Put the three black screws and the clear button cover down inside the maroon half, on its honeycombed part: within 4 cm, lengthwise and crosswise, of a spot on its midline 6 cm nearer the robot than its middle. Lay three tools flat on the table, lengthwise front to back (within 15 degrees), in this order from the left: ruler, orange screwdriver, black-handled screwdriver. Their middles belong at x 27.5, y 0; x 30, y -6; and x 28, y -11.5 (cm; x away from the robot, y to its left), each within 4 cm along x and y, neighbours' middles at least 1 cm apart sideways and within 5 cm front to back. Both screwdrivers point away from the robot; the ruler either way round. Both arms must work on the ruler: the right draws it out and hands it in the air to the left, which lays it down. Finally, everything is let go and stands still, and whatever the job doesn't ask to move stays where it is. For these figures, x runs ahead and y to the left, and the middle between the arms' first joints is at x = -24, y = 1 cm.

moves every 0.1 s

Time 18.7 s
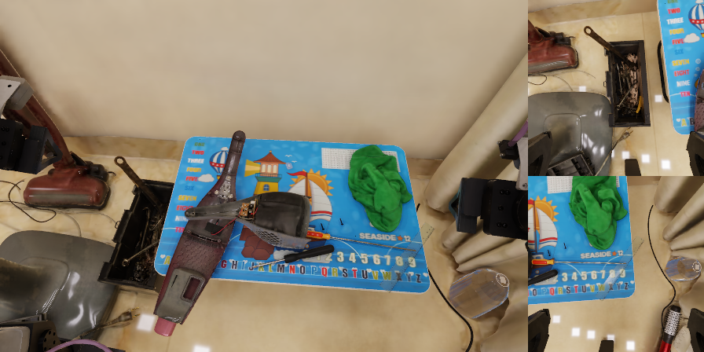C557 R579609304507587549599501485090 L405610332507588546598502481090

R494511505497498501500
R488522511494496502500
R479541520489493503460
R473553528486492504460
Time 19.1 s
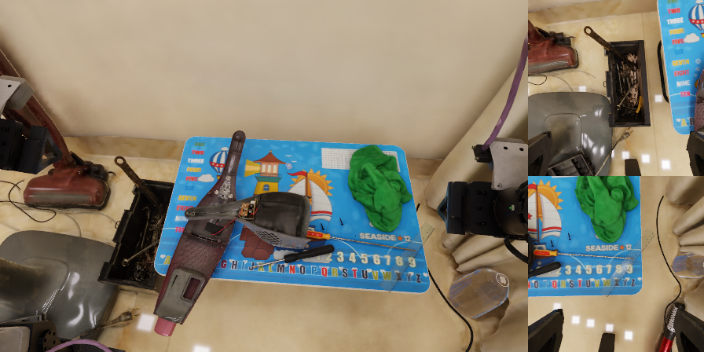C557 R575615305503590544599501489072 L405610332507588547598502481090

R469562534484491503460
R468566537483492503473
R467563542485492501483
R467560546487493500500
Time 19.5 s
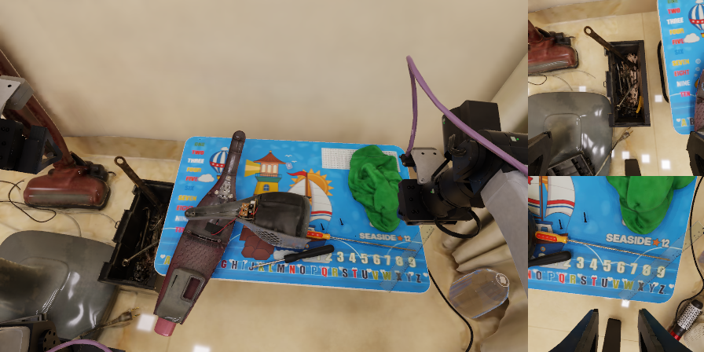C557 R562640317495598520600505503025 L405610332507588547598502481090

R467561545488493500500
R467562544489494500500
R471555539492495500500
R474550534493495499500
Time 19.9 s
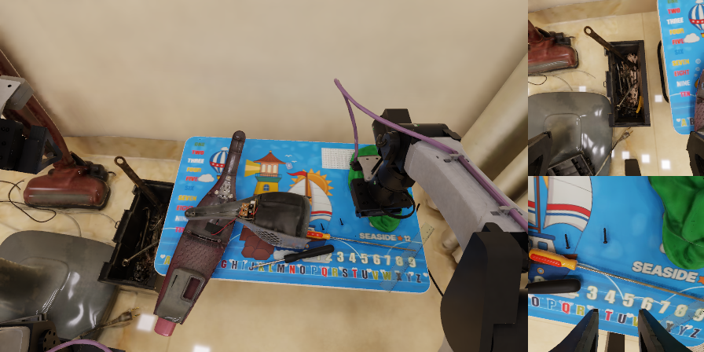C557 R552660327494600505599506511025 L405610332507588547598502481090

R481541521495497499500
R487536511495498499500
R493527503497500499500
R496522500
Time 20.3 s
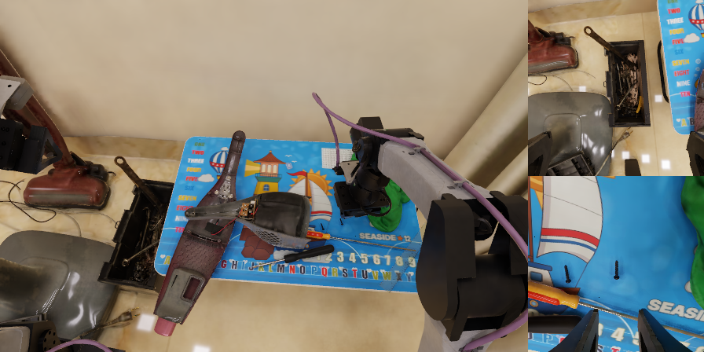C557 R547672333494600501599506514025 L405610332507588547598502481090

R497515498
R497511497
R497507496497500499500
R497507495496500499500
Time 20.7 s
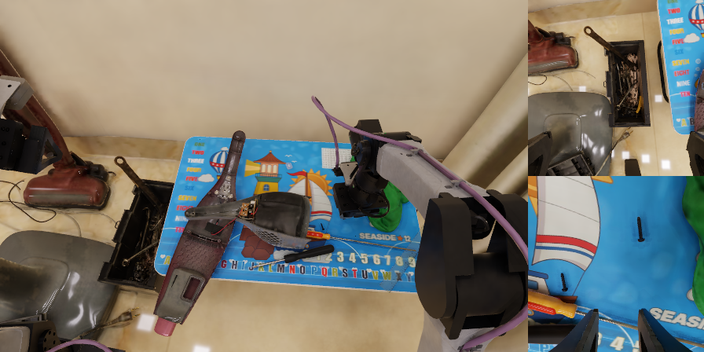C557 R547674334494600502599506513025 L405610332507588547598502481090

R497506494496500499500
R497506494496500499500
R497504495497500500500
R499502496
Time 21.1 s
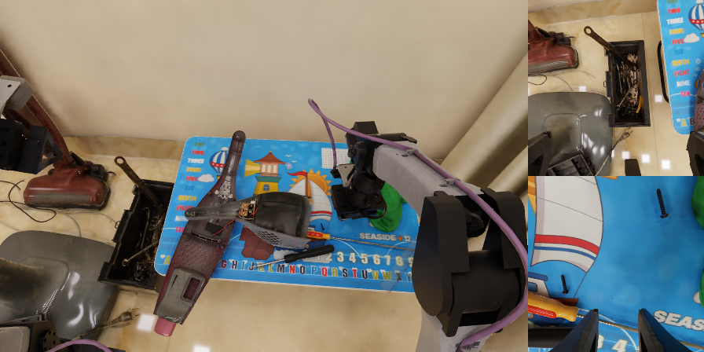C557 R546676333495600501599505514025 L405610332507588547598502481090

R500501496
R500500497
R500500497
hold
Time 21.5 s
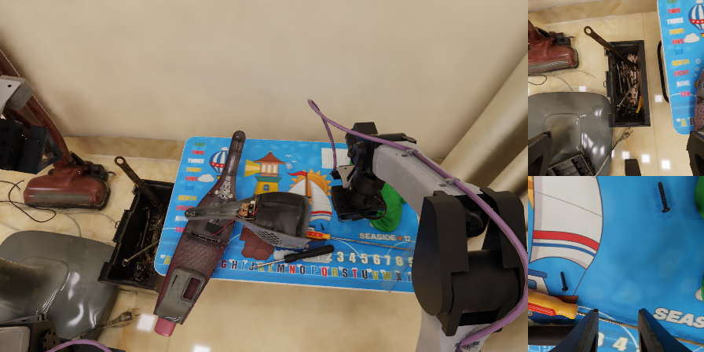C557 R546676332495600499599505513025 L405610332507588547598502481090

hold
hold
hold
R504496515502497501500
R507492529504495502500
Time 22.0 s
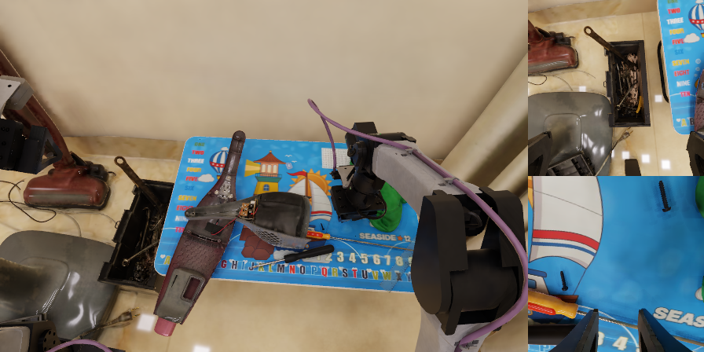C557 R546676334495600499599505514025 L405610332507588547598502481090

R508493539507489500493
R507495539509484498493
R505502525506483496500
R505507516503484495500
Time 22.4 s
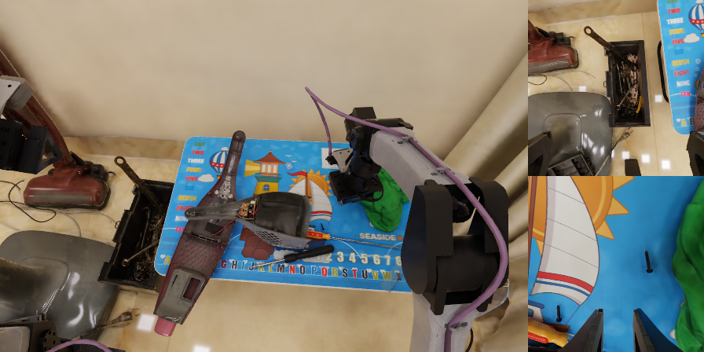C557 R547676343495600504596504526019 L405610332507588547598502481090

R504506510502489496500
R504501509503493498500
R502497509504495499500
R502495509504497499500
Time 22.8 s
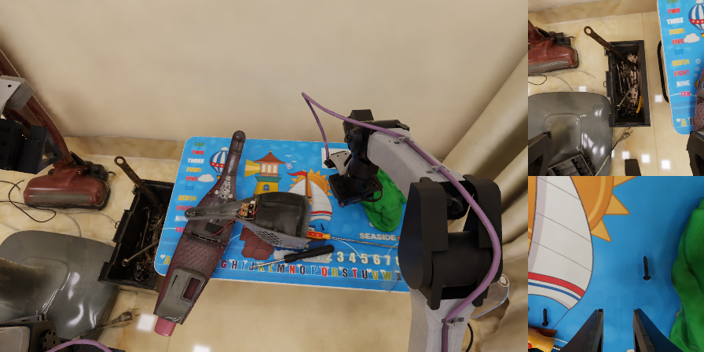C557 R548678344497600502595502532019 L405610332507588547598502481090

R502495509504497499500
R501495509504498499500
R501496508504498500500
R501497506503499500500
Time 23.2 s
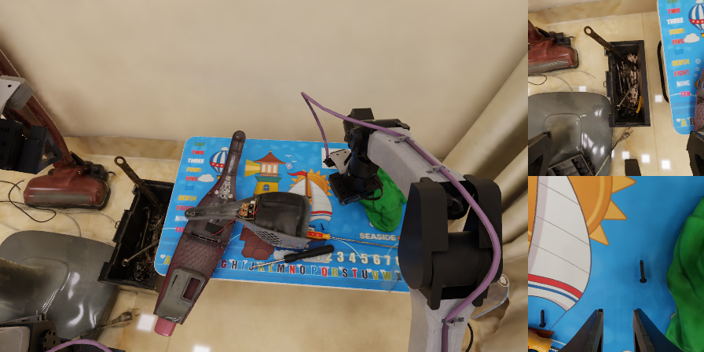C557 R548677344498600504594501533019 L405610332507588547598502481090

R500497504
R501498502
R500498501
R500498501
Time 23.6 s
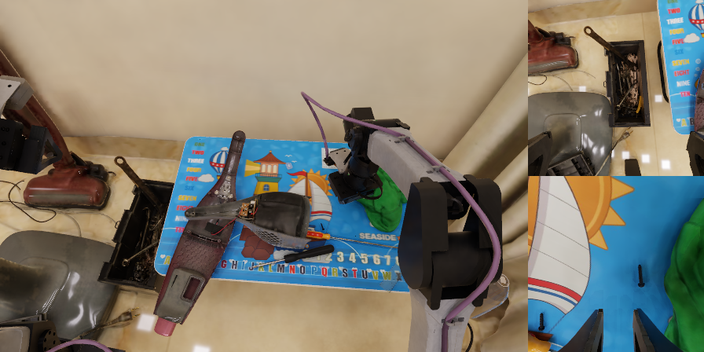C557 R548677345497600505594501534019 L405610332507588547598502481090

R501498500
R500498500
R500498500
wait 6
R502500502
R503503503
R504505504
R504508503
R504509502
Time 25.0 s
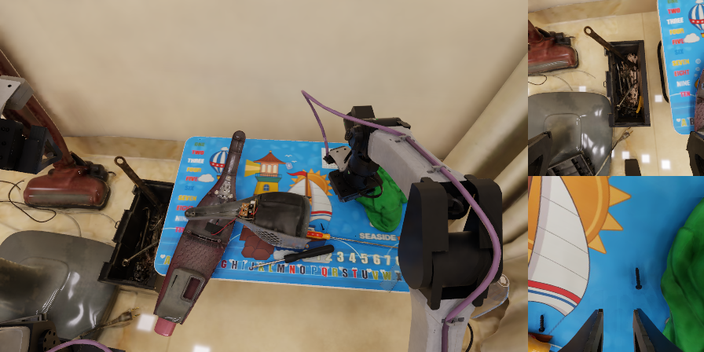C557 R548677347497600507594500534019 L405610332507588547598502481090

R504509501
R503509500
R502509500
R502509499
R502509499
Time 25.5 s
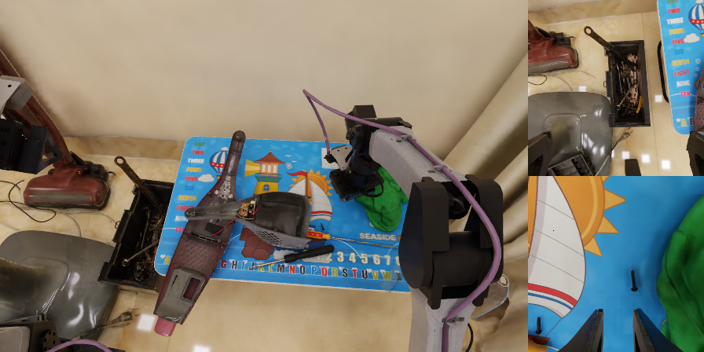C557 R549677347497600507594500534019 L405610332507588547598502481090

R501509498
R500506498
R500503499
hold
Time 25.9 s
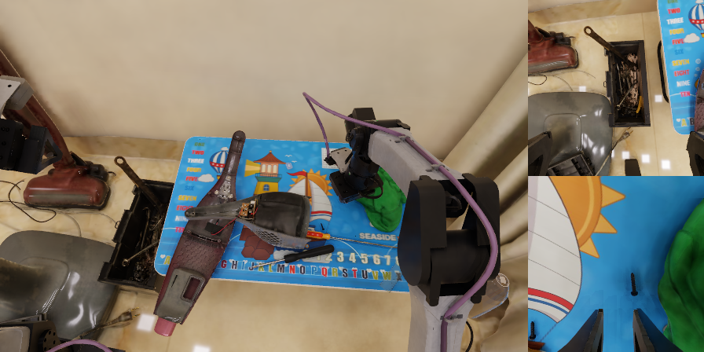C557 R549679347497600506594500534019 L405610332507588547598502481090

hold
R502504500
R503508501
R504512502
R505514501
R504512501
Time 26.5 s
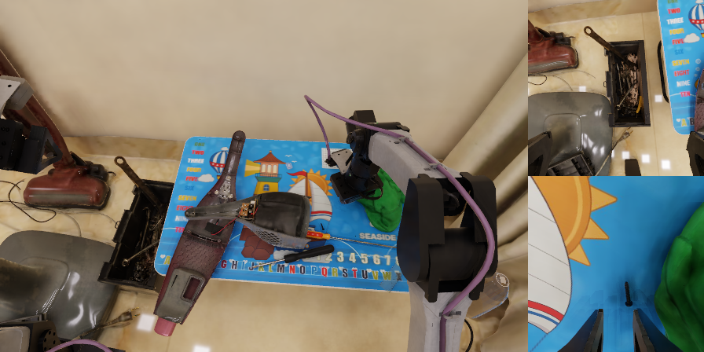C557 R550682348498600506594500534019 L405610332507588547598502481090

R503511500
R502509499
R501509498
R501508496
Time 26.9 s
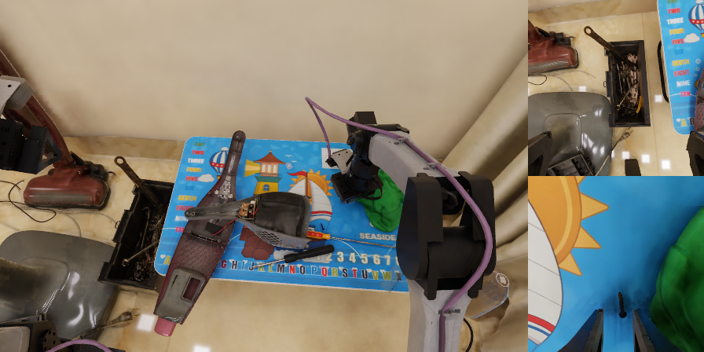C557 R551683349497600507594500534019 L405610332507588547598502481090

R501507496
R501506495
R501505495
R500505495
R500505494
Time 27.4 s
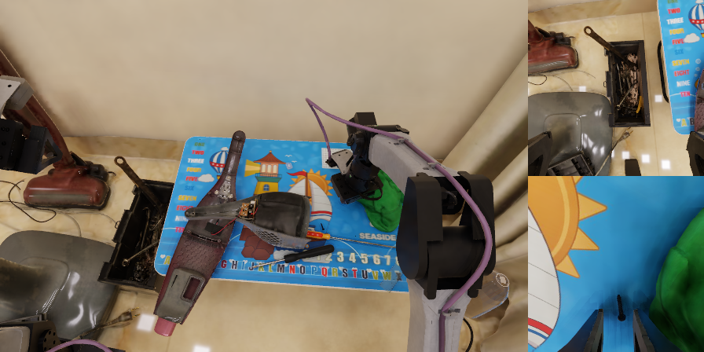C557 R551684349498600507594500534019 L405610332507588547598502481090

R500505495
R500503497
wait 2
R500502499
R500503499
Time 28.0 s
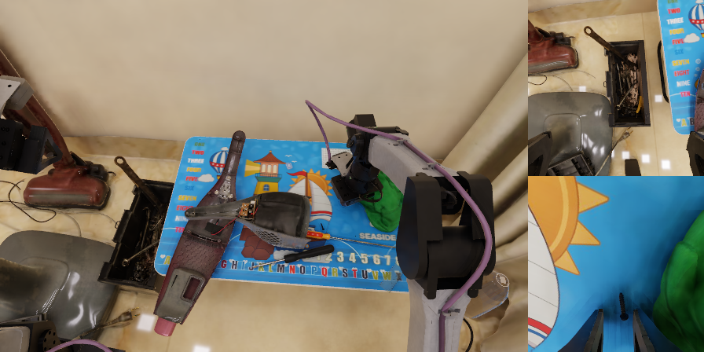C557 R551685348498600506594500534019 L405610332507588547598502481090

R500503499500500500482
R500503499500500500482
R499503498499500501494
R499503498
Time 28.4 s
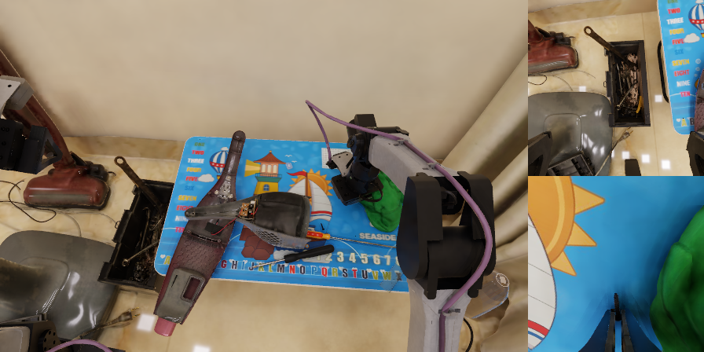C557 R551685348498600506594500534004 L405610332507588547598502481090

R499503498
R499503498
R499503498
R499503498
R499503498
R499502498
R499502498
R499502498
R499502498
R499502498
R499502498
R499502498
R499502498
R499502498
R499502498
R494473502504500500497
R490444506509499500497
R479426508513497499497
R470409511517495499497
R454400516522491499497
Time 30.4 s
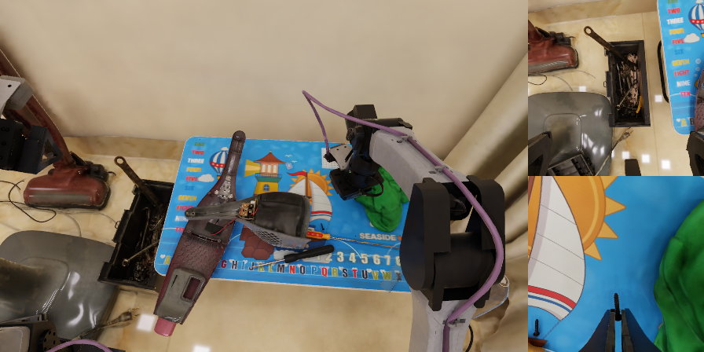C557 R548676348497599510593499536004 L405610332507588547598502481090

R445401518524490499497
R438410512522490500497
R435418505519492501497
R429428493515493502497
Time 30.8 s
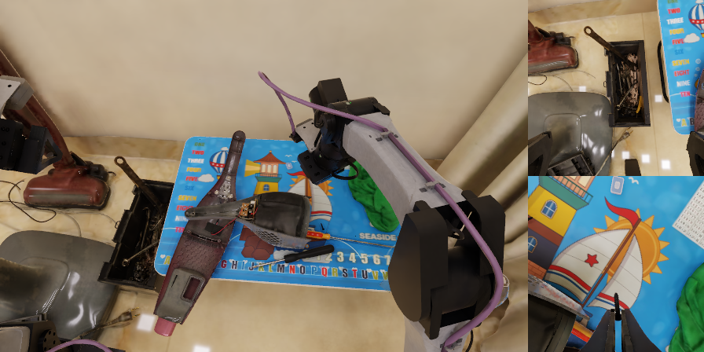C557 R526655350492596526586493550004 L405610332507588547598502481090

R425434484512493503497
R422455474506493502497
R422474469500493501497
R426485462497493500497
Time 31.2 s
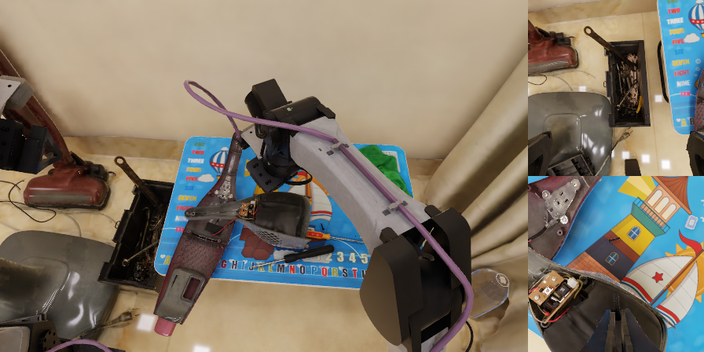C557 R499649341488596525579494561004 L405610332507588547598502481090

R429495458494494499497
R433507453491494496497
R435512453491493494497
R441521457492493491497
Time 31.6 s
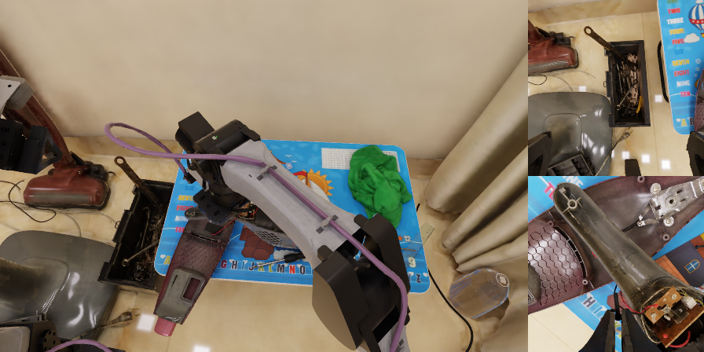C557 R477657325491599512571498571004 L405610332507588547598502481090

R447528460494494488497
R458532472498496488497
R467532482501497490497
R484527490503499492497
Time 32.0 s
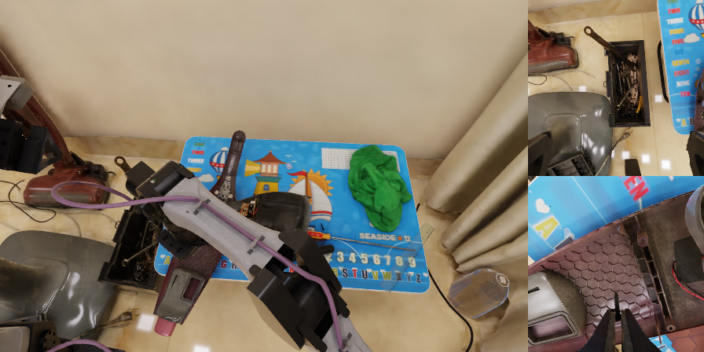C557 R462674314503600504564495577004 L405610332507588547598502481090

R494522495504501493497
R498511500505502497497
R496506503506501499497
R494499504506501500497
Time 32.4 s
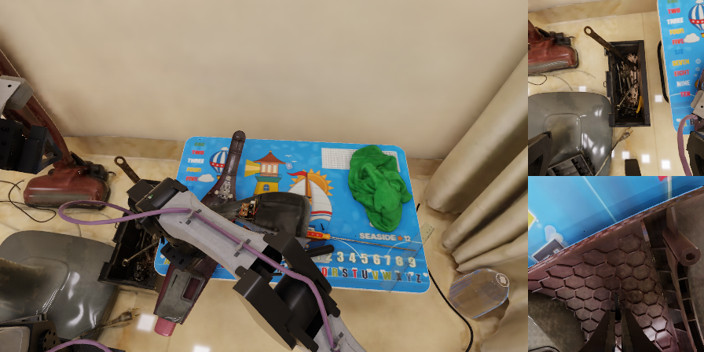C557 R464683312509600502564493577004 L405610332507588547598502481090

R491492505506500501497
R491488504506500502497
R491487504506500502497
R492487503505500502497
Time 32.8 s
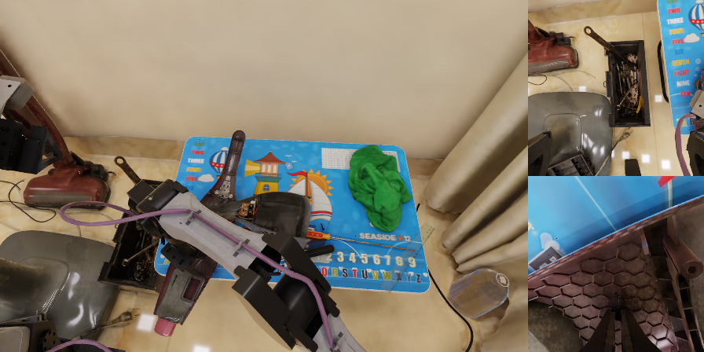C557 R463684313508600504564492577004 L405610332507588547598502481090

R492487503505500501497
R493487502504500501497
R494487503504500501497
R498490502
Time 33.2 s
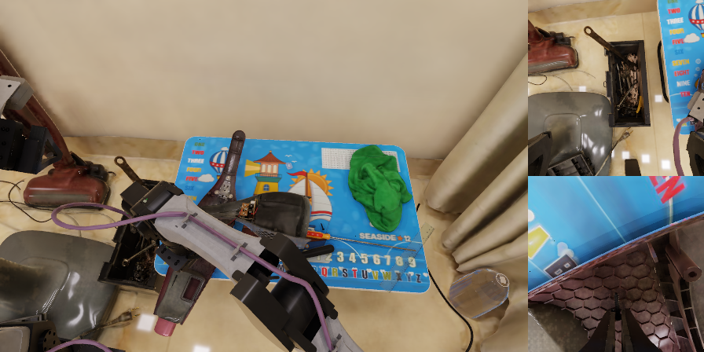C557 R461682313507599507563490577004 L405610332507588547598502481090

R501493501
R502494501
R501494500
R501494500
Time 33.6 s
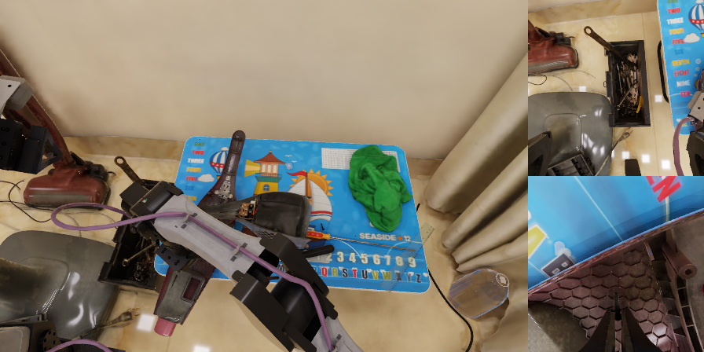C557 R462682313508599507564489576004 L405610332507588547598502481090

R500495501
R500495501
R499495501
R499495501
R499495501
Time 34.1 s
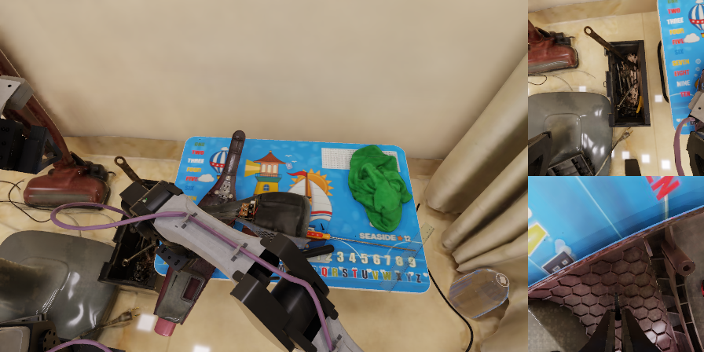C557 R462681313508599507564489576004 L405610332507588547598502481090

R499496501
hold
hold
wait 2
R500500500500500501514
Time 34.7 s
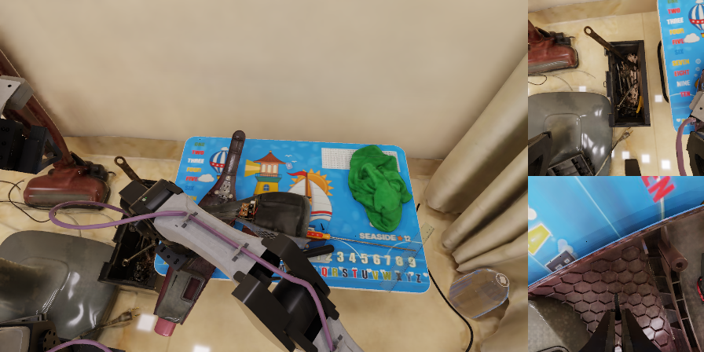C557 R461680313508599508564489576004 L405610332507588547598502481090

R500500500500500500510
R498468502502501504508
R497437504505501507500
R502424505506502509522
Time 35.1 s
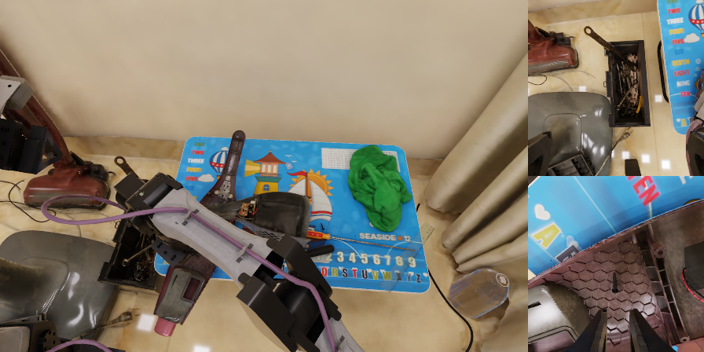C557 R460671314504599511564489576019 L405610332507588547598502481090

R509425504505503510522
R520445510503505509513
R524464520502508509500
R531482535503510508500
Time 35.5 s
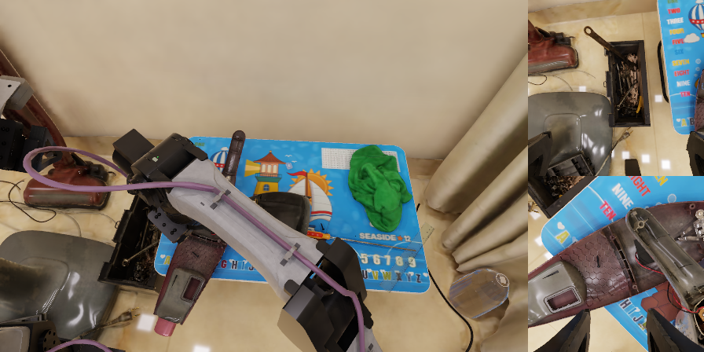C557 R464649318493598519569491572036 L405610332507588547598502481090

R535492542503511508500
R539500554505513509500
R541503562506515510500
R544521566504515509500
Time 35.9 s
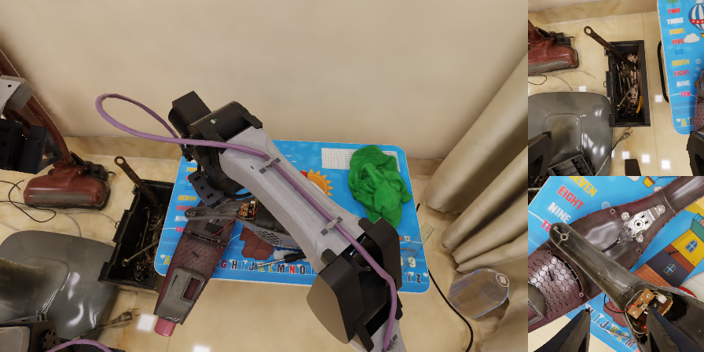C557 R481646336490597524582495557036 L405610332507588547598502481090

R545538566502515508500
R545544564502512506500
R544547564503510505500
R545552560502507504500
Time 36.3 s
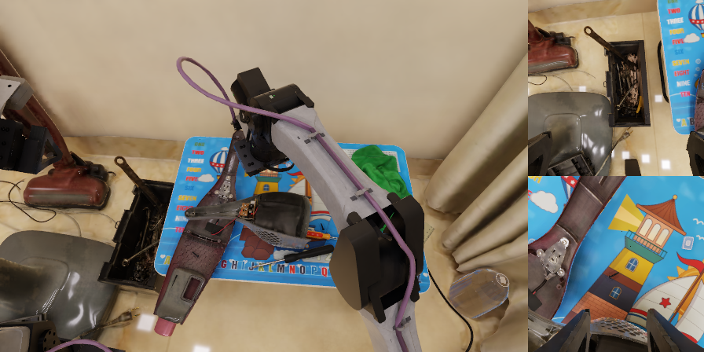C557 R499653355489595529591498541036 L405610332507588547598502481090

R547552558503505503500
R541547552503504503500
R535544546504503502500
R521541535503501502500
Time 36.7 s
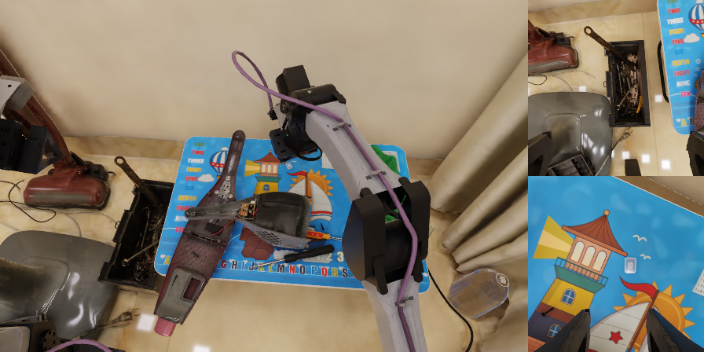C557 R514662369490594532594498533036 L405610332507588547598502481090

R512541527
R502543517500498502500
R499545510498497501500
R498539505498498501500
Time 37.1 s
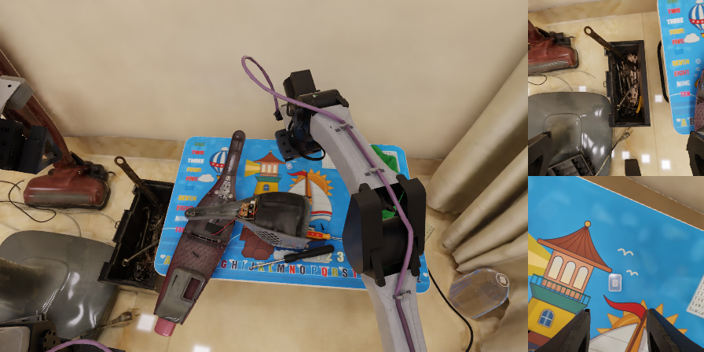C557 R517668374490594534595498532036 L405610332507588547598502481090

R498536503497498501500
R498533502497498501500
R498529503498498501500
R498528503498498501500
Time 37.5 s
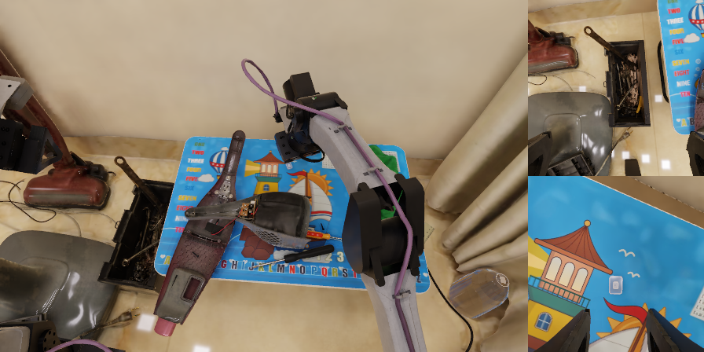C557 R517670374490594534594499533036 L405610332507588547598502481090

R498529502497498501500
R499526500497499500500
R500519499
R501506500
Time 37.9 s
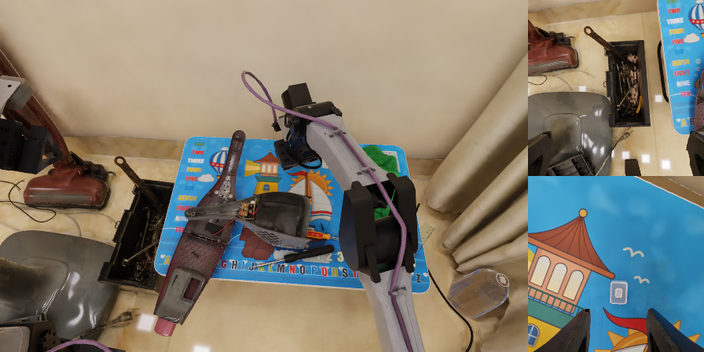C557 R517678374489595530594500534036 L405610332507588547598502481090

R500497502
R500495502
R500496501
R501496500
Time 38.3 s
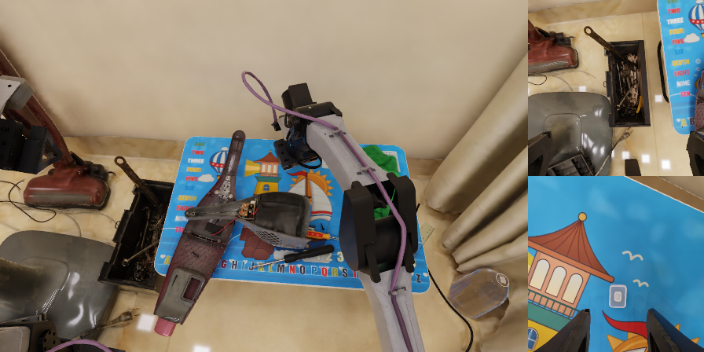C557 R517678374489594531594500534036 L405610332507588547598502481090

R501496500
R500497500
R500497500
R500497500
R500497500
R500497500
R499503501
R498510502
R498515502
R497520503
R498523502
R498524501
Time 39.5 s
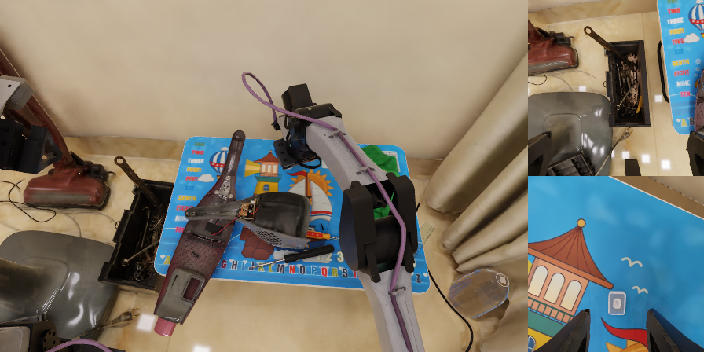C557 R516678376489594533594500534036 L405610332507588547598502481090

R498525499
R498524498
R498521498
R499518499
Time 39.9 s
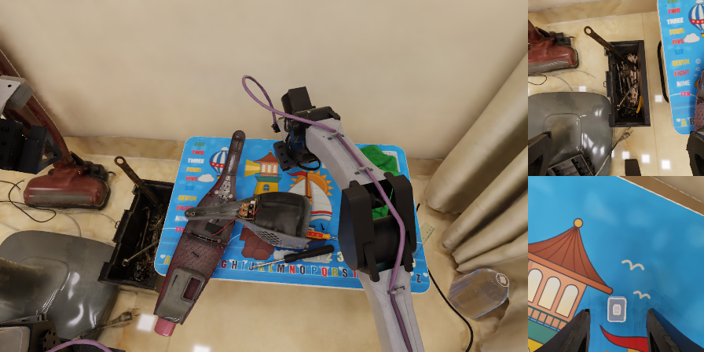C557 R516680376489594533594500534036 L405610332507588547598502481090

R499517498
R499517498
R499517498
R500515497
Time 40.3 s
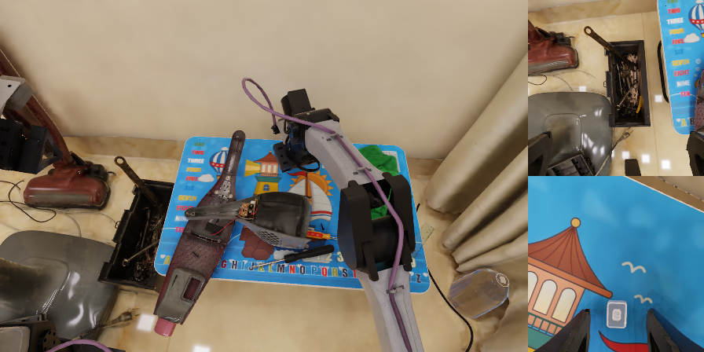C557 R516683376489594532594500534036 L405610332507588547598502481090

R500511497
R500503499
hold
hold
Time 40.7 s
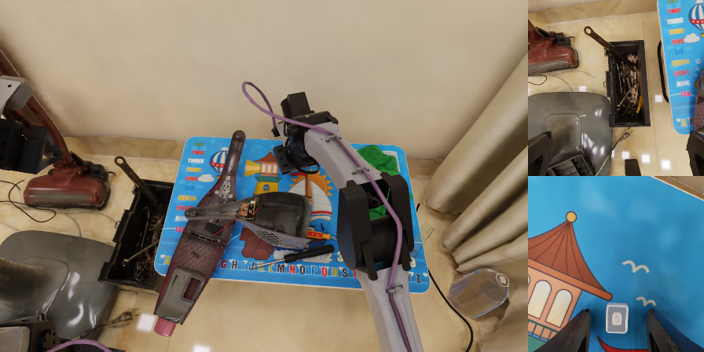C557 R516684376489594532594500534036 L405610332507588547598502481090

hold
R500501499499500500464
R500501499499500500464
R501501499499500500485
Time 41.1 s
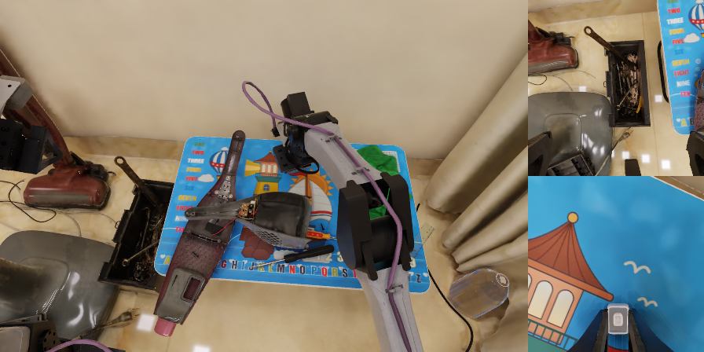C557 R516684376488594532594500534012 L405610332507588547598502481090

R501501499499500500489
R501501499499500500489
R500501499499500500489
R498465500504499501490
R497430501508499502490
R488419490507495500490
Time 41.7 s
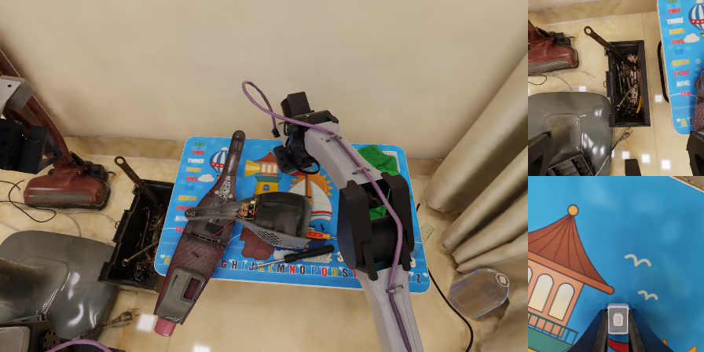C557 R516683374489595530594500534012 L405610332507588547598502481090

R478409481508491499490
R460407472510484499490
R445415462510479497490
R440429453509475496490
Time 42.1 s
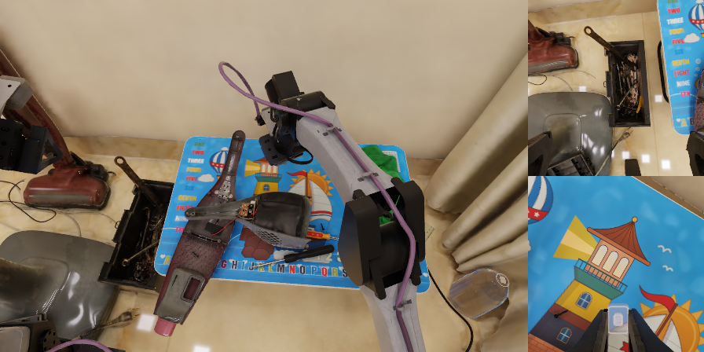C557 R508663368486593533590498543012 L405610332507588547598502481090

R441439449509474494490
R446449446508473493490
R450453445509472492490
R453463440507471491490
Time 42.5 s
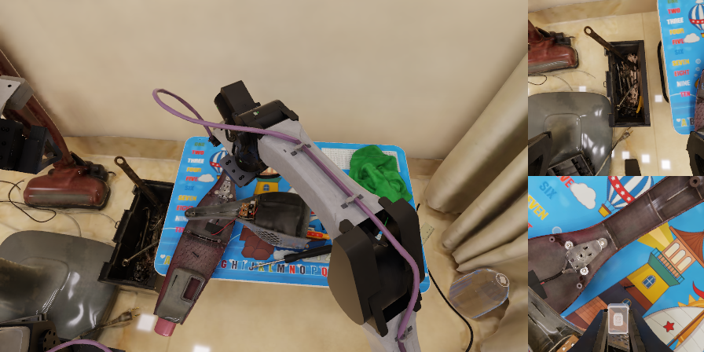C557 R486652347483593531572490569012 L405610332507588547598502481090

R455472436505470490490
R458492434501469489490
R462508433497470487490
R472523440495473484490
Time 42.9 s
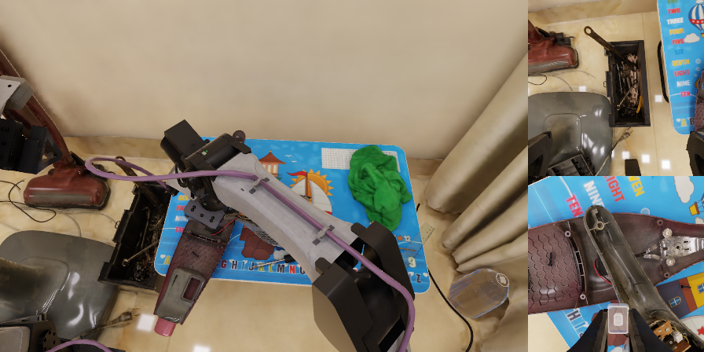C557 R472655325486596523545485588012 L405610332507588547598502481090

R479531448495475482490
R485541464497480482490
R491549475499484482490
R497542486501489487490
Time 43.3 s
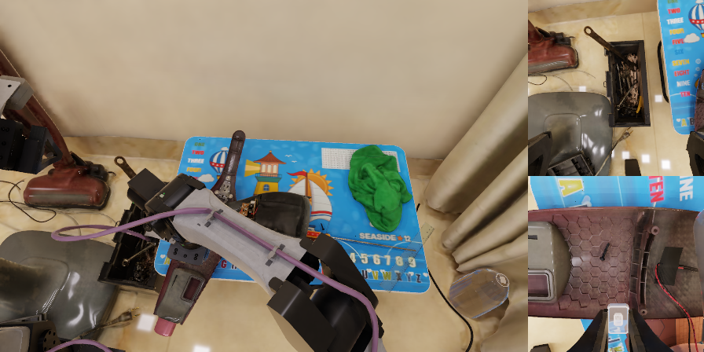C557 R466667314498598517525484595012 L405610332507588547598502481090

R499530494502493492490
R498516500504495497490
R496510503504496500490
R496504501503497500490
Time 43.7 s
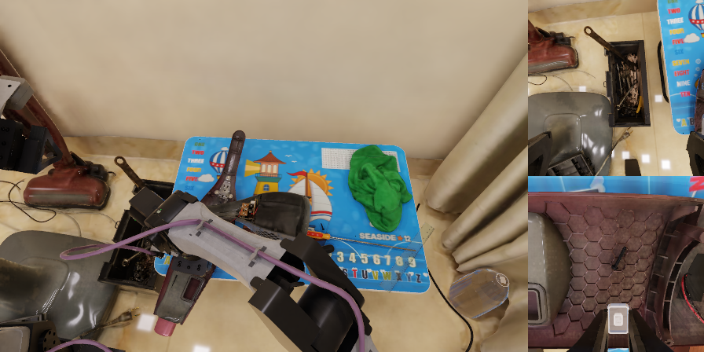C557 R467678312505598517520482596012 L405610332507588547598502481090

R496500501503497501490
R496497500503497501490
R496496499502497501490
R496494499502497501490
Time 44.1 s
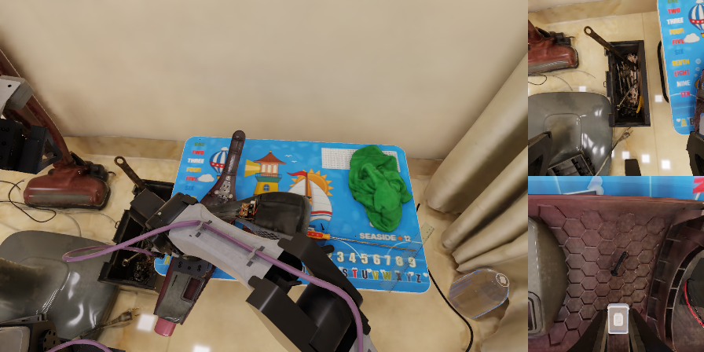C557 R467679312505598518520481596012 L405610332507588547598502481090

R496494499502497501490
R497494499502498501490
R498494499
R499493500
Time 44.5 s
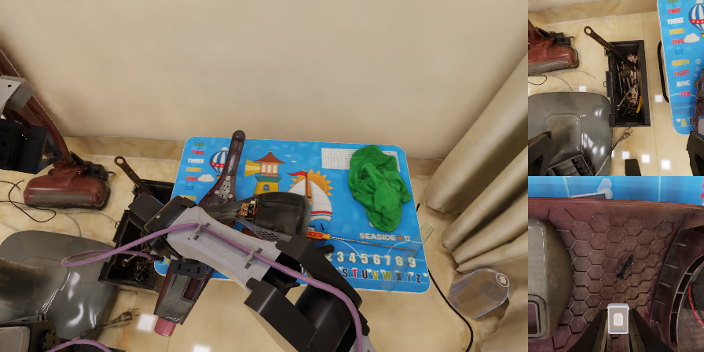C557 R467680311505598518517481597012 L405610332507588547598502481090

R499492501
R499492502
R499492501
R499492501
R499494501
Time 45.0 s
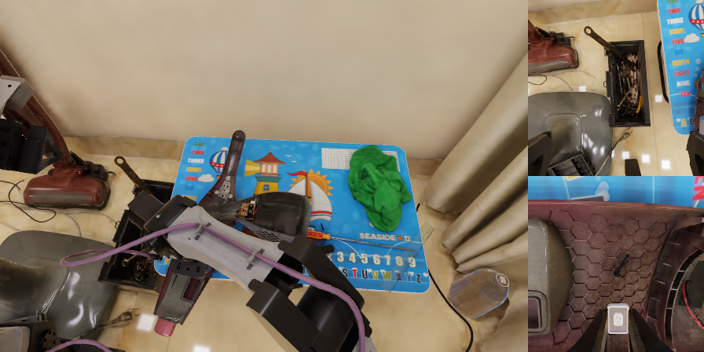C557 R466678312504598520517480596012 L405610332507588547598502481090

R500498500
hold
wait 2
R500501500500500499514
R500500500500500499510
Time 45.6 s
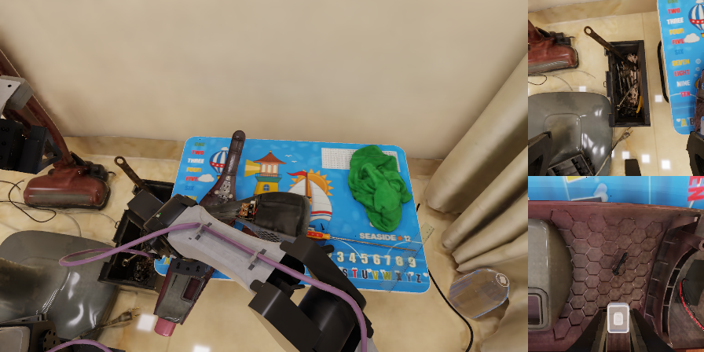C557 R466677312504598520518480596018 L405610332507588547598502481090

R500500500500500500508
R500499500
R498469502502500503500
R496439503504500507500
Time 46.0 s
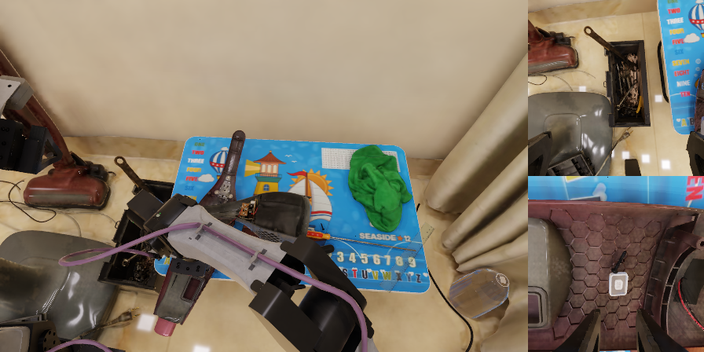C557 R466677312504598520518479596022 L405610332507588547598502481090

R507432497502500507500
R519438491498500506500
R540459481492499505518
R554481475486498505518
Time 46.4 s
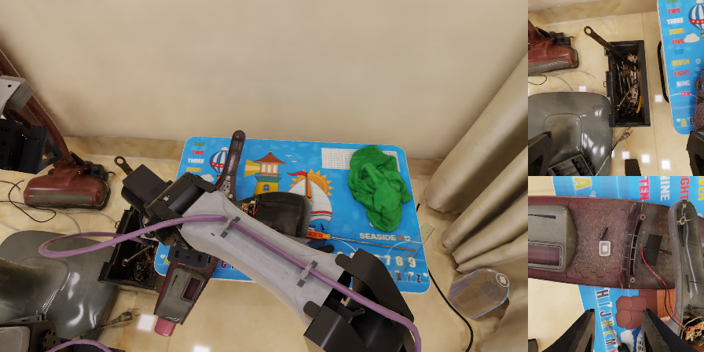C557 R471655309495597523519479596035 L405610332507588547598502481090

R570498470483496506510
R573500469484494509500
R572503470488490513500
R567504474492487516500
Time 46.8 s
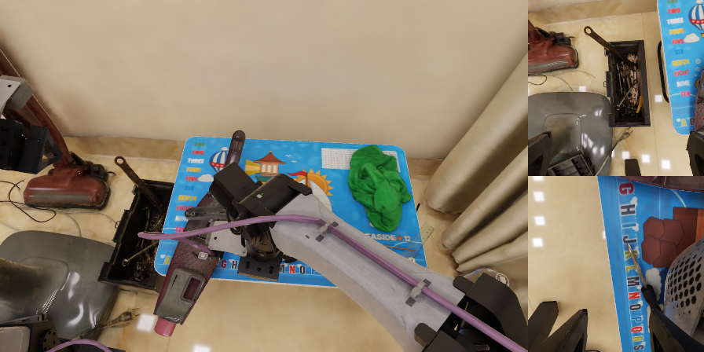C557 R501655300491599507518495598040 L405610332507588547598502481090

R565510480495484517500
R564514485497482518500
R558516498502481518500
R553516508506479518500
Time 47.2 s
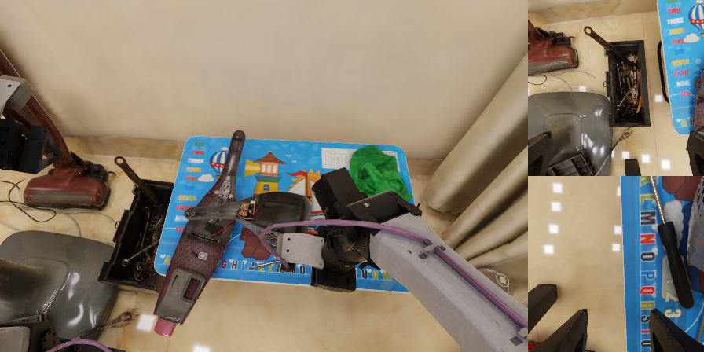C557 R524659296479598501513501599040 L405610332507588547598502481090

R538515525511476519500
R528516536513473519500
R513517544517470521500
R503516547521468523500
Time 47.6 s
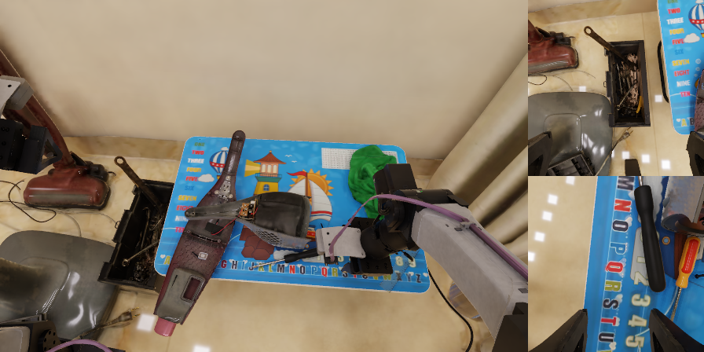C557 R539666306462592505492491599040 L405610332507588547598502481090

R492512543522471522500
R487511537520476520500
R484513522513483516500
R485516510507489512500
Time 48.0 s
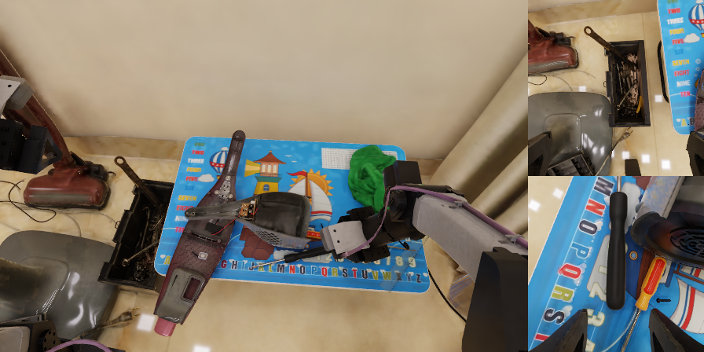C557 R537671315447585510474473593040 L405610332507588547598502481090

R488511504503494509500
R492508500500497507500
R494506498498499507500
R495506497497499506500
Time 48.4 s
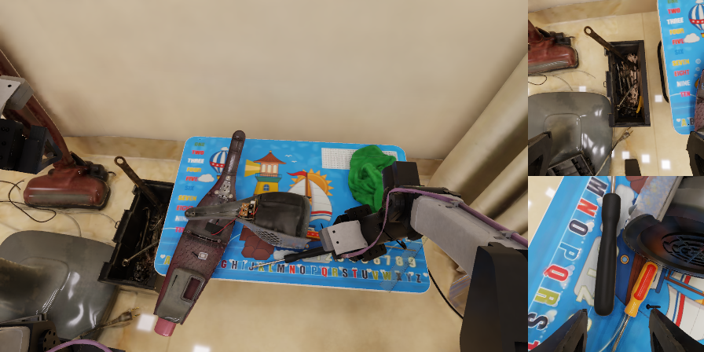C557 R536671317445583512471468590040 L405610332507588547598502481090

R495506496496500506500
R495507495496500506500
R496506496496500505500
R497503497498500503500
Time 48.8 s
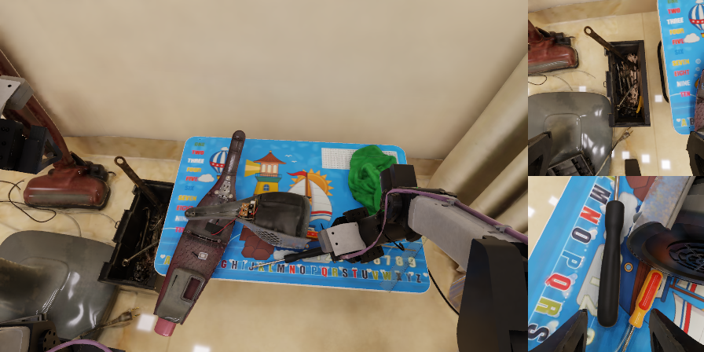C557 R534673316442581509472470591040 L405610332507588547598502481090

hold
hold
hold
hold
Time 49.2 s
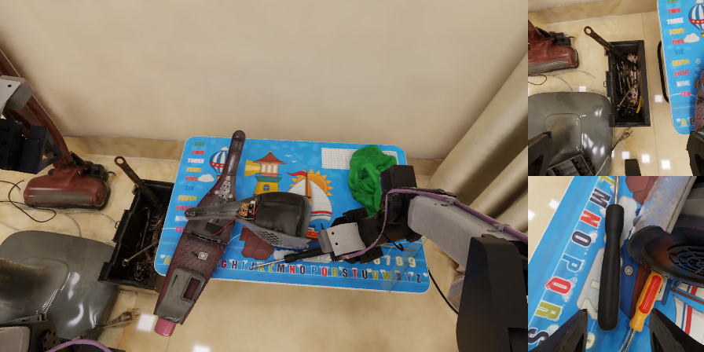C557 R534673316441580509472470591040 L405610332507588547598502481090

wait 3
R498507500
R495514501
R493519501
R494521503
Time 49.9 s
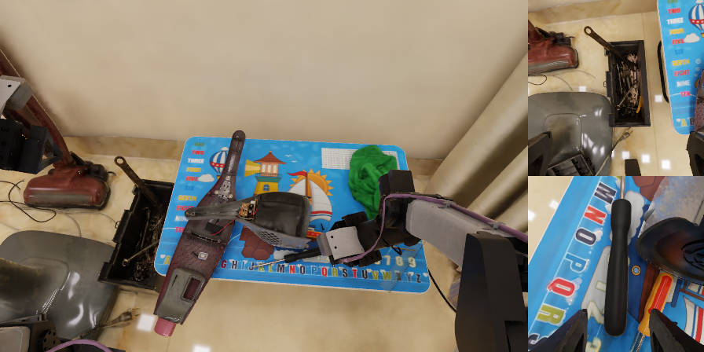C557 R534676315441580509473470592040 L405610332507588547598502481090

R493517504
R493514505
R495510505
R496509504
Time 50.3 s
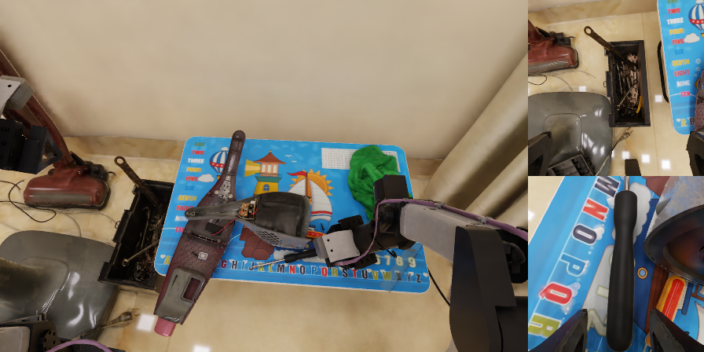C557 R533681315441580509473470591040 L405610332507588547598502481090

R496506503
R496505502
R496504501
R496504500
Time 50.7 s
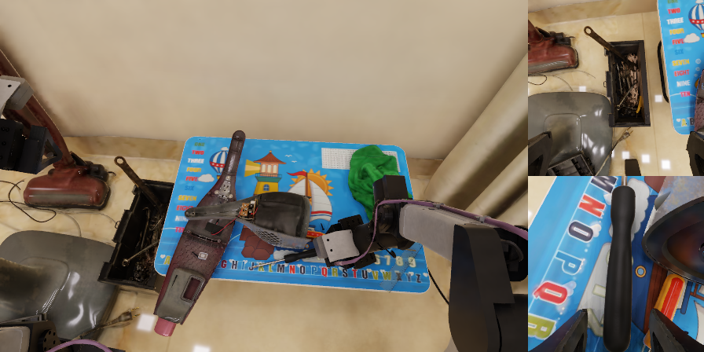C557 R533681316441580510473469591040 L405610332507588547598502481090

R496503500
R496503500
R497503500
R499502500
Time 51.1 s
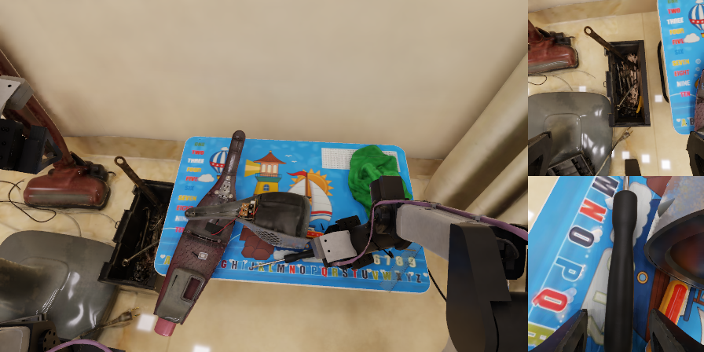C557 R532682316441580509473470591040 L405610332507588547598502481090

hold
hold
hold
hold
R501501500500500499461
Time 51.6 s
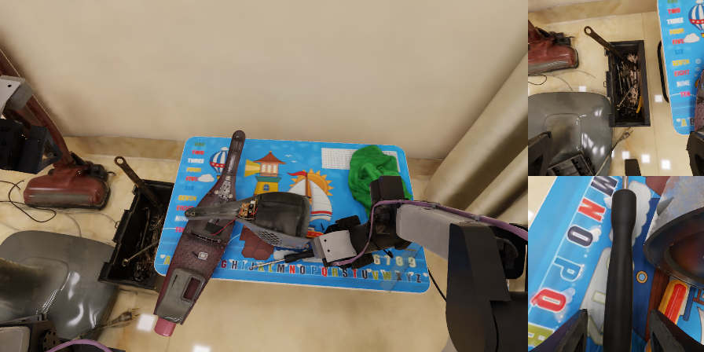C557 R532682316441580509473470591029 L405610332507588547598502481090

R501501500500500500461
R500500500500500500482
R500500500500500500483
R500500500500500500483
hold
R501487497502500500490
R503475494505500500490
R504476487504500499490
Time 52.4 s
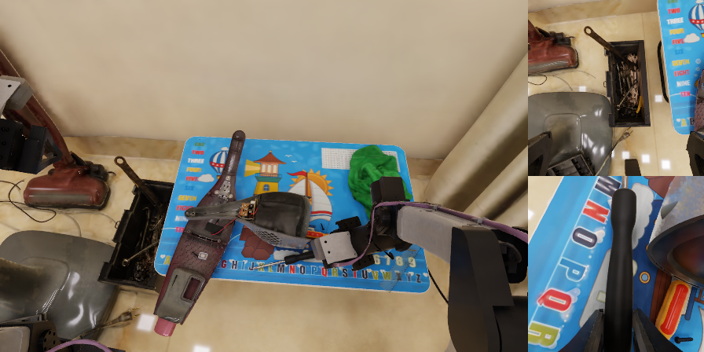C557 R532680314441580510473469591018 L405610332507588547598502481090

R506479483504500500490
R506486483
R507491482
R507487485
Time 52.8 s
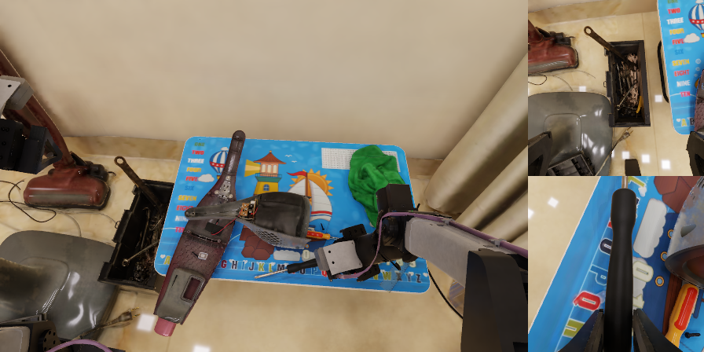C557 R533678309442581510473469591018 L405610332507588547598502481090

R507482487503499500490
R506471494503499501490
R505463499
R506459493490503508490
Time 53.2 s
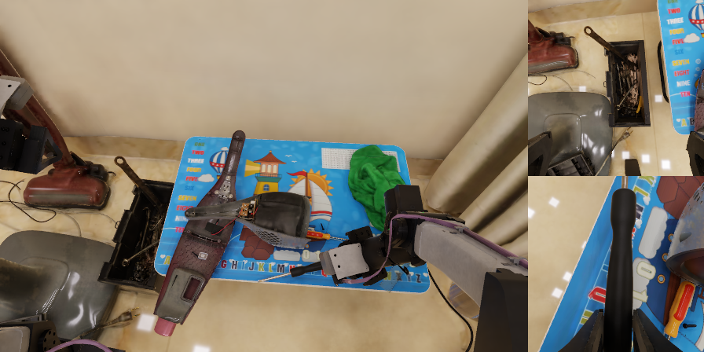C557 R535673306442581510473469591018 L405610332507588547598502481090

R506457487479507515490
R505454487474510522490
R501456487472511527490
R498452503480510528490
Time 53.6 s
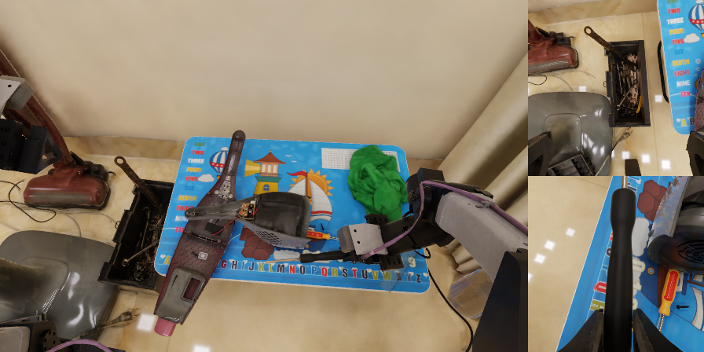C557 R539664307434575501484484597018 L405610332507588547598502481090

R498446521489511527490
R498447547499511523490
R499451565504512518490
R496466575501514513490
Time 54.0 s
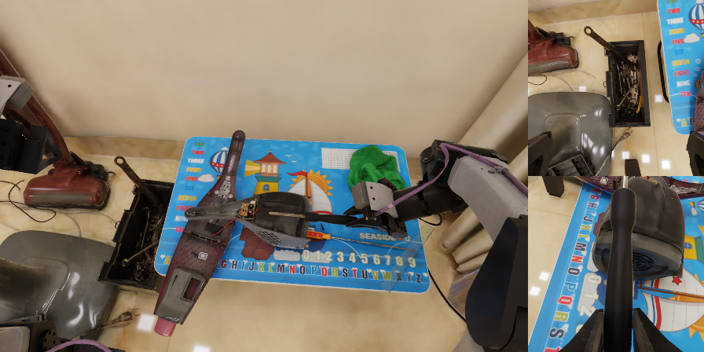C557 R540651324422562507497485599018 L405610332507588547598502481090

R494478578496516508490
R489498576495512501490
R485512574497508494490
R485526561503498485490
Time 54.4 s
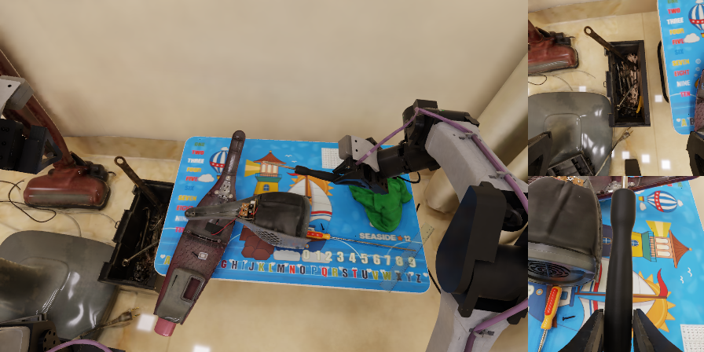C557 R536653348424564512505487599018 L405610332507588547598502481090

R487535549508490477490
R492535538514483474490
R496532532519478473490
R500528523518479477490
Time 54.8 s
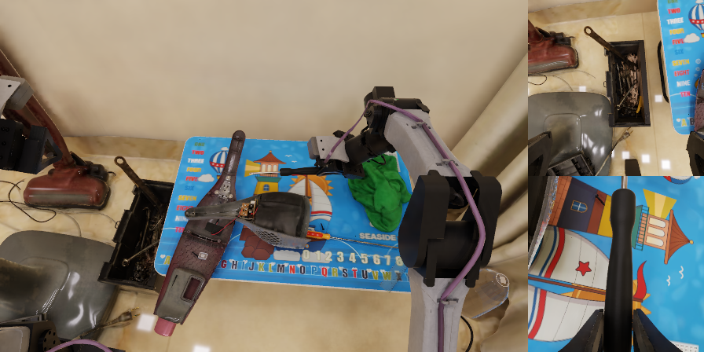C557 R530666359439579509485477596018 L405610332507588547598502481090

R503525517516481481490
R504524510510486487490
R504524505507489491490
R503518504505493495490
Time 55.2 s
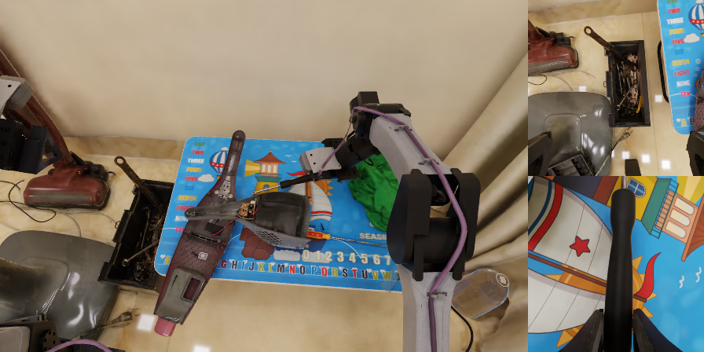C557 R531674361448585508469473591018 L405610332507588547598502481090

R502513504504495497490
R501509504503496499490
R500508503503497499490
R499505502502497500490
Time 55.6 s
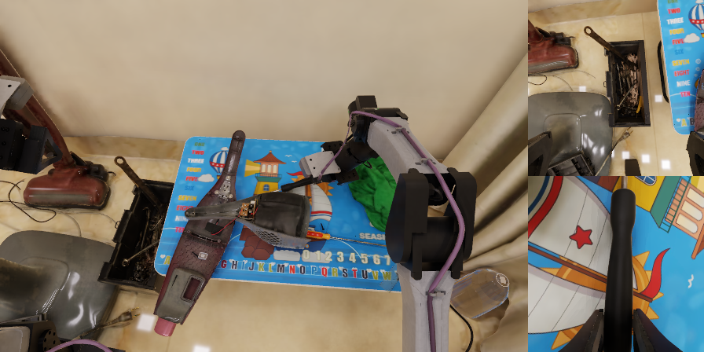C557 R531677361450586508467472590018 L405610332507588547598502481090

R499503502502498500490
R499500502
R499501502
R499500502
R499500502
hold
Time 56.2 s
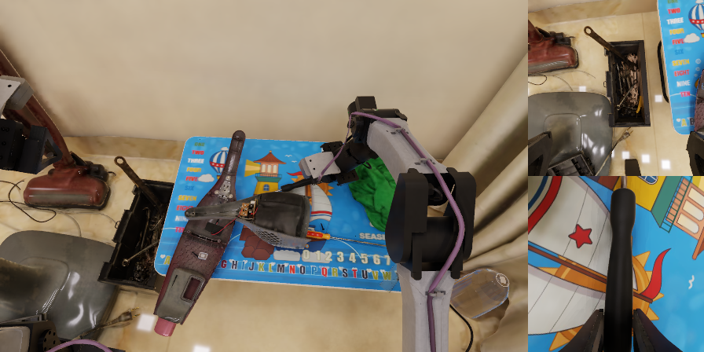C557 R531678361450586508466471590018 L405610332507588547598502481090

hold
hold
hold
R499501500500497500490
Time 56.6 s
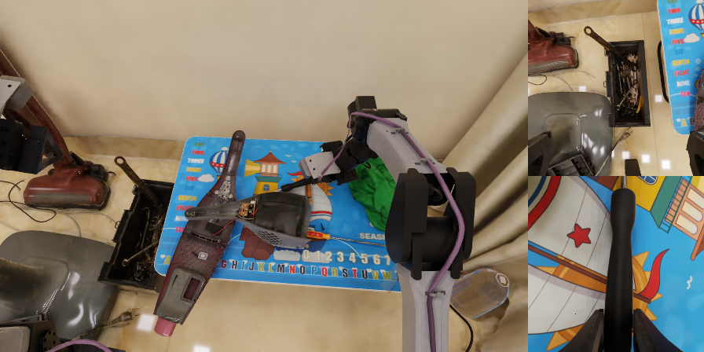C557 R531678361450586509465470589018 L405610332507588547598502481090

R499500499500495500490
R499502499500495500490
R499504497499496500490
R500507496
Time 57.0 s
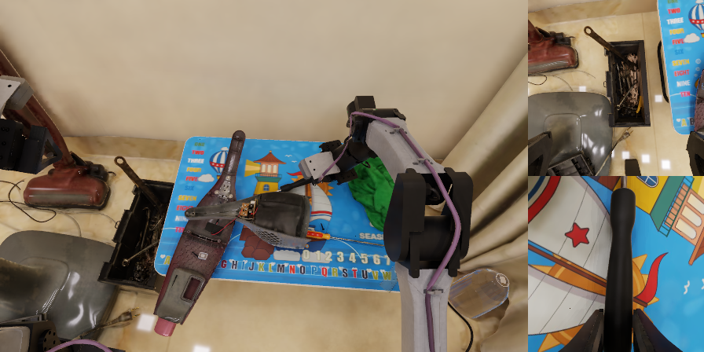C557 R530679362449585508461469587018 L405610332507588547598502481090

R501508496
R501504498
R501501498
R500501502
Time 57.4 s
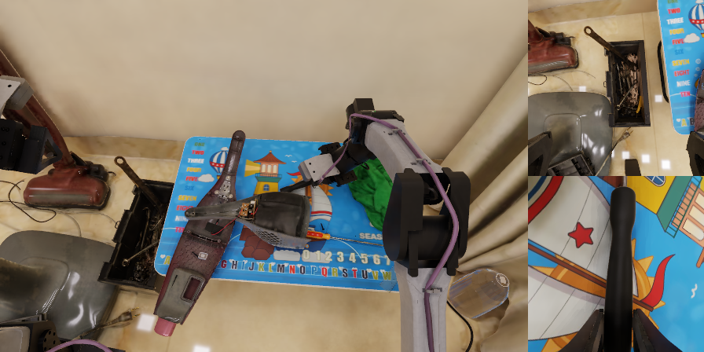C557 R530680362448585507461469587018 L405610332507588547598502481090

R499502505
R498501508
R497500508
R497499508
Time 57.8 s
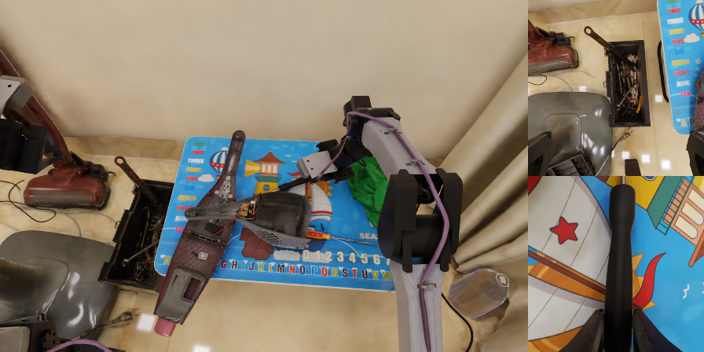C557 R529681365448585507460468586018 L405610332507588547598502481090

R498498507
R498498507497501499490
R498498506497502499490
R498498505497502499490
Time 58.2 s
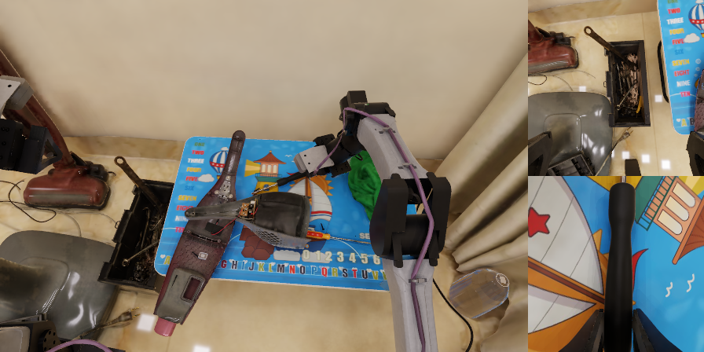C557 R528681369448585508459467585018 L405610332507588547598502481090

R498498503496502500490
R499497501496502500490
R500497496495503500490
R501493492494503500490
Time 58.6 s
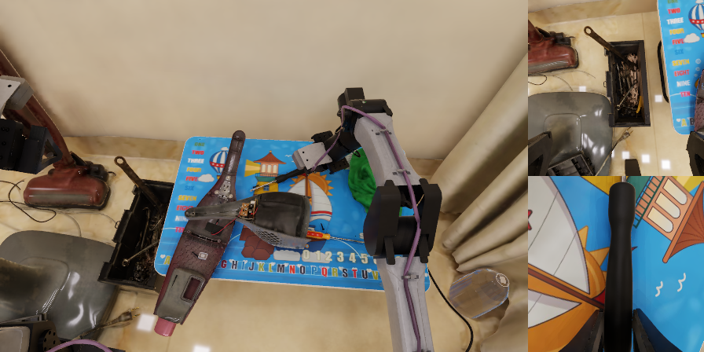C557 R527681371449585508459467585018 L405610332507588547598502481090

R501488493495503500490
R501482495497502500490
R500479494497502500490
R501484494496502500490
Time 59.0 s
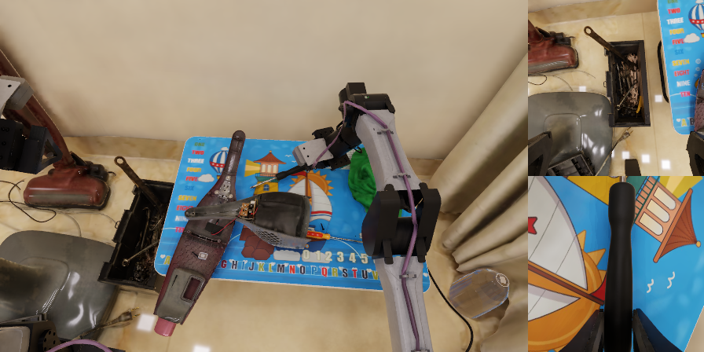C557 R527676371449585509459467585018 L405610332507588547598502481090

R501491494495502500490
R501498493495502500490
R501500493494502500490
R501498495496502500490
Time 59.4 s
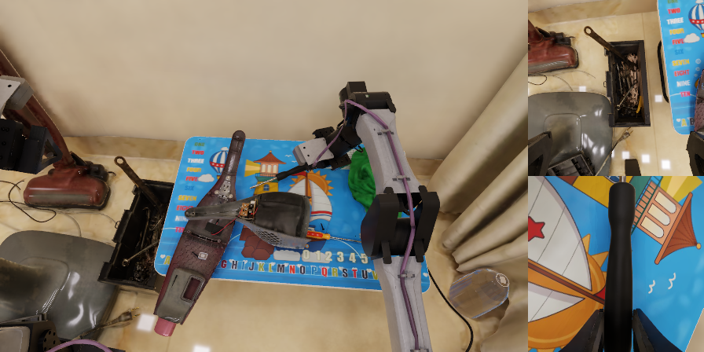C557 R527676370449586507459468586018 L405610332507588547598502481090

R501496498497502500490
R500496500
R500498500
hold
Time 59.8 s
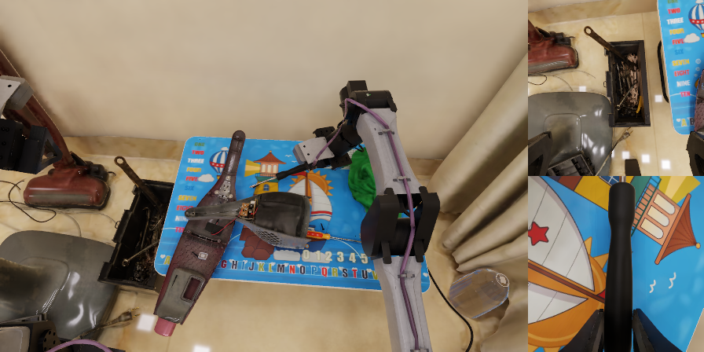C557 R527675370449586506461470587018 L405610332507588547598502481090

hold
hold
R500490495
R500478490
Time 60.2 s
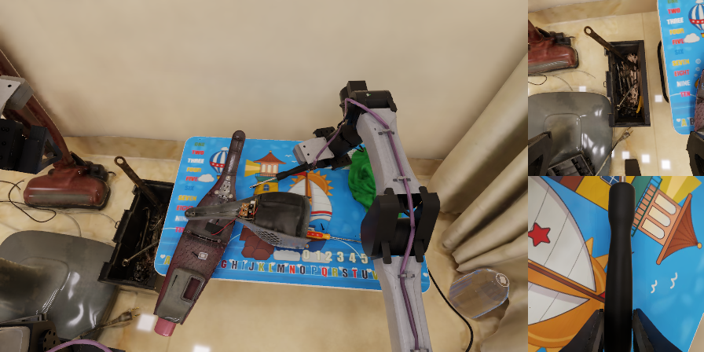C557 R527675369449586506461471587018 L405610332507588547598502481090

R501459493506501500490
R503439499513503500490
R507439500515508499490
R510445506517513499490
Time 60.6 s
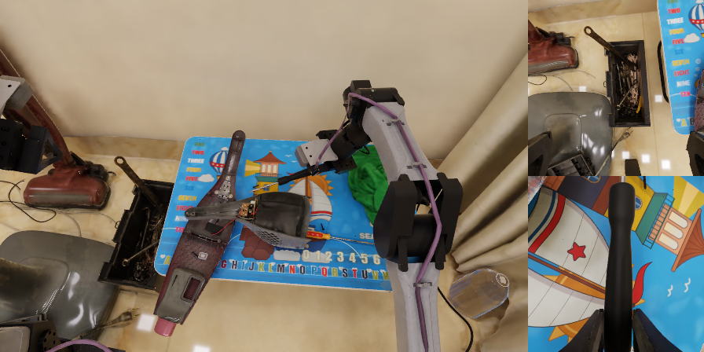C557 R528667362450586504464474590018 L405610332507588547598502481090

R514465514512526499490
R519490511503537500490
R519499507496546502490
R518493509496551504490
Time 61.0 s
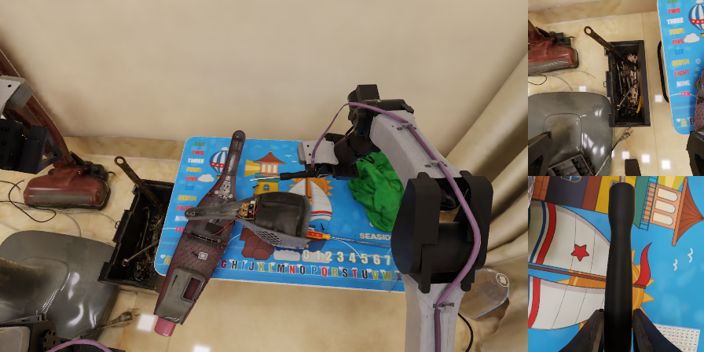C557 R531668359454588513488479597018 L405610332507588547598502481090

R515481515498557507490
R513475518500561510490
R512476518500564515490
R510480518500565518490
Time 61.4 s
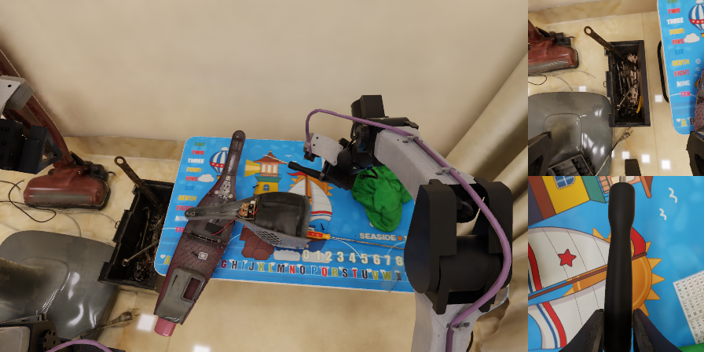C557 R534670358462589525542492590018 L405610332507588547598502481090

R508482517501561519490
R507480518502556519490
R505476519505548518490
R504473519507543516490
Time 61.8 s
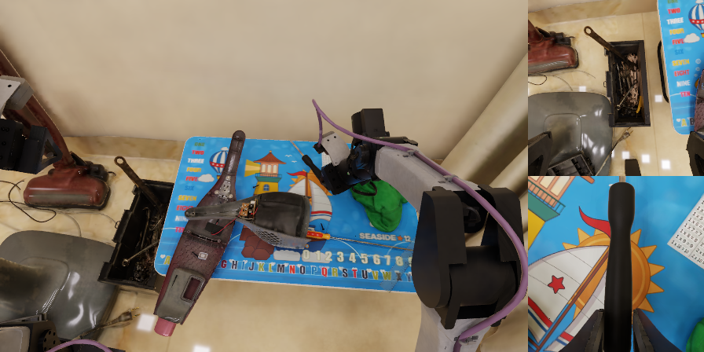C557 R537673357468588535584509553018 L405610332507588547598502481090

R503473518508539514490
R503473516509537513490
R502477515510535512490
R503479514511533512490
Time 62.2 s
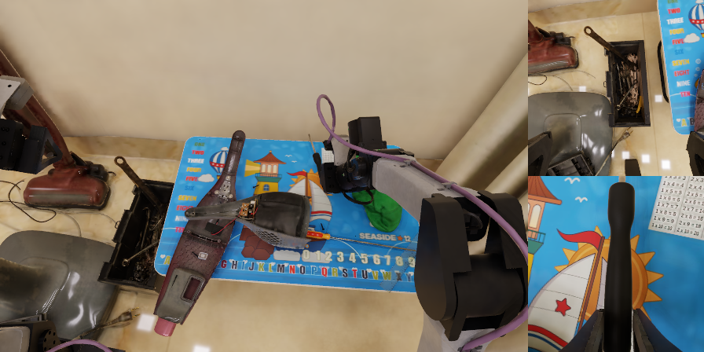C557 R537674356474587543597522514018 L405610332507588547598502481090

R503488515511530510490
R504495516511526508490
R504502516510520506490
R503508515509515504490
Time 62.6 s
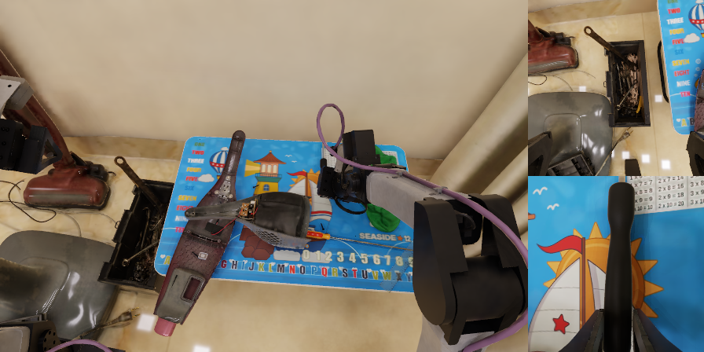C557 R537679355479585548595529491018 L405610332507588547598502481090

R503507515509510502490
R502508512508506501490
R502503511508503500490
R503501510507502499490
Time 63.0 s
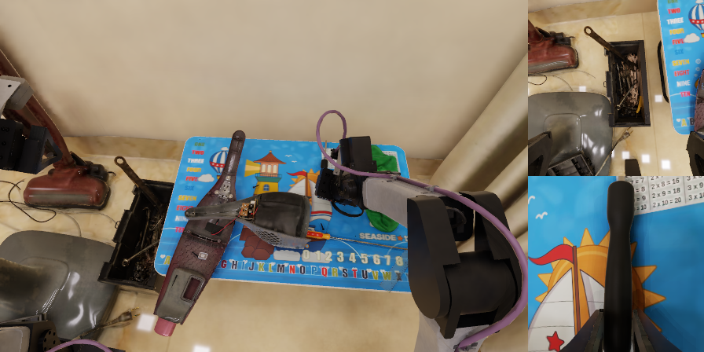C557 R537682357480584550594531486018 L405610332507588547598502481089

R503500508506502499490
R503499507506501498490
R503499505505501498490
R503499505505501498490
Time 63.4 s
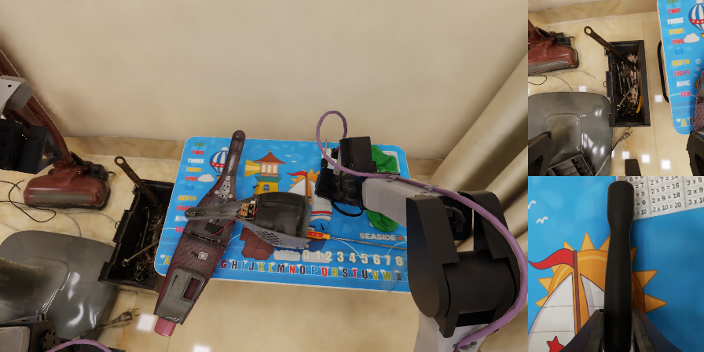C557 R537682357480583552594532486018 L405610332507588547598502481089

R503500505505501498490
R503499504504500498490
R502499503503500498490
R502500501
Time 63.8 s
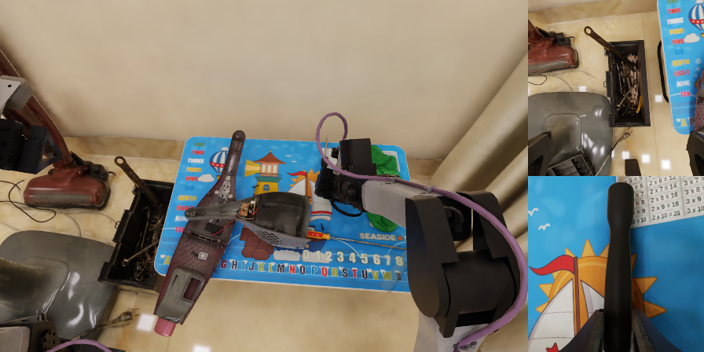C557 R537682358480581555594532486018 L405610332507588547598502481089

R502500501
hold
hold
hold
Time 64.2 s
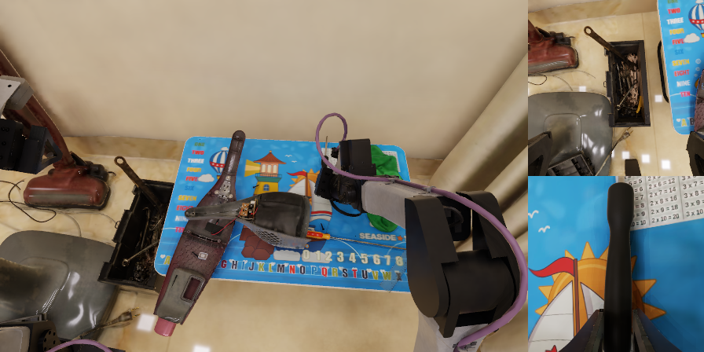C557 R537682359481581556594532486018 L405610332507588547598502481089

R501500499499500500523
R501499499499500500523
R501498499499500500520
R499498499
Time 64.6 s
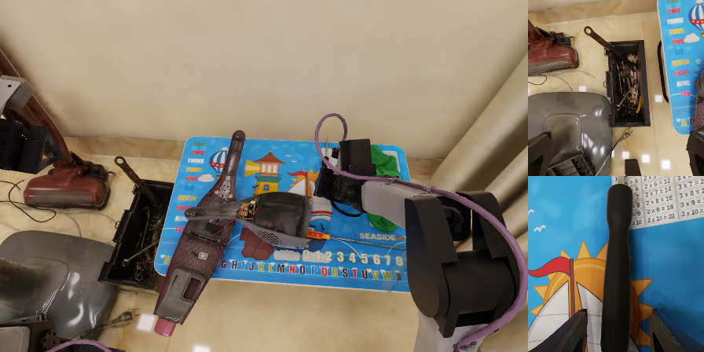C557 R538682359482581555594530486040 L405610332507588547598502481089

R498467504503500502500
R498436509508500502500
R497428510508498502500
R495424513508497502500
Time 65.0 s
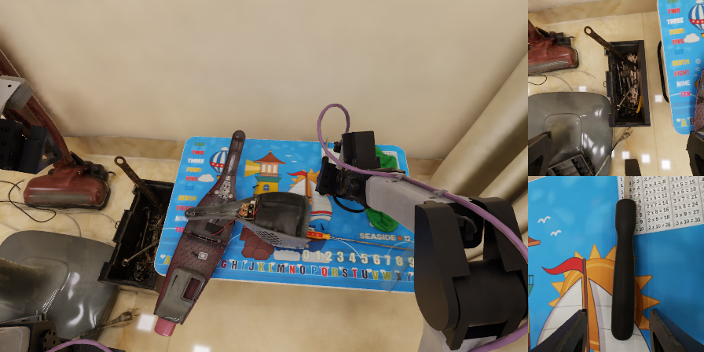C557 R538676358483582555595529486040 L405610332507588547598502481089

R491449511503491502500
R488478504496485501500
R481496502492476500484
R475507504491468501484
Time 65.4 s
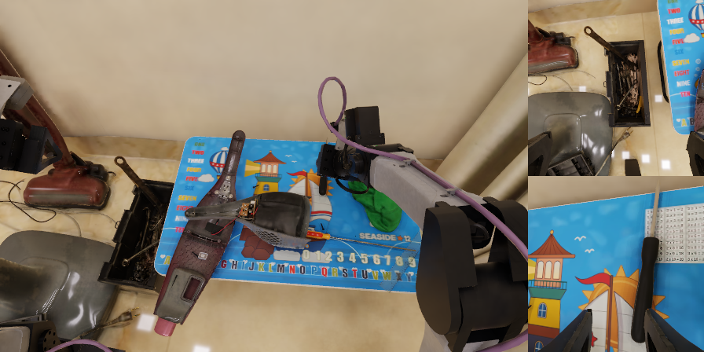C557 R535665363477581554596527500029 L405610332507588547598502481089

R470506505493460501491
R467500504495456501500
R461493503500449502500
R458491502504445503500
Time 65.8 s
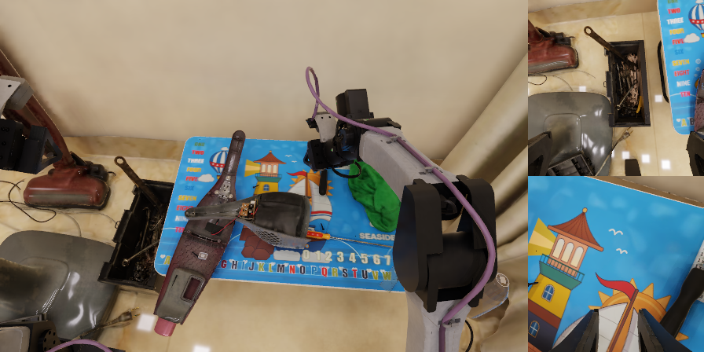C557 R526667369461584538589524538025 L405610332507588547598502481089

R455496496508440504500
R451501489511437505500
R448504483515436506500
R447503480519437507500
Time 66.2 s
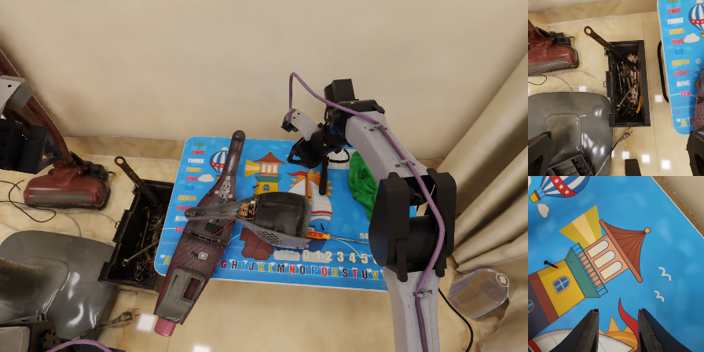C557 R517670372446581523559517579025 L405610332507588547598502481089

R453502478519444508500
R459499478518452509500
R466497480515463509500
R469495482512472509500
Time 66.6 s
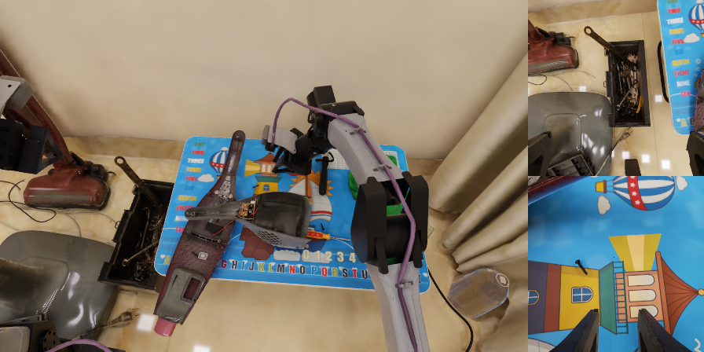C557 R505674367436577507510499599025 L405610332507588547598502481089

R474501485506482508500
R478510485501489508500
R484509488498494507500
R489503492497497507500
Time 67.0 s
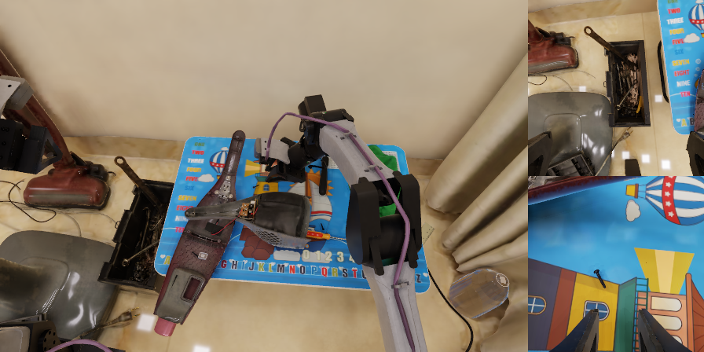C557 R501678364435576502499496600025 L405610332507588547598502481089

R491493497499498507500
R491491497499499507500
R491492497498499507500
R491492496498499507500
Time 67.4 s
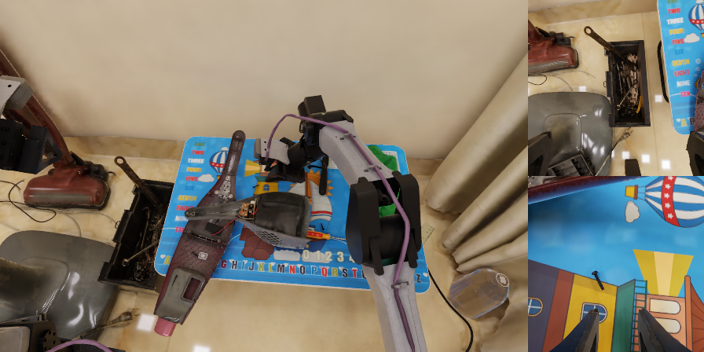C557 R501678364434575503498494600025 L405610332507588547598502481089

R492491496498499506500
R494493497498499505500
R496495497498500503500
R498496499
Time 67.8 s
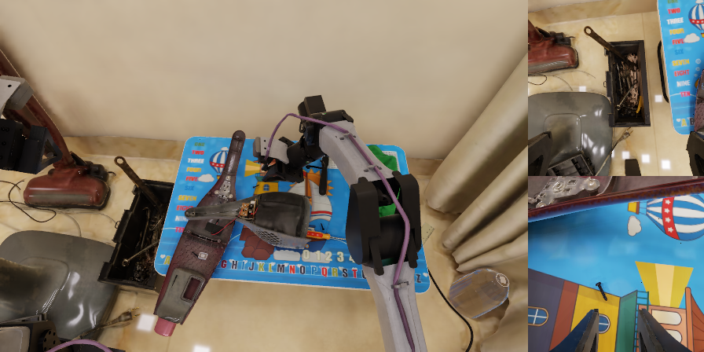C557 R499677363430572501497495600025 L405610332507588547598502481089

R499498499
hold
hold
hold
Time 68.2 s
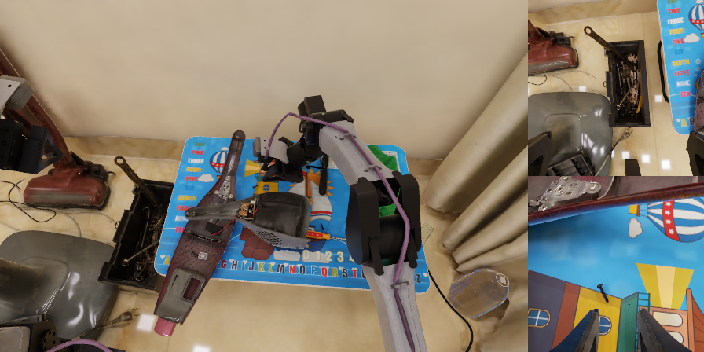C557 R499676363430571501497496600025 L405610332507588547598502481089

hold
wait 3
R498501499500500499500
R495504497499500498500
R492505495498500497500
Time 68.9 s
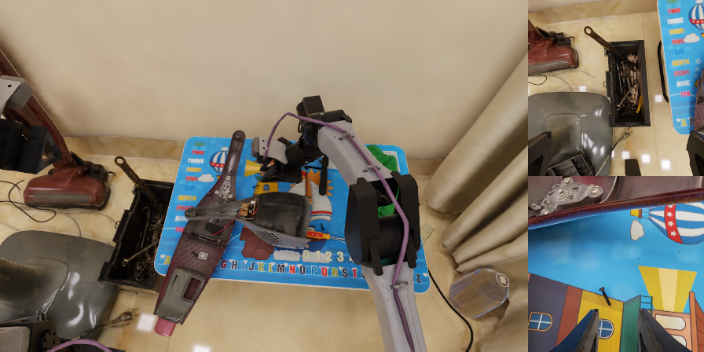C557 R498676363430571500498497600025 L405610332507588547598502481089

R491508494497500496500
R495507496497500497500
R500507498498501497500
R505508500499501497500
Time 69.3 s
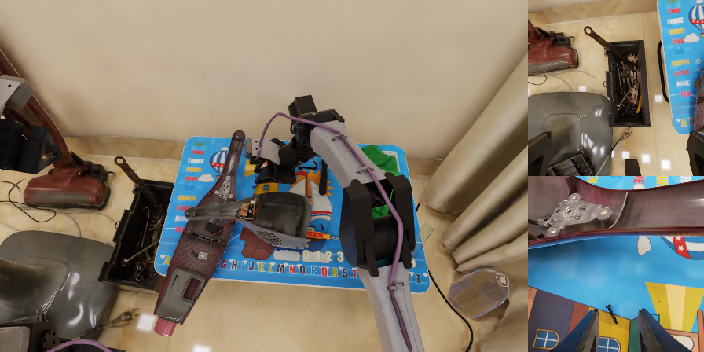C557 R494676361430572499496498600025 L405610332507588547598502481089

R506511500498501497500
R506510499498501497500
R506510500499501497500
R505509500
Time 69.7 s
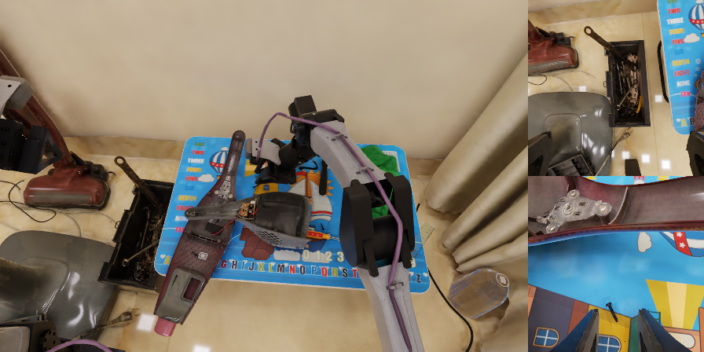C557 R495676361431573499497499600025 L405610332507588547598502481089

R504508499
R504508499
R503506499
R501503500
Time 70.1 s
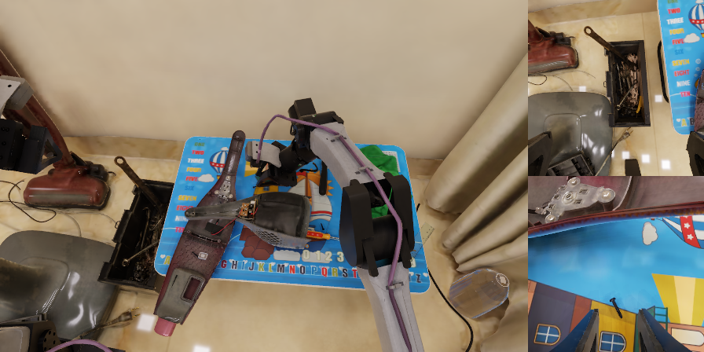C557 R495678360433574497497500600025 L405610332507588547598502481089

R500500501
hold
R500498502
R494504499498500499500
R489511496496500498500
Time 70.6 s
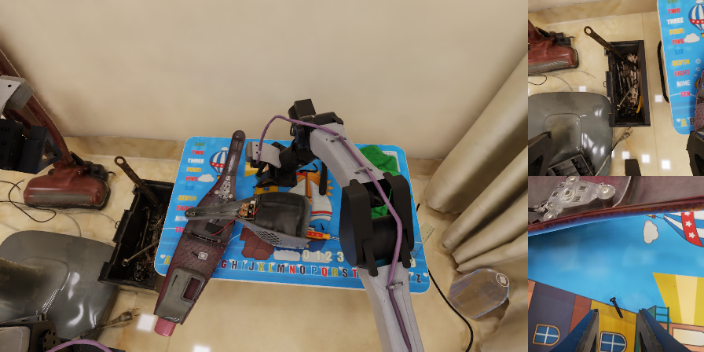C557 R495680360433574497497501600025 L405610332507588547598502481089

R489514495495500497500
R486513493495500497500
R488507494496499498500
R491502496
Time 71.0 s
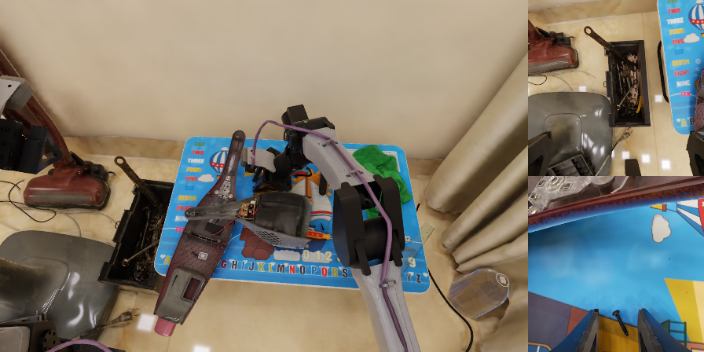C557 R493684359434575495497504600025 L405610332507588547598502481089

R494502497
R496502496
R497502496
R497502496
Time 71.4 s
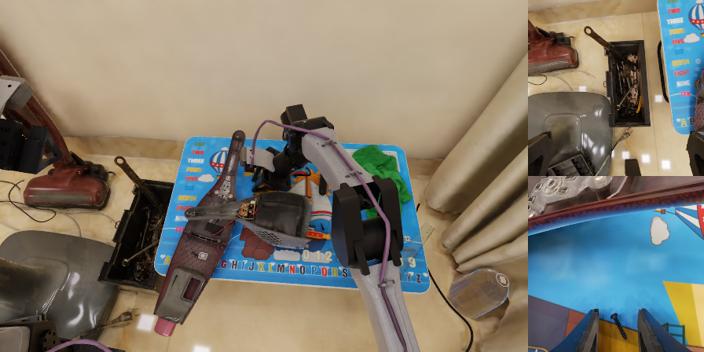C557 R492684360434575495498505600025 L405610332507588547598502481089

R497502496
R497502496
R497502496
R498502496
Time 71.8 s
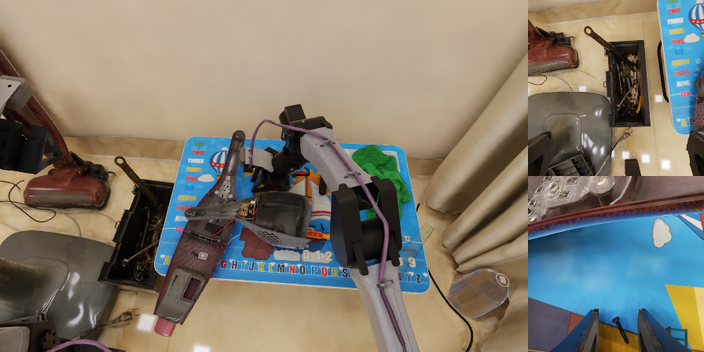C557 R492684359435576494497505600025 L405610332507588547598502481089

R499502497
R500502498
R500502498
R500502498
R500502498
R500502498
R500502498
R500502498
R500502498
R500502498
R500502498499500499476
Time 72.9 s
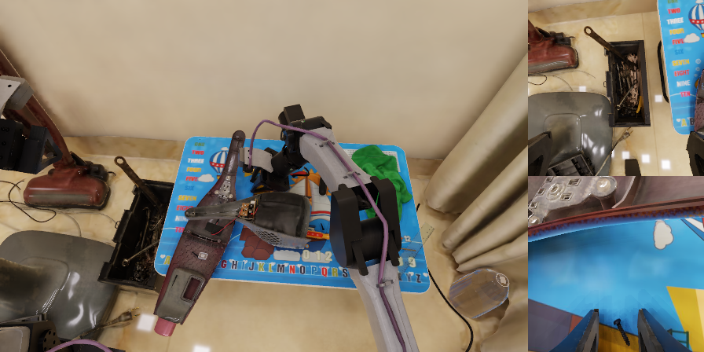C557 R492684359435576494497505600025 L405610332507588547598502481089

R500502498499500499476
R501502499500500499491
R502501500
R502501500
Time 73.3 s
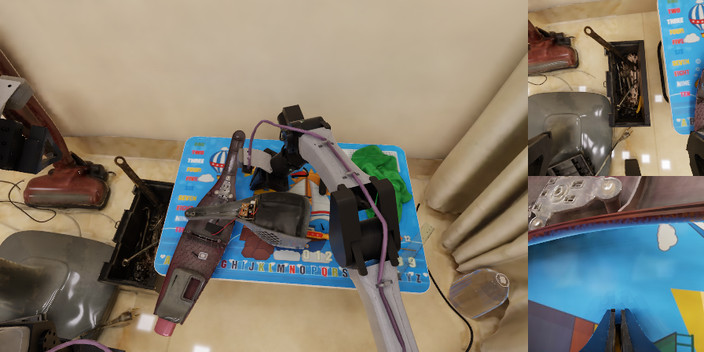C557 R491684358435576493497506600003 L405610332507588547598502481089

R502501500
R502501500
R502501501
R502501501
R502501501
R502501501
R502501501
R502501500
R502501500
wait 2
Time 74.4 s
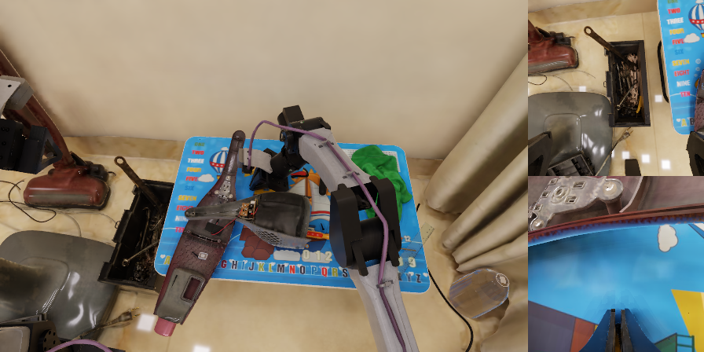C557 R491684358435575493497506600003 L405610332507588547598502481089

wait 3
R507472508505501501498
R512443515511502503498
R518429517509507502498
R520416519509512501498
R514400516505521498498
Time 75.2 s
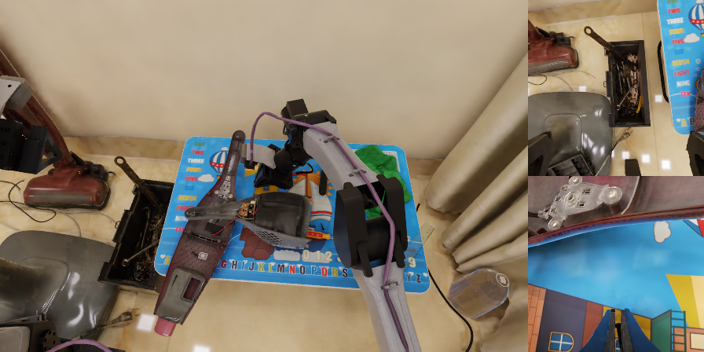C557 R495677358438578496503508600003 L405610332507588547598502481089

R507391511501529495498
R493396498497534493498
R480405485495536493498
R463428466491537494498
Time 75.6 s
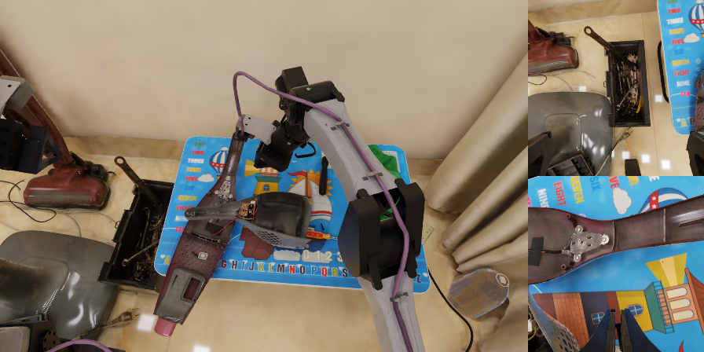C557 R493656356450586507534512593003 L405610332507588547598502481089

R454448456489538495498
R450466452488542496498
R447471459491547497498
R447476463495551497498
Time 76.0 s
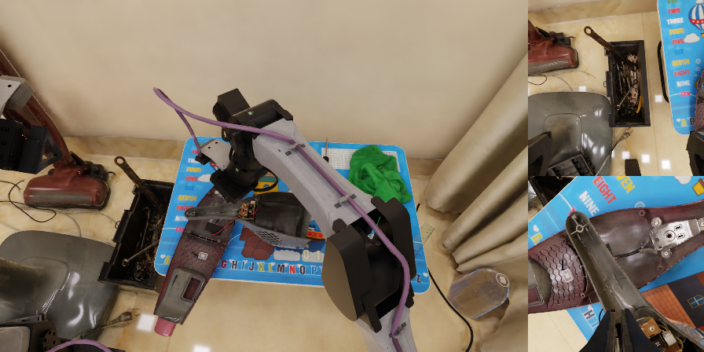C557 R478655333468595502566521572003 L405610332507588547598502481089

R447479465498554498498
R452498469501555494498
R457515474502555491498
R466528487507550491498
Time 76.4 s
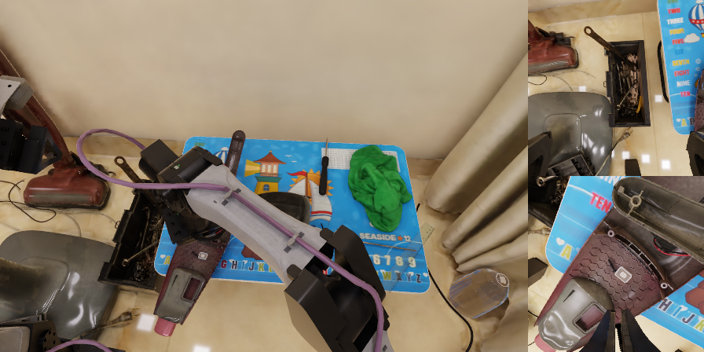C557 R465660316485599507591511540003 L405610332507588547598502481089

R475543495509545491498
R485536505510534494498
R488522513512525499498
R490508518511516504498
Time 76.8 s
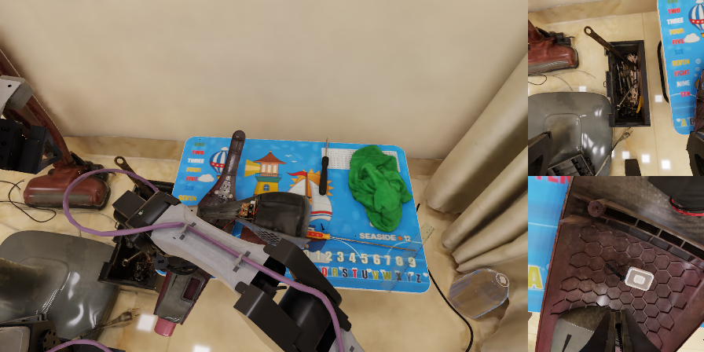C557 R461678309506599512599493508003 L405610332507588547598502481089

R489501519510510507498
R488495518508506508498
R486490517507503508498
R486487516507502508498
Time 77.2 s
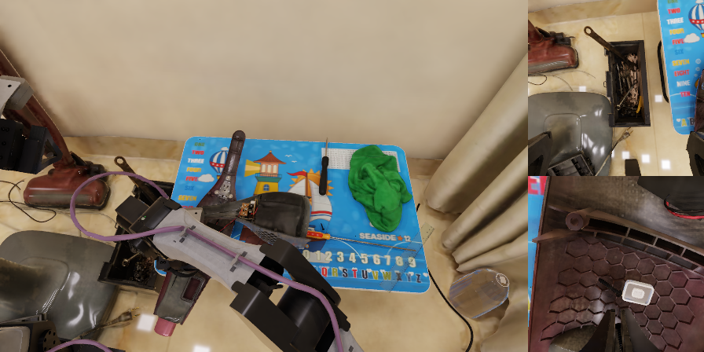C557 R461682310507598516600493501003 L405610332507588547598502481089

R487487515506501507498
R488487514506501507498
R488486514505501507498
R489487513505501506498
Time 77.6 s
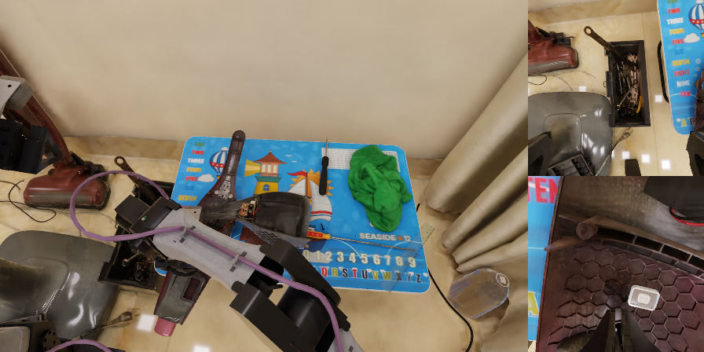C557 R460682311505598517600494500003 L405610332507588547598502481089

R491487511504501505498
R493489508503501504498
R497492505502500502498
R499495502
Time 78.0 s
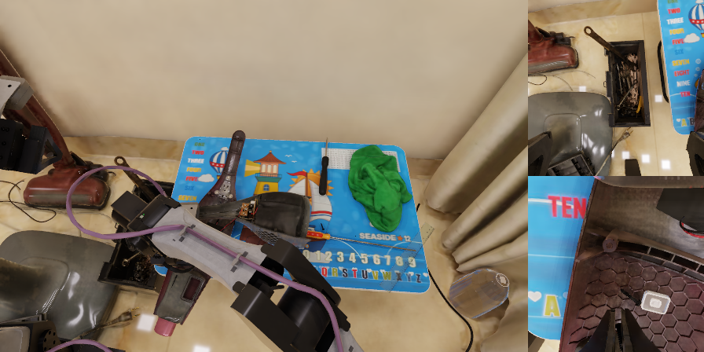C557 R458680313502598520600498500003 L405610332507588547598502481089

R500495501
R500495501
R500496500
R500497500
R500497500
R500497500
R500497499
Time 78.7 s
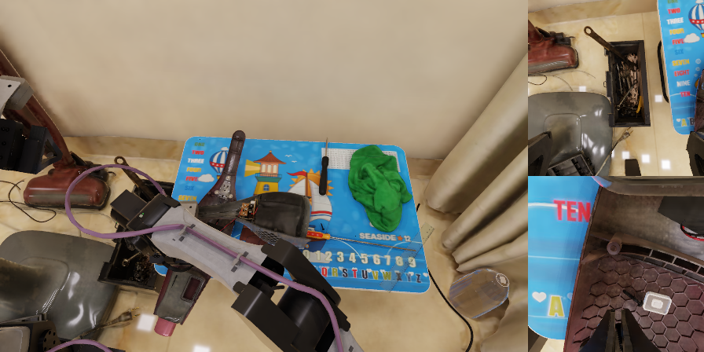C557 R457679313502598521600498500003 L405610332507588547598502481089

R501498499
hold
hold
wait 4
R501502499
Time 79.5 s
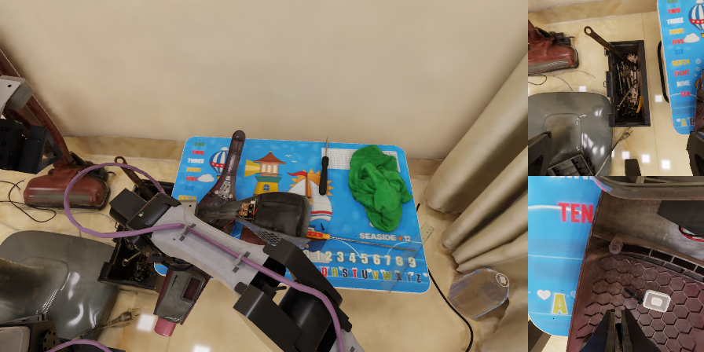C557 R457678313501598521600499500003 L405610332507588547598502481089

R501503499
R501503499
R501502499499500500514
R501501499499500500510
R499469501502501503508
R497436503505501507500
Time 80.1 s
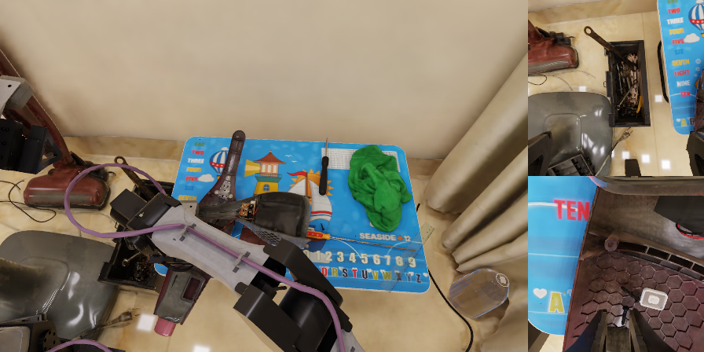C557 R458678313502598521600498500014 L405610332507588547598502481089

R509426501505508507517
R521427500505514507517
R545443497503527505509
R561462496501537504500
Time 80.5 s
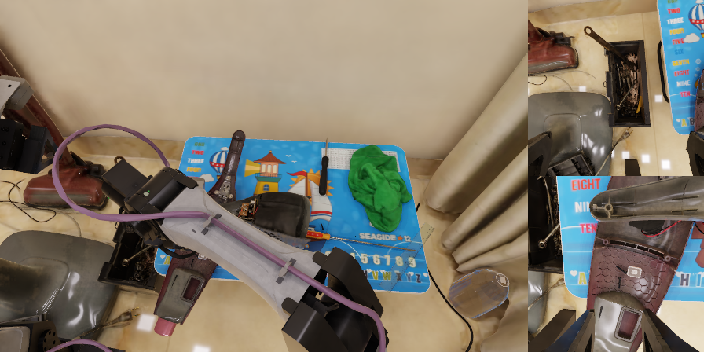C557 R464653313496596527599508487030 L405610332507588547598502481089

R573474496501545505500
R574475498504549508500
R573475500507550510500
R570475504509551512500
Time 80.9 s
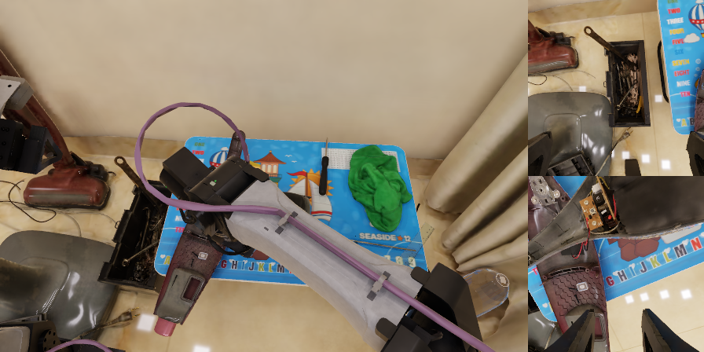C557 R490644311504596529582513444030 L405610332507588547598502481089

R570481507510551511500
R572487509510552509500
R572498510508550507500
R573506511506548506500
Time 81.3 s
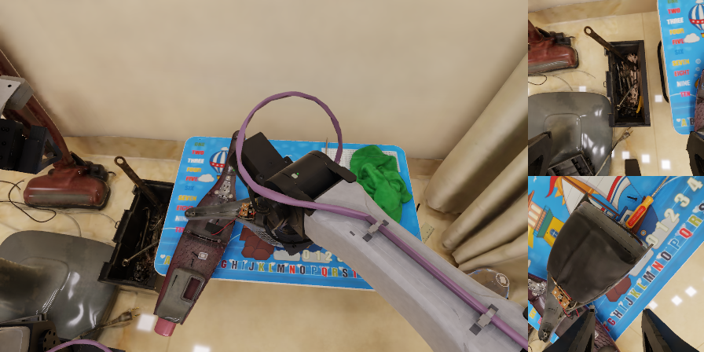C557 R512639313511594533549523416030 L405610332507588547598502481089

R570527513498542504500
R567543514492538503500
R556552519488532503500
R545557522486528504500
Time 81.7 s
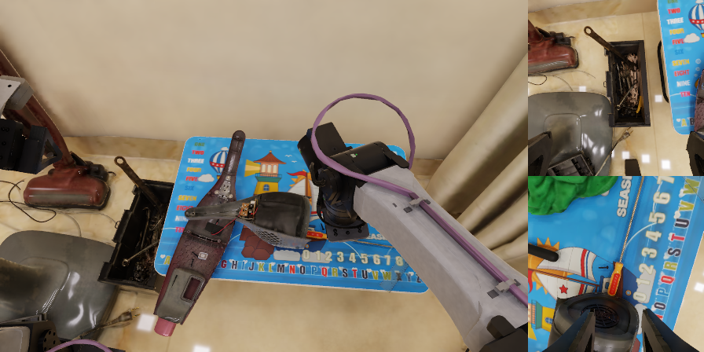C557 R536647317522595522508520402030 L405610332507588547598502481089

R530561520485522503500
R519558518486519501500
R508550511489513499500
R503545505491510499500
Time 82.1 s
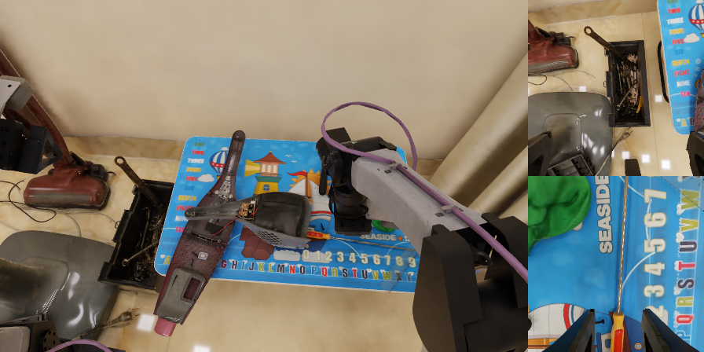C557 R547667322527596500487503401030 L405610332507588547598502481089

R501535500494507499500
R500530498495505499500
R500523497496504500500
R500519496496503500500
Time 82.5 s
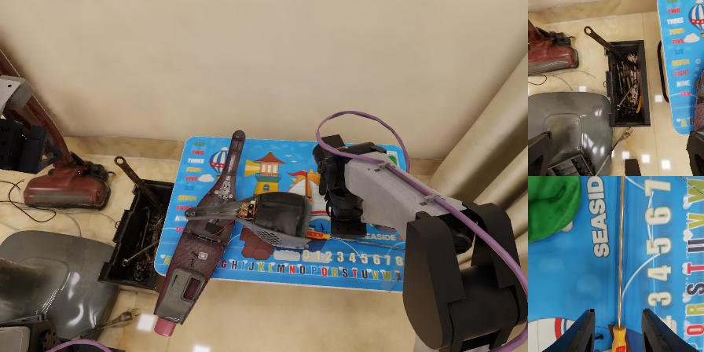C557 R546672323527596498485502401030 L405610332507588547598502481089

R500515496496503500500
R500514496496502500500
R500513496496502500500
R500513495496502500500
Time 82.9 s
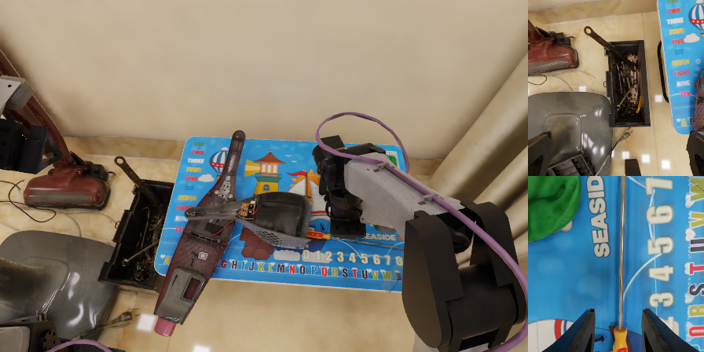C557 R546673323527596497484502401030 L405610332507588547598502481089

R500512496496502500500
R500508497497502500500
R499503498
hold
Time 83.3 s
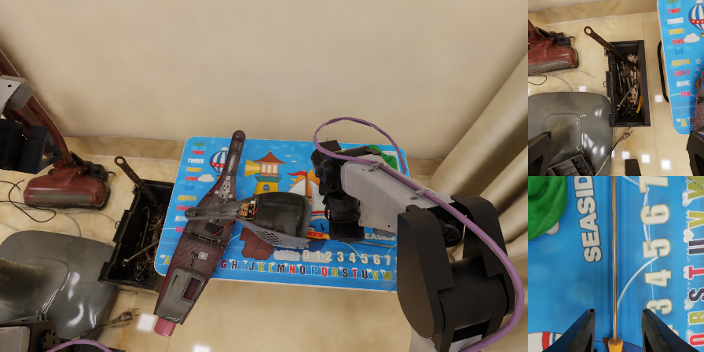C557 R547676322528596494482499402030 L405610332507588547598502481089

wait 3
R500498500
R500498500
R500498500
hold
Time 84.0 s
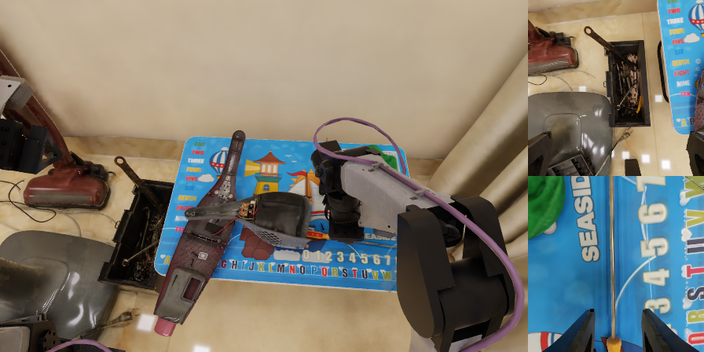C557 R546676321528596493482498402030 L405610332507588547598502481089

R500498501
R500498501
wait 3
R501506501
R502513502
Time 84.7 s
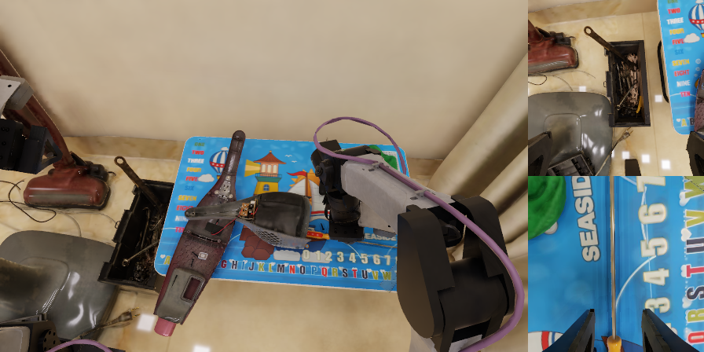C557 R546676322527596493482498402030 L405610332507588547598502481089

R503518502
R504523502
R503524500
R502522500
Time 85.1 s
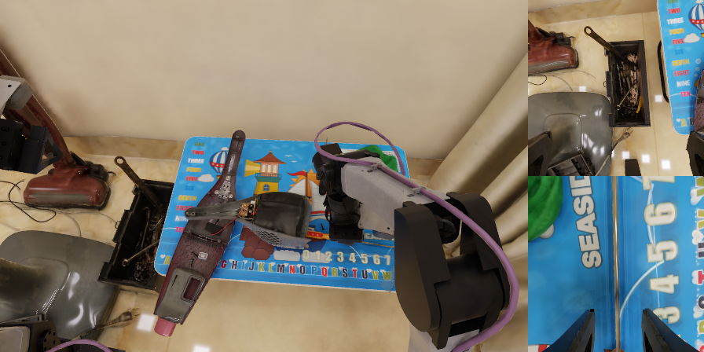C557 R547679322527596493481499402030 L405610332507588547598502481089

R501518501
R501516500
R501513499
R502511498
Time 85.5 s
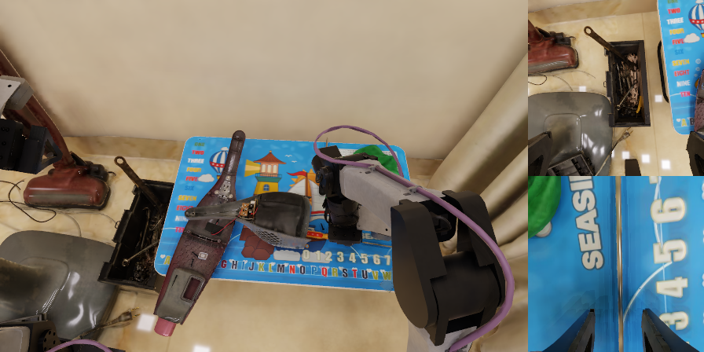C557 R547681323527596494481499402030 L405610332507588547598502481089

R502510498
R502510498
R501510498
R501510497
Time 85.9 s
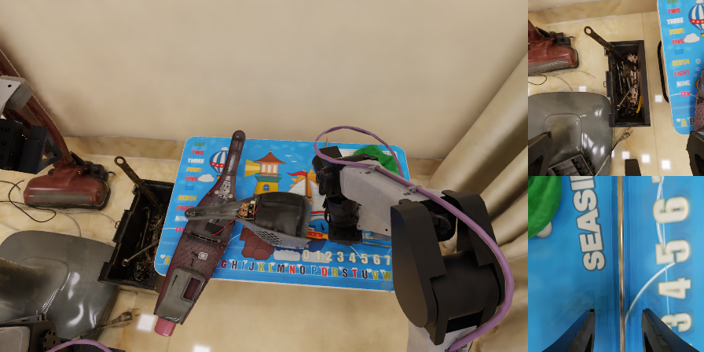C557 R547682323527596494481499402030 L405610332507588547598502481089

R501508497
R501505499
hold
hold
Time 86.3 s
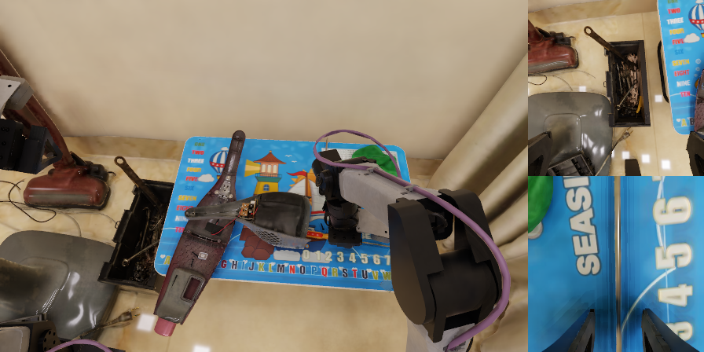C557 R548684322527596494482499402030 L405610332507588547598502481089

hold
hold
hold
R500499499500500500470
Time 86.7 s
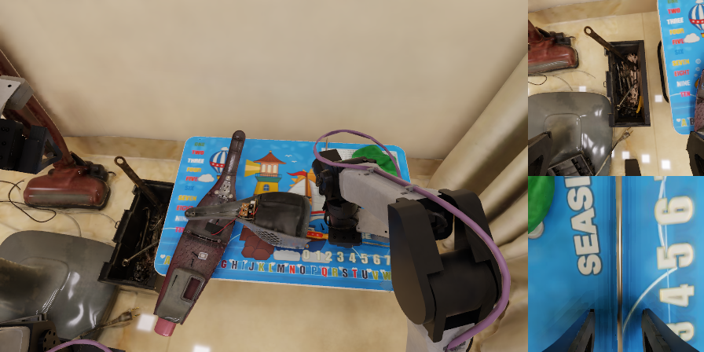C557 R548684322527596494482499402021 L405610332507588547598502481089

R500499499500500500470
R500500499500500500489
hold
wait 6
R504491500502500500498
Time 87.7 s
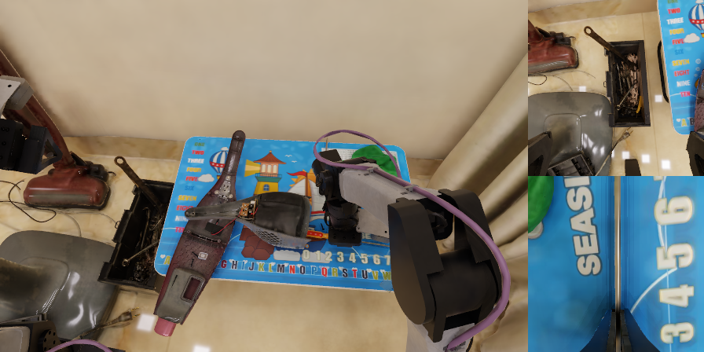C557 R548684322527596494482499402003 L405610332507588547598502481089

R508482500503500500498
R515480499504500500498
R519478500505500500498
R520477501506499500498
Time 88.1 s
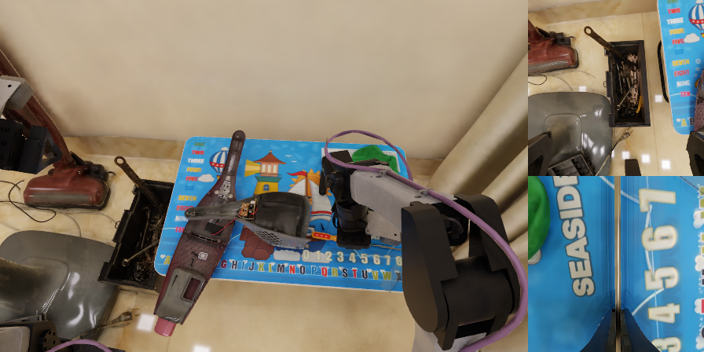C557 R552682320527596494481499402003 L405610332507588547598502481089

R520478504507498500498
R519479501505498500498
R519479499503498499498
R514471504504498499498
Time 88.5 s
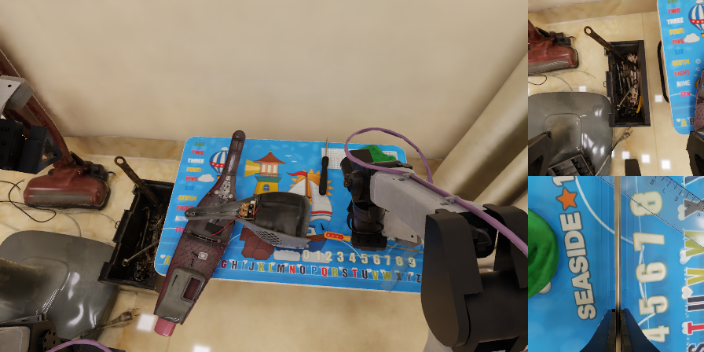C557 R558679319526596495481500402003 L405610332507588547598502481089

R509463509505498499498
R508456515505495496498
R510451522506492493498
R515459538507485488498
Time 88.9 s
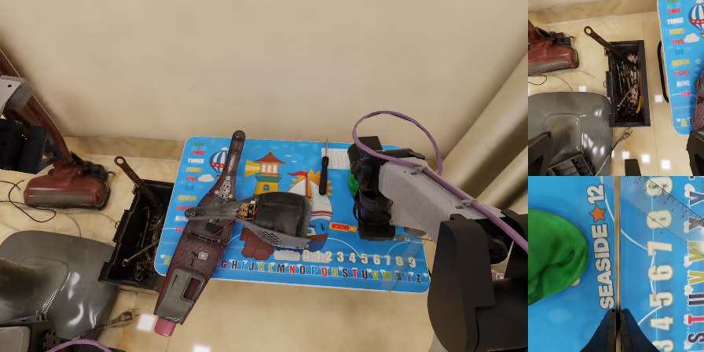C557 R560672322527596498484503401003 L405610332507588547598502481089

R519469550507479485498
R514473568508473485498
R508478580508469487498
R494482587508464490498
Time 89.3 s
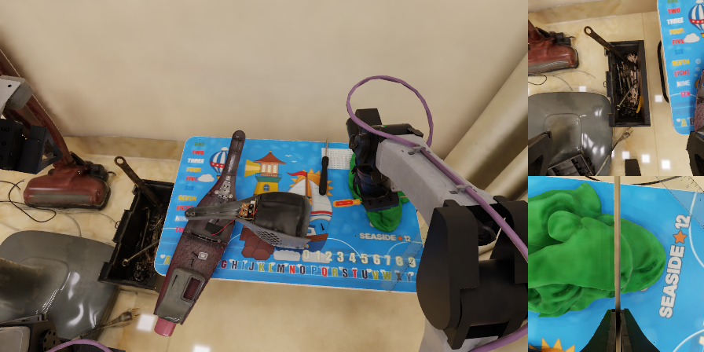C557 R563665341536592514511510401003 L405610332507588547598502481089

R482483589507460492498
R468491584507460494498
R453499580506460495498
R440508572508466503498
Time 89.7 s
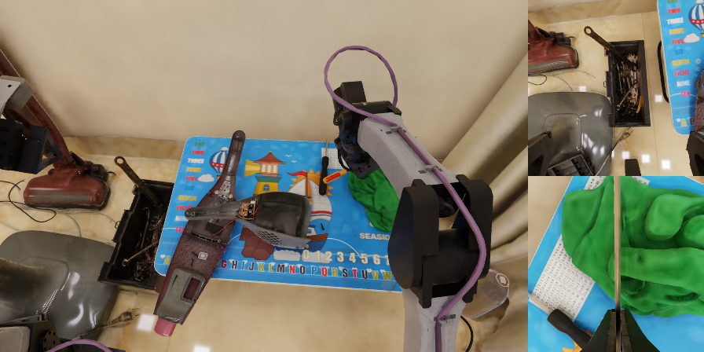C557 R555665365532590530546513412003 L405610332507588547598502481089

R433512568510473510498
R435511551506475513498
R439508536502474511498
R444505517497468505498
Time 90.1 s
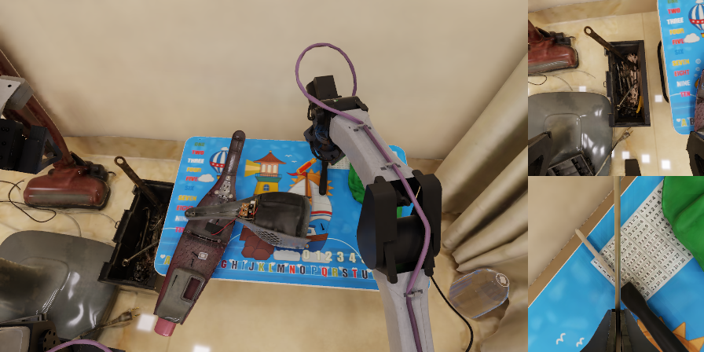C557 R538672379516591538564520426003 L405610332507588547598502481089

R448504503492462499498
R454506493490459494498
R460508489489458492498
R469513484489463492498
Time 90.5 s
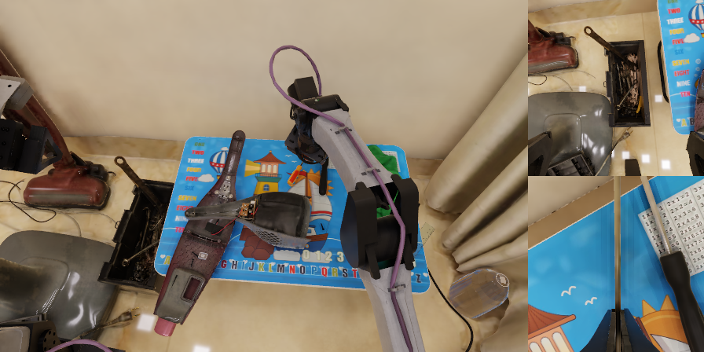C557 R526675376508594532588509453003 L405610332507588547598502481089

R476516484489468493498
R481515490493475495498
R483514497497479497498
R484506503501485499498
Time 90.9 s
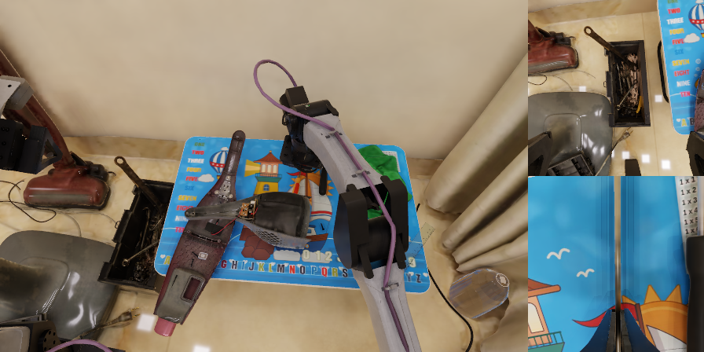C557 R524680372508597525596499472003 L405610332507588547598502481089

R485500505503489500498
R485502507504493501498
R486506506503495502498
R487503507503496502498
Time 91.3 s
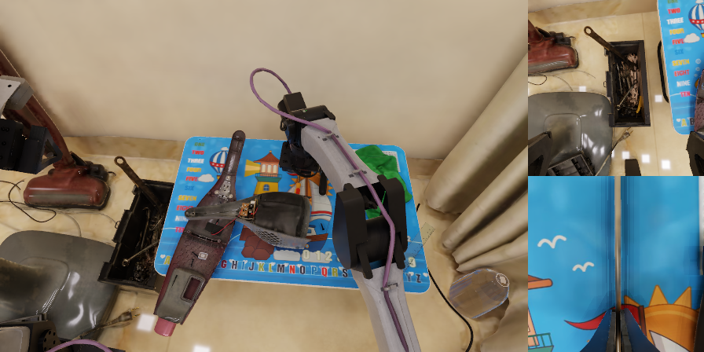C557 R524684370508597523598496479003 L405610332507588547598502481089

R487499508504497503498
R488498508504497503498
R488498508504498503498
R488497507503498503498
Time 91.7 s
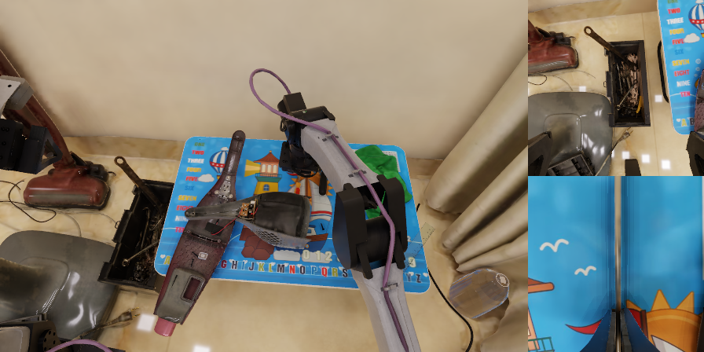C557 R523684371508597524598497480003 L405610332507588547598502481089

R488497506503498503498
R489497506503498502498
R490497506503498502498
R494497505
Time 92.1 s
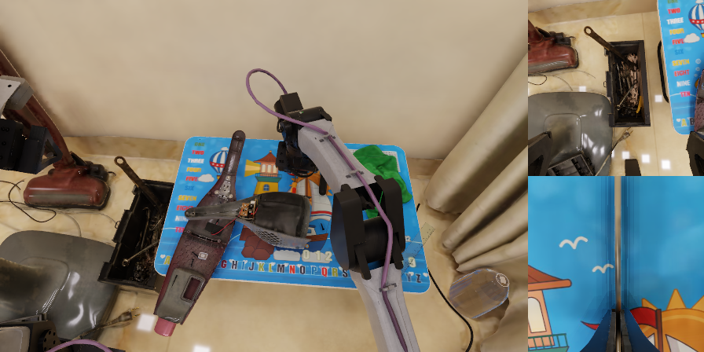C557 R520684371506597525598499482003 L405610332507588547598502481089

R499498504
R502499503
R502499502
R503499500
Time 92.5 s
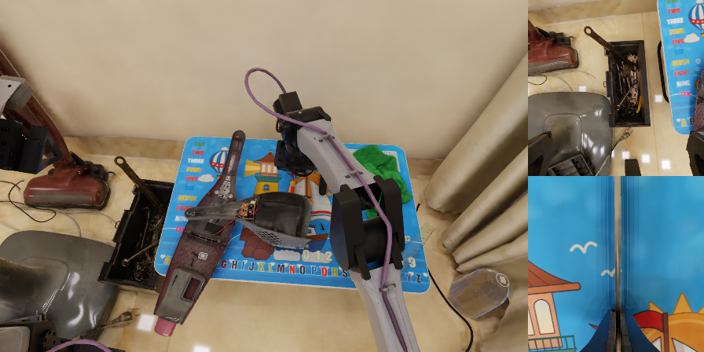C557 R520683372505596526598500482003 L405610332507588547598502481089

R503500500
R503500500
R502500500
R502500499
hold
R501499499499500500528
R501499499499500500528
R500478500501500500520
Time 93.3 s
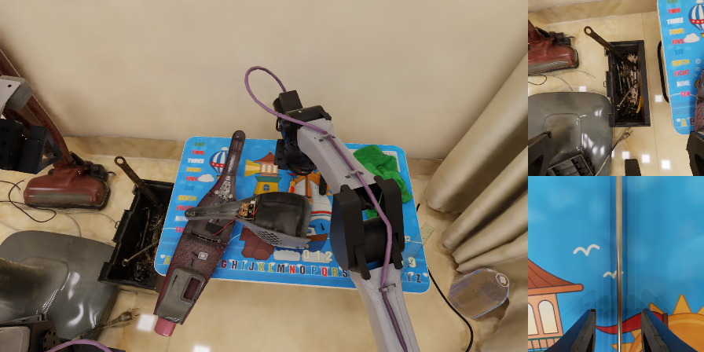C557 R519682373505596527598500482029 L405610332507588547598502481089

R500459499502500500500
R501447498503500501500
R503442495504500501500
R508448490503498503500
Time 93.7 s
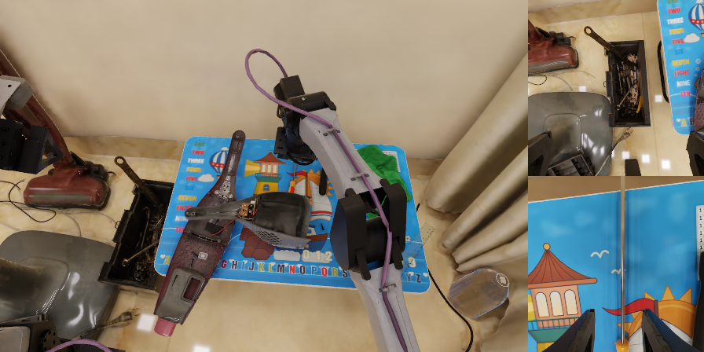C557 R519672374504595530598502483030 L405610332507588547598502481089

R511448489504495505500
R521449483505491508494
R529454480506489509494
R536463474509484510500
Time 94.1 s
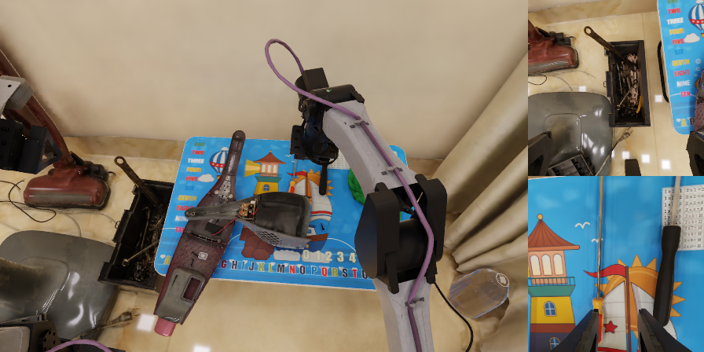C557 R528663366497596527599506489025 L405610332507588547598502481089

R538468473513480510500
R531476467516476509500
R524479467520475508500
R510489462522474506500
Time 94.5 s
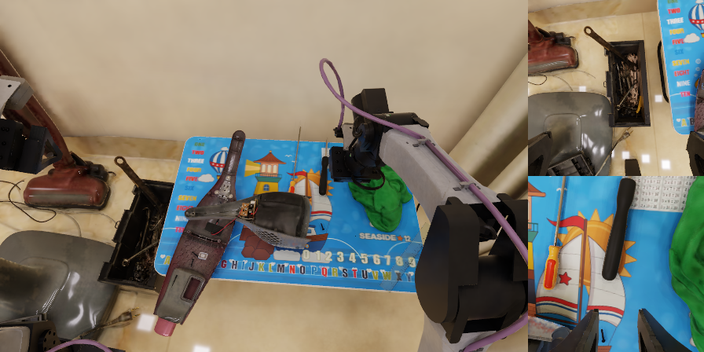C557 R543662350485594530599514506025 L405610332507588547598502481089

R500497458523474505500
R488504459522475505500
R481507464521476507500
R479506480520480508500
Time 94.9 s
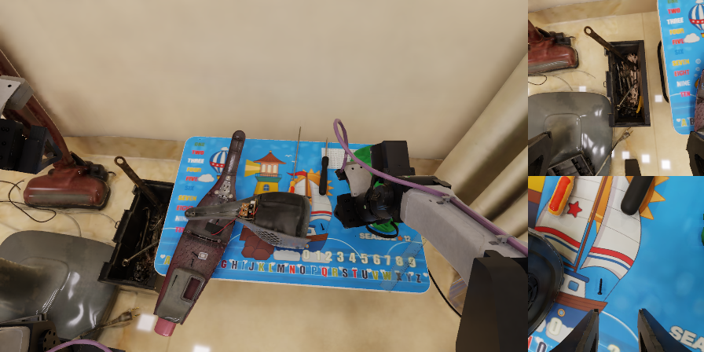C557 R542668332474590534595517527025 L405610332507588547598502481089

R479505490518484508500
R483510501513489507500
R486517504508493505500
R490511507506495504500
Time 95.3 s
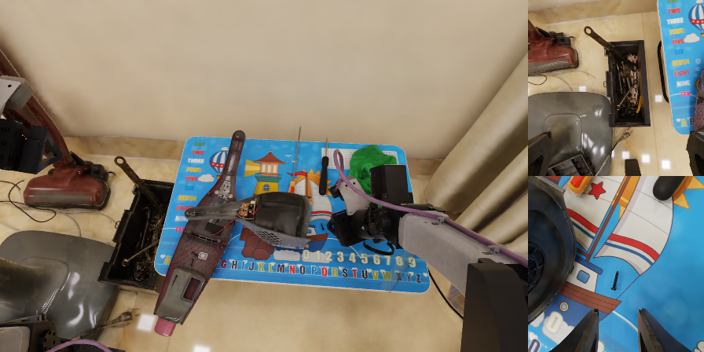C557 R539675328465585538590520539025 L405610332507588547598502481089

R493508504503497503500
R494500501503498503500
R494497501503498503500
R494497499502498503500
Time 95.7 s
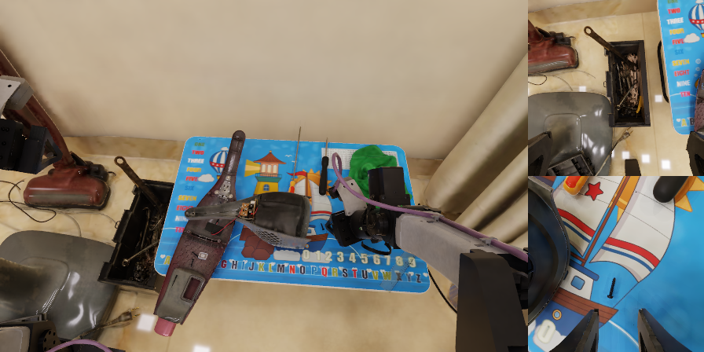C557 R538677329464585539589520540025 L405610332507588547598502481089

R494498498502498503500
R495498498501498502500
R497497499
R498496501
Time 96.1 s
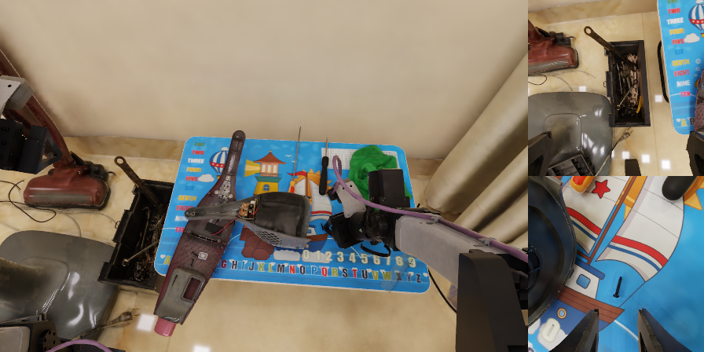C557 R537677328462584539589522541025 L405610332507588547598502481089

R499496501
R499497501
R500497501
R500497501
R500497501
R500498501
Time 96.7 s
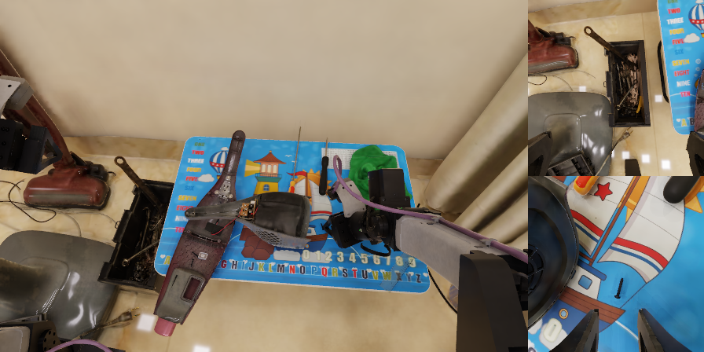C557 R537677328461584539588522542025 L405610332507588547598502481089

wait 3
R498502501
R496504501
R495506502
R495509502
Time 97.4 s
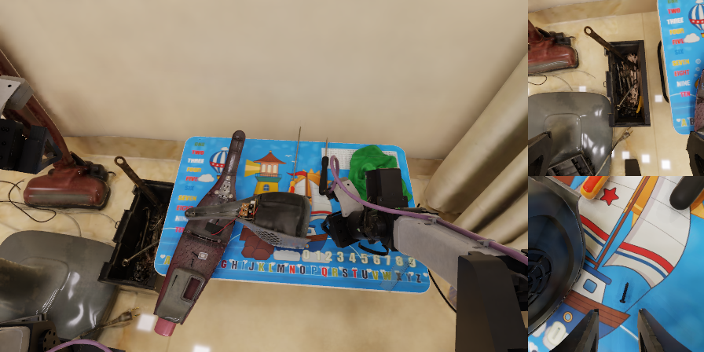C557 R535676329460583540588521544025 L405610332507588547598502481089

R498509501
R500510500
R502511498497503500500
R502512497497503500500
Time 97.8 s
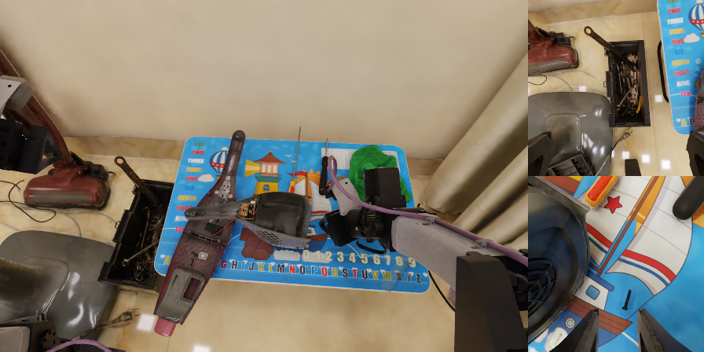C557 R535675330460582541587520544025 L405610332507588547598502481089

R502512497497503500500
R502512496496503500500
R502511497496502499500
R502508498497501499500
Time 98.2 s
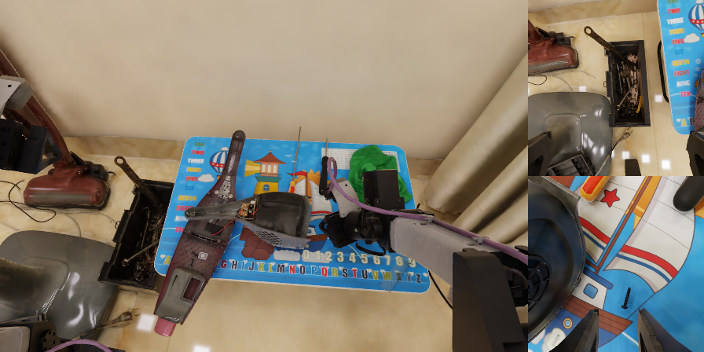C557 R535678329461583540588521542025 L405610332507588547598502481089

R502504499
hold
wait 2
R499506501
R498512502
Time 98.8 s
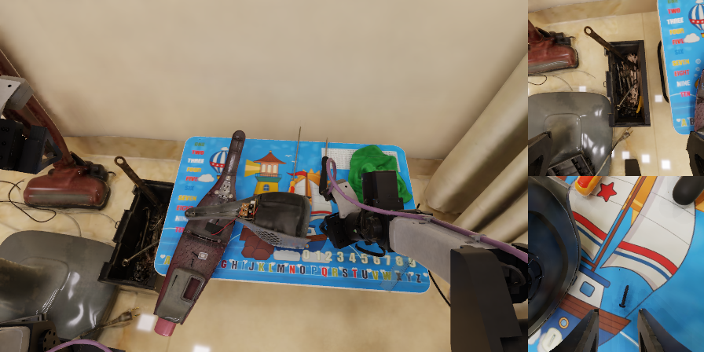C557 R535679329461583539588521542025 L405610332507588547598502481089

R497516503
R497515503
R498510503
R498507504
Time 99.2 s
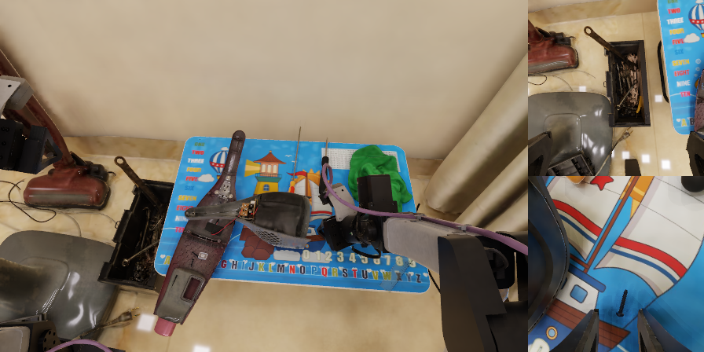C557 R534684330461584539588521542025 L405610332507588547598502481089

R499505502
R499505500
R499505497
R499505497
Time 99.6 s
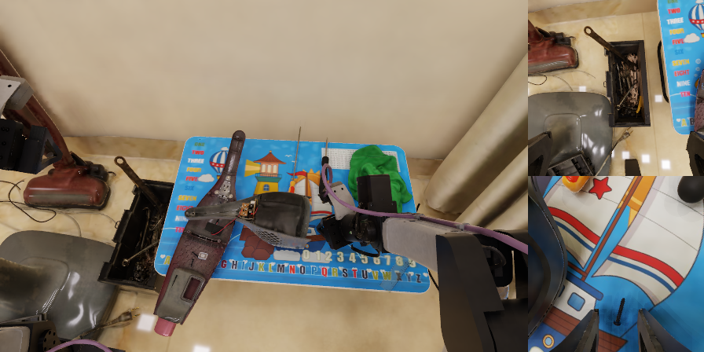C557 R534684331461583540588521542025 L405610332507588547598502481089

R499505496
R499505496
R500505496
R500505496
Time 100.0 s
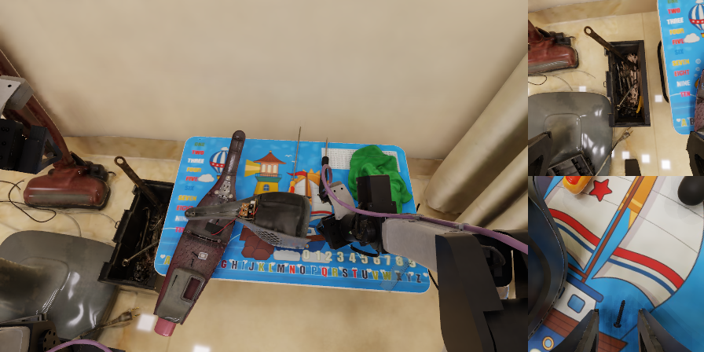C557 R534684331461583541588520543025 L405610332507588547598502481089

R500505495
R500504495
R500504495
R500504495
R500504495
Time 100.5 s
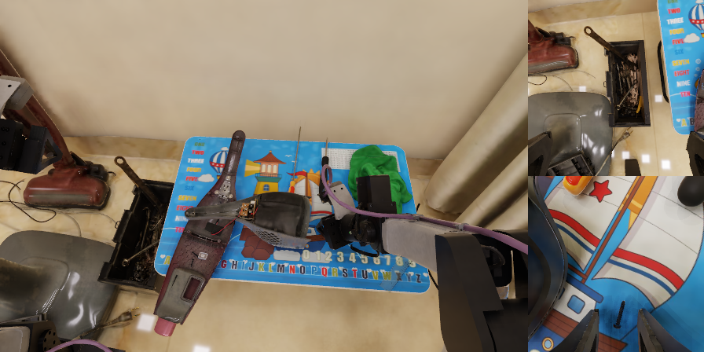C557 R534684331461582541588520543025 L405610332507588547598502481089

R500504495498501500476
R500504495498501500476
R500503496498500500492
R500502497
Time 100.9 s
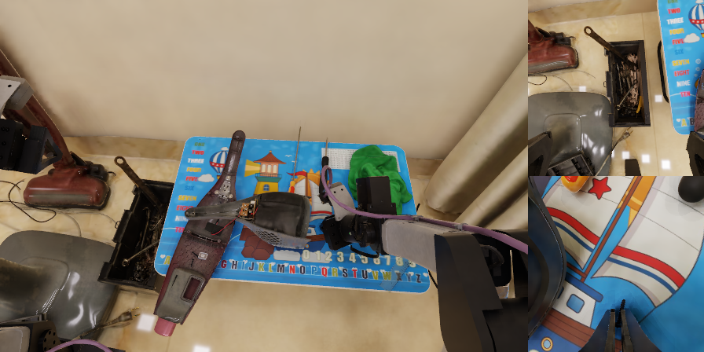C557 R534684331461582541588521542004 L405610332507588547598502481089

R500502497
R500502497
R500502498
R500501498
R500501498
R500501498
R500501498
R500501498
R500501498
R500501498
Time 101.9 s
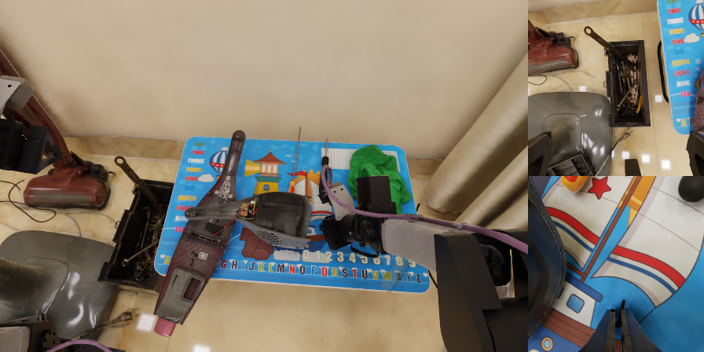C557 R534684331461583541588521542004 L405610332507588547598502481089

R500501498
R500501498
R500501498
R500501498
R500501498
R503471504506500499497
R506440510512501498497
R511420509516501494497
R514404516523502490497
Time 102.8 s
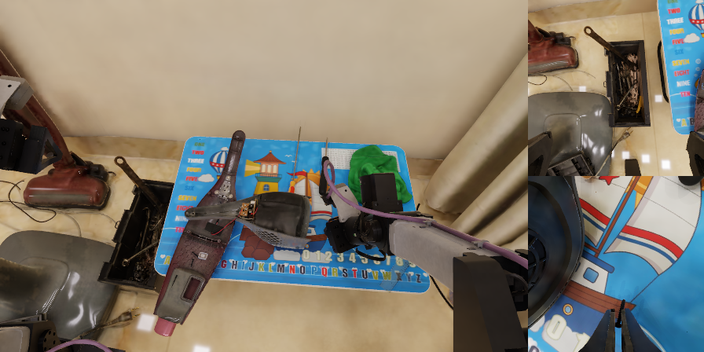C557 R535679326464586537589520541004 L405610332507588547598502481089

R512400519528502485497
R508403517529501481497
R497413514526498481497
R489419513524496483497
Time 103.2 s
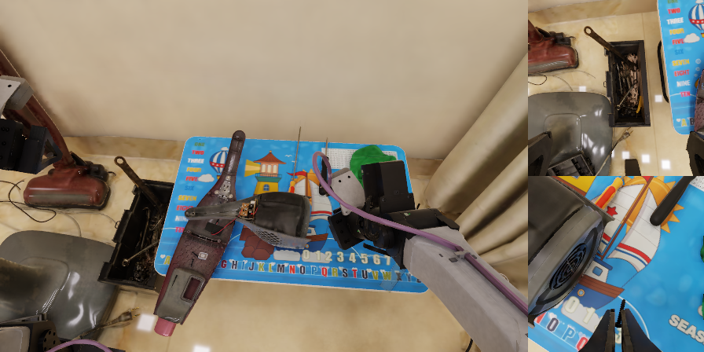C557 R536658324476584548589499545004 L405610332507588547598502481089

R474435514518491487497
R462448513513488490497
R445456511508483494497
R433462508504480497497
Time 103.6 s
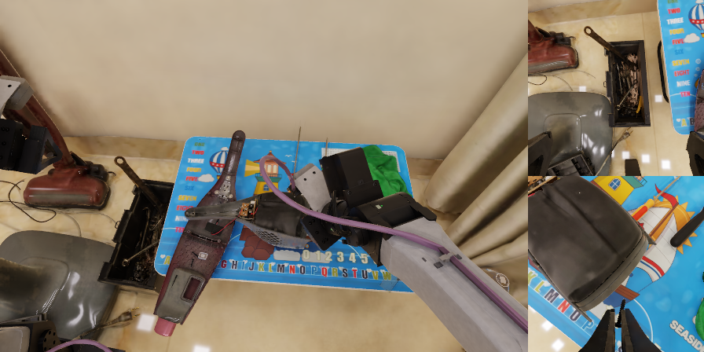C557 R521649321480587544578486561004 L405610332507588547598502481089

R425473504500479499497
R422481500497480500497
R421494498496483500497
R421503498496485501497
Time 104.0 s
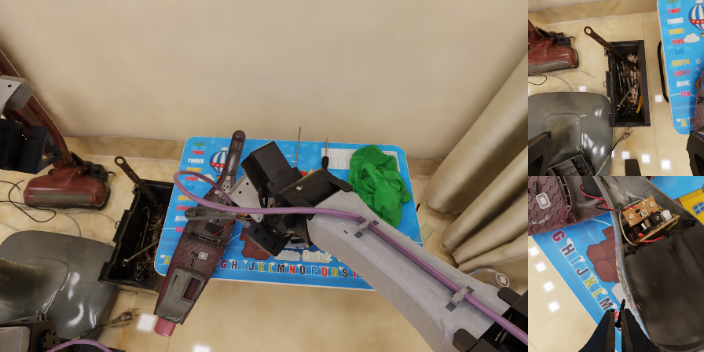C557 R500651315479594527561491579004 L405610332507588547598502481089

R422512501499489500497
R422516505501493500497
R427516514507498499497
R432515521511501499497
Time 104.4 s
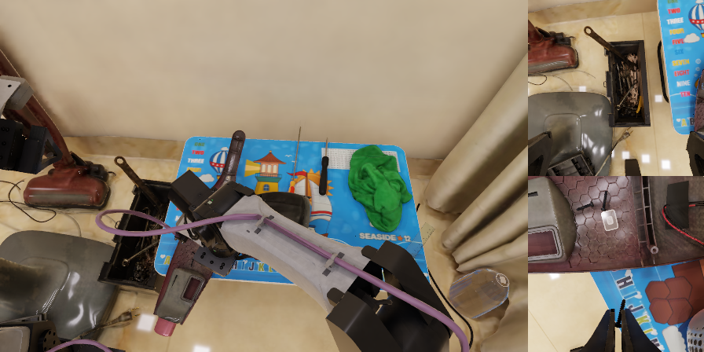C557 R476667307490599512546494589004 L405610332507588547598502481089

R444509529515504501497
R452505534518506504497
R467506531516506505497
R476509527514506506497
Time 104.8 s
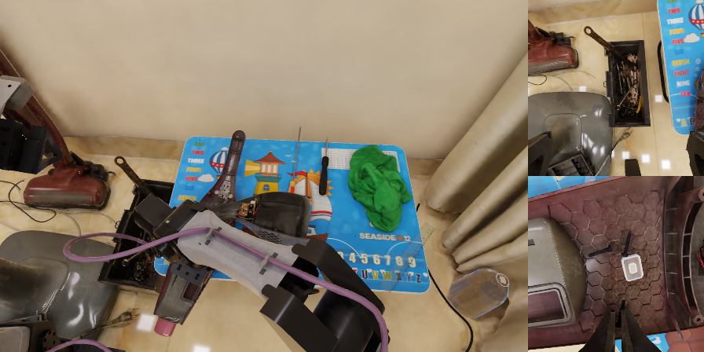C557 R468678308500599517544485588004 L405610332507588547598502481089

R478504527513505508497
R477499527512504511497
R477492525512503512497
R477488523511503512497
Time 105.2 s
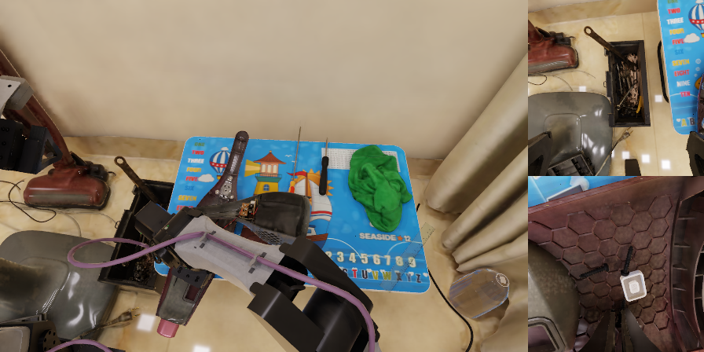C557 R468682309502598520545481587004 L405610332507588547598502481089

R478487522510503512497
R479486521509503511497
R479486521509502511497
R479486521509502511497
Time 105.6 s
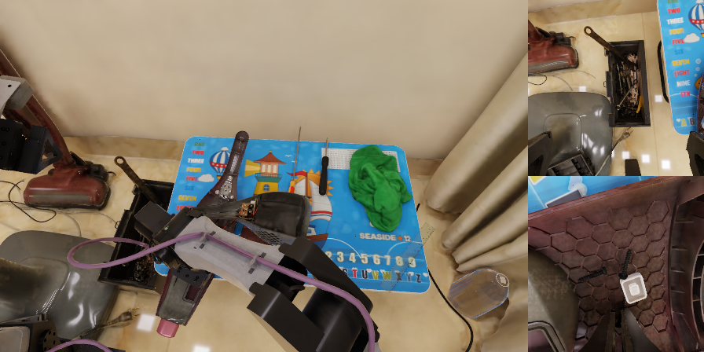C557 R468682309502598520546481587004 L405610332507588547598502481089

R480487520509502511497
R482487518508502510497
R486488515506501508497
R490489512505501506497
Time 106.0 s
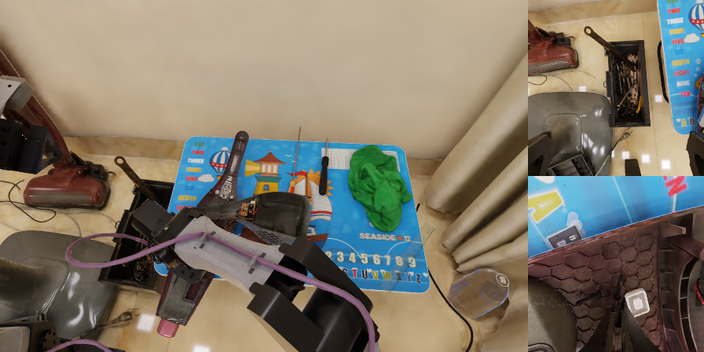C557 R464682312496597525548480585004 L405610332507588547598502481089

R493490508503501505497
R495491506503500503497
R497492503
R498492502
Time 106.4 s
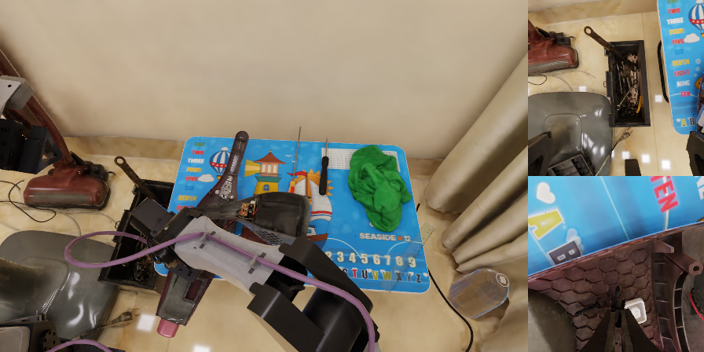C557 R462681313494596527549479585004 L405610332507588547598502481089

R499493501
R499493501
R499494501
R500496500
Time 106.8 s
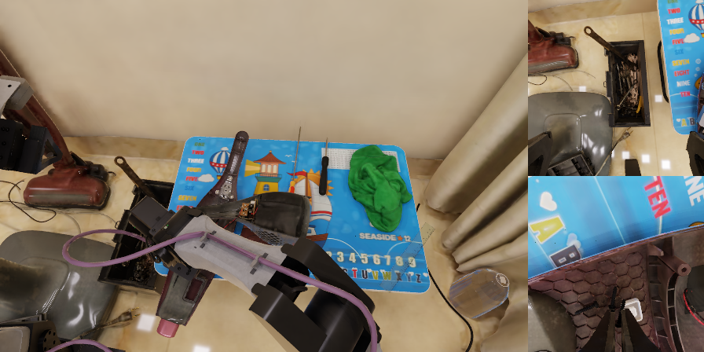C557 R462680314493596528549479585004 L405610332507588547598502481089

hold
R502501499
R502502499
R502502498
R502502498
R502502498
R502502499
R502502499
R502502499
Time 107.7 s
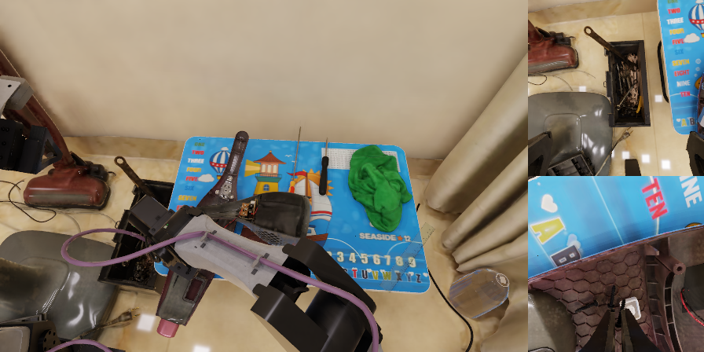C557 R462679314493596528549479585004 L405610332507588547598502481089

R501502499
R501502499
hold
R501501499499500500514
R501501499499500500510
R498471501501500503508
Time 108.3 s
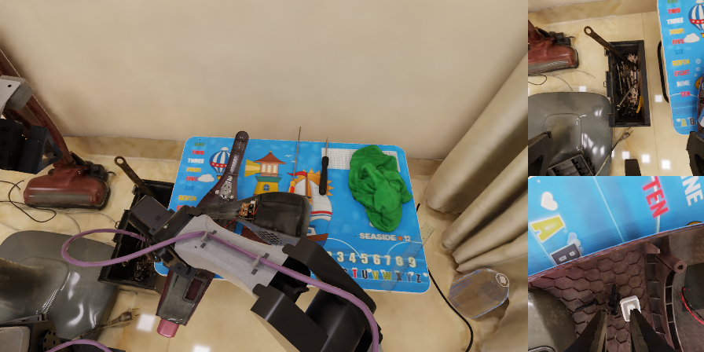C557 R462679313493596528549479585014 L405610332507588547598502481089

R496443503503500506500
R505429504502503505532
R513427505500506504532
R537438500493512500518
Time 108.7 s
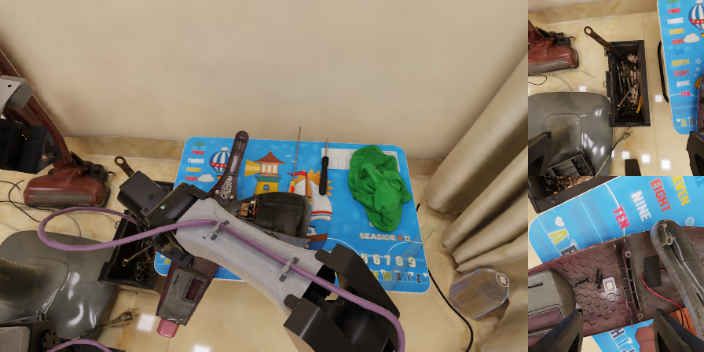C557 R463658316489594532552478583045 L405610332507588547598502481089

R556451495486517495500
R571459490481522495500
R576458488479524497500
R581466483477527499500
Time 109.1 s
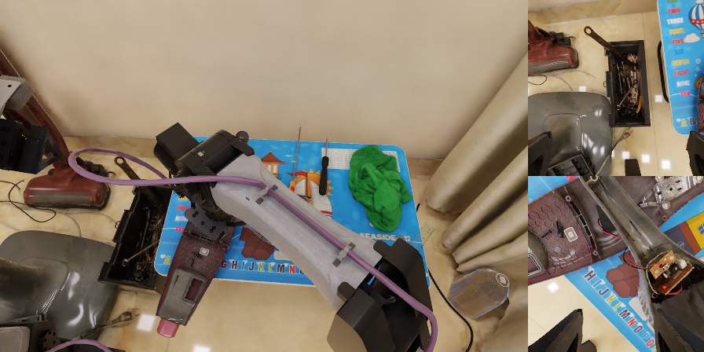C557 R484644319498598520568486572046 L405610332507588547598502481089

R581474481477530500500
R581486481476532502500
R579494484477534504500
R577504485477535506500
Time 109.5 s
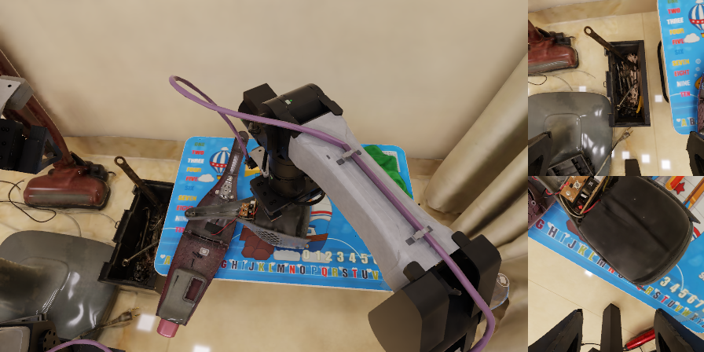C557 R512638319501600502589498546046 L405610332507588547598502481089

R574511486478536507500
R569526490478536506500
R565538494479536506500
R564542495481535505500
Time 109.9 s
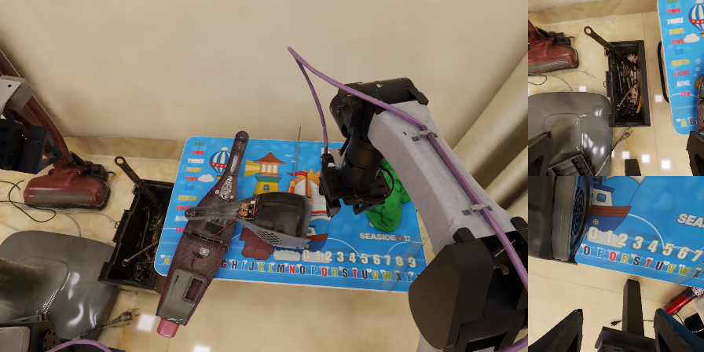C557 R536643319496599486599506513046 L405610332507588547598502481089

R564544497483535504500
R565544503487535502500
R566541508491535500500
R566542509492535500500
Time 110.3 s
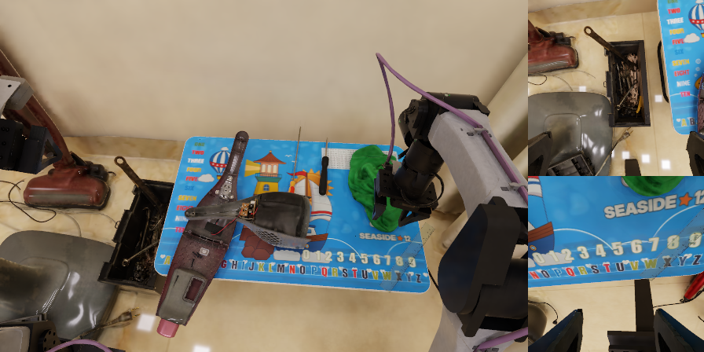C557 R563655320487597477595505470046 L405610332507588547598502481089

R566544508492535500500
R558543508493532500500
R550540508494528500500
R532538502494521501500
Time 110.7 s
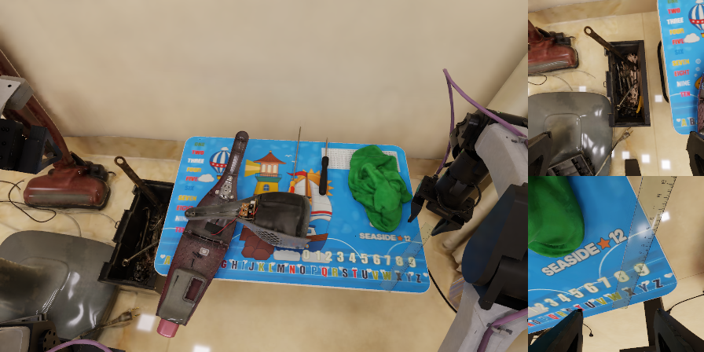C557 R584666322481595477580501440046 L405610332507588547598502481089

R519537498494516502500
R507533496495510502500
R501531495495507503500
R497525496495505503500
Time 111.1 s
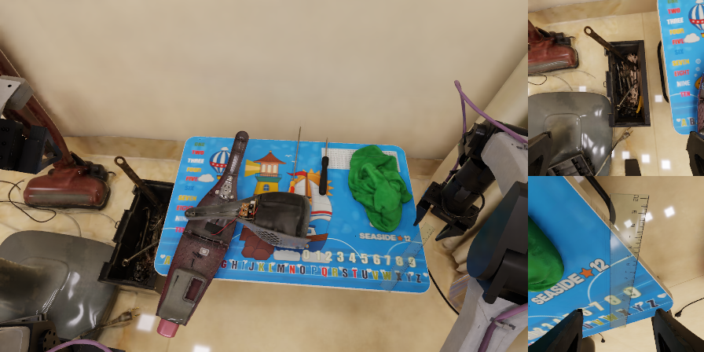C557 R588672322480595477575500434046 L405610332507588547598502481089

R497520496496504503500
R497516496496504503500
R496515495496503504500
R496513495496503504500
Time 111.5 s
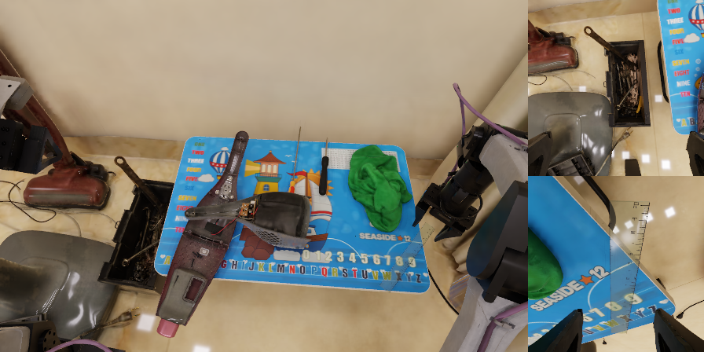C557 R588673322481596478574500433046 L405610332507588547598502481089

R496513495496503504500
R496512495496502503500
R496509496497502503500
R498504498
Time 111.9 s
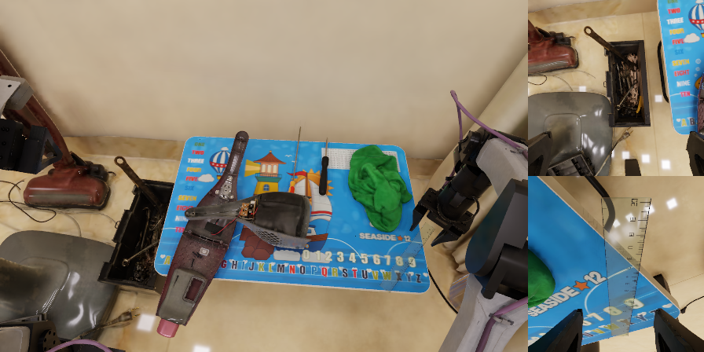C557 R587676321477594475573499431046 L405610332507588547598502481089

hold
hold
hold
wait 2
R499502498500500500494
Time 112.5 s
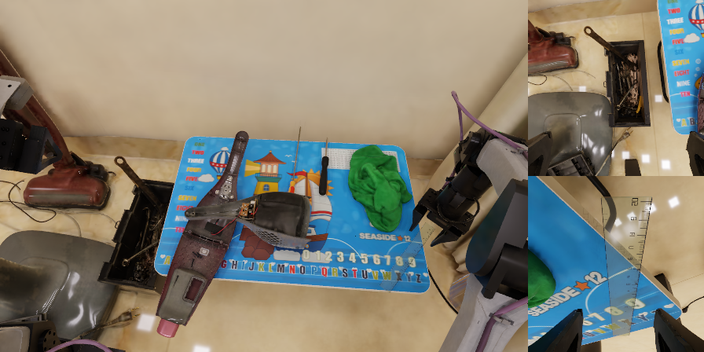C557 R587677321476594475572500431046 L405610332507588547598502481089

R498504496500500500494
R498506494
R498505495
hold
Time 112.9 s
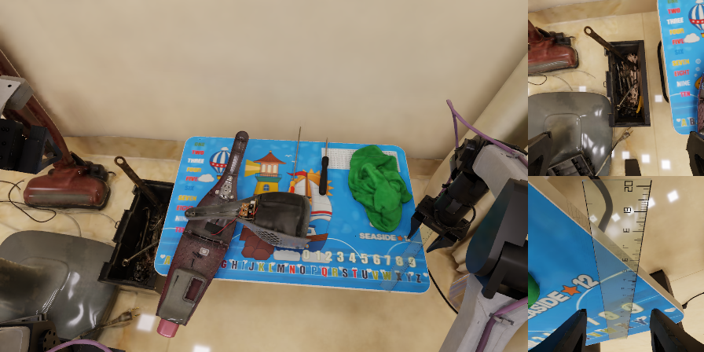C557 R586680318475593472572498431041 L405610332507588547598502481089

R501497502503500498500
R503494505503500498500
R502493504503500498500
R502492503503500498500
R502492503503500498500
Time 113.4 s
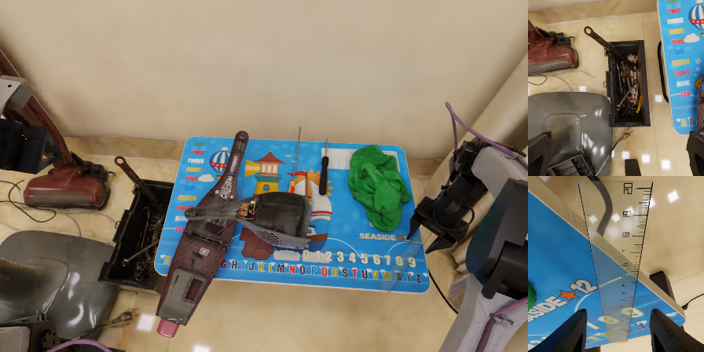C557 R586681318475593472572499431041 L405610332507588547598502481089

R502492503503500498500
R502492503
R501494502
R501496501
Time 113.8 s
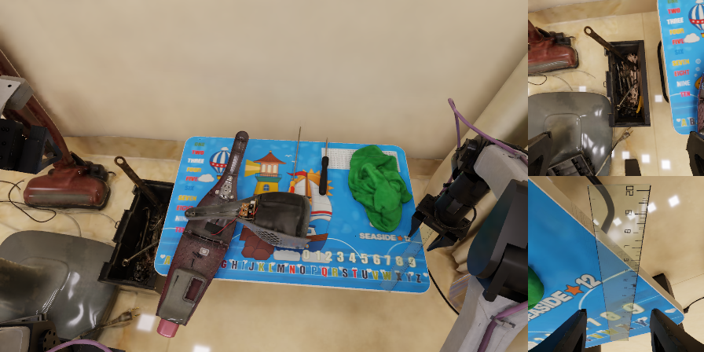C557 R586679319476594475572499431041 L405610332507588547598502481089

hold
hold
hold
R499507498
R498514497
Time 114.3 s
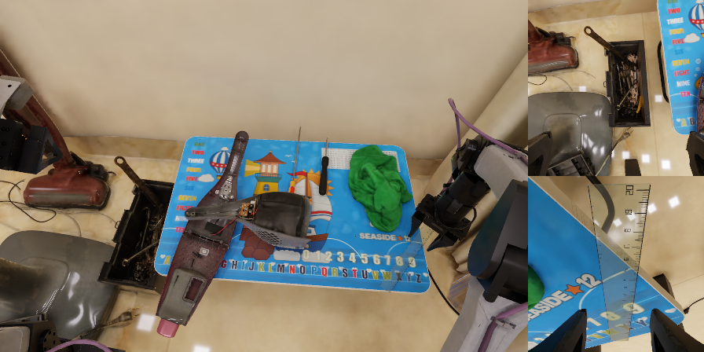C557 R586680318476594475572500431041 L405610332507588547598502481089

R498517497
R499517500
R501514502
R501513502
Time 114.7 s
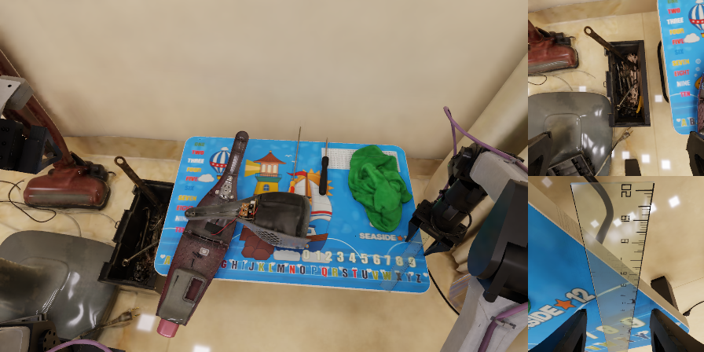C557 R586683317476594475572500430041 L405610332507588547598502481089

R500510501
R500508500
R499507500
R499506499
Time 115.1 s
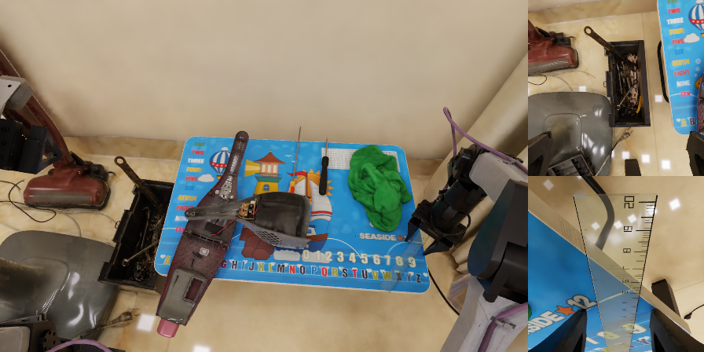C557 R586684318477594476572500430041 L405610332507588547598502481089

R499506499
R500506499
R500506499
R499506499
R499506499
R499505499
R500504499
R500504499
R500504499
R500504499
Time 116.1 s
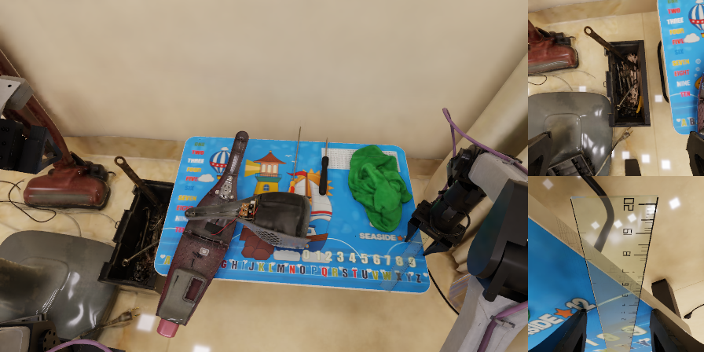C557 R586684318477594476572500430041 L405610332507588547598502481089

R500504499
R499504499
R499503500
R499504499
R500503499
R500503499
R500503499499500500460
R500504499499500500460
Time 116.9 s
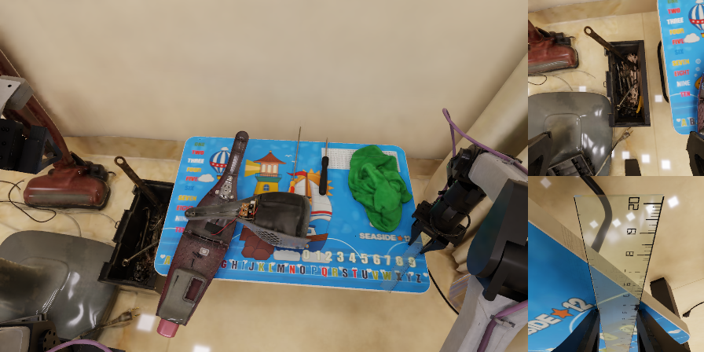C557 R586684318477594475572499430023 L405610332507588547598502481089

R500503501500500500478
R500503501500500500478
R500503501500500500478
R500503501
R500504501
R500503501
R500503501
R500503501
R500503501
R500503501
R500503501
R500503501
R500503501
R500503501
R500503501
R500503501
R502479505504500498490 L512496491503502499500
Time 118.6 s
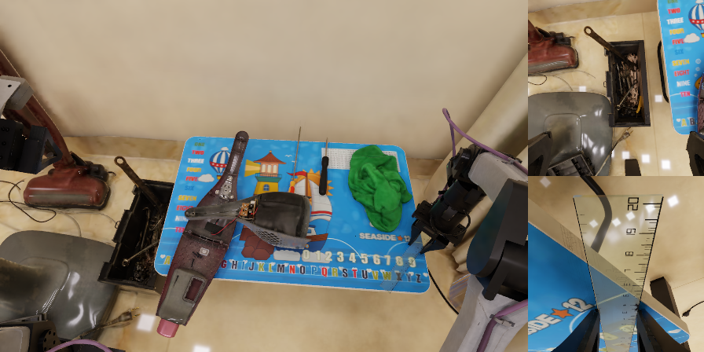C557 R586684318477594474572499430023 L405610332507588547598502481089

R503454510508500497490 L524492483506504499500
R497444508508501497490 L543501478505507498460
R490435505507501497490 L554510479502508497460
R474437499505503498490 L565528485496507497475
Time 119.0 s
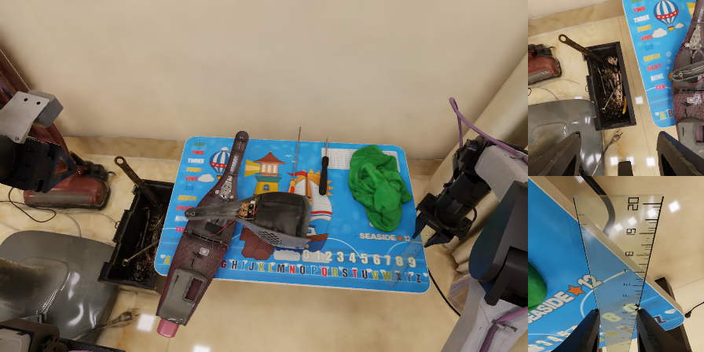C557 R586677319479595478571500430023 L421612324516587547594500467049

R461444495503503499490 L571539491492506499495
R444451494501505499490 L574538490493505499500
R433456491499507500490 L575532489496503499500
R433459493499506501490 L576521487501502497500
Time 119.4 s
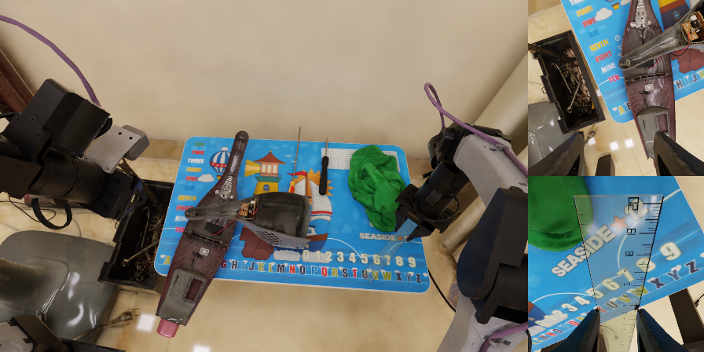C557 R573668319481596478571498429023 L444623319522591536589497454046

R438462495501505502490 L579514488503502495500
R453464498503503503490 L579516488504501496500
R463464500504501503490 L579519488503501496500
R473478498501501503490 L582518488504502496500
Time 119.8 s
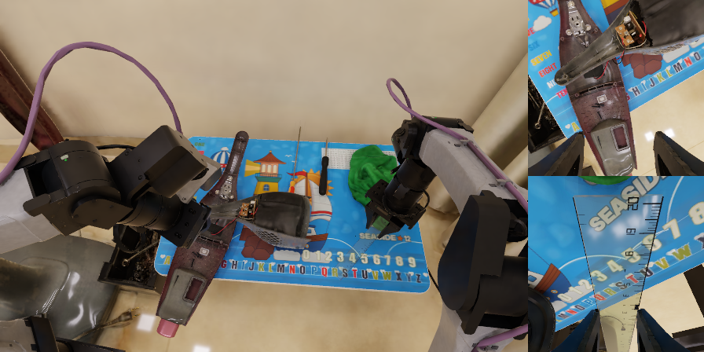C557 R556664319479595476570498429023 L473632311526591532582496443046

R477491497498500503490 L583516488505502495500
R484493496499500503490 L584516488506503495500
R490492496 L584517487507503495500
R493490496 L584518488508504494500
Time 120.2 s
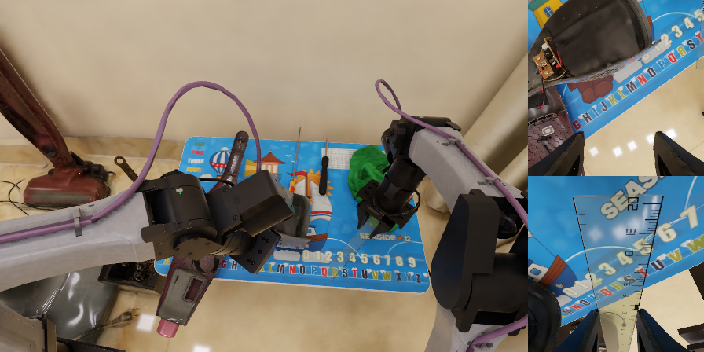C557 R552664319478594475571497429023 L497639305529590531577497437046

R495489496 L583520488508504494500
R495489496 L574519492508504494500
R495489496 L566518495508503495500
R495489496 L550514500507501496500
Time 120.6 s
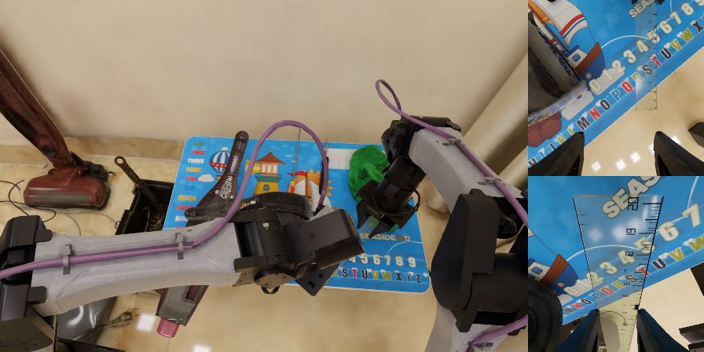C557 R552664319477594475571498429023 L524649300536587534571498430046

R496489496 L540511503507500497500
R497490497 L525513504506500499500
R499491498 L515517504505500501500
R500494499 L507514504504500502500
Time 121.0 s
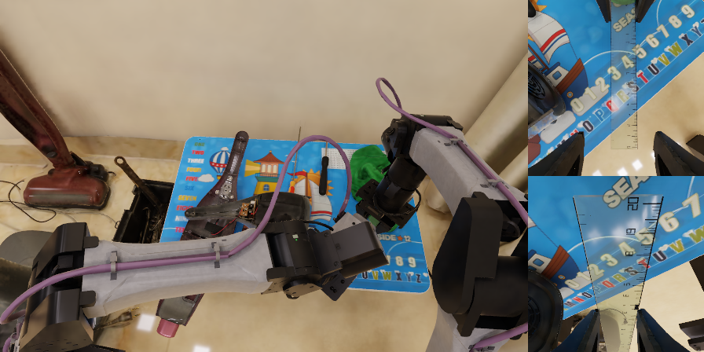C557 R551662318477594475571499429023 L531653300537586536571499429046

R500497500 L505509504503499501500
L504504504503500500500
L504501504503500500500
L503502503503500500500
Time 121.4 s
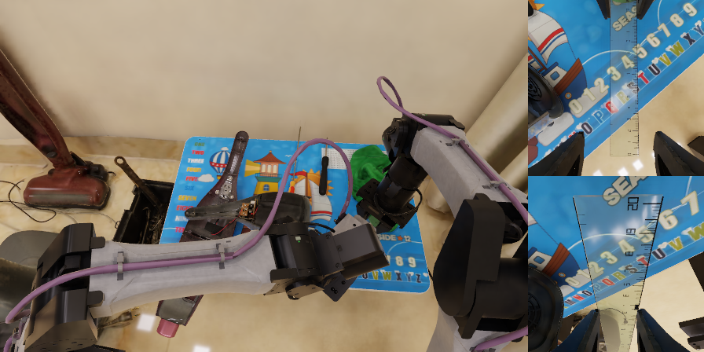C557 R551661318477594475571499429024 L532654301537586536571499429046

L503502503503500501500
L502502503
L502502502
hold
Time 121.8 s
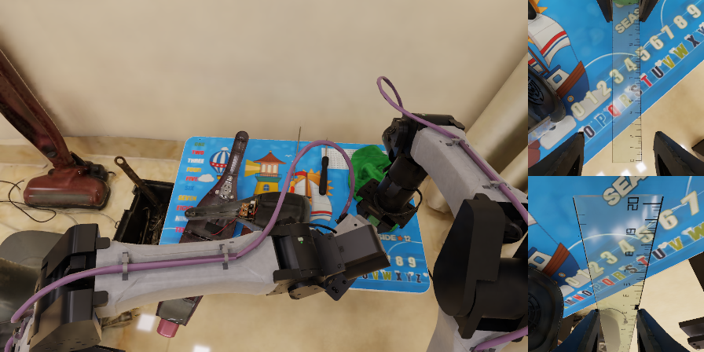C557 R551661318477594475571499429024 L532655301536585538571501430046

hold
hold
hold
hold
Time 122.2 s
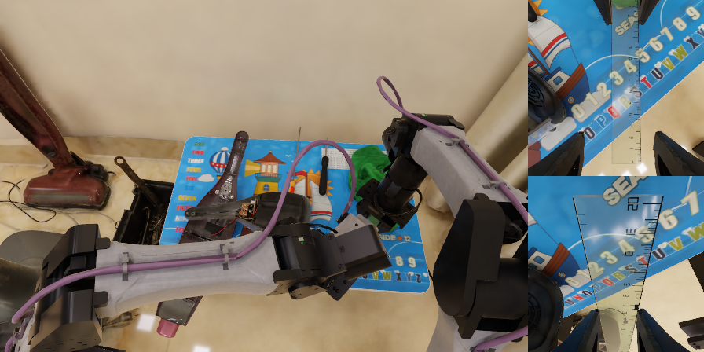C557 R551661318477594475571499429024 L532655301536585538571502429046

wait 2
L502503501
L505505502
L506506503
L506507504
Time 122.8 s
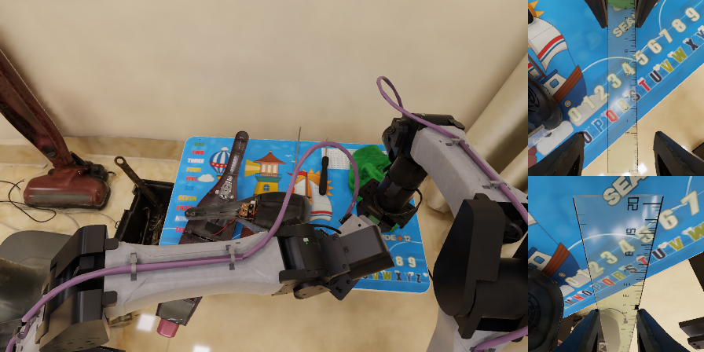C557 R551661318477594475571499429024 L534656302536585538571502429046

L506506504
L507505505
L504503503
L501502502
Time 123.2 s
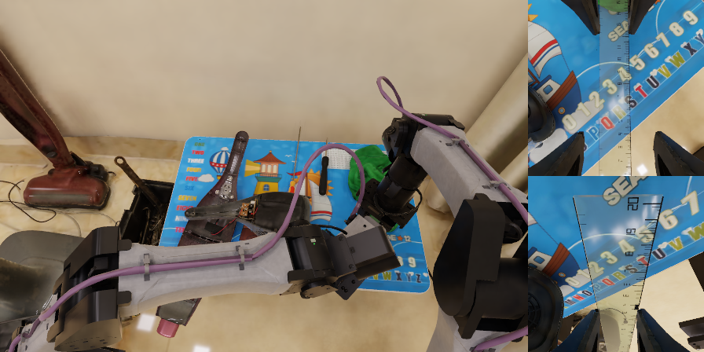C557 R551661318477594475571499429024 L537658302536585538570502429046

hold
L498500502
L498501502
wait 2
L501506503
L504511506
L505515507
L506516507
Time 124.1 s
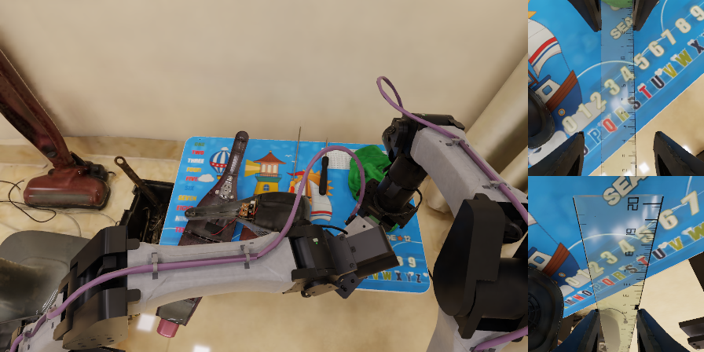C557 R551661318477594475571499429024 L537660303535585538570503429046

L506511504
L507506502
L506503501
L505502501
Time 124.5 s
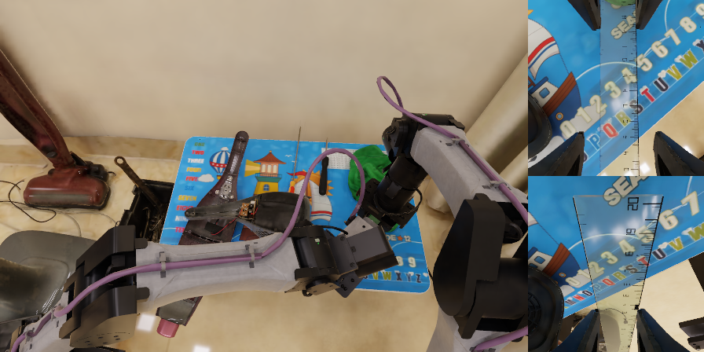C557 R551661318477594475571499429024 L537663304535586539571503429046

L504502500
L503502500
L503502500
L503502500
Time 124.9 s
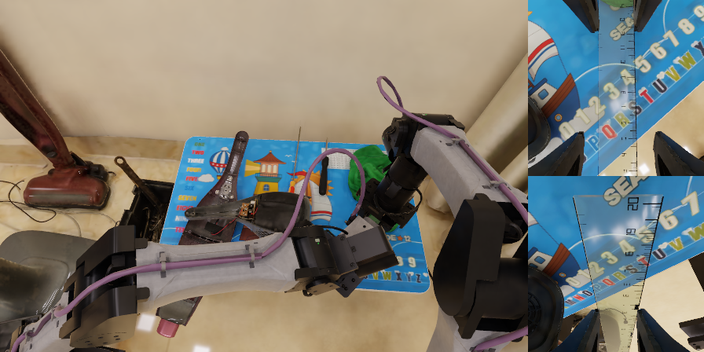C557 R551661318477594475571499429024 L538663304535585539570503429046

L502502501
L501503501
L500502501
L499502500
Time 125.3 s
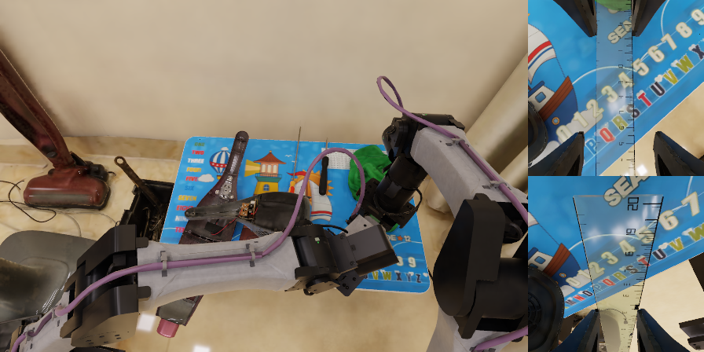C557 R551661318477594475571499429024 L538663305536585538570502429046

L499502499
L499502499
L498502499
L498502499
L498502499500500501460
L499501499500500500460
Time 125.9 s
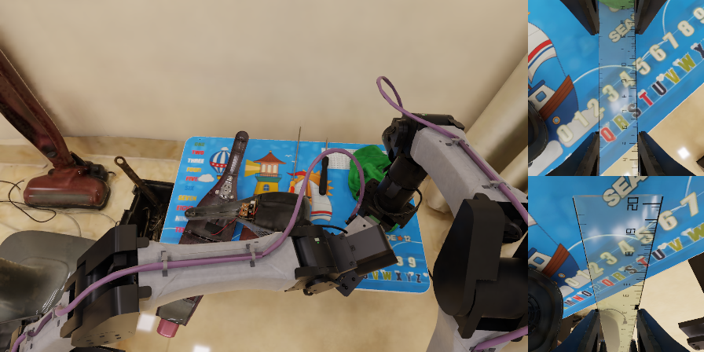C557 R551662318477594475571499429024 L538663305536585538571502429024

L500500499500500500475
L500500499500500500477
L500499499500500500477
L500499499500500500477
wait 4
R500499500500500501518
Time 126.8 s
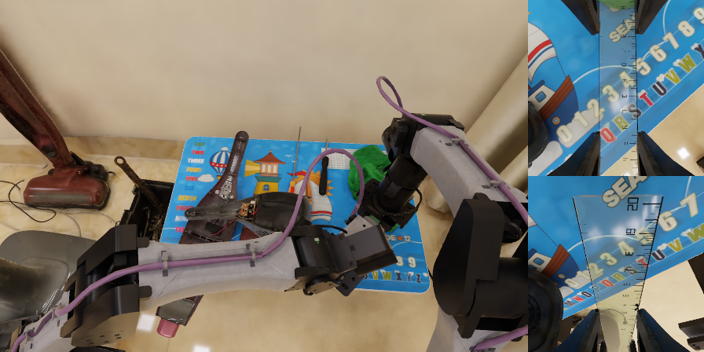C557 R551662318477594475571499429024 L538663305536585538571502429024

R499499500500500500518
R499498500500500500516
R500498499
R503479503501500500500
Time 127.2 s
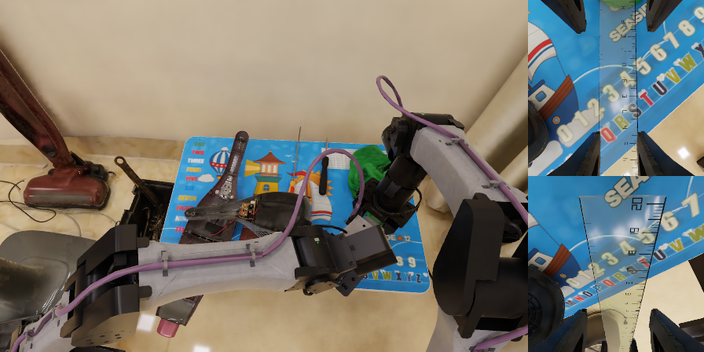C557 R551661318477594476571499429040 L538663305536585538571502429024

R507460506503500500500
R510446507510498499500 L501476501495494491490
R512444501513495498500 L502453503491488481490
R513454490515488496506 L501446507483479474490
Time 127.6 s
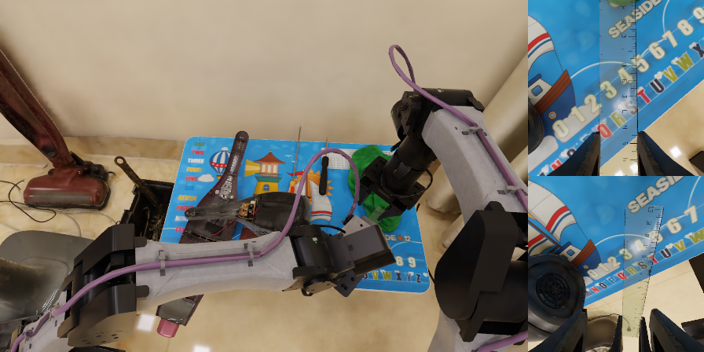C557 R552650324478596485572506431040 L538663304536586536573498431024

R516459488520482494506 L503439513478472467490
R518465488525473489500 L505441524477472466490
R520473491528467484500 L503450530478474468490
R519481498528466480500 L498457545485480476490
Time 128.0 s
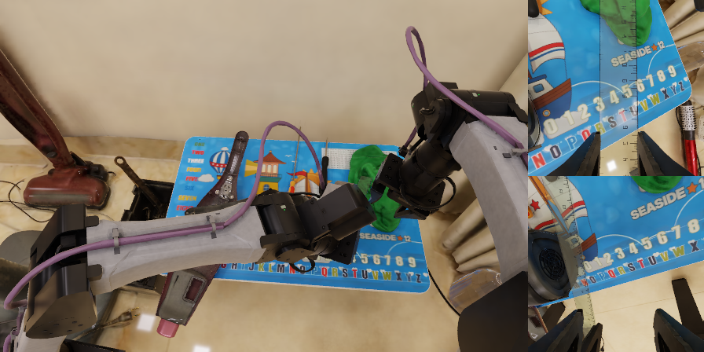C557 R555638319485599504587516454045 L536650312551580532584464459024

R518486503527467478500 L494459558491484482490
R515490506523472479500 L488467571499489491490
R512491509519477481500 L484473579506493498490
R510500511512482485500 L478490580509495506490
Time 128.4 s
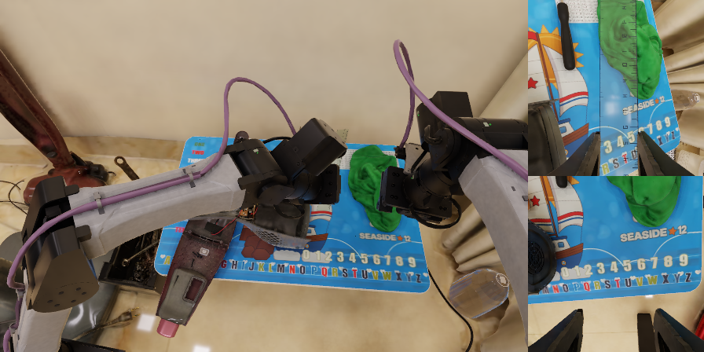C557 R557636318495598519597509478045 L531641333553576538585455472024

R510510512507486488500 L472511577509496514490
R508510509504491491500 L466533570506495519490
R507506507503495494500 L463540565505493520490
R506502506503497495500 L461553553504493522490
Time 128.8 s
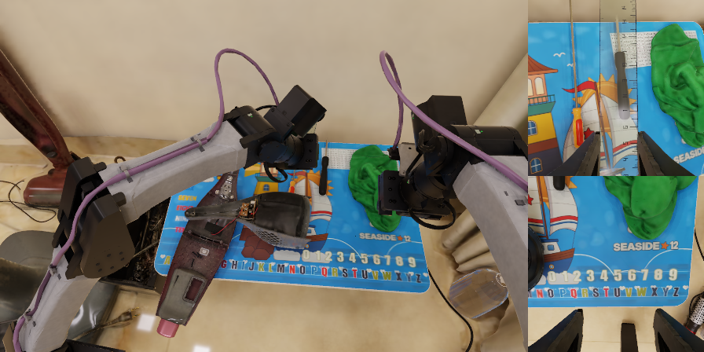C557 R558638320500597523599503489045 L520650359537581546593470478024

R505502505503498496500 L461562545504493522490
R505502504502499497500 L465562530505495522490
R504502503502499497500 L469556520506496521490
R503501502 L476544512506498516490
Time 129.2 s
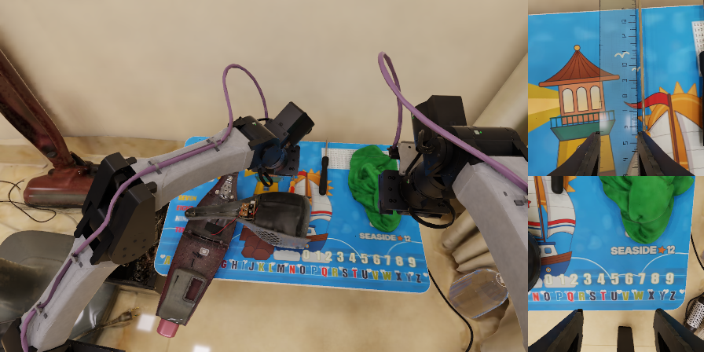C557 R559639321501597524600501490045 L509671366516587547598491482024

R502501501 L483535510506499512490
L490526509506500508490
L494521509506500505490
L496517508505500503490
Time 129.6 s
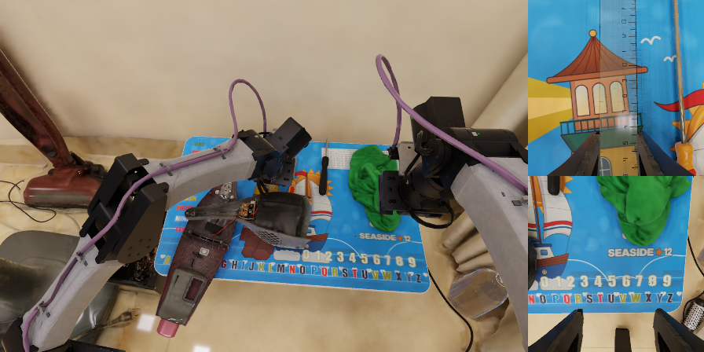C557 R560639321503597525600500491045 L506679367509587549598500482024

L497514506504499502490
L498511506504499501490
L498510505503499501490
L498508505503499502490
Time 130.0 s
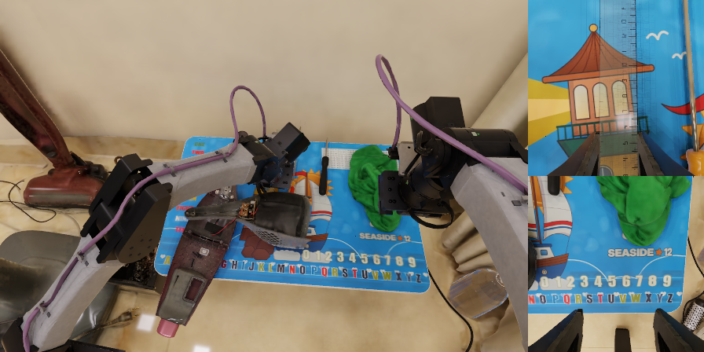C557 R560639321503597525600500491045 L505682367509586550598500482024

L499505505
L498504504
L499502505
L499501505
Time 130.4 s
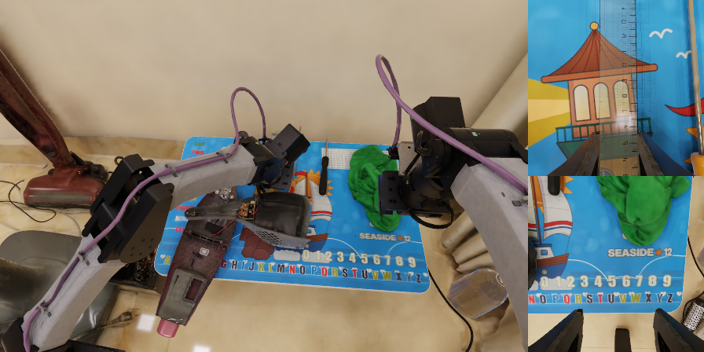C557 R560639321503597525600500491045 L505683367508586550598501483024

L499501505
L500501504
L500500503
L501499502
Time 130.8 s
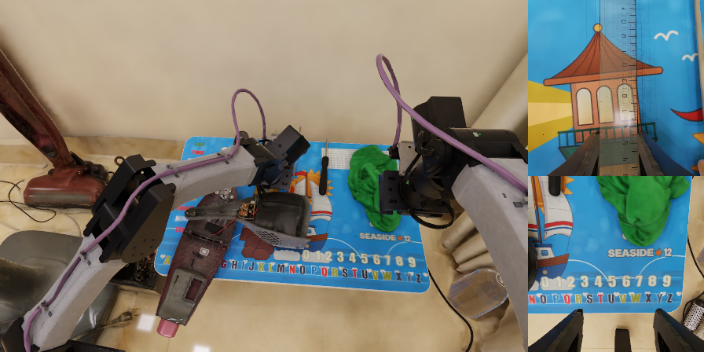C557 R560639321503597525600500491045 L504684368507585552599503483024

L501498501
L501498501
L501498501
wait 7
L500500499499501500518
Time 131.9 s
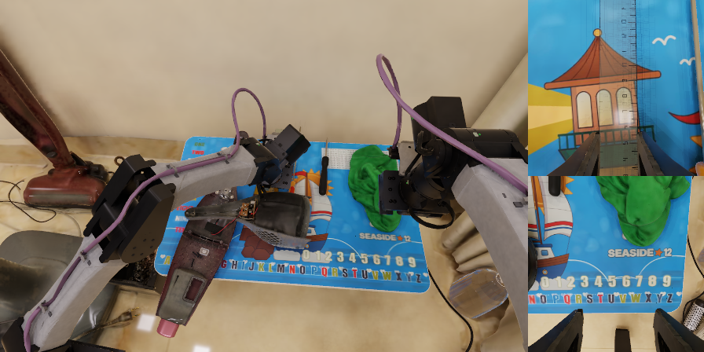C557 R560639321503597525600500491045 L505683368507585552599503483024

L500499499499501500518
L500498499499501500516
L500498499
L503462500502500495500
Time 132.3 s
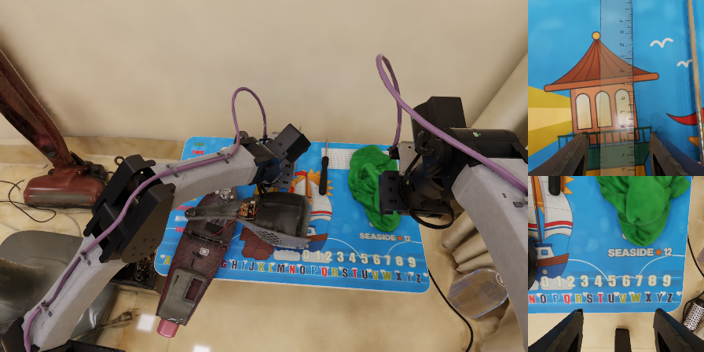C557 R560639321503597525600500491045 L505683369507585553598502483040

L505425502504500491500
L501414493500499487500
L499407486496499482500
L489414474490499480500
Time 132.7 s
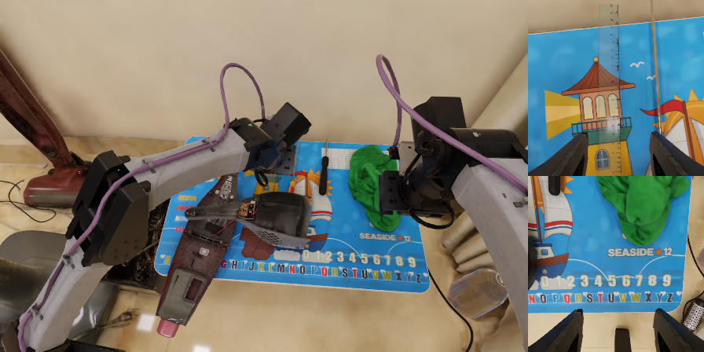C557 R560639321503597525600500491045 L506663367516583553598493482040

L480432466484500480500
L465453461482502487500
L457464461484504492500
L443472465487506499500
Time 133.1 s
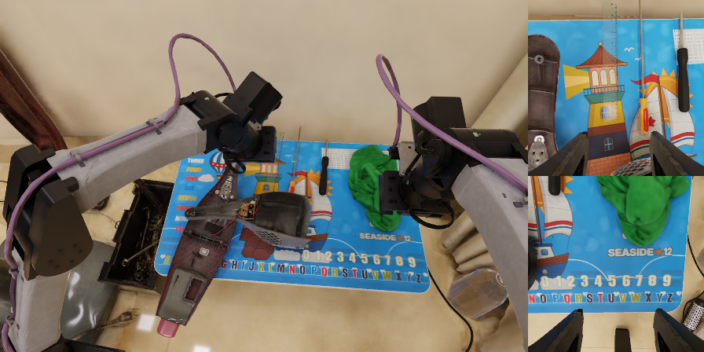C557 R560639321503597525600500491045 L496647358527586543596478483040

L433475470490508503500
L422479476493509506500
L417482480494510508500
L415486480495511510500
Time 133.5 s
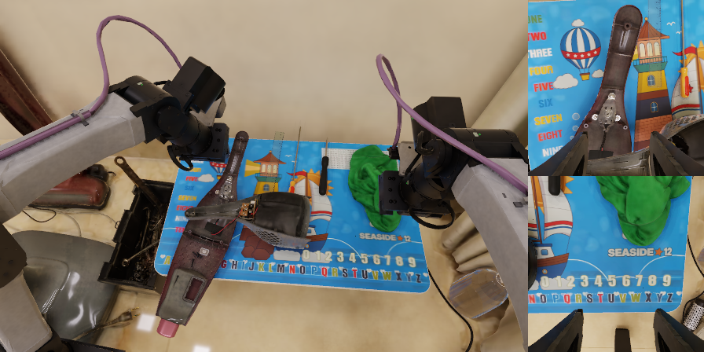C557 R560639321503597525600500491045 L475642354523590536597483481040

L417487480496512511500
L418490478496513512500
L419491478496514512500
L429492479496513510500
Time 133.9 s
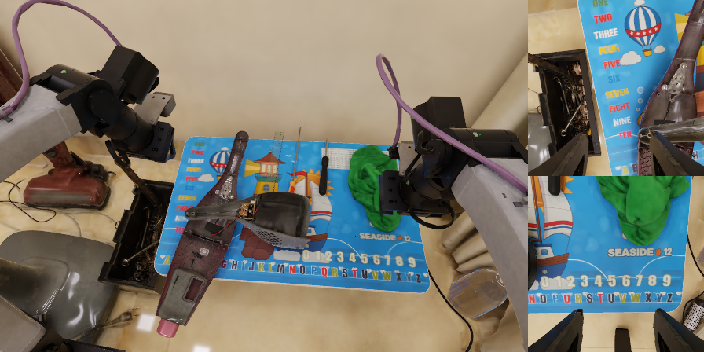C557 R560639321503597525600500491045 L445637351514594532596495474040

L439494480496513509500
L455495481496511506500
L466496482496510504500
L478505487495508503500
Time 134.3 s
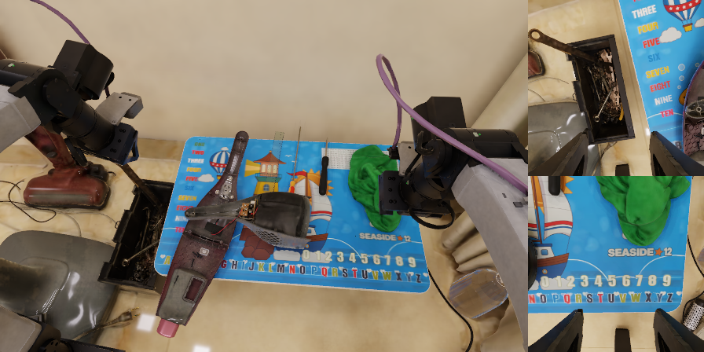C557 R560639321503597525600500491045 L429636349508595529594502467040

L485513492494507502500
L493513492494505501500
L497511492495503500500
L499509490495502499500
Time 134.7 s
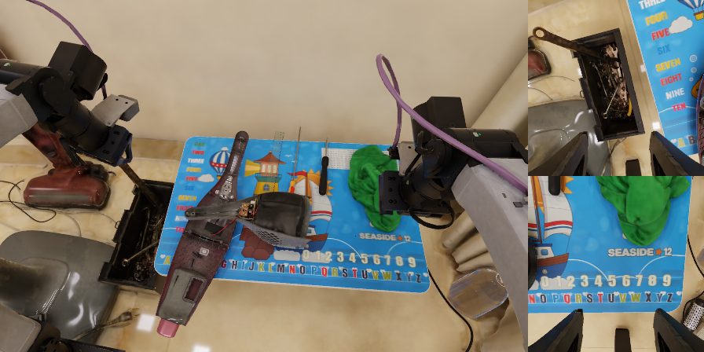C557 R560639321503597525600500491045 L427637349507596527593504463040

L500506490496501498500
L500506490496501498500
L500506490496500498500
L500504492497500498500
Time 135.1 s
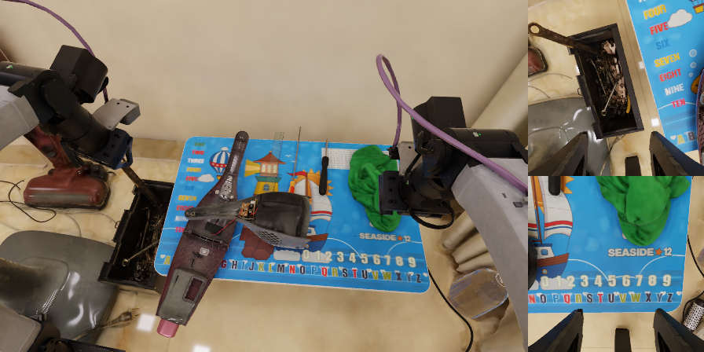C557 R560639321503597525600500491045 L427639348507597525593503462040

L500501495
L500498497
L500497498
L500496499
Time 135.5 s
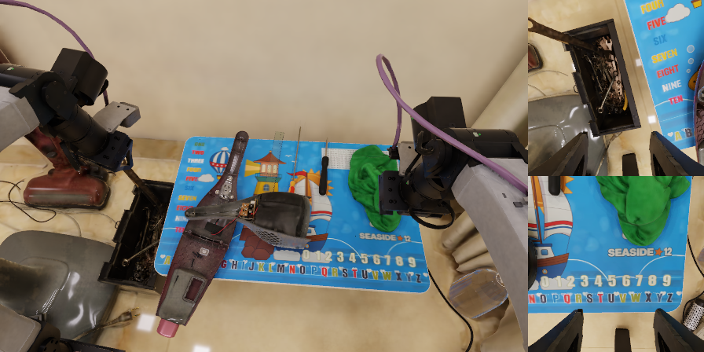C557 R560639321503597525600500491045 L427640347508597523593501462040

L500496499
L500497500
hold
hold
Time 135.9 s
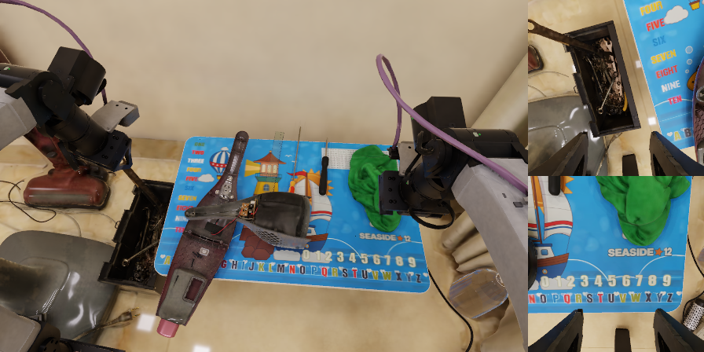C557 R560639321503597525600500491045 L427639346509597524593501462040

hold
hold
hold
hold
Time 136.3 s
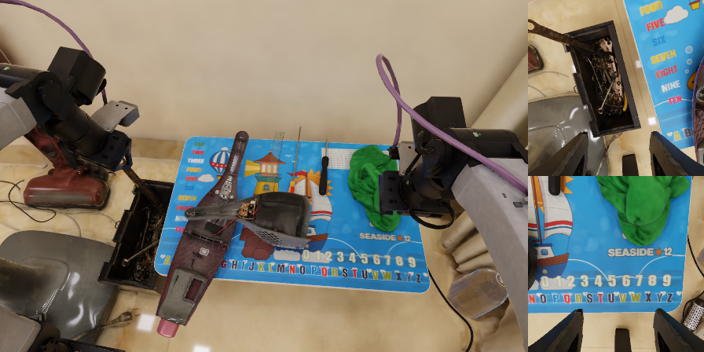C557 R560639321503597525600500491045 L427639346509597524593501462040

hold
hold
hold
hold
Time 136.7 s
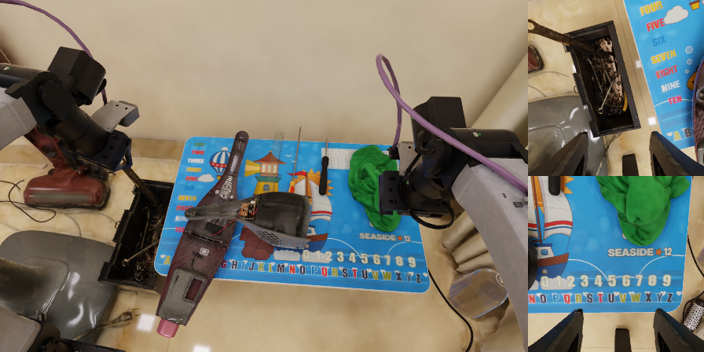C557 R560639321503597525600500491045 L427639346509597524593501462040

hold
hold
hold
hold
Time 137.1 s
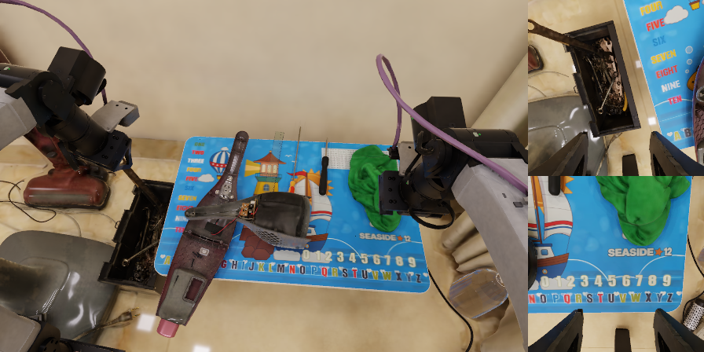C557 R560639321503597525600500491045 L427639346509597524593501462040

done
